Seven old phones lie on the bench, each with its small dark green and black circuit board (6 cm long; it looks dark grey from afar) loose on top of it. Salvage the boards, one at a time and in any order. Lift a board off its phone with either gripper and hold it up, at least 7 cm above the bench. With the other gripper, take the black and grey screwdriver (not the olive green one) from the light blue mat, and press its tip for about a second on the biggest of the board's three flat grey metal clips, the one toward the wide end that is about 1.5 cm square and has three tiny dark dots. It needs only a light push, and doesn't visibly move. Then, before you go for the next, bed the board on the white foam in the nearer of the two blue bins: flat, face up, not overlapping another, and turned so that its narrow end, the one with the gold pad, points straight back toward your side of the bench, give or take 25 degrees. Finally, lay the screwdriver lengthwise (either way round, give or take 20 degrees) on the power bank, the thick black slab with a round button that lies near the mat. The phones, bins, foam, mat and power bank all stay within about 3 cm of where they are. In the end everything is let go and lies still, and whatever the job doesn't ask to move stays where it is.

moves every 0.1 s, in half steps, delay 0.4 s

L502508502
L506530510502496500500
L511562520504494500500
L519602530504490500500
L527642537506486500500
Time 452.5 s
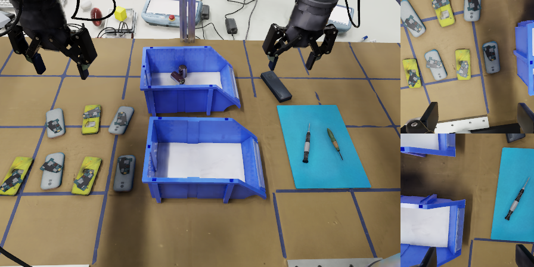C555 R558613373497600491599505512088 L436605354498599487599500485088

L535678535508482500500
L543706527510478500500
L548726513510476500500
L552736495510474498500
L553736475510472498500
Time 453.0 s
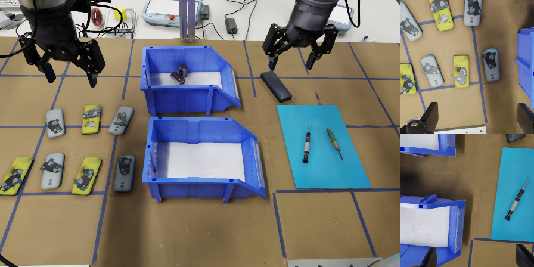C555 R558613373497600491599505512088 L438618358499599490599500490088

L551728457510474498500
L549710441510474498500
L544686433510476498500
L538658429508480496500
L530626435508482496500
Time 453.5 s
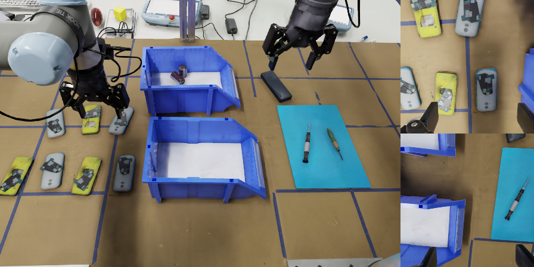C555 R558613373497600491599505512088 L446652359500600495600500503088

L521590447506488498500
L513558464504492498500
L509532478
L504516488
L502508494
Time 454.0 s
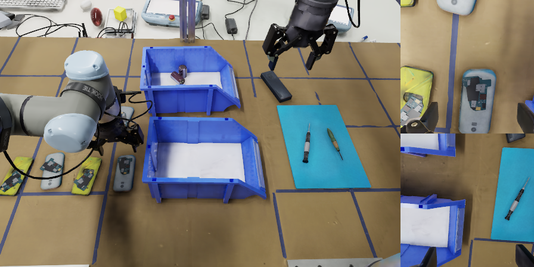C555 R558613373497600491599505512088 L451676350501600499599499513088

L502504498
hold
R502506502
R510520510502504500500
R519544520506506500500
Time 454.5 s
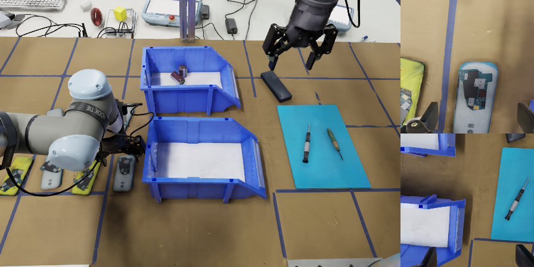C555 R558613373497600491599505512088 L452681347502600501599498516088

R533574533508512498500
R549604543512516498500
R563632548516520496500
R577654546518524496500
R587670540522526497500
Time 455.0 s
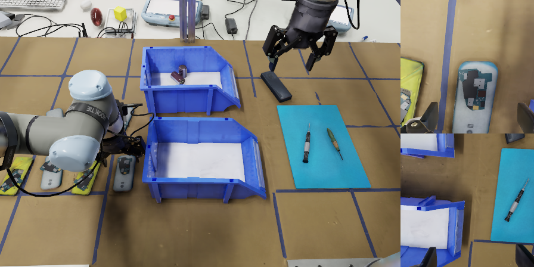C555 R559616374496600492599504511088 L452681347502600501599498516088

R595680528522530495500
R600684515524530495500
R600682499524532495500
R598674482524532495500
R595662466524532495500
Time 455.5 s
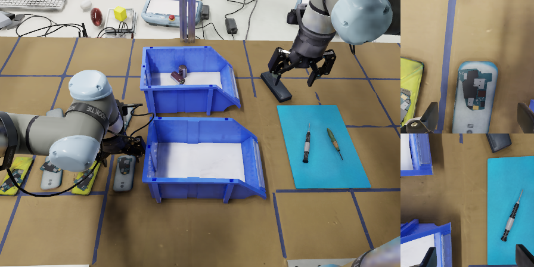C555 R568635381497600500600503501088 L452681347502600501599498516088

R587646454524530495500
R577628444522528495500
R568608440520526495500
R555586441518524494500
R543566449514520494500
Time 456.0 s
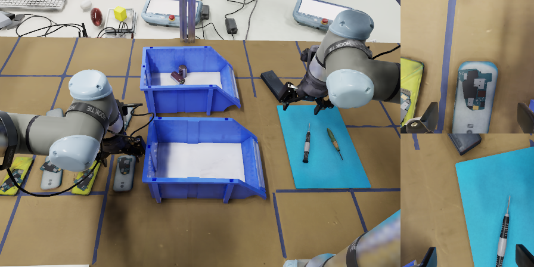C555 R584664380502599514599501484088 L452681347502600501599498516088

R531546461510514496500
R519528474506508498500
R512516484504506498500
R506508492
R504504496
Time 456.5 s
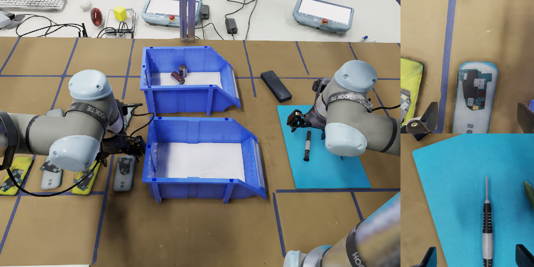C555 R593677373506597523596500473088 L452681347502600501599498516088

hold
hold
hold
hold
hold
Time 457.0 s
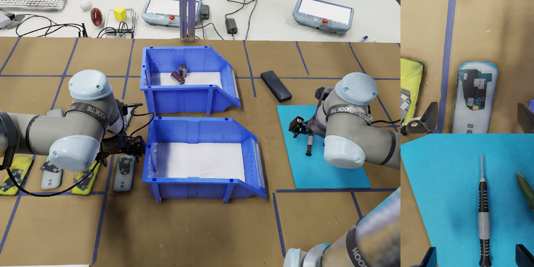C555 R594680370508597524595500470088 L452681347502600501599498516088

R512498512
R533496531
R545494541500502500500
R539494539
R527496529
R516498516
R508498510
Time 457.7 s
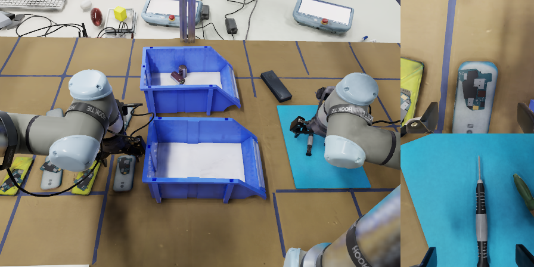C555 R596680371508597524595500469088 L452681347502600501599498516088

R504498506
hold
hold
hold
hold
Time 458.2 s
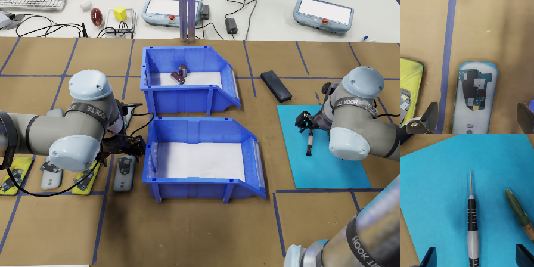C555 R600680375509597524595500468088 L452681347502600501599498516088

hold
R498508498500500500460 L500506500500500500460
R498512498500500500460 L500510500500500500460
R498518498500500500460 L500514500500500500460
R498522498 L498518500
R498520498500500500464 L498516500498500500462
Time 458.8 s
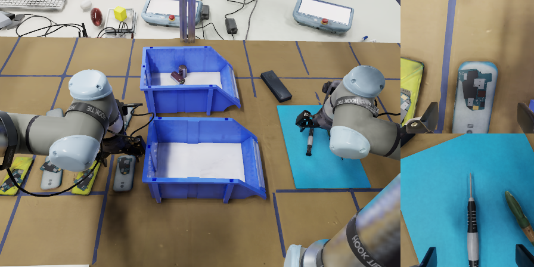C555 R601679375508597524595500468088 L452681347502600501599498516088

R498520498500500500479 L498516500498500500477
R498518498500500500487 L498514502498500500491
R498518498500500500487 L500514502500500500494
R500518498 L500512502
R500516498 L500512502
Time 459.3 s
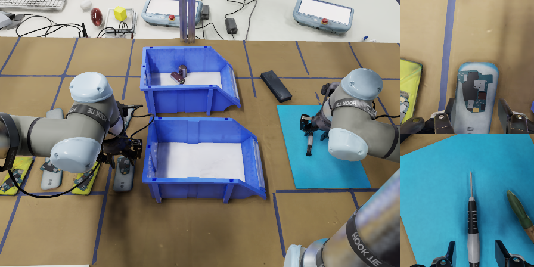C555 R600682375508597525595500468048 L452683347502600501599498516050

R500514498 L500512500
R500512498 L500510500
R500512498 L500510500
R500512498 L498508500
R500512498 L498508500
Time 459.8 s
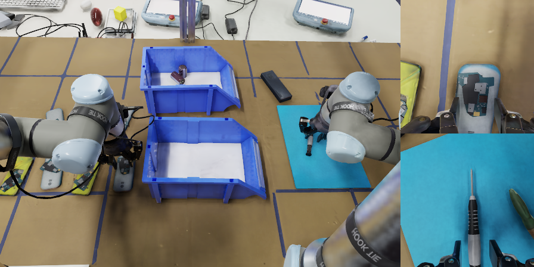C555 R600684375508597525595500468035 L452685347502600501599498516042

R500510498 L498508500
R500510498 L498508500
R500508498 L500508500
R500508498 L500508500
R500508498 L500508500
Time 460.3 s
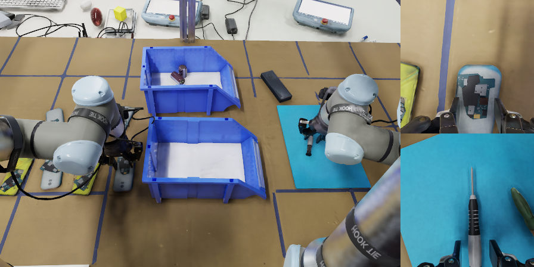C555 R600686375508597525595500468035 L452686347502600501599498516042

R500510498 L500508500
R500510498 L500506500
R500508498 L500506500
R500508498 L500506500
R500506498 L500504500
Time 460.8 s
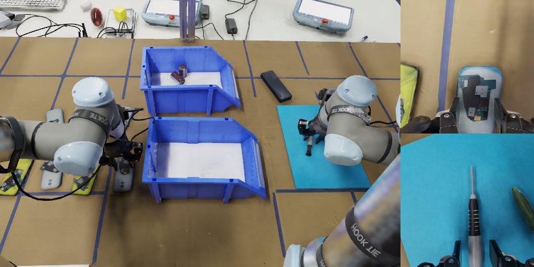C555 R600687375508597525595500468035 L452687347502600501599498516042

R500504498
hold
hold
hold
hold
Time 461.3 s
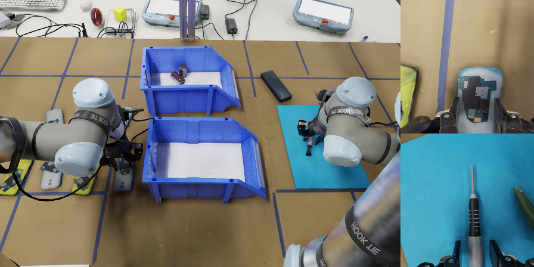C555 R600688375508597525595500468035 L452688347502600501599498516042

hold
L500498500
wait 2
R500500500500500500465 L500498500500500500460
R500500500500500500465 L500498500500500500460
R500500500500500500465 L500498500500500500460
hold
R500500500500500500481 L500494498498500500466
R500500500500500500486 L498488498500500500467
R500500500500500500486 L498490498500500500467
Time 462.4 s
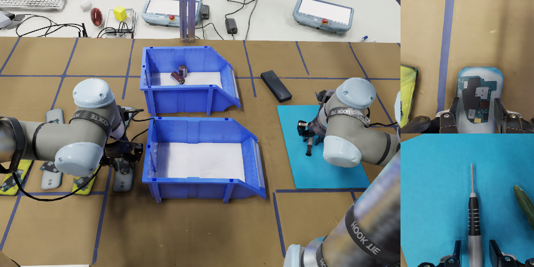C555 R600688375508597525595500468019 L452687347502600501599498516035

R500500500500500500486 L498490500
L500492502
L500494502
L500496502
hold
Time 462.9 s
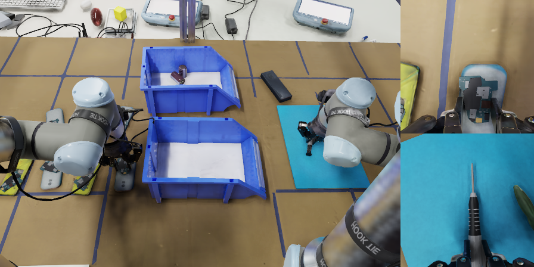C555 R600688375508597525595500468015 L452687347502600500599498516034

R500470500 L502472502500504500490
R500442500 L502446502500506500490
R500394500 L508404504500510500490
R500354502 L516370506500512500490
R500328502 L526348511500514500490
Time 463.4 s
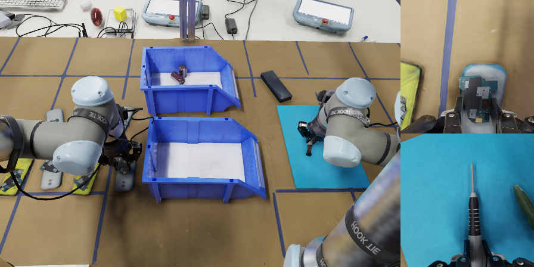C555 R600688375508597524595500468015 L452686347502600500599498516034

R500358502 L524376509500510500490
R500350500 L530370513500510500490
R500342500 L540366517500510500490
R500326500 L551354521500512500490
R498360500 L544384519500510500490
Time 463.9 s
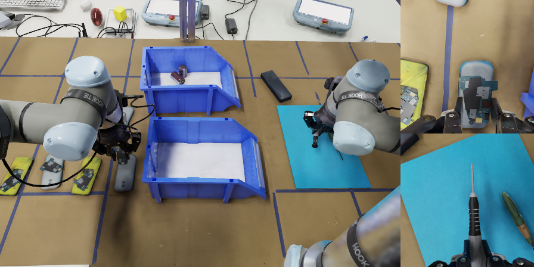C555 R600670375508597524595500468015 L454669348502600500599498511034

R498368500 L546392519500510500490
R498376500 L546402519500510500490
R498406500 L536428515500508500490
R500434500 L526452511500506500490
R500460500 L514474506
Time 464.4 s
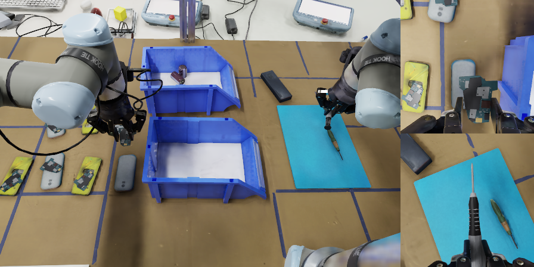C555 R600648375508597524595500468015 L459650351502600500600498505034

R500478500 L508488502
R500488500 L504496500
R500492500
R500494500
hold
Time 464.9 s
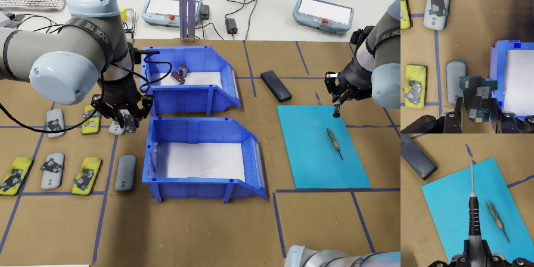C555 R600638375508597524595500468015 L463641353502600500600498502034

hold
hold
hold
hold
R498502504
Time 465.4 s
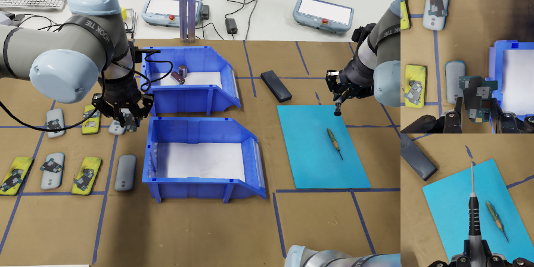C555 R600636375508597525595500468015 L464641353502600500600498502034

R496504512502496502490
R491504524506490504490
R485504540510482506490
R481504556514474508490
R474502571520466511490
R470500587526458511490
R463496599532450511490
R459490611538444511490
R457484619544436509490
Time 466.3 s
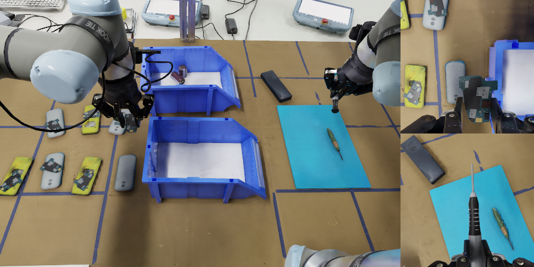C555 R598637380504596529597504476015 L464641353502600500600498501034

R453478625550430505490
R451470627558426501490
R449462627564420498490
R449454621572418494490
R447448613578414490490
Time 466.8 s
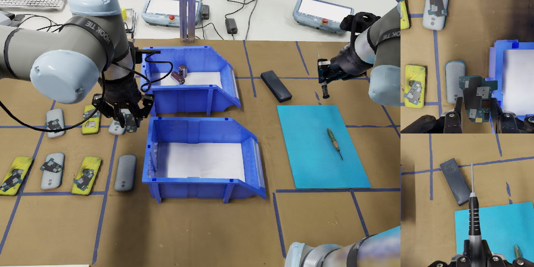C555 R593636396488588545599511506015 L464641353502600500600498502034

R447440601584414484490
R448436587591414478490
R448432569597414474490
R449432551603416469490
R451432529609418465490
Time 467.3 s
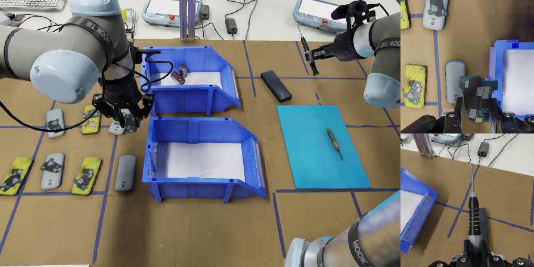C555 R585629415466569564588499548015 L464641353502600500600498502034

R452436507613420463490
R454442485615424461490
R455450463619428459490
R457458443619432457490
R460470425621436457490
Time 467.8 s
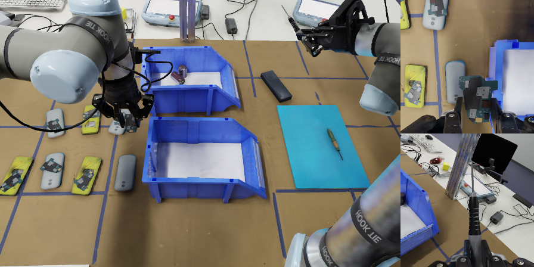C555 R577619424443539572556455569015 L464641353502600500600498502034

R462482407621440459490
R467496393619442461490
R469510383617446463490
R473522375613450465490
R477532371609454467490
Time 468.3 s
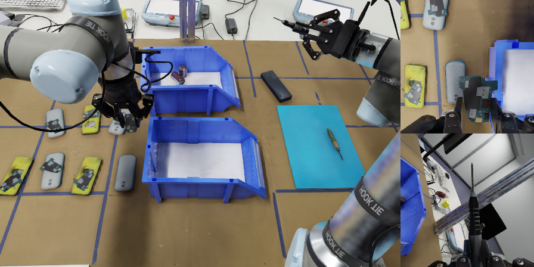C555 R570612417423511562520411541015 L464641353502600500600498502034

R481540369605458471490
R483546372597460474490
R487552376591464478490
R491554384580466482490
R495554394572470484490
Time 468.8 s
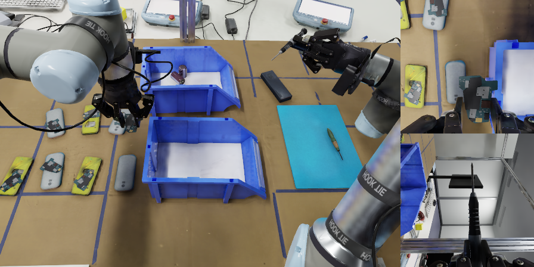C555 R566613401410497543499401490015 L464641353502600500600498502034

R496550406562474488490
R498546420552478489490
R500538438540482493490
R499528456528488495490
R501518472518492496490
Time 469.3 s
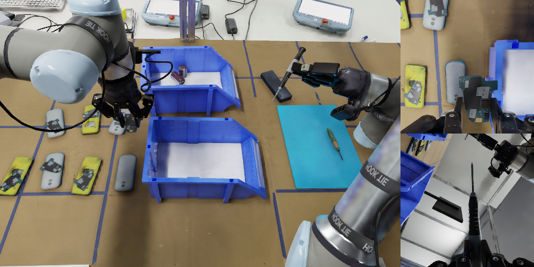C555 R564620383403492523494416446015 L464641353502600500600498502034

R500512484510496498490
R500506492
R500504496
hold
hold
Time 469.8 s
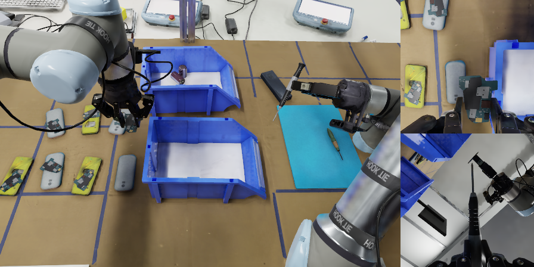C555 R564625375401493513496429430015 L464641353502600500600498502034

hold
L520498509
L571496526500506500490
L655496544498510502490
L749502550498516502490
L723504540498514502490
L790516521500518502490
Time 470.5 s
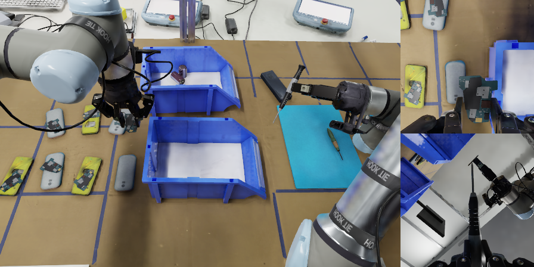C555 R564625374401493512496430429015 L464641353502600500600498501034

L722518508500514502490
L779532481500516502490
L713528477500512502490
L757542452500514502490
L693534457500510502490
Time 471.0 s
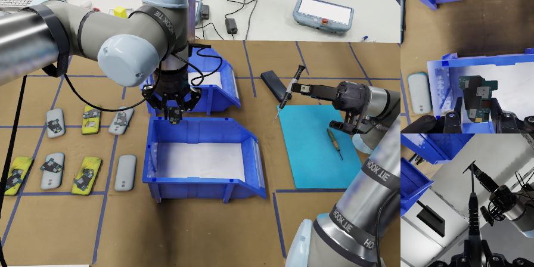C555 R564625374401493512497430429015 L494641360501600500600499495034

L710542439500512502490
L678540438500510502490
L631532451500508500490
L585522466
L547514479
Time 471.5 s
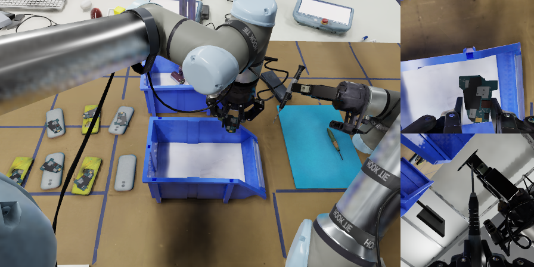C555 R564625374401493512497430429015 L533645355500600500599500487034

L524508491
L512504494
L506502498
L500502500
hold
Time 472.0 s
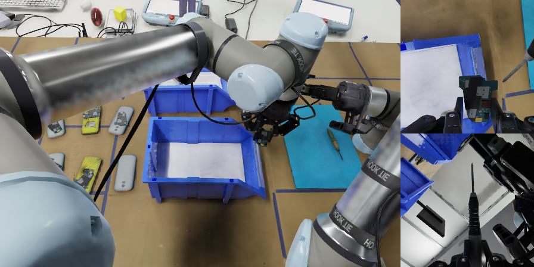C555 R564625374401493512497430429015 L548649350500600500599500484034

L496500502
L496500502
L496500502
L496500500
hold
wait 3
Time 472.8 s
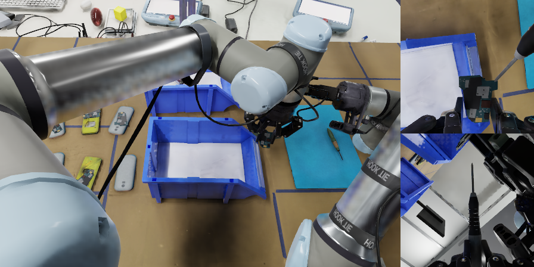C555 R564625374401493512497430429015 L549650349500600500599500484034

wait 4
R494510490
R483530476
R477538465
R481536470
R487526478
R492516488
R496508492
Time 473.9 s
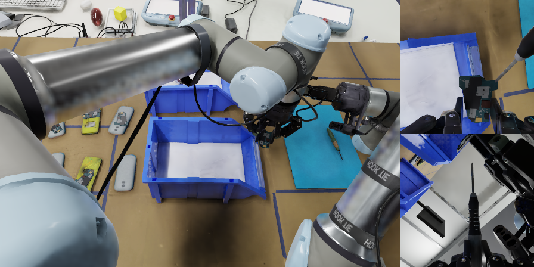C555 R563627372401493512496430428015 L549649349500600500599500484034

R498506496
hold
hold
hold
hold
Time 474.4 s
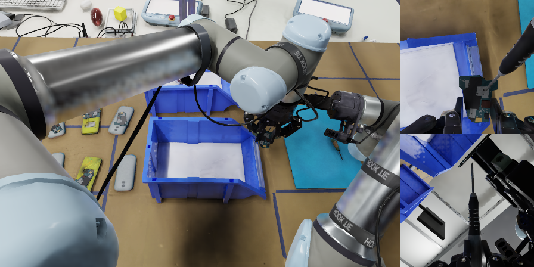C555 R561630370401493512496430428015 L549649349500600500599500484034

R500502500
R500504500
R500504500
R500506500
R500506500
R500508500
R500506500
R500504500
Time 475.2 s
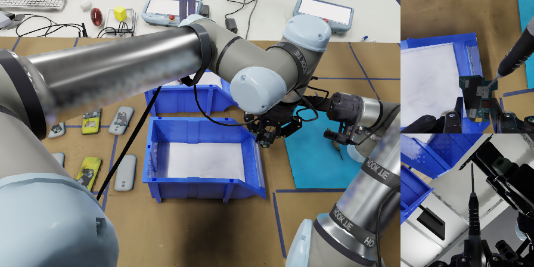C555 R561631369401493512497430429015 L549649349500600500599500484034

hold
hold
hold
hold
hold
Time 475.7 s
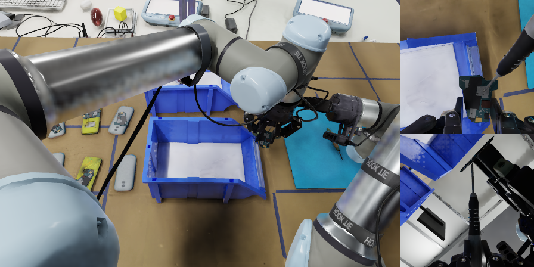C555 R561632369401493512497430429015 L549649349500600500599500484033

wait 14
R519466524
R539430549
R539432547
R531442537
R519464522
R510480510
R506490504
R502494502
hold
hold
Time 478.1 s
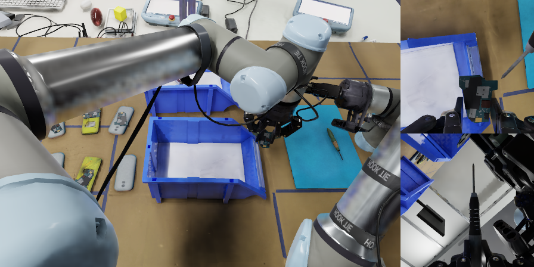C555 R566624375401493512496430429015 L549649349500600500599500484033

hold
hold
hold
L488508506
L458528519500496500490
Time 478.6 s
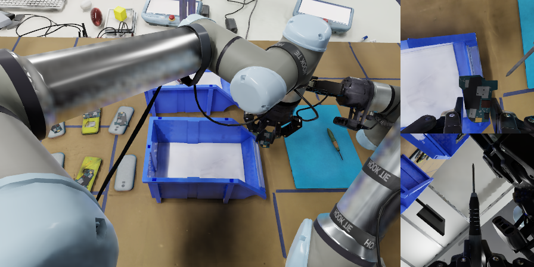C555 R566623375401493512496430429015 L549649349500600500599500484033

L411558534500492500490
L359588544500488500490
L311614545500486500490
L275632536500482500490
L317606523500486500490
L312604507500486500490
L318598491500486500490
L326590482500488500490
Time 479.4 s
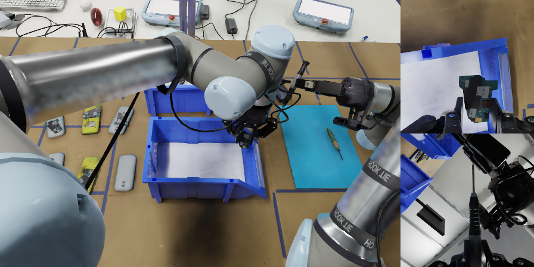C555 R566623375401493512496430429015 L534660354500600500599500488033

L356574478500490500490
L400548481500492500490
L440528486
L470512493
L486504496
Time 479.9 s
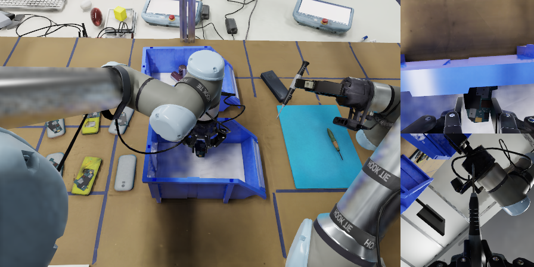C555 R566623375401493512496430429015 L503677355500600499600500496033

L494500498
hold
hold
hold
hold
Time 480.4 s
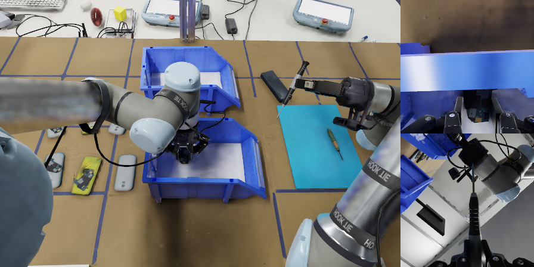C555 R566623375401493512496430429015 L496681353500600499600500498033

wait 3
L500504502
L500508502
L500508502500500500514
L500508500500500500509
L500506500500500500509
L500504500500500500509
R500494500 L500490498500500500509
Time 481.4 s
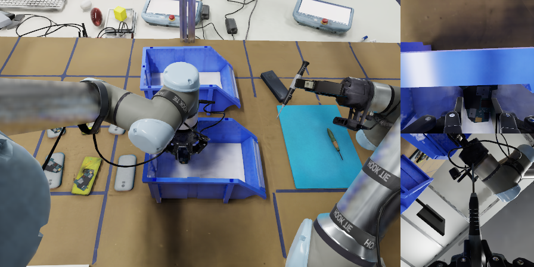C555 R566623375401493512496430429015 L496681353500600500600500498033

R500488500 L500478498
R500482500 L500466498
R500478500 L500456500
R500482500 L500462500
R500484500 L500462500
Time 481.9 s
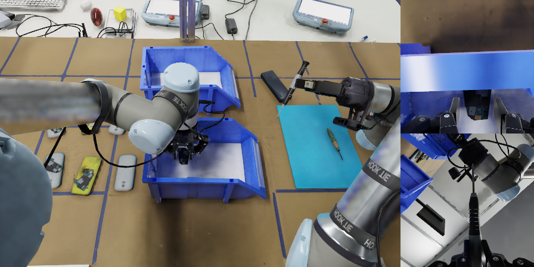C555 R566623375401493512497430429015 L496681353500600500600500498042

R500486500 L500460500
R500486498 L500456500
R500484498 L500452502
R500484498 L500450502
R500484498 L500448502
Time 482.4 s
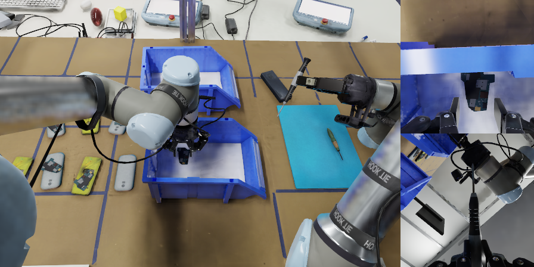C555 R566620375401493512496430429015 L496676353500600500600500498042

R500484498 L500448500
R500488500 L500458500
R500488500 L500458500500496500500
R500488500 L502458500500490500500
R500488500 L502454500500486500500
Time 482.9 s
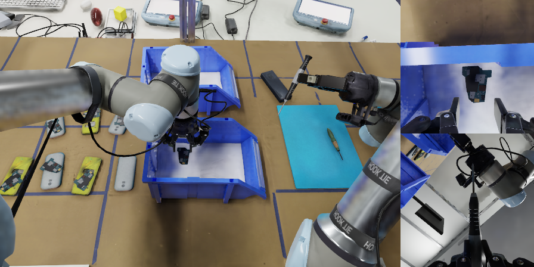C555 R566618375401493512496430429015 L496669353500600500600500498042

R500486498 L502452500500482500500
R500486498 L502450500500482500500
R500486498 L500448500500480500500
R500486498 L502448500500480500500
R500488498 L502460500500484500500
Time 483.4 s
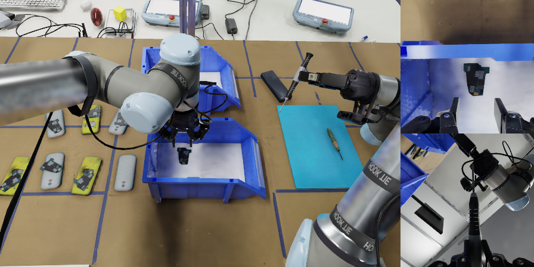C555 R566617376401493512496430429015 L496662353500600500600500502042

R500492500 L502460500500484500500
R500494500 L502458500500484500500
L502454500500484500500
L500452500500482500500
L500454500500482500500
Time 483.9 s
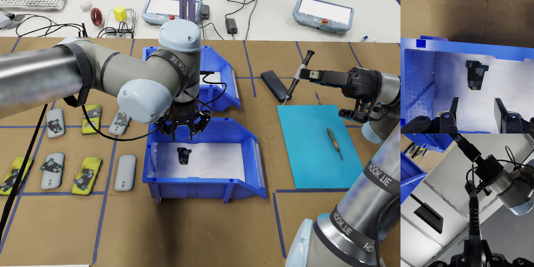C555 R566615375401493512496430429015 L496656353500600500599500512042

L500456500500484500500
L502460500500484500500
L502464500500486500500
L502466500500486500500
L502474500500490500500
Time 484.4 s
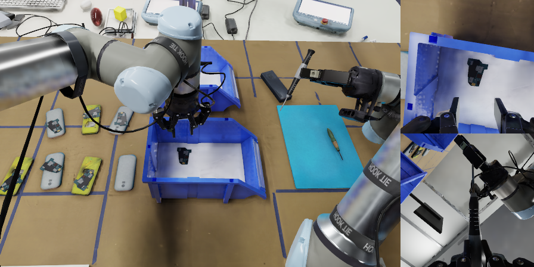C555 R566614375401493512496430429015 L496650353500600500598500519042

L502476498500490500500
L502478498500490500500
L500478498502490500500
L500480500502488500500
L500480500502490500500
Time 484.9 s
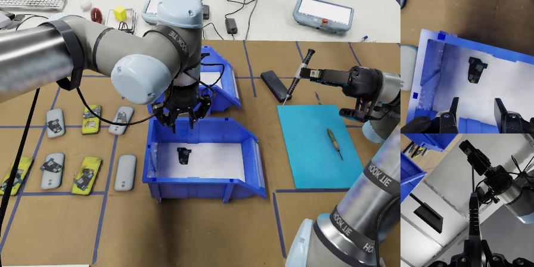C555 R566614375401493512496430429015 L496645354500600499596500527042

L500482500500490500500
L502484500500490500500
L502484500500492498500
L502486500500492498500
L502486500500492498500
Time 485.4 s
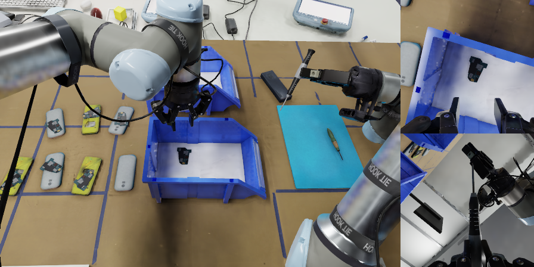C555 R566614375401493512496430429015 L496642353500600500595500531042

L500488500500494500500
L500488500500494500500
L500488500
L500488500500494500500
L500490500
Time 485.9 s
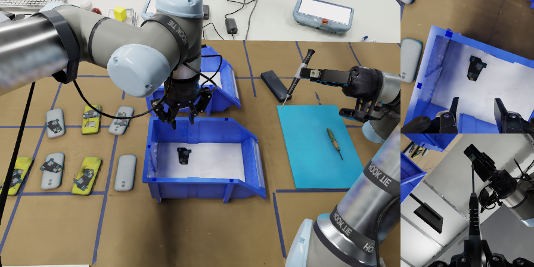C555 R566614375401493512496430429015 L496640353500600500593500536042

L500490500500494500500
L500490500500494500500
L500490500500494500500
L500488500500494500500
L500490500
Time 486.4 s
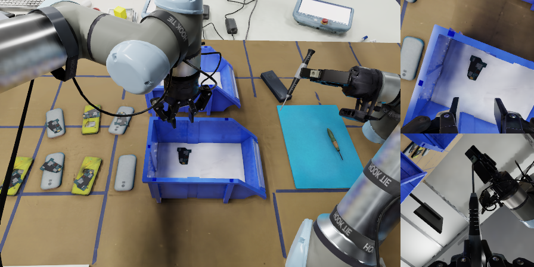C555 R566614375401493512496430429015 L496639353500600500593500538042

L500492500500448500500
L502494500500404500500
L502496500500360500500
L502496500500332500500
L502496500502316500500
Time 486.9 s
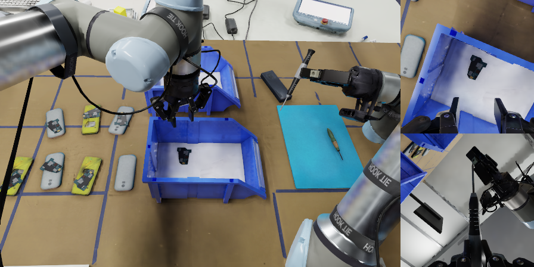C555 R566614375401493512496430429015 L496638353500600500591500541042

L500498500502308500500
L500498500500348500500
L500500500500388500500
L500500500500428500500
L500500500500460500500
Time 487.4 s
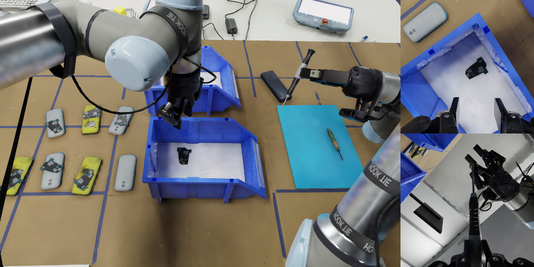C555 R566614375401493512496430429015 L496637353500600500547500588042

L500500500500480500500
L500500500500492500500
hold
hold
hold
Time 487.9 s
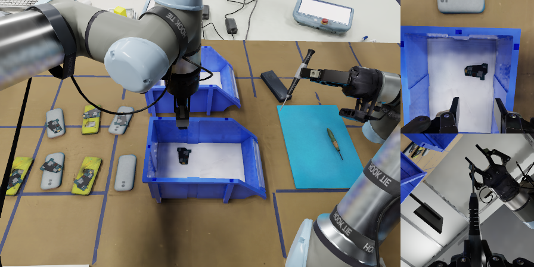C555 R566614375401493512496430429015 L496637353500600500493500600042

hold
L496502504500496500500
L484508518500486500500
L463516539500468500500
L438528564500446500500
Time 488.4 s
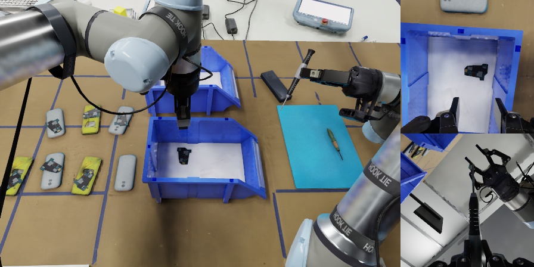C555 R566614375401493512496430429015 L496637353500600500491500600042

L412542590500424500500
L383552609500404502500
L359560622500388502500
L337568628500376502500
L321572628500368502500
L307574621500366502500
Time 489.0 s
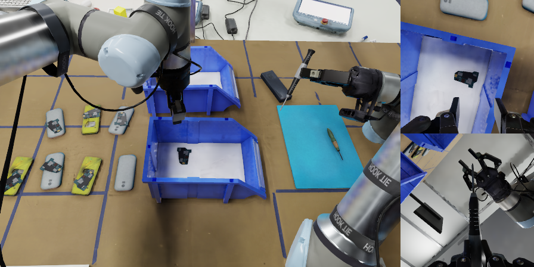C555 R566614375401493512496430429015 L488640362500600500467500594042

L303574611502366502500
L303572597502372502500
L314568583502380502500
L332560566502394500500
L359552550500412500500
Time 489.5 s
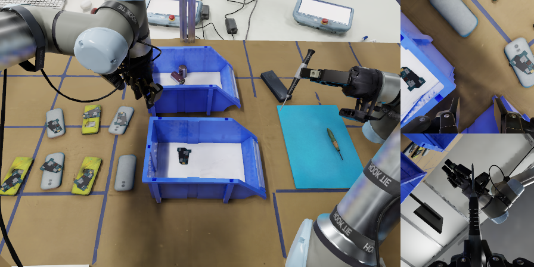C555 R566614375401493512496430429015 L465649379499600500420499560042

L395538535500436500500
L431526520500458500500
L460516511500476500500
L478510505500488500500
L490506502
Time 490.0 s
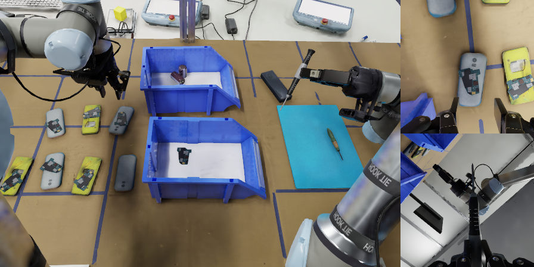C555 R566614375401493512496430429015 L439658391498600500400498505042

L494504502
hold
L512544504
L536620505
L548658501
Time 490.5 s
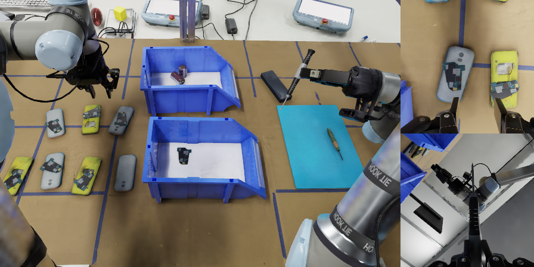C555 R566614375401493512496430429015 L433661393498600500400498491042

L544640499
L532600497
L520558497
L512528496
L506510498
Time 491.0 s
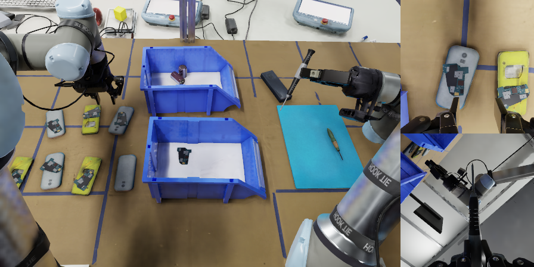C555 R566614375401493512496430429015 L436674394498600500401498490042

hold
L500492500
L498488500
L498488500
L496488502
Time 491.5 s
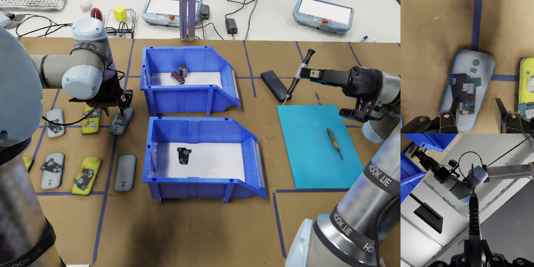C555 R566614375401493512496430429015 L439682393498600500400498490042

L498490504
L498494504
hold
hold
hold
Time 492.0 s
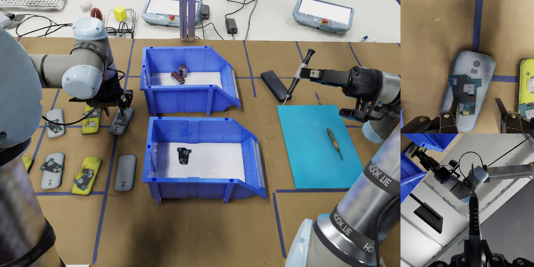C555 R566614375401493512496430429015 L439682393498600500400498490042

hold
L500504498
L500504498
L500504498
L500504498
L500504498
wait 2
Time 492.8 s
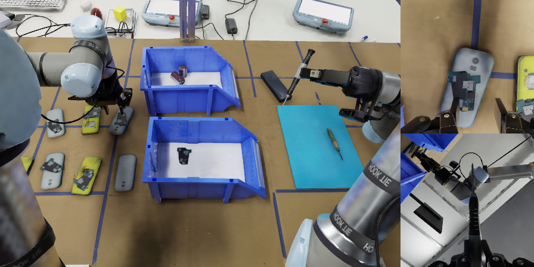C555 R566614375401493512496430429015 L438681394498600500400498490042

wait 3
L506504502
L512510504
L518516504
L524520507
L524522507
L522524507
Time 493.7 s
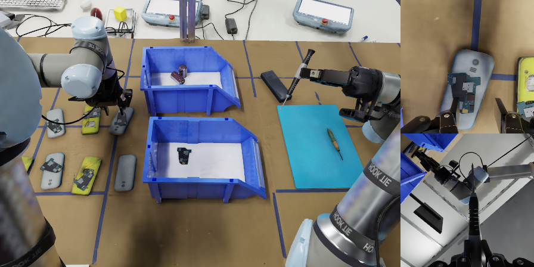C555 R566614375401493512496430429015 L438681393498600500400498490042

L516524506
L510522504
L506518504
L504514502
L502510502
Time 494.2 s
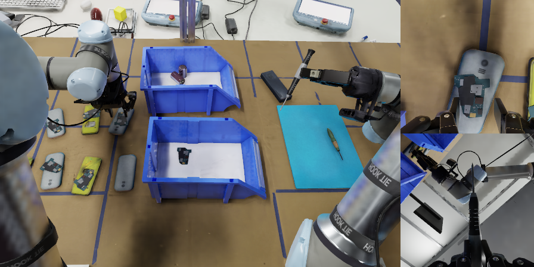C555 R566614375401493512496430429015 L441685394499600500400498490042

L502506500
L502504500
hold
L502502500500500500460
L502500500500500500460
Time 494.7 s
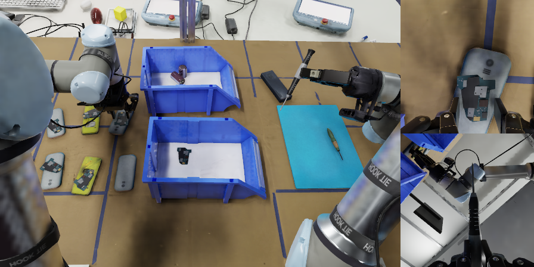C555 R566614375401493512496430429015 L442687395499600500400498490042

L502500500500500500460
hold
L500500500500500500467
L498500498500500500468
L498500498500500500468
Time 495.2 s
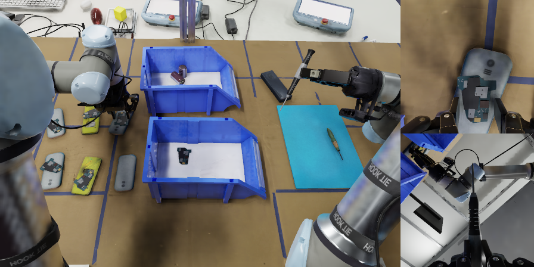C555 R566614375401493512496430429015 L442688395499600500400499490038

L498500500
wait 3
L488478498
L476456497
L480430493500516500490
L488408492500534500490
L511380478500550500490
L531360463500560500490
L549346445500566500490
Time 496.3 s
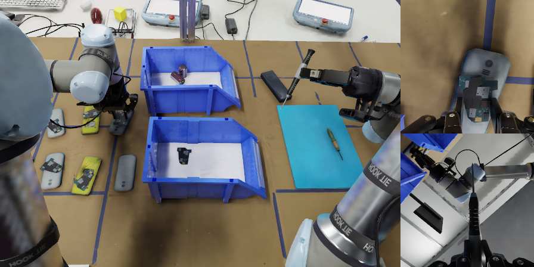C555 R566614375401493512496430429015 L441685394499600499400498491033

L564340432502570500490
L551374445502554500490
L551388445502554500490
L549400449502556500490
L537426461500590500490
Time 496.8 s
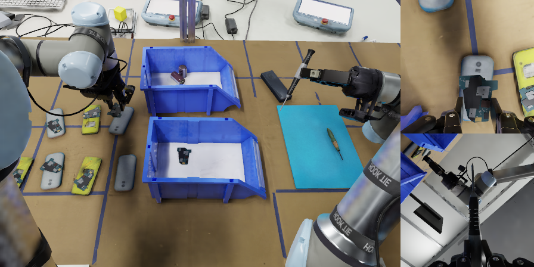C555 R566614375401493512496430429015 L444666389498600499402498518033

L527448475500626500490
L514468486498656500490
L508482494498676500490
L504490498498640500490
L502492500500600500490
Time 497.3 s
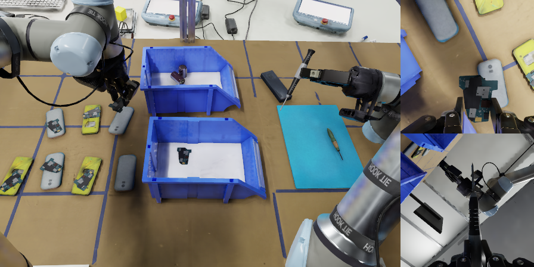C555 R566614375401493512496430429015 L451652381498600500415498552033

L502494502500562500490
L502494502500532500490
L502494502500516500490
L502496502500508500490
L502496502
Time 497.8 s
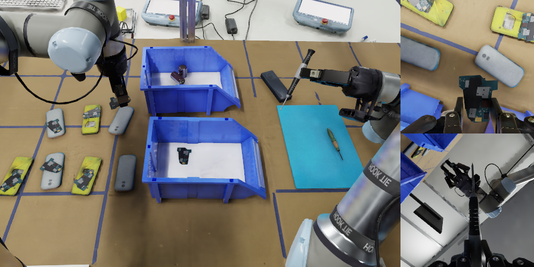C555 R566614375401493512496430429015 L452650380498600500468499595033

hold
hold
hold
hold
hold
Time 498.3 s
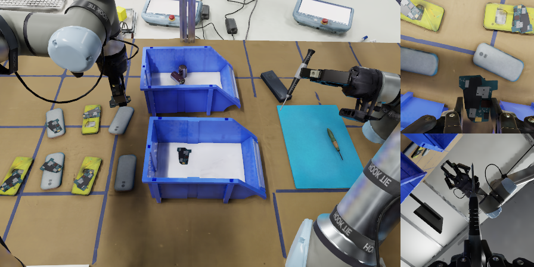C555 R566614375401493512496430429015 L452650380498600500475499597033

hold
L504500500500500500490
L518500500500510500490
L540496501500524500490
L568492502500542500490
L598488502500560500490
L626486499500576500490
L654482494498592500490
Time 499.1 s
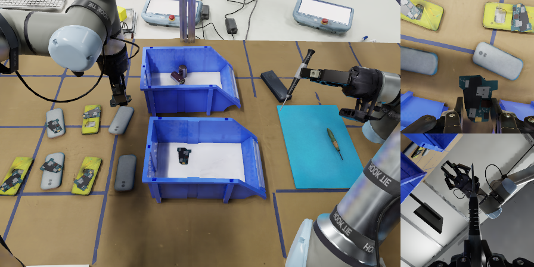C555 R566614375401493512496430429015 L453649381498600500476499597033

L676480486498604500490
L697480477498614500490
L713478463498622500490
L723478450498628500490
L730478436498632500490
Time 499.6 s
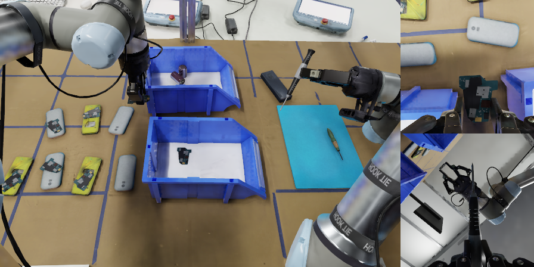C555 R566614375401493512496430429015 L471647381498600501513499599033

L730480424498634500490
L726482412498632500490
L719484401498628500490
L705484395498620498490
L687486395498612498490
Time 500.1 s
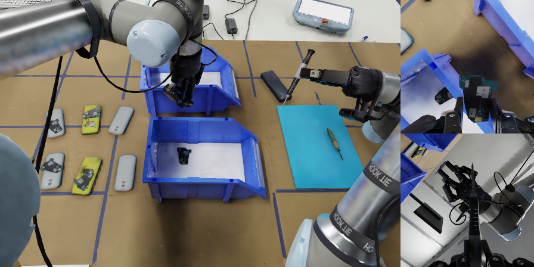C555 R566614375401493512496430429015 L500644375499600501565500576033

L667488398498600498490
L640490406500586500490
L612492421500570500490
L582494440500550500490
L551498461500532500490
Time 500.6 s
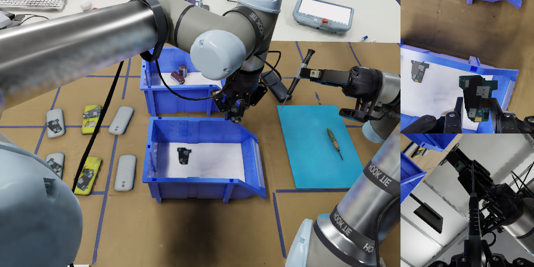C555 R566614375401493512496430429015 L532642361500600500598500521033

L529498477500520500490
L514500488500510500490
L506500494
hold
hold
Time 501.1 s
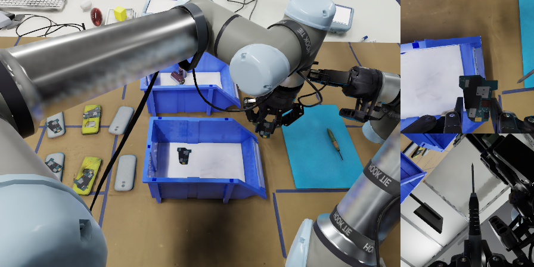C555 R566614375401493512496430429015 L548641350500600500599500486033

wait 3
R490518488
R473552465
R463568453
R467562457
R475544469
R484526482
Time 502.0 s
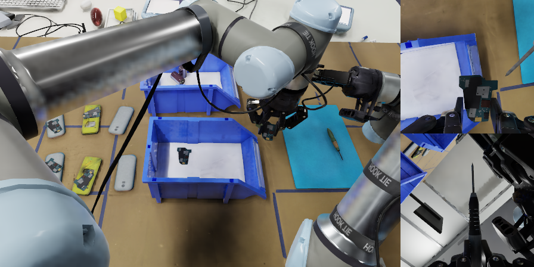C555 R566615375401493512496430429015 L549641349500600500599500484033

R492512490
R496506496
R498504498
hold
hold
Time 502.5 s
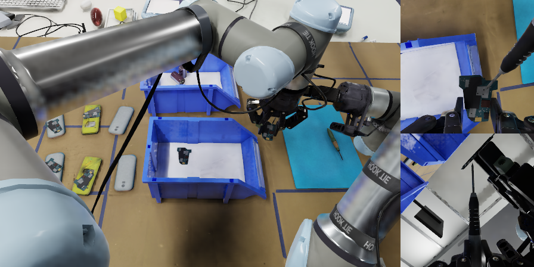C555 R562623370401493512496430429015 L549641349500600500599500484033

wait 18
R519464524
R539428547
R539430547
R533440539
R521462523
R512478512
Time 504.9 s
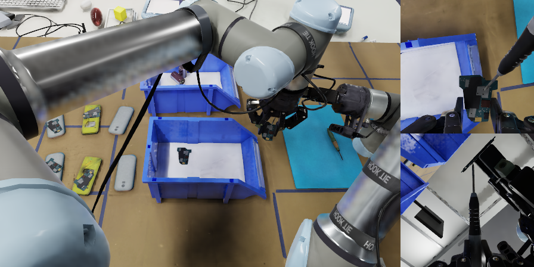C555 R562622371401492512497430429015 L549641349500600500599500484033

R506486506
R504492504
R502494502
hold
hold
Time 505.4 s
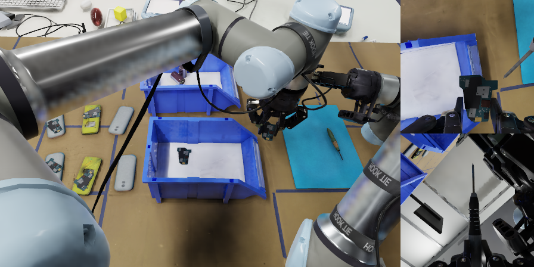C555 R566615375401493512497430429015 L549641349500600500599500484033

hold
hold
hold
L490512506
L466546517500496500490
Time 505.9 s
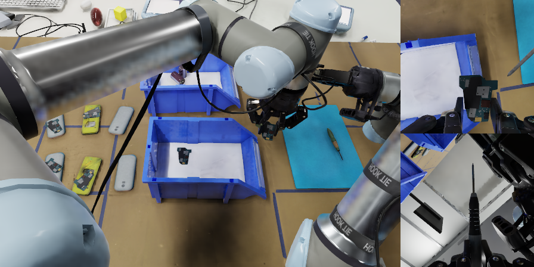C555 R566614375401493512496430429015 L549641349500600500599500484033

L427592532500492500490
L383640541500486500490
L343676540500482500490
L313694527500480500490
L350654514500484500490
L348646500500484500490
L362626489500486500490
L384602485500488500490
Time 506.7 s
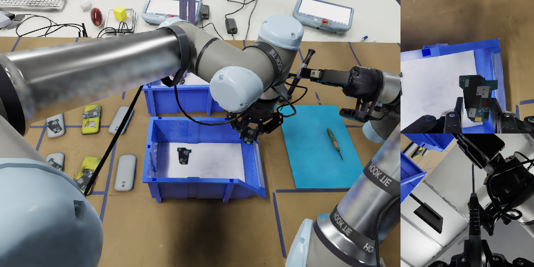C555 R566614375401493512496430429015 L537655354500600500599500489033

L416572486500492500490
L448544489
L472522493
L486510496
L494506498
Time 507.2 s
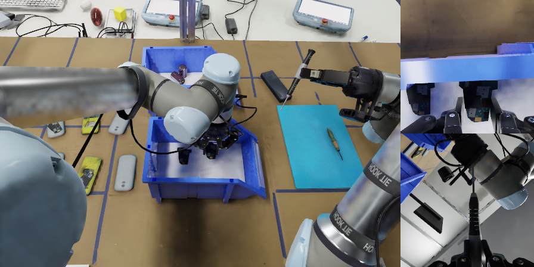C555 R566614375401493512496430429015 L515677355500600500600500497033

hold
hold
hold
hold
hold
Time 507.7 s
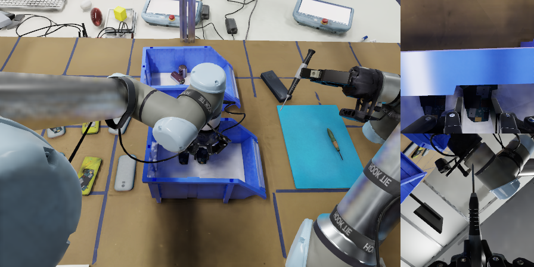C555 R566614375401493512497430429015 L510681353500600500600500499033

L502502500
L502506500
L502506500500500500514
L500506500500500500509
L500504500500500500509
L500502500500500500509
L492474494500500500509
L486448490
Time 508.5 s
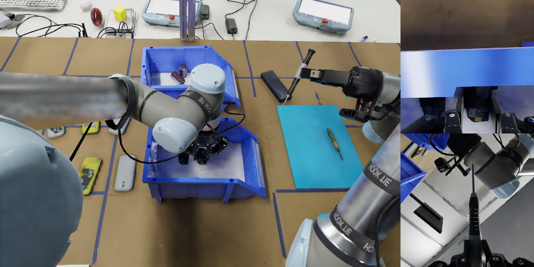C555 R566614375401493512496430429015 L510681353500600500600500499033

L467408475
L449376463
L431356450500482500500
L417346442500466500500
L433380452500466500500
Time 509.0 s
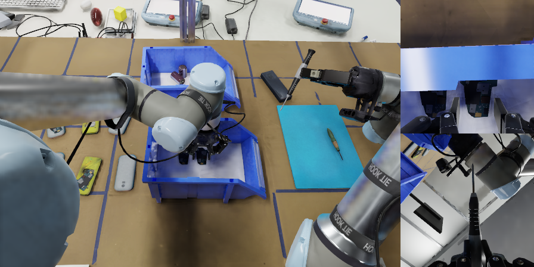C555 R566614375401493512496430429015 L509679353500600500600500498042

L427380448500456500500
L423378444500450500500
L414368436500442500500
L406358430500434500500
L425390444500448500500
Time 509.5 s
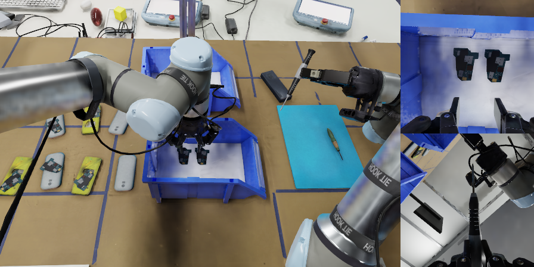C555 R566614375401493512496430429015 L499658346500600500599500510042

L431400448500446500500
L437410452500444500500
L453434463500410500500
L467454475500374500500
L482472486500390500500
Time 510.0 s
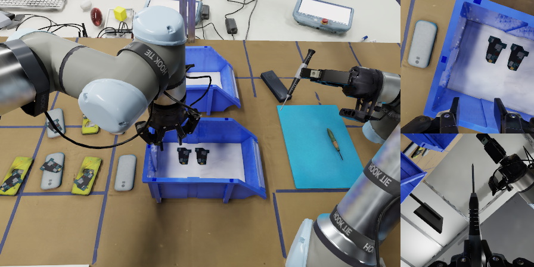C555 R566614375401493512496430429015 L488640338500600500593500536042

L490486492500418500500
L496492496500450500500
L498496498500476500500
L498498500500488500500
hold
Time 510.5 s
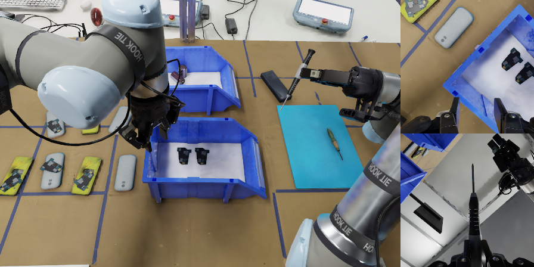C555 R566614375401493512496430429015 L482631333500600500564500577042

hold
hold
hold
hold
hold
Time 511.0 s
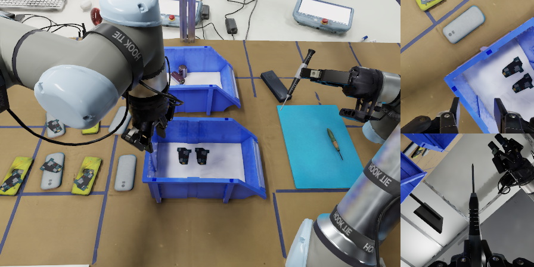C555 R566614375401493512496430429015 L481631333500600500554500584042

L496506504500498500500
L484520514500486500500
L461544527500466500500
L435574540500444500500
L407604550500422500500
L381628555500402500500
L359648550500384500500
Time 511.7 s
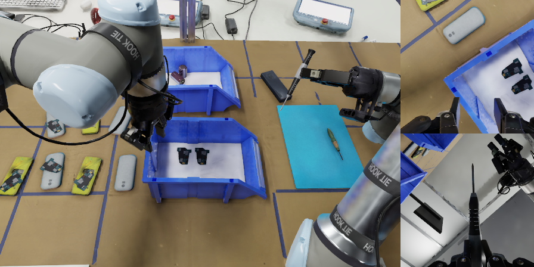C555 R566614375401493512496430429015 L481631333500600500553500585042

L341660542500372500500
L329664528502364500500
L326664510502360500500
L328656492502360500500
L339644476502366500500
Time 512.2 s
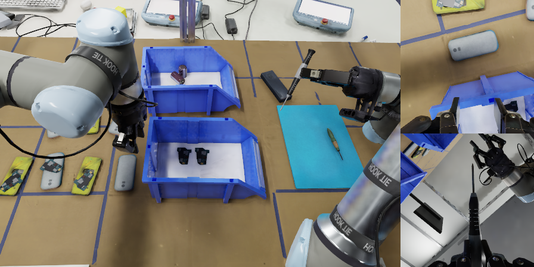C555 R566614375401493512496430429015 L466646341500600500514500599042

L357628464500376500500
L377610457500390500500
L403588458500408500500
L431564464500432500500
L457542475500456502500
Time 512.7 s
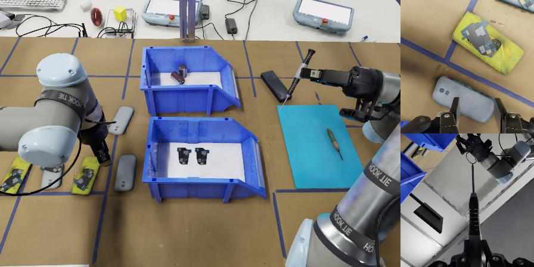C555 R566614375401493512496430429015 L439672343499600501441499581042

L474524483500474502500
L486514490500486500500
L494508494500494500500
L498504496
hold
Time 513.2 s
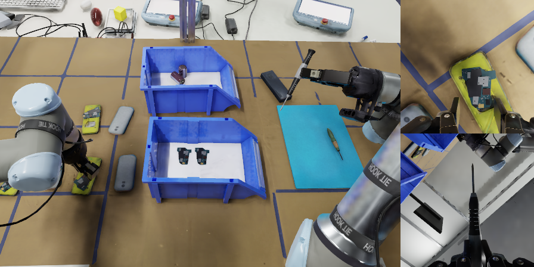C555 R566614375401493512496430429015 L427682338499600501415498553042

hold
hold
hold
hold
L500508502
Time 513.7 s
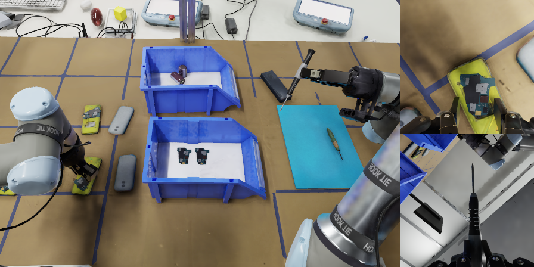C555 R566614375401493512496430429015 L426683337499600501413498550042

L500516504
L498522506
L498524506
L498522504
L500518504
L500512502
L500508502
L500506500
hold
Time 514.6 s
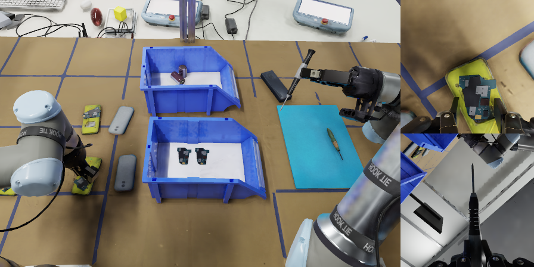C555 R566614375401493512496430429015 L426686338499600501413498550042

hold
hold
L500500500500498500460
L500500500500498500460
L500498500500498500460
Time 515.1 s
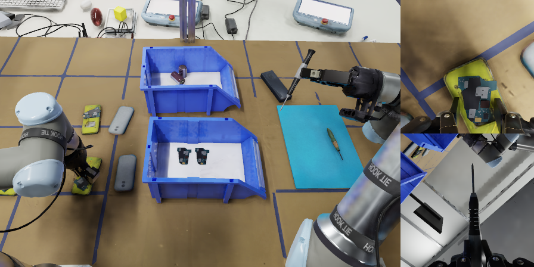C555 R566614375401493512496430429015 L426688338499600501413498550042

hold
L500496500500500500466
L500492500500500500467
L500494500500500500467
L500494500
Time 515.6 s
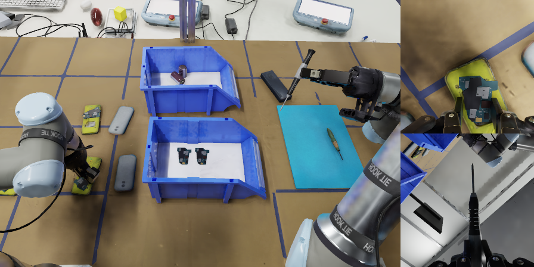C555 R566614375401493512496430429015 L426688338499600501413498549034

L500496502
hold
hold
L502476500500518502490
L506456498500534502490
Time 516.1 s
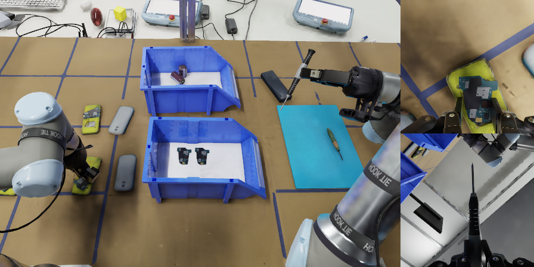C555 R566614375401493512496430429015 L426687337499600501413499549034

L520424493500550500490
L534398487500560500490
L550384481500566500490
L565376476500570500490
L569386474500570500490
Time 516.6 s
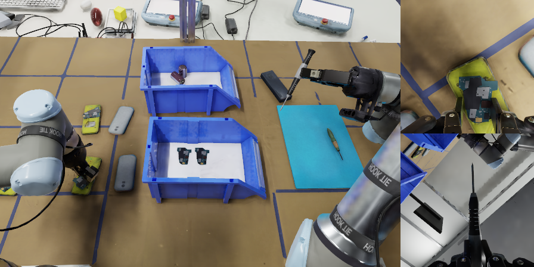C555 R566614375401493512496430429015 L426684337499600501416498554034

L567398474500572500490
L551426479500554500490
L534452487500538500490
L520474493500522500490
L510488496500510500490
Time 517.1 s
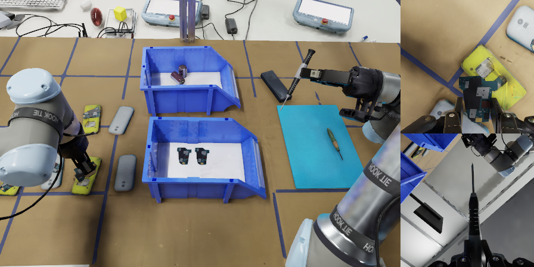C555 R566614375401493512496430429015 L434668335499600501438498579034

L504496498
hold
hold
hold
hold
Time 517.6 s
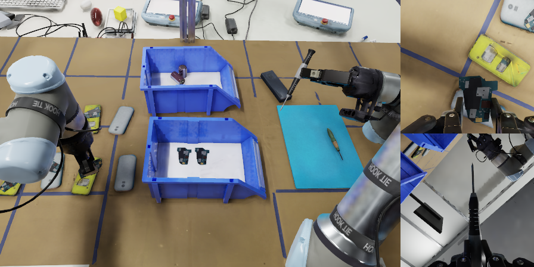C555 R566614375401493512496430429015 L439660333499600502455498589034

L504498504500504500490
L514492514500512500490
L529482529500528500490
L549470547498546500490
L574458564498566500490
L600448579498584502490
L630440591498600502490
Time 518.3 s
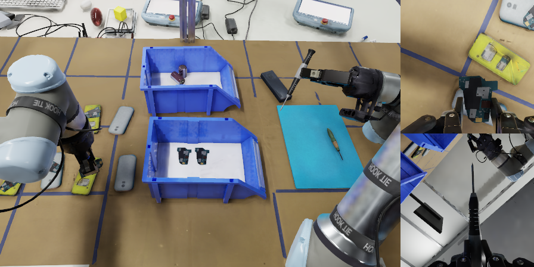C555 R566614375401493512496430429015 L440660333499600502457498590034

L660436596498614502490
L688436597498626502490
L714440589498634502490
L738444578498640500490
L691460555500610500490
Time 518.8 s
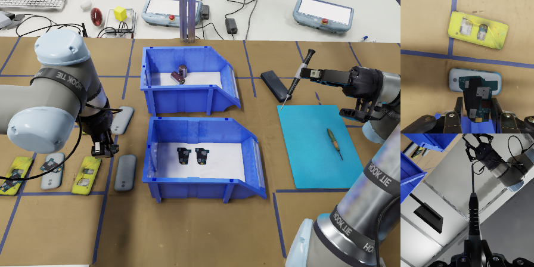C555 R566614375401493512496430429015 L454652345499600501497499600034

L705466541500612500490
L717472525500614500490
L742476510498622500490
L758480495498628502490
L702486489498598502490
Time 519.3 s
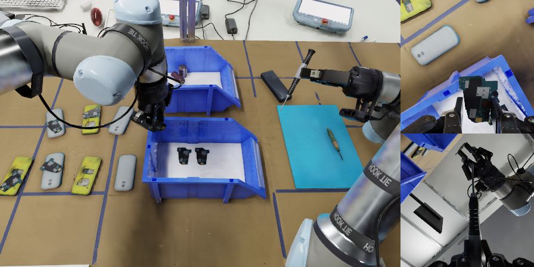C555 R566614375401493512496430429015 L482644356500600501555499584034

L701492475498596502490
L691496465498590500490
L689500455500588500490
L675502448500584500490
L649504450500570500490
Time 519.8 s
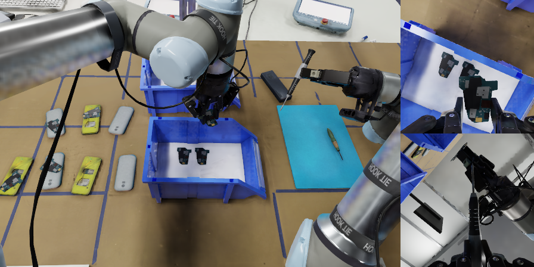C555 R566614375401493512496430429015 L515641358500600500592500538034

L611506459500554500490
L573504472500534500490
L542504483500520500490
L522504493500510500490
L510502496
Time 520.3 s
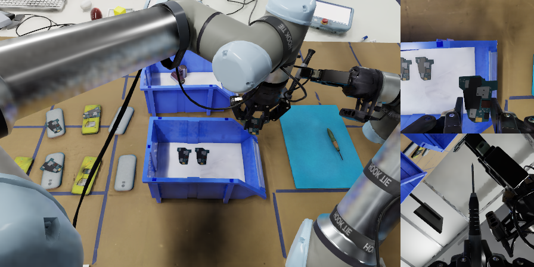C555 R566614375401493512496430429015 L544640351500600500600500492034

L504502500
hold
hold
hold
hold
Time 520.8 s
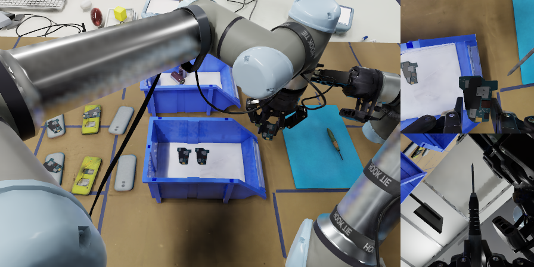C555 R566614375401493512496430429015 L549640349500600500599500484034

R492520488
R473552465
R463570451
R467562457
R475544469
R484526482
R492514492
R496506496
R498504498
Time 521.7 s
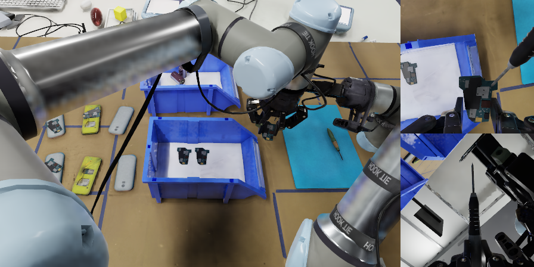C555 R563621371401493512496430429015 L549641349500600500599500483034

hold
hold
hold
hold
hold
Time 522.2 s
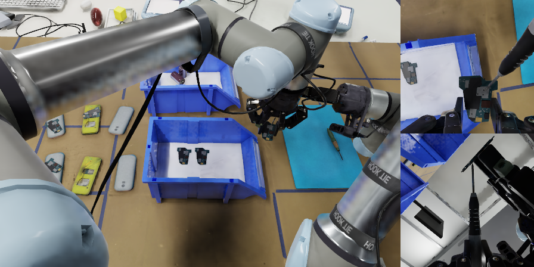C555 R562623369401493512496430429015 L549641349500600500599500484034

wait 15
R519464524
R541430547
R539430547
R533442539
R521462525
R512480512
R506488506
R504492502
R504496502
R502498500
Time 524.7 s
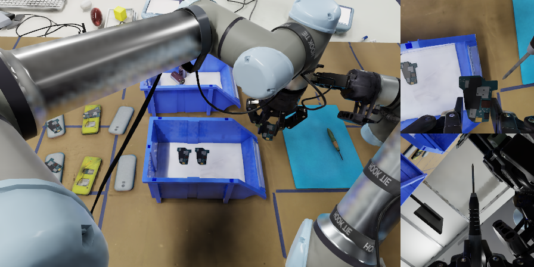C555 R566615375401493512497430429015 L549641349500600500599500484034

hold
hold
hold
hold
L490520504498498500490
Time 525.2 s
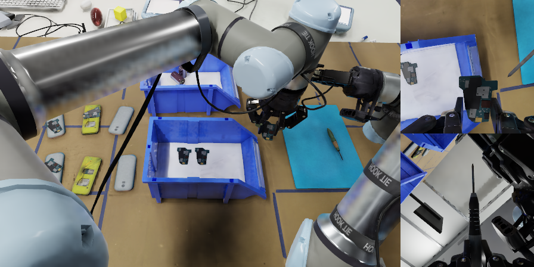C555 R567614375401493512496430429015 L549641349500600500599500484034

L466570517498494500490
L429636532498488500490
L389696537500482500490
L401672530500484502490
L379692519500482502490
L376682505500482502490
L386658497498484500490
L414614494498488500490
L444572495498492500490
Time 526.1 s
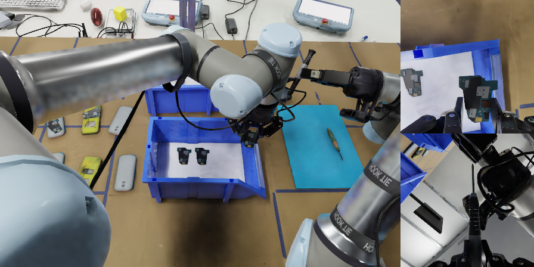C555 R567614375401493512496430429015 L538661354500600500600500490033

L470540495
L486522496
L492514498
L496510498
L498506498
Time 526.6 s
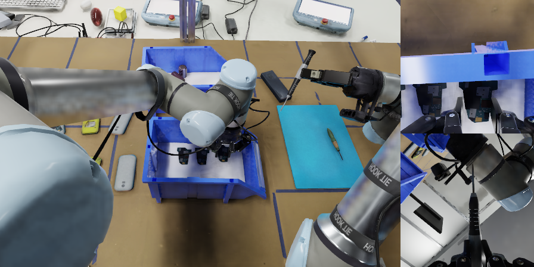C555 R567615375401493512496430429015 L524679354500600500600500497033

L500504498
hold
hold
hold
hold
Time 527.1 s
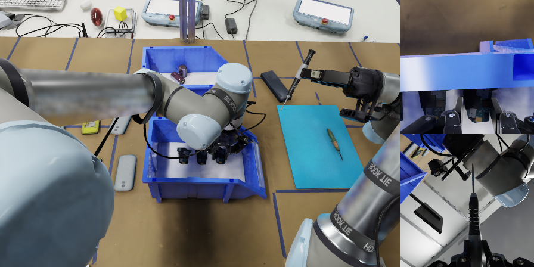C555 R567615375401493512497430429015 L523681354500600500600500498033

hold
L500502500
L500506500
L500506500500500500514
L500504502500500500509
L500502500500500500509
L500502500500500500509
L492472500500500500509
L486446500
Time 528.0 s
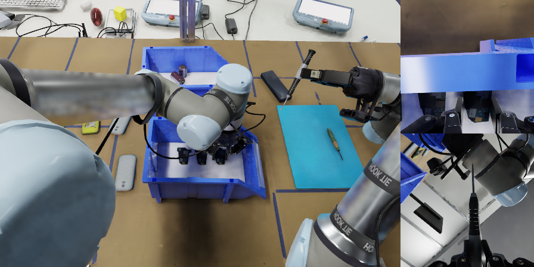C555 R567615375401493512496430429015 L523681354500600500600500498033

L466400499
L450362499
L432338498502514500500
L442368499502514500500
L434362498502526500500
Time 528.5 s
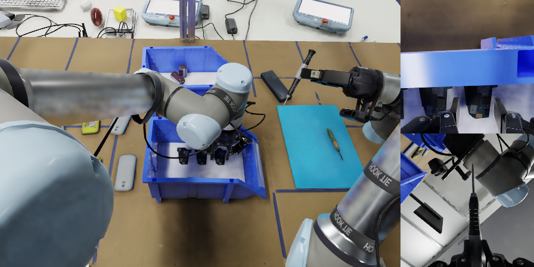C555 R567615375401493512496430429015 L523680353500600499600500498042

L428358496502534500500
L418344496500542500500
L432374496500536500500
L426368496500538500500
L420362496500542500500
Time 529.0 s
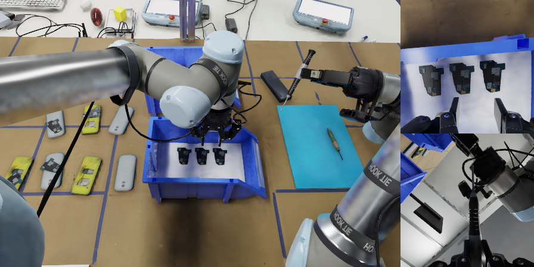C555 R567615375401493512496430429015 L514658353500600500600500490042

L420362496500546500500
L420364496502550500500
L440398496502540500500
L460430497502528500500
L476460499500516500500
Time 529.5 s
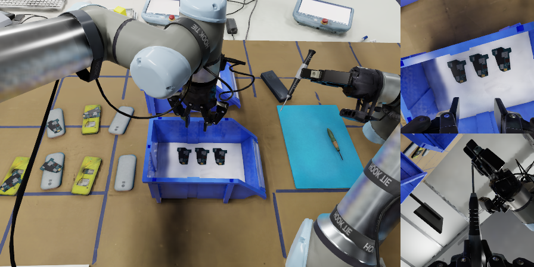C555 R567615375401493512496430429015 L502637353500600499595500470042

L488478500500508500500
L494488500
L496492500
L498494500
hold
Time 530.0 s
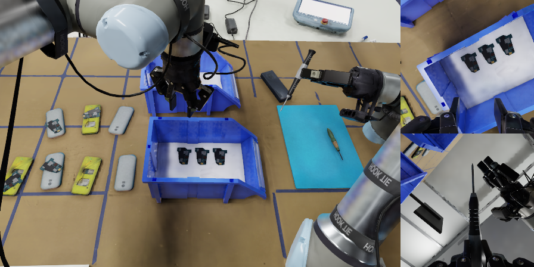C555 R567615375401493512496430429015 L496626352500600500589500455042

hold
hold
hold
hold
L498506504
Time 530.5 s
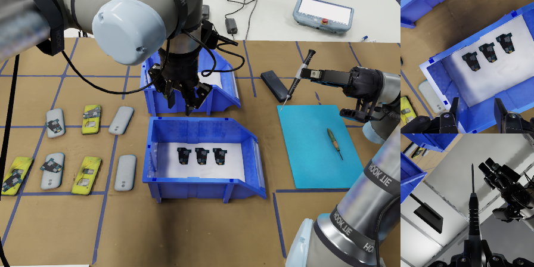C555 R567615375401493512496430429015 L495624352500600500589500454042

L490514518500504500500
L477528535500508500500
L459546557500514500500
L440564579500520500500
L418580598500526500500
L397596613498532500500
L377610623498536500500
L357622628498540500500
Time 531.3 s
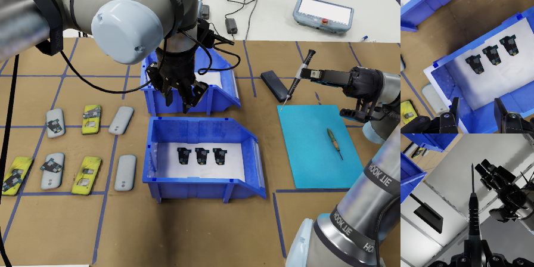C555 R567615375401493512496430429015 L492627357500600500587500450042

L339630628498544500500
L323638622498546500500
L311642613498546500500
L352610580498536500500
L346610570498534500500
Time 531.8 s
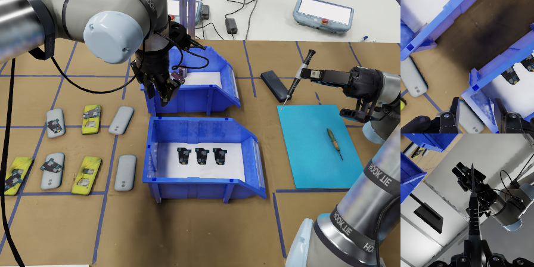C555 R567615375401493512496430429015 L475642375500600500577500436042

L342610560498534500500
L331616556498536498500
L325618548498538498500
L329614538498538498500
L343606528500534498500
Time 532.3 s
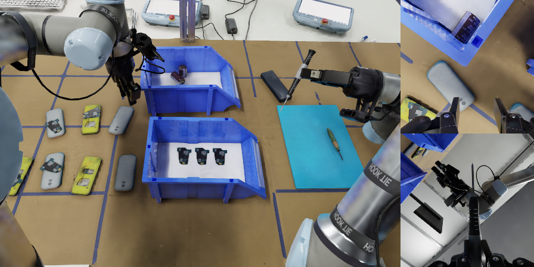C555 R567615375401493512496430429015 L450660390500600499562499422042

L363592519500530500500
L388576511500524500500
L418556504500518500500
L446538501498512500500
L470522499498506500500
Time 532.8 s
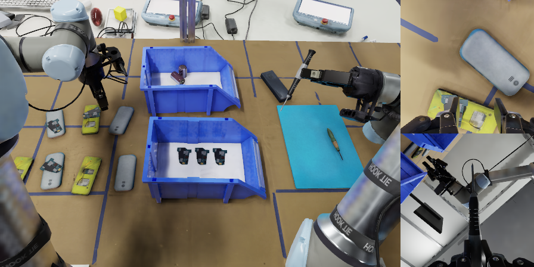C555 R567615375401493512496430429015 L425676396501600499546499411042

L484514498
L492508498
L496506498
L498504498
hold
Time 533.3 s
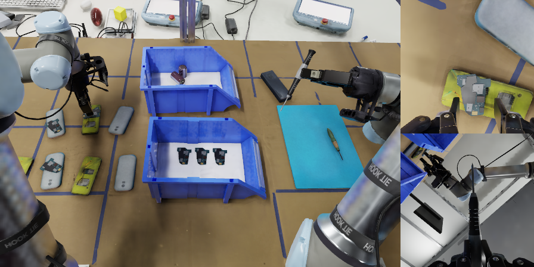C555 R567615375401493512496430429015 L416682397501600499540498408042

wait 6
L500508502
L500516504
L498520504500498500500
L498524504
L498520504
L498518502
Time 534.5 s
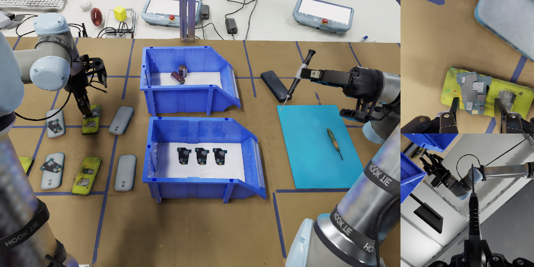C555 R567615375401493512496430429015 L415684397501600498540498408042

L498514502
L500510500
L500506500
hold
hold
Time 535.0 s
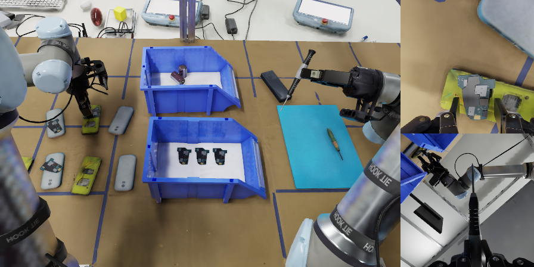C555 R567615375401493512496430429015 L415687397501600498540498409042

hold
L500500500500498500460
L500500500500498500460
L500500500500498500460
hold
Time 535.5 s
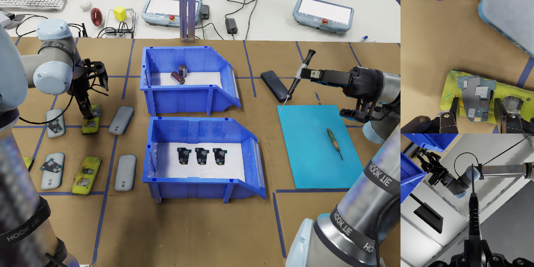C555 R567615375401493512496430429015 L415688397501600498540498409042

L500500500500500500467
L500500500500500500468
L500500500500500500468
hold
hold
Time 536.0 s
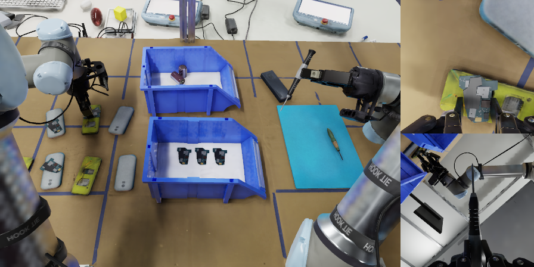C555 R567615375401493512496430429015 L415688397501600498541498409033

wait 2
L506476498500490500490
L512450496500480500490
L532412489500470500490
L550380485502464500490
L569362478502460500490
L583352474502458500490
L593350468502458500490
L599350466502458500490
L577384474502468500490
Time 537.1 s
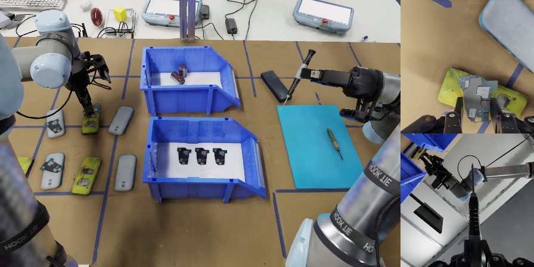C555 R567615375401493512496430429015 L418679396501600498551498414033

L571398476500468500490
L567408478500466500490
L550432483500474500490
L536452489502482500490
L520470495502490500490
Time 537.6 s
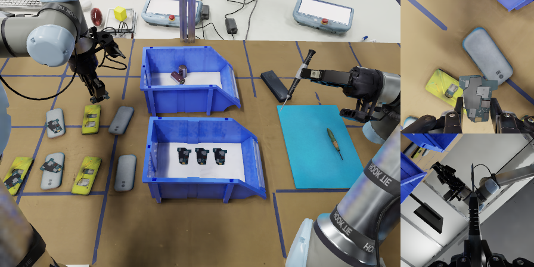C555 R567615375401493512496430429015 L430659392501600498568498427033

L512482498
L506488500
L504492500
L502494500
hold
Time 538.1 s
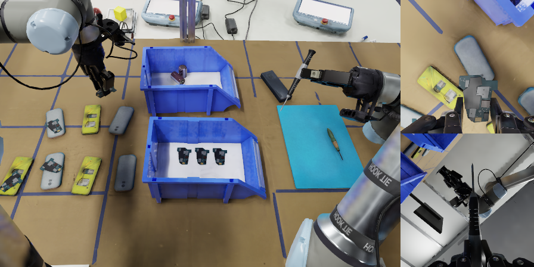C555 R567615375401493512496430429015 L437650389501600498576498435033

hold
hold
hold
hold
L504502502
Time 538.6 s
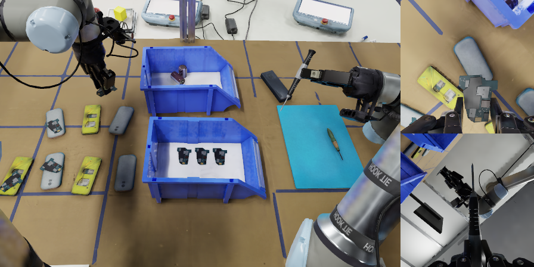C555 R567615375401493512496430429015 L438649389501600499577498436033

L522500503500496500490
L548498503500492500490
L582494504500488500490
L616492503498484500490
L650490498498480500490
L682488491498476500490
L709486481500472502490
L733484468500468502490
L749484452500466502490
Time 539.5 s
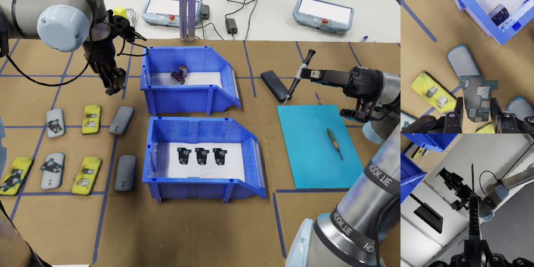C555 R567615375401493512496430429015 L448648390501600499580499440033

L760484435500464502490
L701488443500474502490
L704488431500472502490
L706488417500472502490
L719488399500470500490
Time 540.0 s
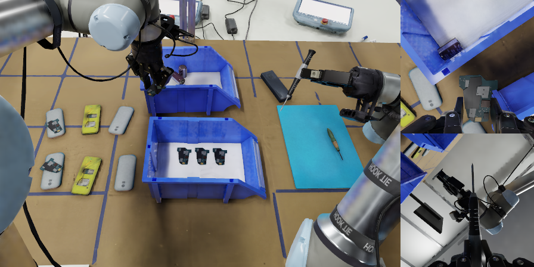C555 R567615375401493512496430429015 L478645387501600499587499451033

L727488382500468500490
L721488372500470500490
L705490367500470500490
L683492371500474502490
L655494382500476502490
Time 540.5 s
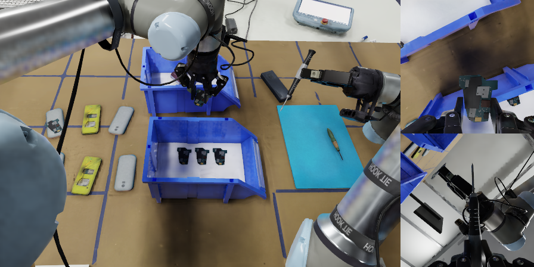C555 R567615375401493512496430429015 L514643374500600500594500466033

L623496399500482502490
L588498424500486502490
L555500451500492500490
L531500471
L516502484
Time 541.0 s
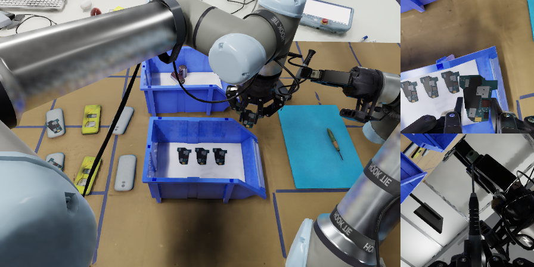C555 R567615375401493512496430429015 L542641355500600500598500480033

L508502492
L504502496
hold
hold
hold
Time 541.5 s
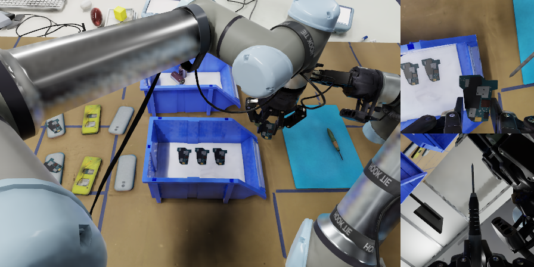C555 R567615375401493512496430429015 L549640349500600500599500483033

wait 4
R490518488
R471552465
R461568453
R465562459
R475544469
R484526482
R492514490
R496508496
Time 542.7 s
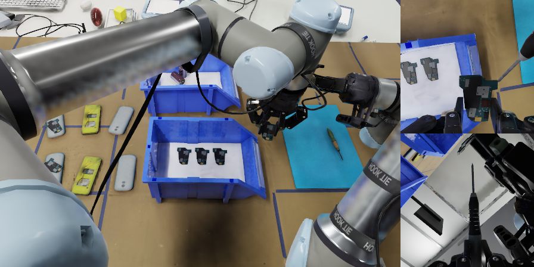C555 R564619372401493512496430429015 L549641349500600500599500483033

R498504498
hold
hold
hold
hold
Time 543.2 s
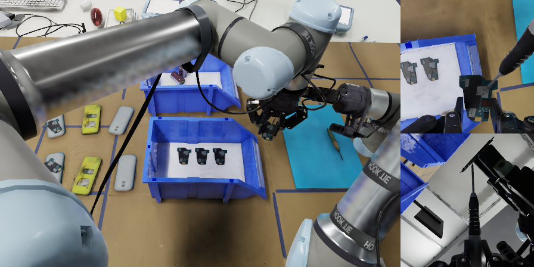C555 R562623369401493512496430429015 L549641349500600500599500483033

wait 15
R519466524
R539432549
R539432547
R531444537
R519464522
R510480510
R506490504
R502494500
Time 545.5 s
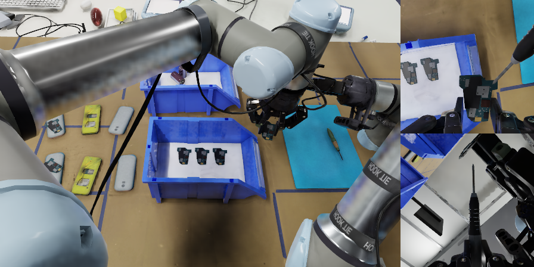C555 R565618373401493512497430429015 L549640349500600500599500483033

R500498498
R500502498
R498504498
R498504498
R498504498
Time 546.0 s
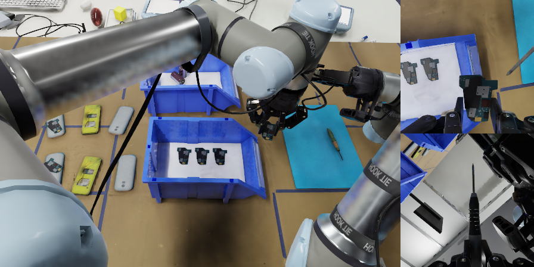C555 R567614375401493512497430429015 L549640349500600500599500483033

hold
hold
hold
hold
hold
hold
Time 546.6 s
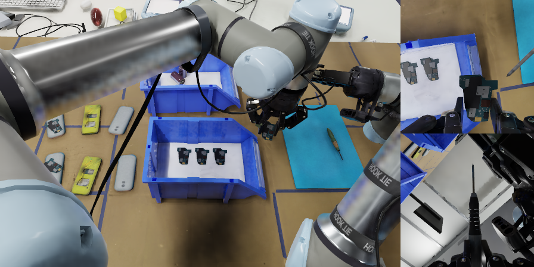C555 R567614375401493512496430429015 L549640349500600500599500483033

hold
L494508502
L476524505500496500490
L446548509
L410576508500492500490
L376600505500490500490
L344622494500486500490
L320636479500484500490
L307644461500484500490
L303642445500484500490
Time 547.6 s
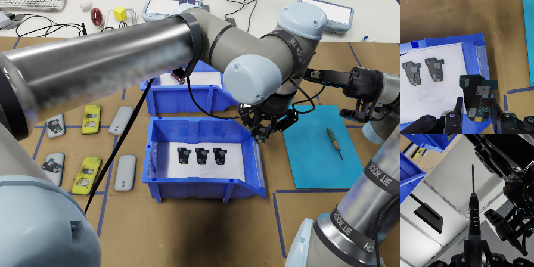C555 R567615375401493512497430429015 L544646350500600500599500485033

L310634431500484500490
L326618424500486500490
L354596426500488500490
L389570439500492500490
L429544458
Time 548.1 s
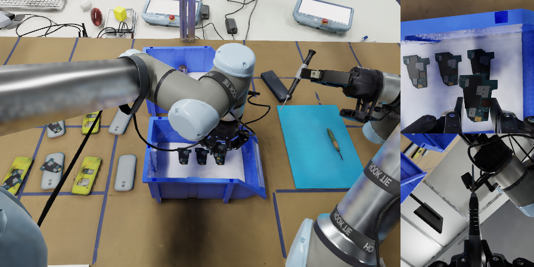C555 R567615375401493512497430429015 L517666347500600500600500493033

L459524475
L478512487
L490504494
L496502498
hold
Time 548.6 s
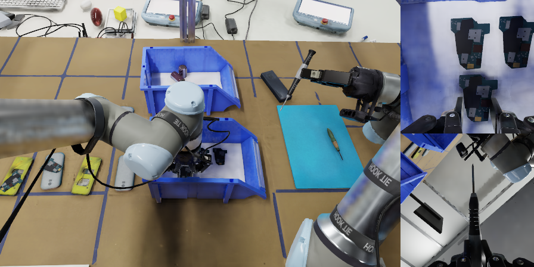C555 R567615375401493512497430429015 L497680337500600499600500499033

hold
hold
hold
L502502502
L502506502
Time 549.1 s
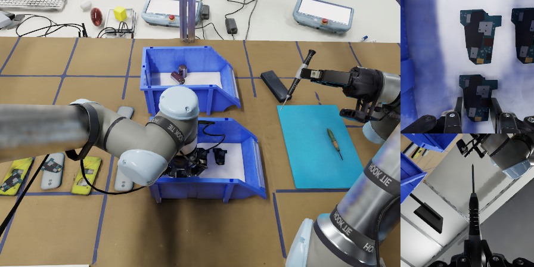C555 R567615375401493512496430429015 L495681336500600499600500499033

L502506500500500500514
L500506500500500500509
L500504500500500500509
L500502498500500500509
L498476498500500500509
L496450498
L490406500
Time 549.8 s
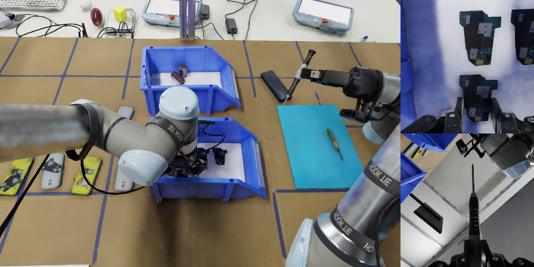C555 R567615375401493512496430429015 L495681336500600500600500499033

L484370502
L472346503500484500500
L462332503500470500500
L448326505500456500500
L456366503500462500500
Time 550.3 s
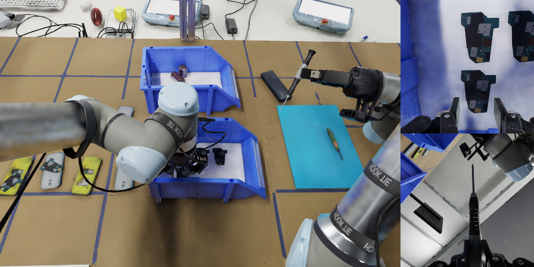C555 R567615375401493512496430429015 L495676336500600500600500499042

L450368503500458500500
L448382503500454500500
L444384505500448500500
L456412503500458500500
L470440503500470500500
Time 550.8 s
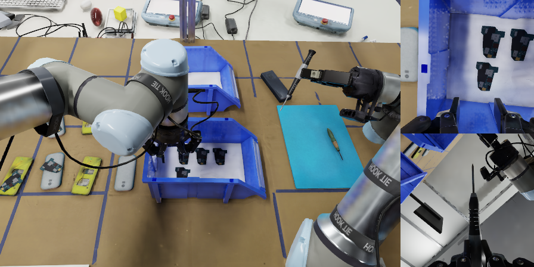C555 R567615375401493512496430429015 L489651337500600500599500515042

L482466502500482500500
L492482500500490500500
L496490500
L498494500
hold
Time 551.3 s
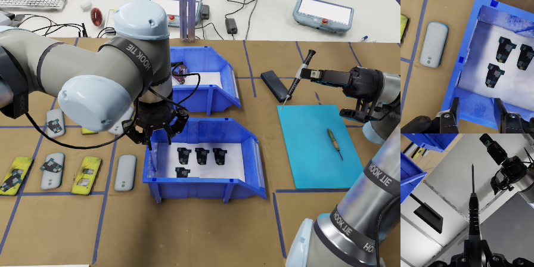C555 R567615375401493512496430429015 L483639337500600500594500534042

hold
hold
hold
hold
L492510508500498500500
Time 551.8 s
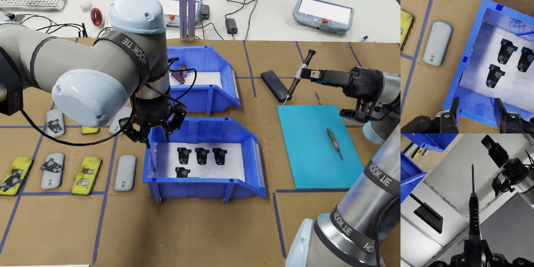C555 R567615375401493512496430429015 L482637337500600500593500537042

L461530527500490500500
L417560554500478498500
L360594578500462498500
L304626591500448498500
L330606574500456500500
L294624565500448500500
L265636548500440500500
L307610531500450500500
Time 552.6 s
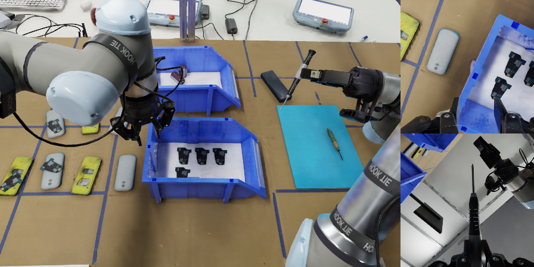C555 R567615375401493512496430429015 L473642343500600500589500545042

L282622513500444498500
L272624488500440498500
L318600483500452498500
L315600465500450500500
L327594454500452500500
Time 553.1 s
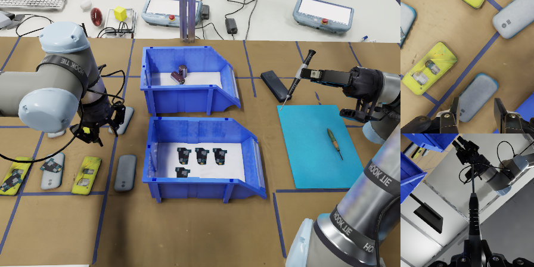C555 R567615375401493512496430429015 L442660353501600501574499568042

L343586446500454500500
L373570451500462500500
L415548462500474500500
L451530475500484500500
L476516485500492500500
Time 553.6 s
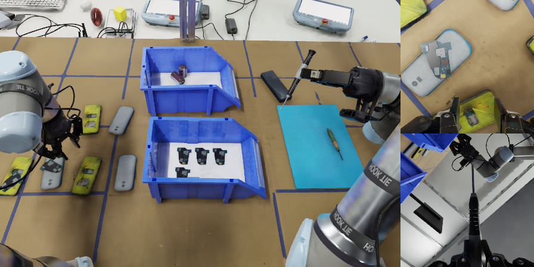C555 R567615375401493512496430429015 L413676351501600501553499585042

L490508492
L496504496
L498504496
hold
hold
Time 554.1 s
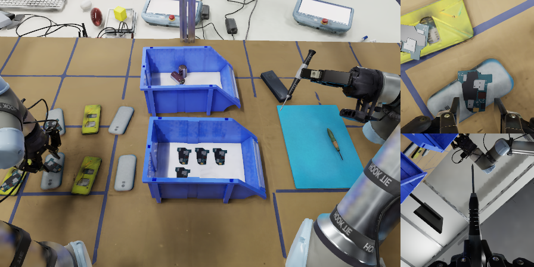C555 R567615375401493512496430429015 L400683346501600502541498591042

hold
hold
hold
hold
L500506502
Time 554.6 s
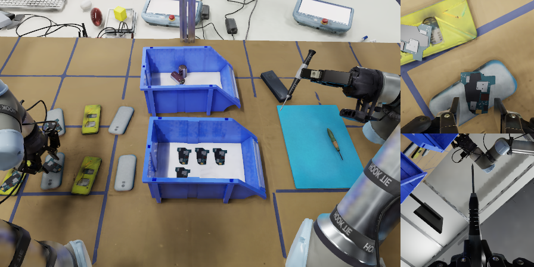C555 R567615375401493512496430429015 L400683345501600501540499592042

L500514504
L500520504
L500522504
L500520504
L500518502
L500514502
L500510502
L500506500
hold
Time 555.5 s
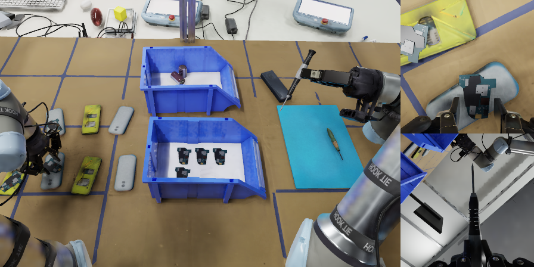C555 R567615375401493512496430429015 L400686346501600501540498591042

hold
hold
L500500500500498500460
L500500500500498500460
L500500500500498500460
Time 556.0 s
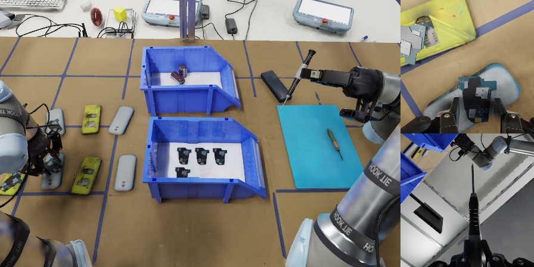C555 R567615375401493512496430429015 L400687346501600501540498591042

hold
L500500500500500500467
L500500500500500500467
L500500500500500500467
hold
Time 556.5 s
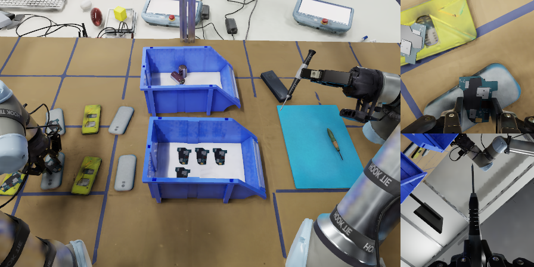C555 R567615375401493512496430429015 L400687346501600501540498592034

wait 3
L508472500500516500490
L514446500500530500490
L536404501500546500490
L556372503502554500490
L578354504502560500490
L594344502502562500490
L578378502500548500490
L576392500500548500490
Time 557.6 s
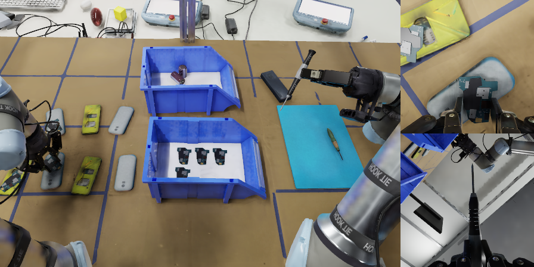C555 R567615375401493512496430429015 L402680346501600501551499586034

L572402500500550500490
L554428501500540500490
L536450501500528500490
L520470501500516500490
L510484500500508500490
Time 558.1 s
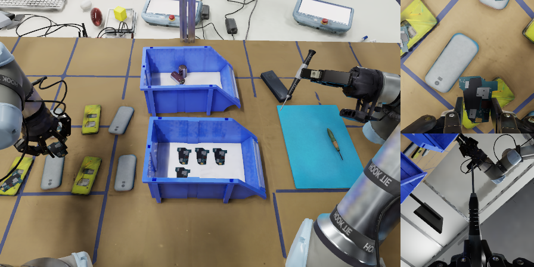C555 R567615375401493512496430429015 L413663346501600501571498570034

L504490500
L502494500
L500496500
hold
hold
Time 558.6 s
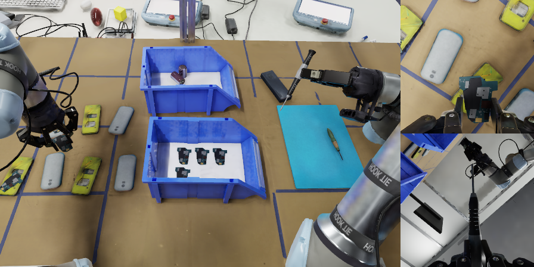C555 R567615375401493512496430429015 L419656346502600501580498560034

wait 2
L506498506500502500490
L527490525500508500490
L561476550500516500490
L608464575500528500490
L662452598500538502490
L717444612500548502490
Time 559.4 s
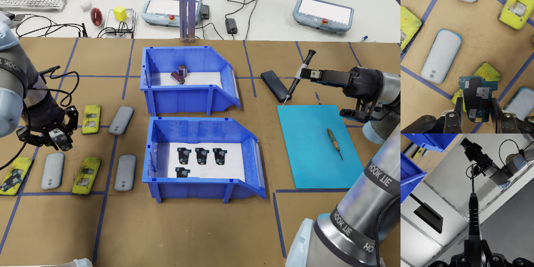C555 R567615375401493512496430429015 L419655346502600501581498559034

L686456589498540502490
L730456584498544502490
L776458569498550500490
L731468550498540500490
L781468531500546500490
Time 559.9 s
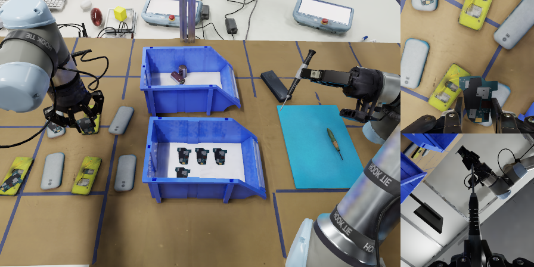C555 R567615375401493512496430429015 L436649358501600501589498546034

L712480515500534500490
L762482495500540502490
L700488489500530502490
L751490466500538502490
L786492437500544502490
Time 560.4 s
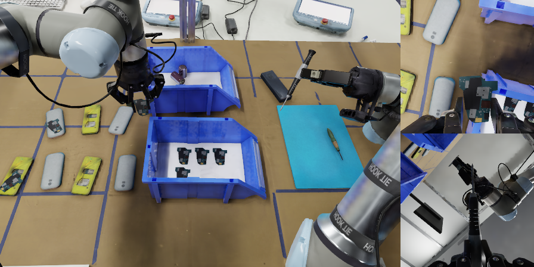C555 R567615375401493512496430429015 L476642369501600500598499522034

L736496442500536500490
L750500418500538500490
L738504404500536500490
L684504421500526502490
L666506418498524502490
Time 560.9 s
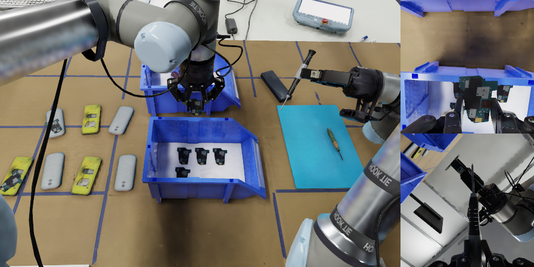C555 R567615375401493512496430429015 L513640365500600500600500503034

L624506433498518502490
L585506452498512500490
L553506469500508500490
L528504483
L514504490
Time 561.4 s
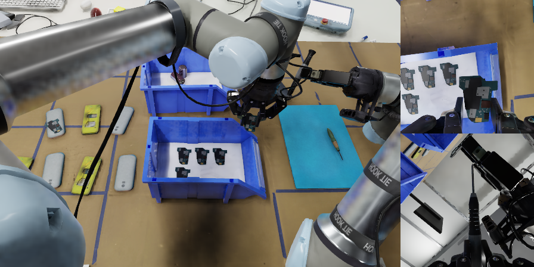C555 R567615375401493512496430429015 L542640353500600500599500487034

L508504496
L504504498
L502502500
hold
hold
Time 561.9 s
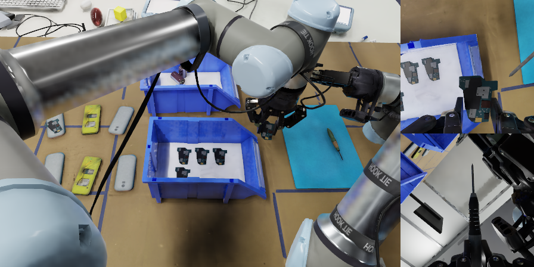C555 R567615375401493512496430429015 L549640349500600500599500484034

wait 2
R490520488
R473552465
R461570451
R465562457
R475544469
R484524482
R492512490
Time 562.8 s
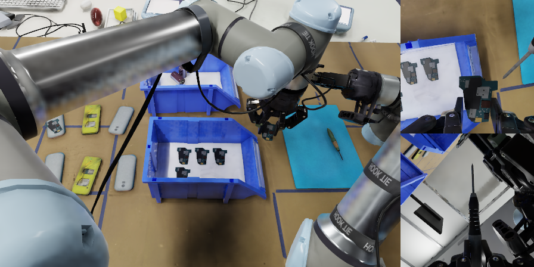C555 R565618373401493512496430429015 L549641349500600500599500484034

R496506496
R498502498
hold
hold
hold
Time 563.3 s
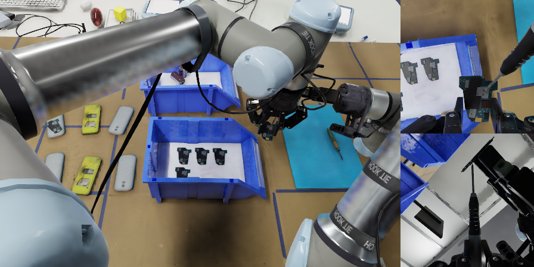C555 R562623369401493512496430429015 L549641349500600500599500484034

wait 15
R519466524
R539430549
R539432547
R531444539
R521464523
R512480512
R506488506
R504492502
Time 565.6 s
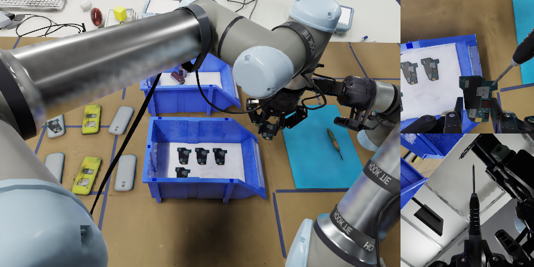C555 R565617374401493512497430429015 L549640349500600500599500484034

R502496500
hold
hold
hold
hold
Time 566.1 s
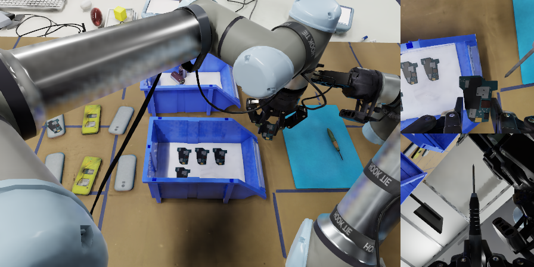C555 R567615375401493512497430429015 L549640349500600500599500484034

L496508500
L480528501500498500490
L456556501500494500490
L426588498500492500490
L396614491500488500490
L370636481500486500490
L351650466500484500490
L339652452500484500490
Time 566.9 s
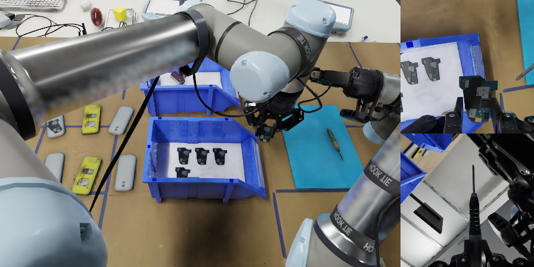C555 R567615375401493512496430429015 L546645349500600500599500485033

L337646440500484500490
L348630432500486500490
L368608435502488500490
L399580445502490498490
L433550462502494498490
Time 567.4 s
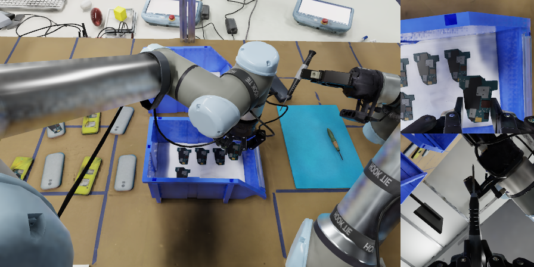C555 R567615375401493512496430429015 L525667345500600499600500492033

L461528479
L480512489
L490504496
L496500498
hold
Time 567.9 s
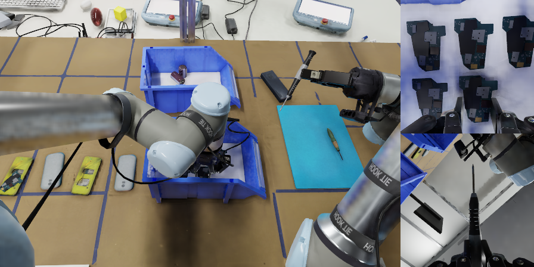C555 R567615375401493512497430429015 L510680337500600500600500498033

hold
hold
hold
hold
hold
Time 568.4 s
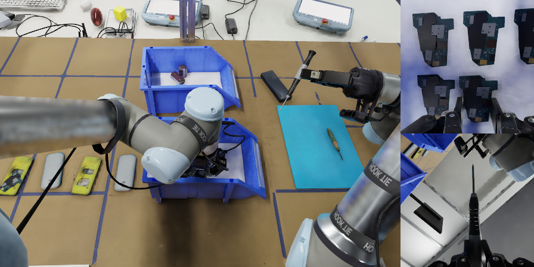C555 R567615375401493512497430429015 L508681336500600500600500498033

hold
L500504500
L500508500
L500508500500500500514
L500506500500500502509
L500506500498500502509
L500504500498500502509
L494480502498500500509
L488456504
L470420511
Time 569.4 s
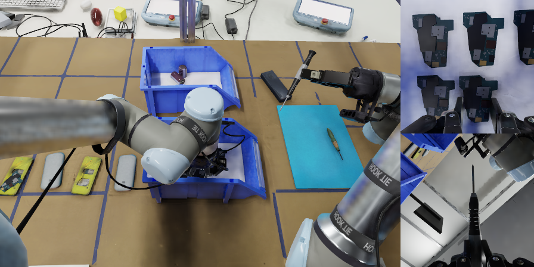C555 R567615375401493512496430429015 L508681336500600500600500498033

L454390519
L435370526502490500500
L423362530502482500500
L413358534502474500500
L407358536500470500500
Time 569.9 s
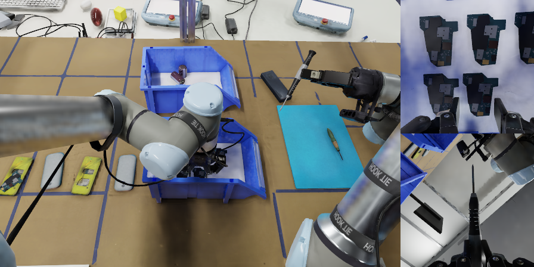C555 R567615375401493512496430429015 L506676337500600499600500498042

L403360536500466500500
L401362538500464500500
L407374534500464500500
L415386532500464500500
L439418522500472500500
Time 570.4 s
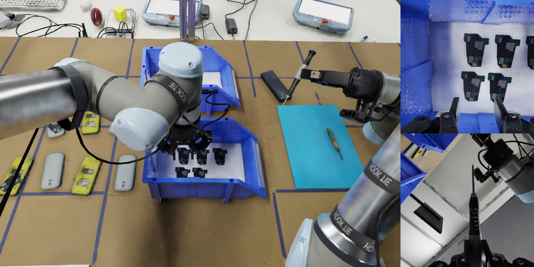C555 R567615375401493512496430429015 L494655342500600500600500509042

L460446515500480500500
L478468507502488500500
L488484504
L494490502
L496494502
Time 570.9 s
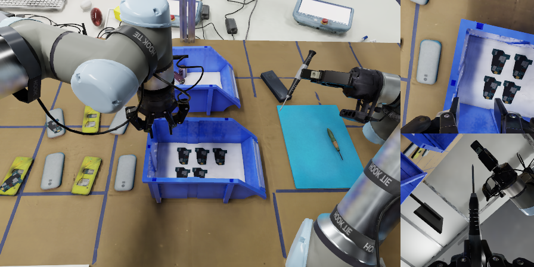C555 R567615375401493512496430429015 L482640346500600499597500525042

hold
hold
hold
hold
hold
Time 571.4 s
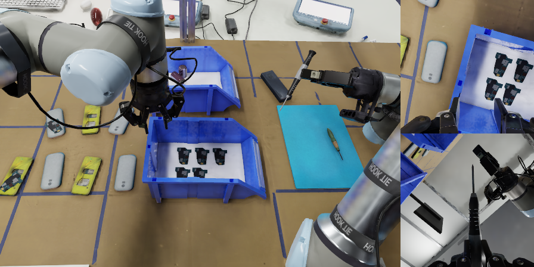C555 R567615375401493512496430429015 L480637347500600500596500528042

hold
L492510510
L463528543498494500500
L414558586498484498500
L355594630498474498500
L290626663500464498500
L317608633500470498500
L271626634500466498500
L326594592500474498500
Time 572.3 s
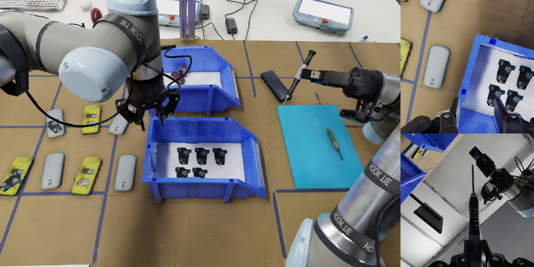C555 R567615375401493512496430429015 L474641354500600500595500532042

L278616592500468498500
L328588564500476500500
L278610562500470500500
L247624550500466500500
L291602535500472500500
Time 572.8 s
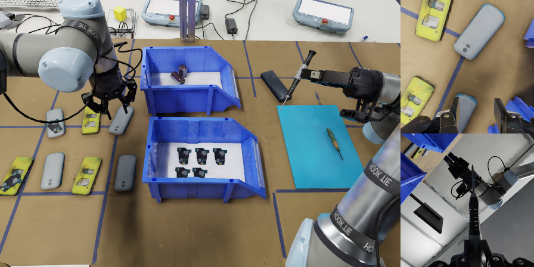C555 R567615375401493512496430429015 L444657374501600500588499547042

L279606518500472498500
L300596505500474498500
L334580498500478498500
L382558495500484500500
L428538494500490500500
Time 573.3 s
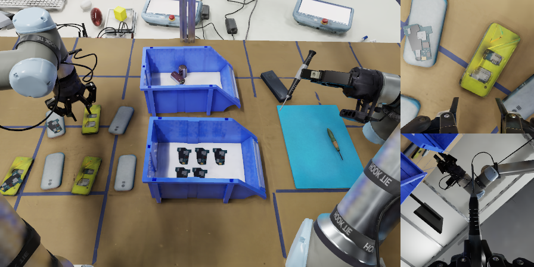C555 R567615375401493512496430429015 L411673382501600501580499561042

L462522495
L482512498
L492506498
L496504498
hold
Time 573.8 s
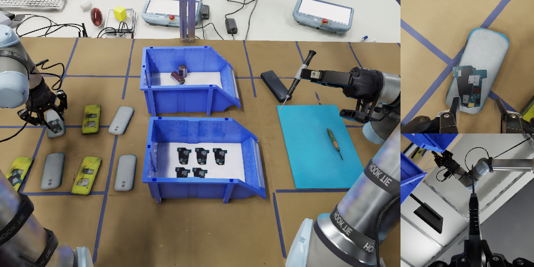C555 R567615375401493512496430429015 L392682382501600501574498568042

hold
hold
hold
hold
L500508502
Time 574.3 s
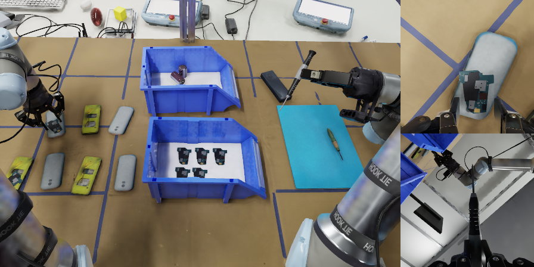C555 R567615375401493512496430429015 L390683382501600501573498568042

L500514502
L498520504
L498522504
L498520504
L498518504
L498514502
L498510502
L500506500
hold
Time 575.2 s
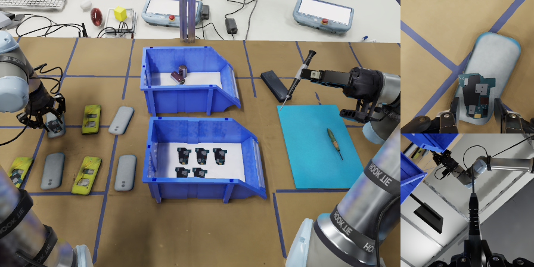C555 R567615375401493512496430429015 L390686382501600501573498568042

hold
hold
L500500500500498500460
L500500500500498500460
L500500500500498500460
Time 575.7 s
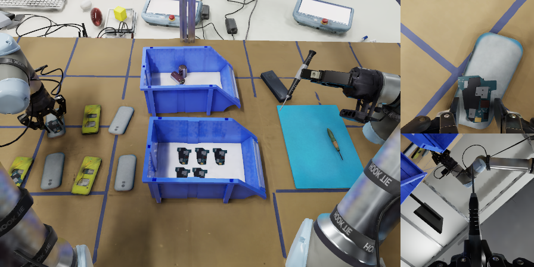C555 R567615375401493512496430429015 L390687383501600501573498568042

hold
L500500500500500500467
L500500500500500500468
L500500500500500500468
hold
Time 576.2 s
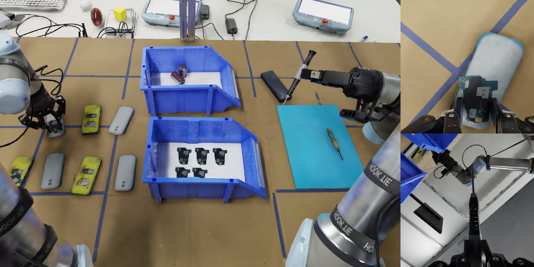C555 R567615375401493512496430429015 L390688383501600501573499568034

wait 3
L506472500500510500490
L512446498500522500490
L534404493500532500490
L554370491502538500490
L576352486502542500490
L592342482500544500490
L576376486500534500490
L574390486500534500490
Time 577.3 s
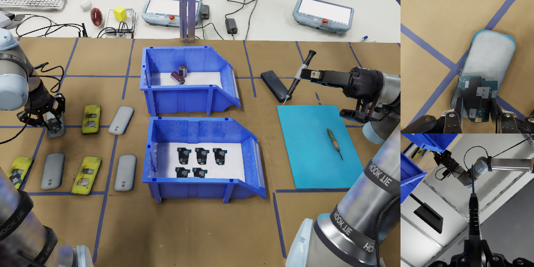C555 R567615375401493512496430429015 L392681382501600501579499562034

L570402486500534500490
L552426489500526500490
L536448493502520500490
L520468497502512500490
L510482498502506500490
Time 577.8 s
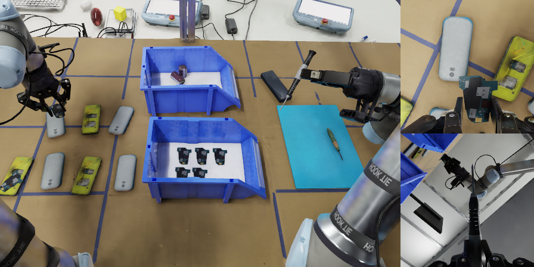C555 R567615375401493512496430429015 L403663380502600500588498547034

L506490500
L504492500
L502494500
hold
hold
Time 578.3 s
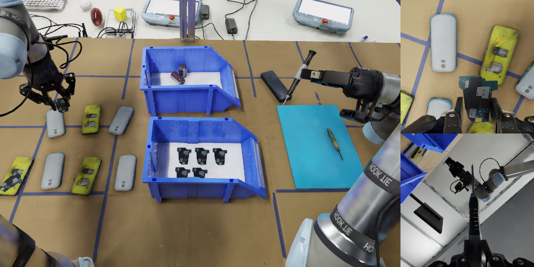C555 R567615375401493512496430429015 L408656379502600501592498538034

hold
hold
hold
L510500504
L542496515498506500490
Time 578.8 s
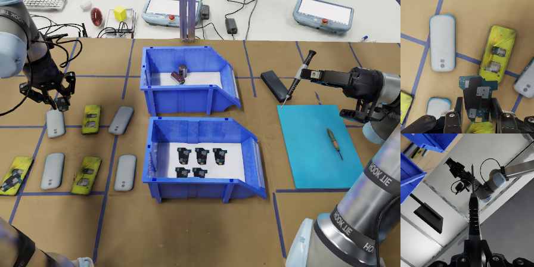C555 R567615375401493512496430429015 L409655379502600501593498538034

L591490530498512500490
L653482544498520500490
L719474552498526502490
L783468547498532502490
L737474534500526502490
L780472515500532502490
L708480503500524500490
L760476485500528500490
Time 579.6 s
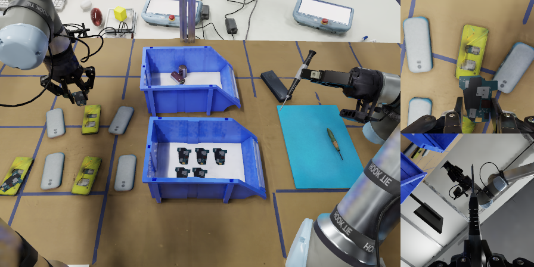C555 R567615375401493512496430429015 L429652385502600500596498529034

L701482481498522500490
L761476457498528502490
L701482461498520502490
L758478430500526502490
L698484441500520502490
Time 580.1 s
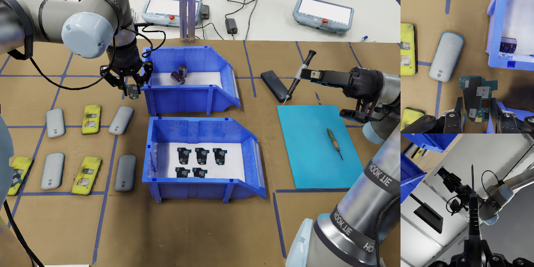C555 R567615375401493512496430429015 L463648387501600500599499516034

L744482406500526502490
L686488423500520500490
L723484390500524500490
L738484364500526500490
L693486385500522500490
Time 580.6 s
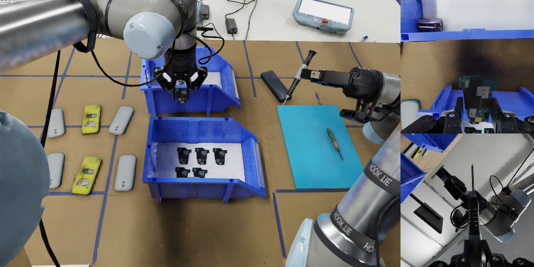C555 R567615375401493512496430429015 L497645380501600500600499504033

L691488373500522502490
L665490378500520502490
L633492395500516502490
L592496424500510502490
L555498453500506500490
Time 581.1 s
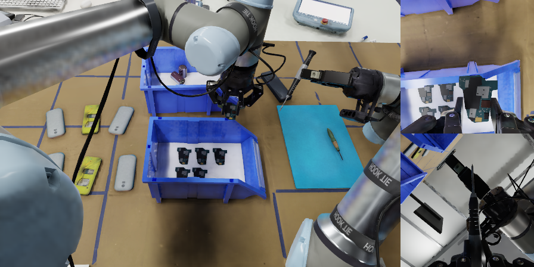C555 R567615375401493512496430429015 L532642362501600500600499490033

L529500475
L514502488
L506504494
L504504498
hold
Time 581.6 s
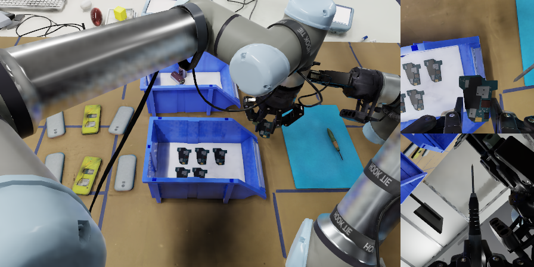C555 R567615375401493512496430429015 L548640350500600500599500484033

hold
hold
hold
hold
hold
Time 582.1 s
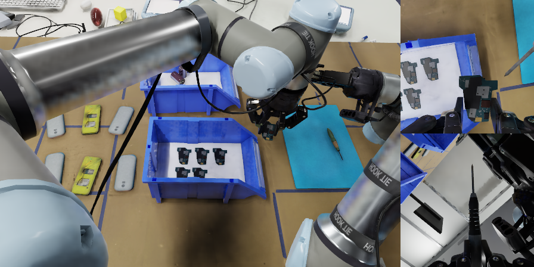C555 R567615375401493512496430429015 L549641349500600500599500484033

R492518490
R475552465
R465570453
R469562457
R477546469
R486526482
R492514492
R496508496
R498504498
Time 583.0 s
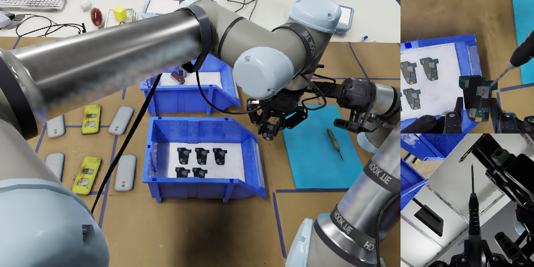C555 R564621371401493512496430429015 L549641349500600500599500484033

hold
hold
hold
hold
hold
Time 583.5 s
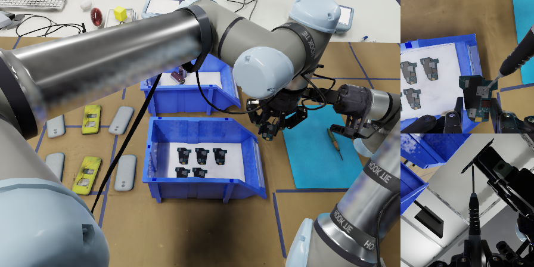C555 R562623369401493512496430429015 L549641349500600500599500484033

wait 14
R519464524
R539430549
R539432547
R531442539
R519464522
R512480512
R506488506
R504494502
R502496500
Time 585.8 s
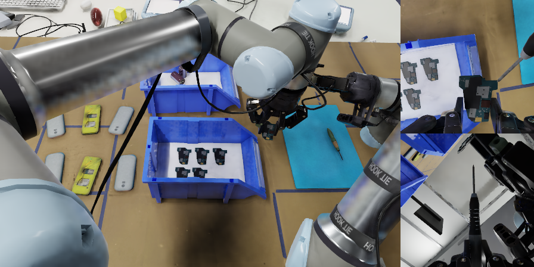C555 R566616374401493512497430429015 L549641349500600500599500484033

hold
hold
hold
hold
hold
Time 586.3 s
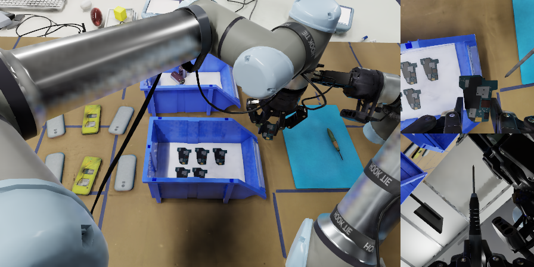C555 R567615375401493512497430429015 L549641349500600500599500484033

L494512498
L476546495500496500490
L450592489500492500490
L418638480500486500490
L391672463500482500490
L367690447500480500490
L358688430500478500490
L364668425500480500490
L390628433500484500490
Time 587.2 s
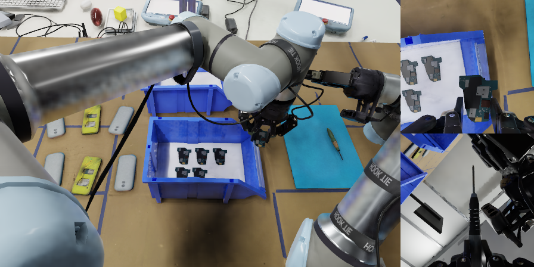C555 R567615375401493512496430429015 L544650348500600500599500486033

L423584452500490500490
L453546471500494500490
L476522485
L488508494
L494502498
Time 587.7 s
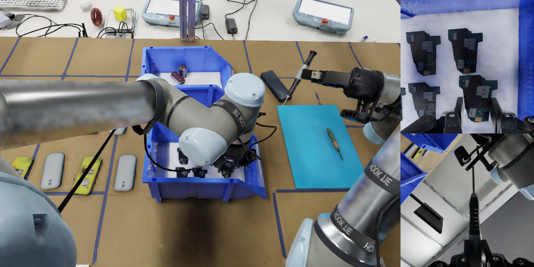C555 R567615375401493512496430429015 L525677339500600499600500496033

hold
hold
hold
hold
hold
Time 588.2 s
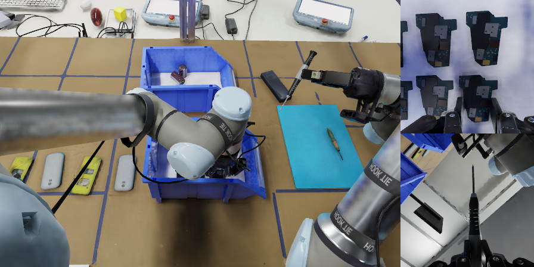C555 R567615375401493512497430429015 L521681336500600499600500498033

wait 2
L502504500
L502508500
L502508500500500500514
L502508500500500500509
L500506498500500500509
L500504498500500500509
L492476498500500500509
L482450498
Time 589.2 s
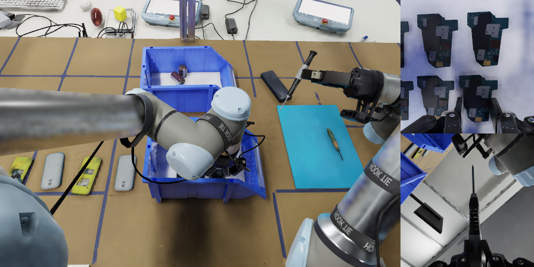C555 R567615375401493512496430429015 L521681337500600500600500499033

L458408497
L436374498
L416354498500508500500
L400344495500516500500
L420378496500514500500
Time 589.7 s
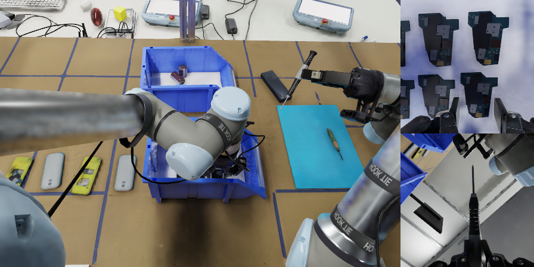C555 R567615375401493512496430429015 L520678336500600500600500499042

L412378496500520500500
L406376496500522500500
L394364495500526500500
L384354495500528500500
L408384498500522500500
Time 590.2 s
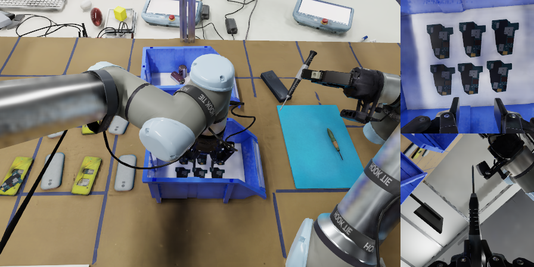C555 R567615375401493512496430429015 L508658336500600500600500493042

L416394498502524500500
L422404498502524500500
L442428499502520500500
L460448499500514500500
L476468499500508500500
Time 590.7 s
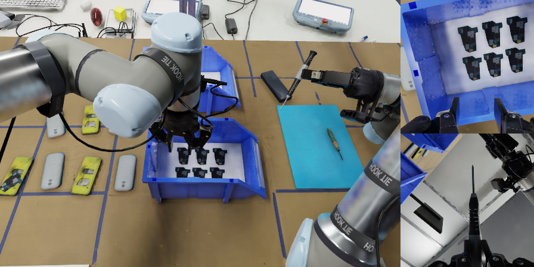C555 R567615375401493512496430429015 L494641336500600499598500482042

L488482500
L492488500
L496492500
L498494500
hold
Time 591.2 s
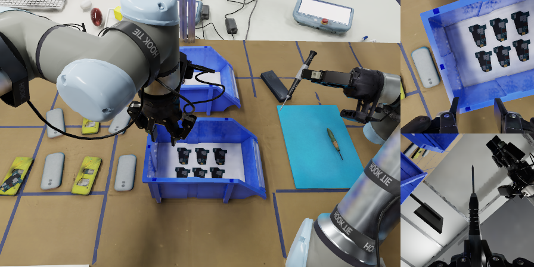C555 R567615375401493512496430429015 L486632335500600500596500473042

hold
hold
hold
hold
L496504504
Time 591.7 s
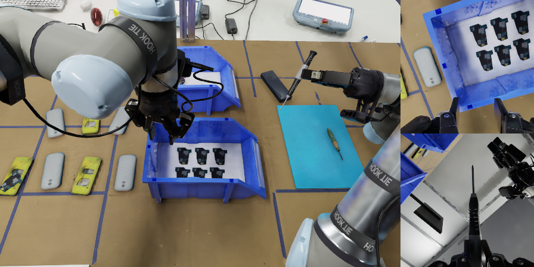C555 R567615375401493512496430429015 L486630335500600500596500473042

L486512512
L465522525500504500500
L441536541500506500500
L413550556500510500500
L386562569500512500500
L358574576500514500500
L334584578498516500500
L310594575498518500500
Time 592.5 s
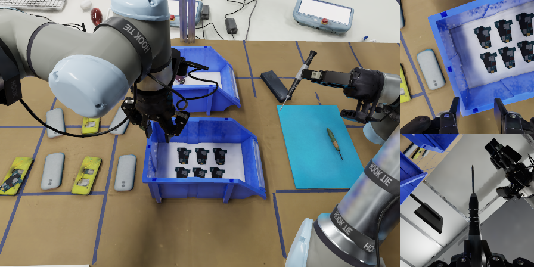C555 R567615375401493512496430429015 L482632338500600500596500472042

L290600565498518500500
L275606552498520500500
L263608536498520500500
L315584519500516500500
L312584503500516500500
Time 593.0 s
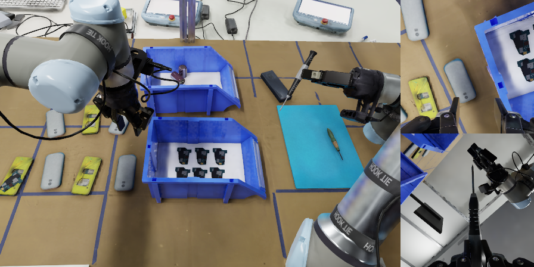C555 R567615375401493512496430429015 L458644351500600500593500464042

L310586487500518500500
L295592473498520500500
L287596457498520498500
L289594441498520498500
L302590427498520498500
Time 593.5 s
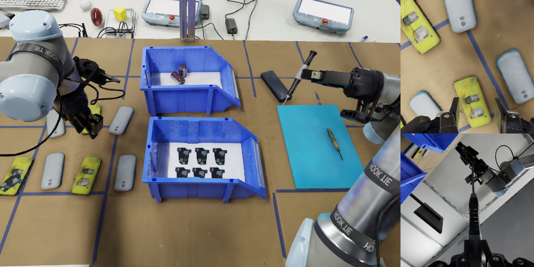C555 R567615375401493512496430429015 L430657355500600500590500456042

L318584417500520498500
L340578412500518498500
L360570410500516498500
L384560415500514498500
L406550424500512500500
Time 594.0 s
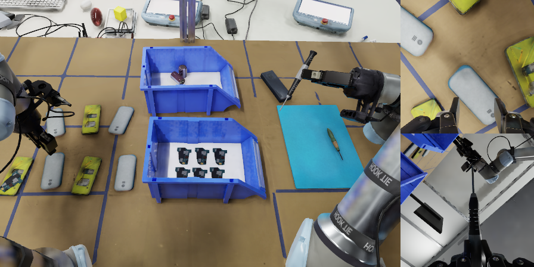C555 R567615375401493512496430429015 L396672348501600499584499446042

L430540436500510500500
L451530453500508500500
L469520469
L482512482
L492508490
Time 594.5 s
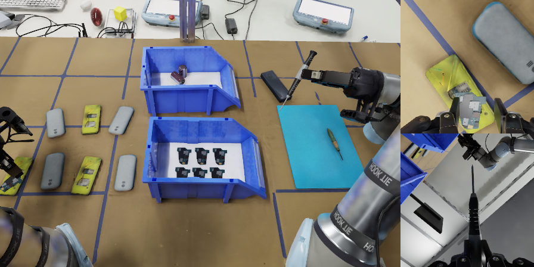C555 R567615375401493512496430429015 L378680337501600499580499441042

L496504494
L500504496
L500502496
hold
hold
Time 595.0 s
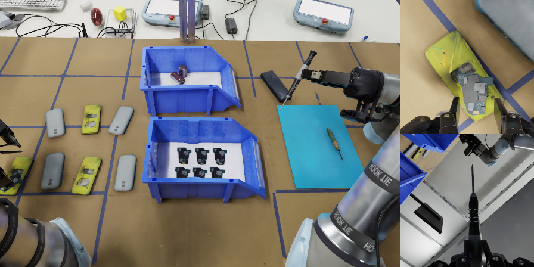C555 R567615375401493512496430429015 L373683333501600500579499438042

hold
hold
hold
L500508502
L500516502
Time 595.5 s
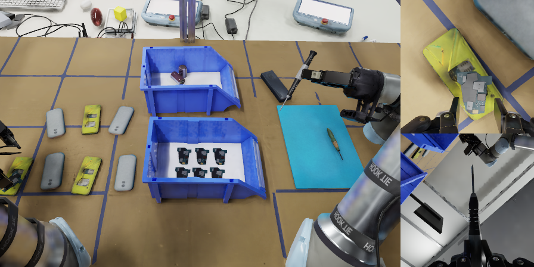C555 R567615375401493512496430429015 L373683332501600499579498438042

L498520504
L498524504
L498522504
L498520502
L500514502
L500510500
L500506500
hold
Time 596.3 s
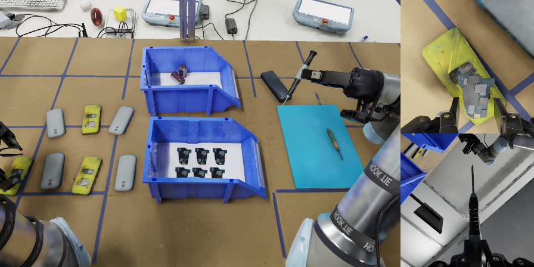C555 R567615375401493512496430429015 L372686332501600499579499438042

hold
hold
L500502500500498500460
L500500500500498500460
L500500500500498500460
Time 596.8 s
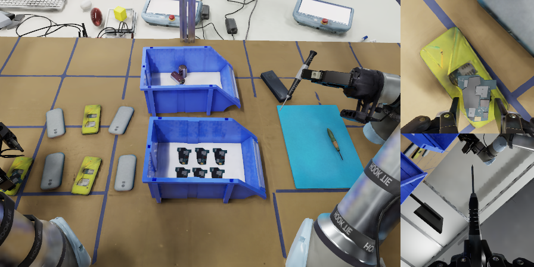C555 R567615375401493512496430429015 L372687332501600499579499438042

hold
L500500500500500500467
L500500500500500500468
L500500500500500500468
L500500500500500500468
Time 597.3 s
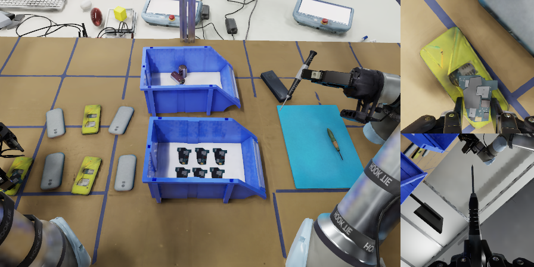C555 R567615375401493512496430429015 L372688332501600499579499439033

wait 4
L504476500500494500490
L506454502500488500490
L522418503500482500490
L536390505500478500490
L548386507500476500490
L556388507500474500490
L546418505500480500490
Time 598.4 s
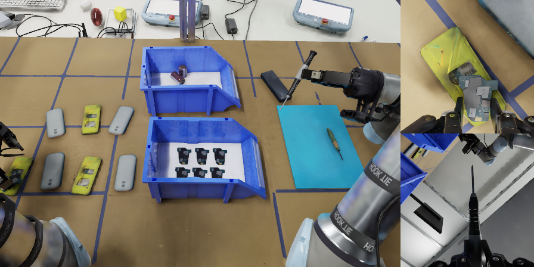C555 R567615375401493512496430429015 L373685332501600499581498441033

L532444503500486500490
L520468503500492500490
L510484502
L504492502
L502494502
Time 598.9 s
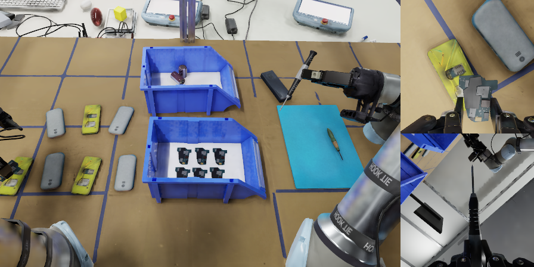C555 R567615375401493512496430429015 L380670333502600499587498451033

hold
hold
hold
hold
hold
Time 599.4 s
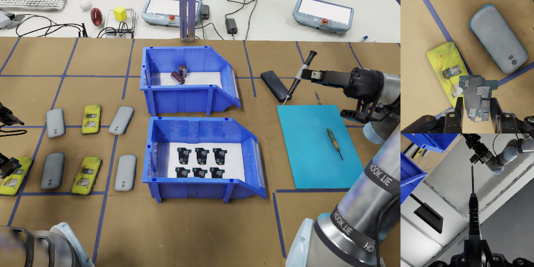C555 R567615375401493512496430429015 L381668333502600499588498453033

hold
L502500504
L508496514
L517490530500498500490
L533482551
L550474573500494500490
L572466594500492500490
L595458612500490500490
L623454627500488500490
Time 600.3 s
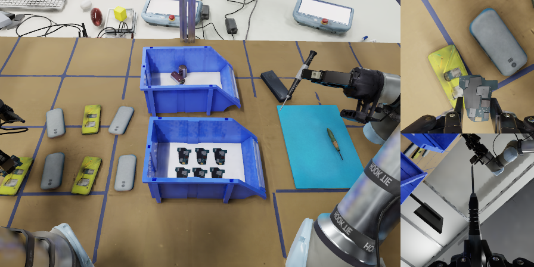C555 R567615375401493512496430429015 L382666336502600499588498453033

L651448638500486502490
L682446643500486502490
L715444641500484502490
L675458604500488500490
L700458597500486500490
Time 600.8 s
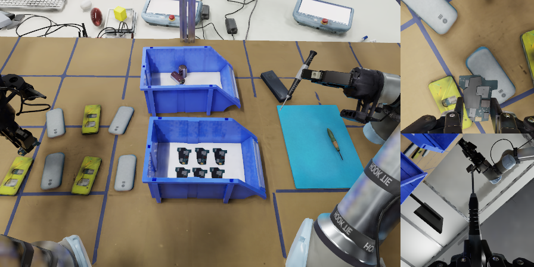C555 R567615375401493512496430429015 L395661351501600500590499457033

L726460588500486500490
L768456581500484500490
L721466560500488500490
L749466544500488502490
L771466525498488502490
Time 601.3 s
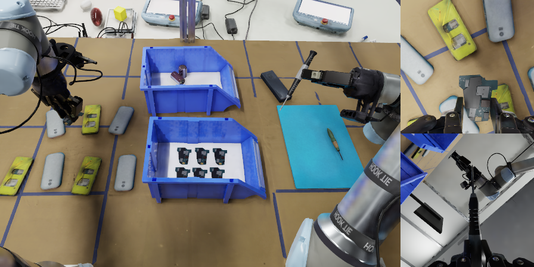C555 R567615375401493512496430429015 L423653370501600500593499464033

L720474514498490502490
L748474496500488502490
L769474475500488500490
L717482473500490500490
L739480454500488500490
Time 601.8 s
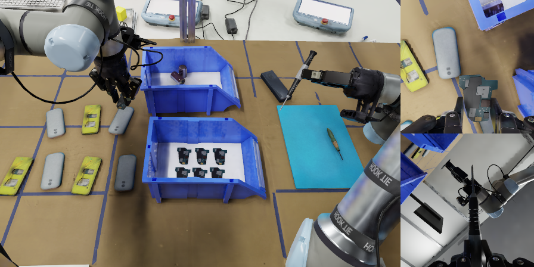C555 R567615375401493512496430429015 L457648378501600500595499469033

L752482432500488500490
L700486441500490500490
L714486423500490500490
L712488409500490500490
L717488393500490500490
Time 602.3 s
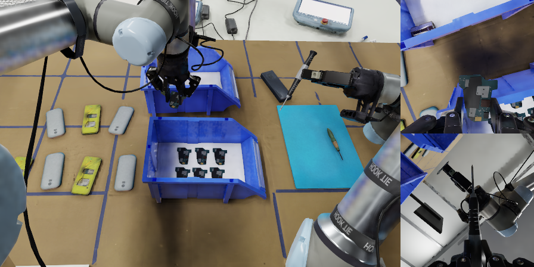C555 R567615375401493512496430429015 L497644375500600500597500475033

L709490385500490502490
L687492389500492502490
L653494402500492502490
L610496425
L569498450
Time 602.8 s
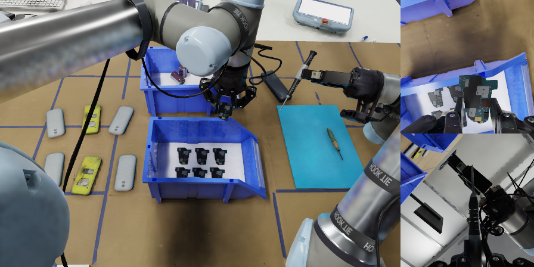C555 R567615375401493512496430429015 L529641362500600500598500481033

L539500471
L518502484
L508502492
L502502498
hold
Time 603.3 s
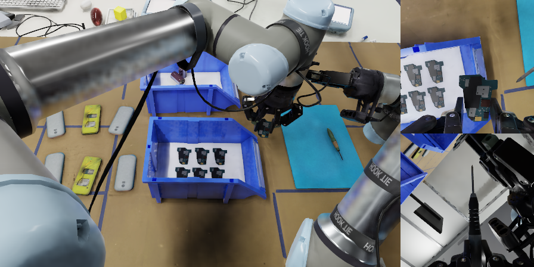C555 R567615375401493512496430429015 L547640351500600500599500483033

L496502502
L496500504
L496500502
L496500502
hold
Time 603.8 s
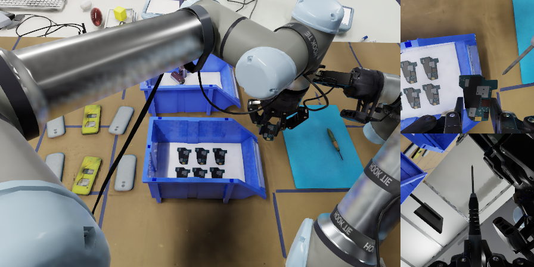C555 R567615375401493512496430429015 L549641349500600500599501484033

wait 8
R490518490
R473552465
R461568453
R465562457
R475544469
R484526482
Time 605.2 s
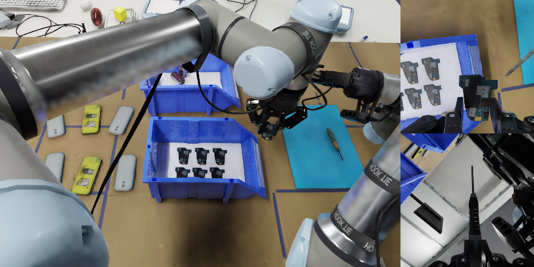C555 R567615375401493512496430429015 L549641349500600500599500484033

R492514492
R496508496
R498504498
hold
hold
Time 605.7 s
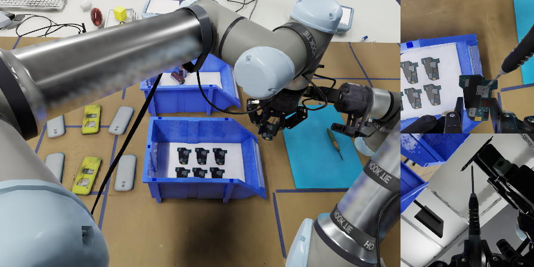C555 R563623369401493512496430429015 L549641349500600500599500484033

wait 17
R519466524
R539432549
R539432547
R531444537
R519464522
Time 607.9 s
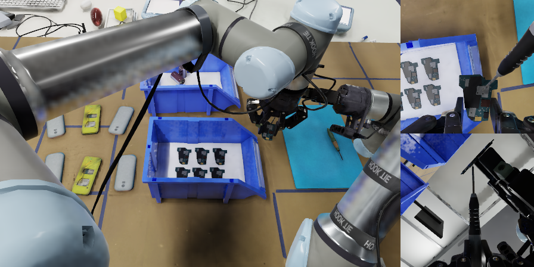C555 R562623369401493512497430429015 L549641349500600500599500484033

R510482510
R504490504
R502496500
hold
hold
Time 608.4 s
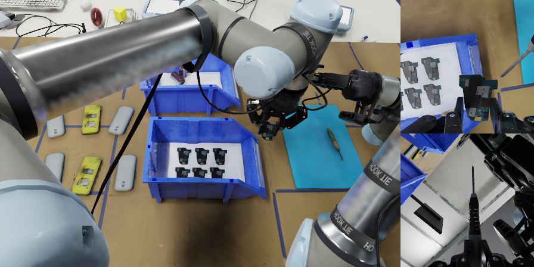C555 R567615375401493512497430429015 L549641349500600500599500484033

hold
R498504498
R498504498
hold
hold
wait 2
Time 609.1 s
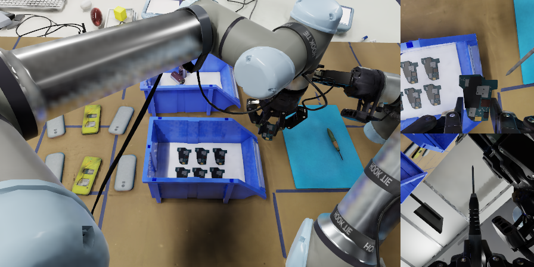C555 R567615375401493512496430429015 L549641349500600500599500484033

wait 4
L496518498
L482562488500494500490
L461620473500486500490
L435672452498480500490
L414702432500474498490
L404700420500474498490
L414664426500478500490
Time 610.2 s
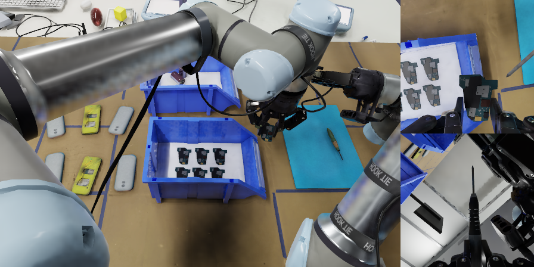C555 R567615375401493512497430429015 L548645348500600500599500485033

L437612444500484500490
L459566463500490500490
L479534479
L488514490
L494506496
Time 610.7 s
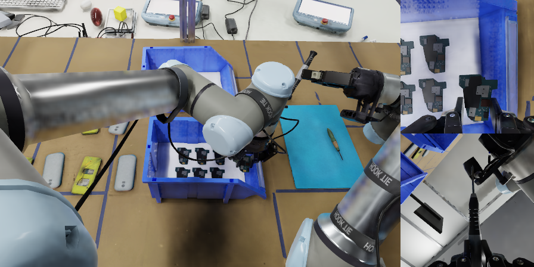C555 R567615375401493512496430429015 L537670340500600500600500496033

hold
hold
hold
hold
L500510500
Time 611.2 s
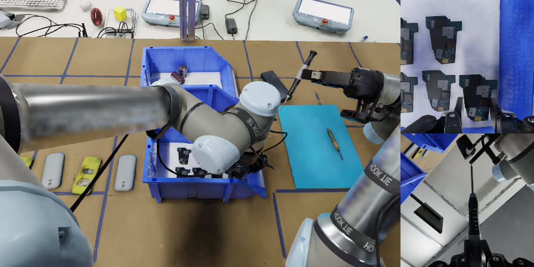C555 R567615375401493512496430429015 L533677336500600500600500499033

L502522500
L502528500
L500532500
L500532500
L500526500
L500520500
L500514500498502500514
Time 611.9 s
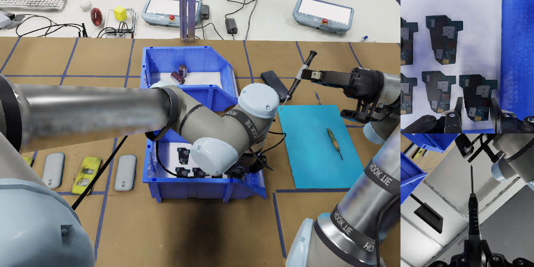C555 R567615375401493512496430429015 L533678336500600500600500499033

L500508498500502500510
L500506498500502500509
L500504498500500500509
L500472500500500500510
L500442500
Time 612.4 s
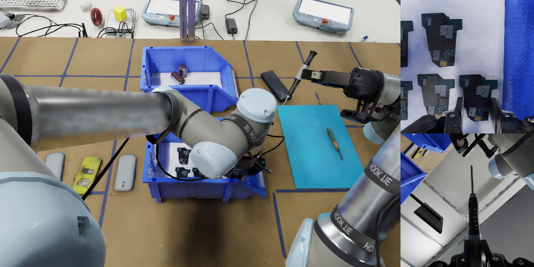C555 R567615375401493512496430429015 L533681337500600500600500499033

L492394500
L486352502
L470328501
L472360501
L460354499
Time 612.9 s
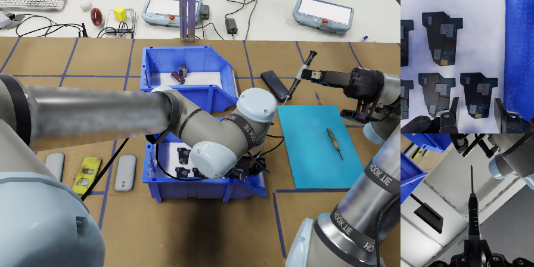C555 R567615375401493512496430429015 L533678336500600500600500499042

L442352499
L426340498
L436372498
L436382498
L436394498
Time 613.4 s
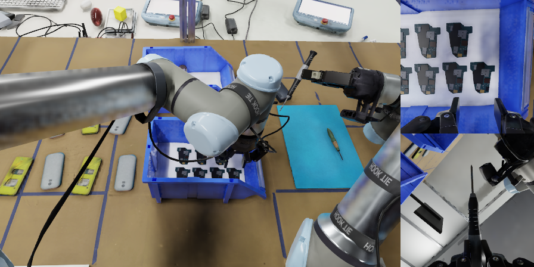C555 R567615375401493512496430429015 L529657336500600500600500499042

L452420499
L466444499
L480466499
L490480500
L494488502
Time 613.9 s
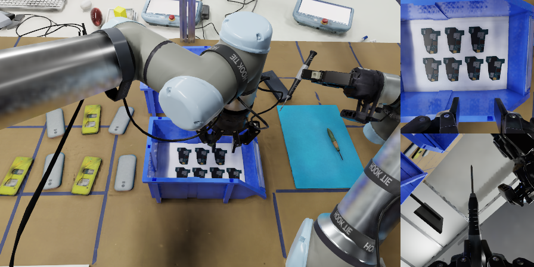C555 R567615375401493512496430429015 L520640336500600500600500499042

L498490502
L498492502
L500494500
hold
hold
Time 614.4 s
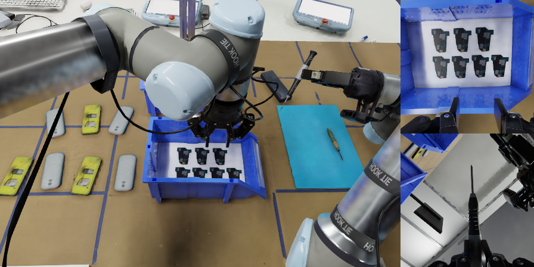C555 R567615375401493512496430429015 L516635336500600500600500499042

hold
hold
hold
R498502498506498498490
R492506492520490493490
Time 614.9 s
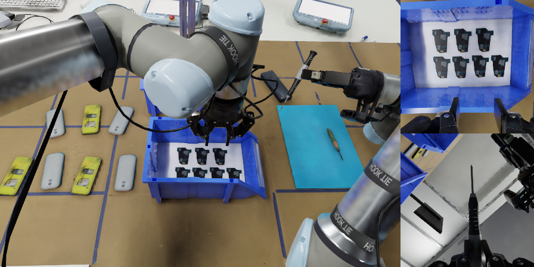C555 R567615375401493512496430429015 L516634336500600500600500499042

R484518482544480483490
R475538469571466472490
R471564461601450461490
R473598459627434453490
R485636468649418446490
R502674488666402440490
R523706523676390436490
R546728569680378431490
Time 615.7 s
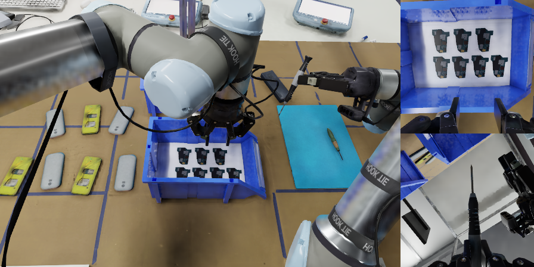C555 R564618372400502499500452413015 L517634336500600500600500499042

R567734624680372427490
R559680618635400443490
R568664662630400439490
R571640700624400437490
R572620742626396429490
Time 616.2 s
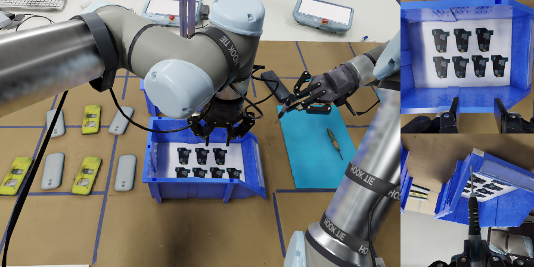C555 R566648372421553470551532420015 L516634336500600500600500499042

R557586701599420442490
R551558717595422442490
R540532719587430442490
R533512717581436444490
R523496699571446448490
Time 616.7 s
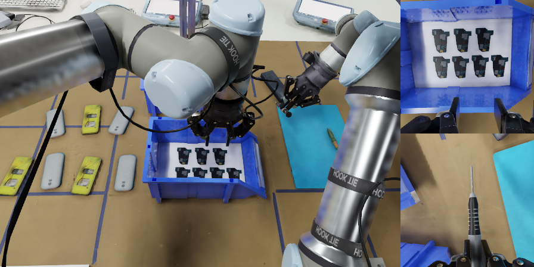C555 R575669395454588484588543481015 L516634336500600500600500499042

R514488656555460459490
R507488604537474473490
R504492562520484485490
R501496532510492492490
R502500516504496496490
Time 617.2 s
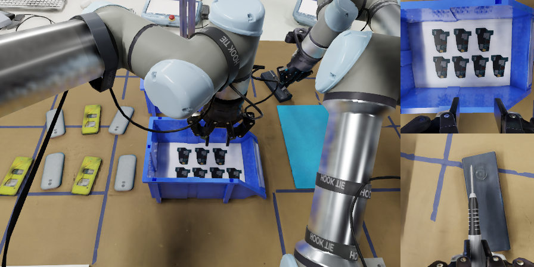C555 R582674429484597518595510531015 L516634336500600500600500499042

R500502508
R500502504
hold
hold
hold
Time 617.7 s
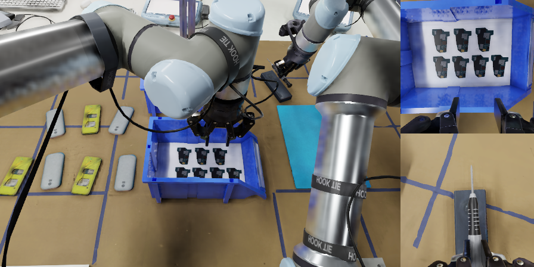C555 R582673436489596526593501537015 L516634336500600500600500499042

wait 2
R500512498
R500524496
R500528494
R498534492
R498536492
R498536490
R498534490
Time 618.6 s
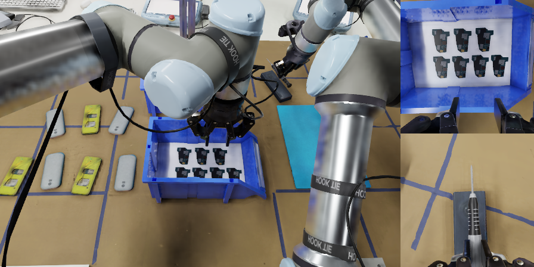C555 R582675437489596526593500538015 L516634336500600500600500499042

R498530492
R500524494
R500516496
R500510498
R500506498
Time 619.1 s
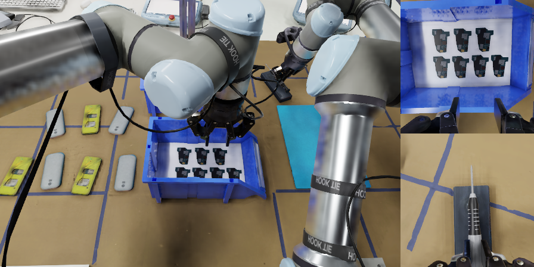C555 R582680436489596526593500538015 L516634336500600500600500499042

R500504498
R500502498500502500523
R500502498500502500523
R500500498500502500523
R500498500500502500523
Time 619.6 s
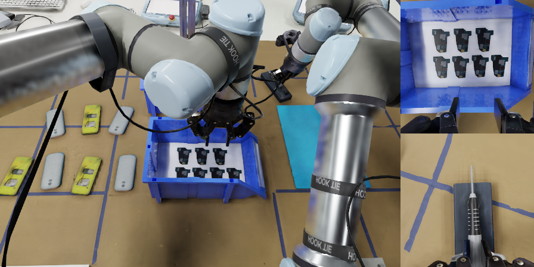C555 R582682435489596526593500538015 L516634336500600500600500499042

R500472500500500500513
R500448500
R500404500
R500366502
R500354502
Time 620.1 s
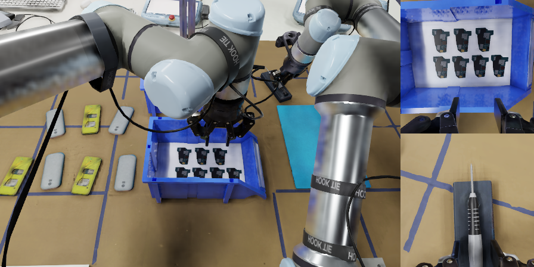C555 R582683435490596526593500537038 L516634336500600500600500499042

R500352502
R500388500
R500424500
R500456500
R500476500
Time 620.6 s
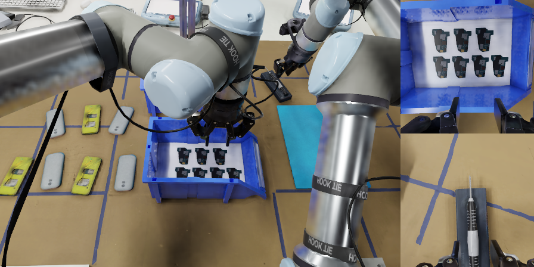C555 R582667435490596526593500537038 L516634336500600500600500499042

R500488502
R500492502
R500494502
hold
hold
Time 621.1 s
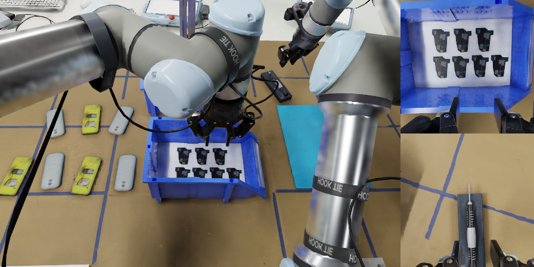C555 R582658435490596526593500537038 L516634336500600500600500499042

hold
hold
hold
hold
hold
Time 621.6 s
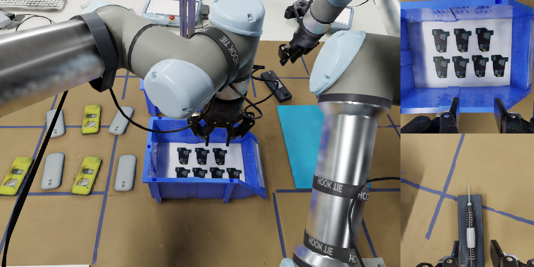C555 R582657435490596526593500537038 L516634336500600500600500499042

hold
hold
hold
hold
hold
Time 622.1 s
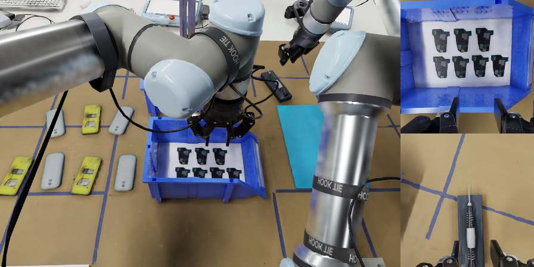C555 R582657435490596526593500537038 L516634336500600500600500499042

hold
hold
hold
hold
hold
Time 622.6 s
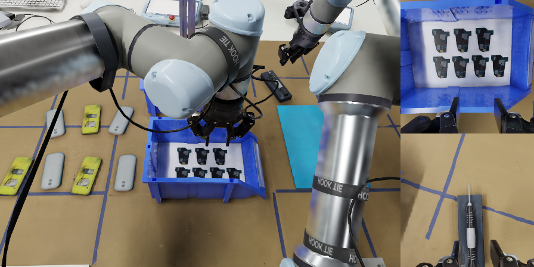C555 R582657435490596526593500537038 L516634336500600500600500499042

done
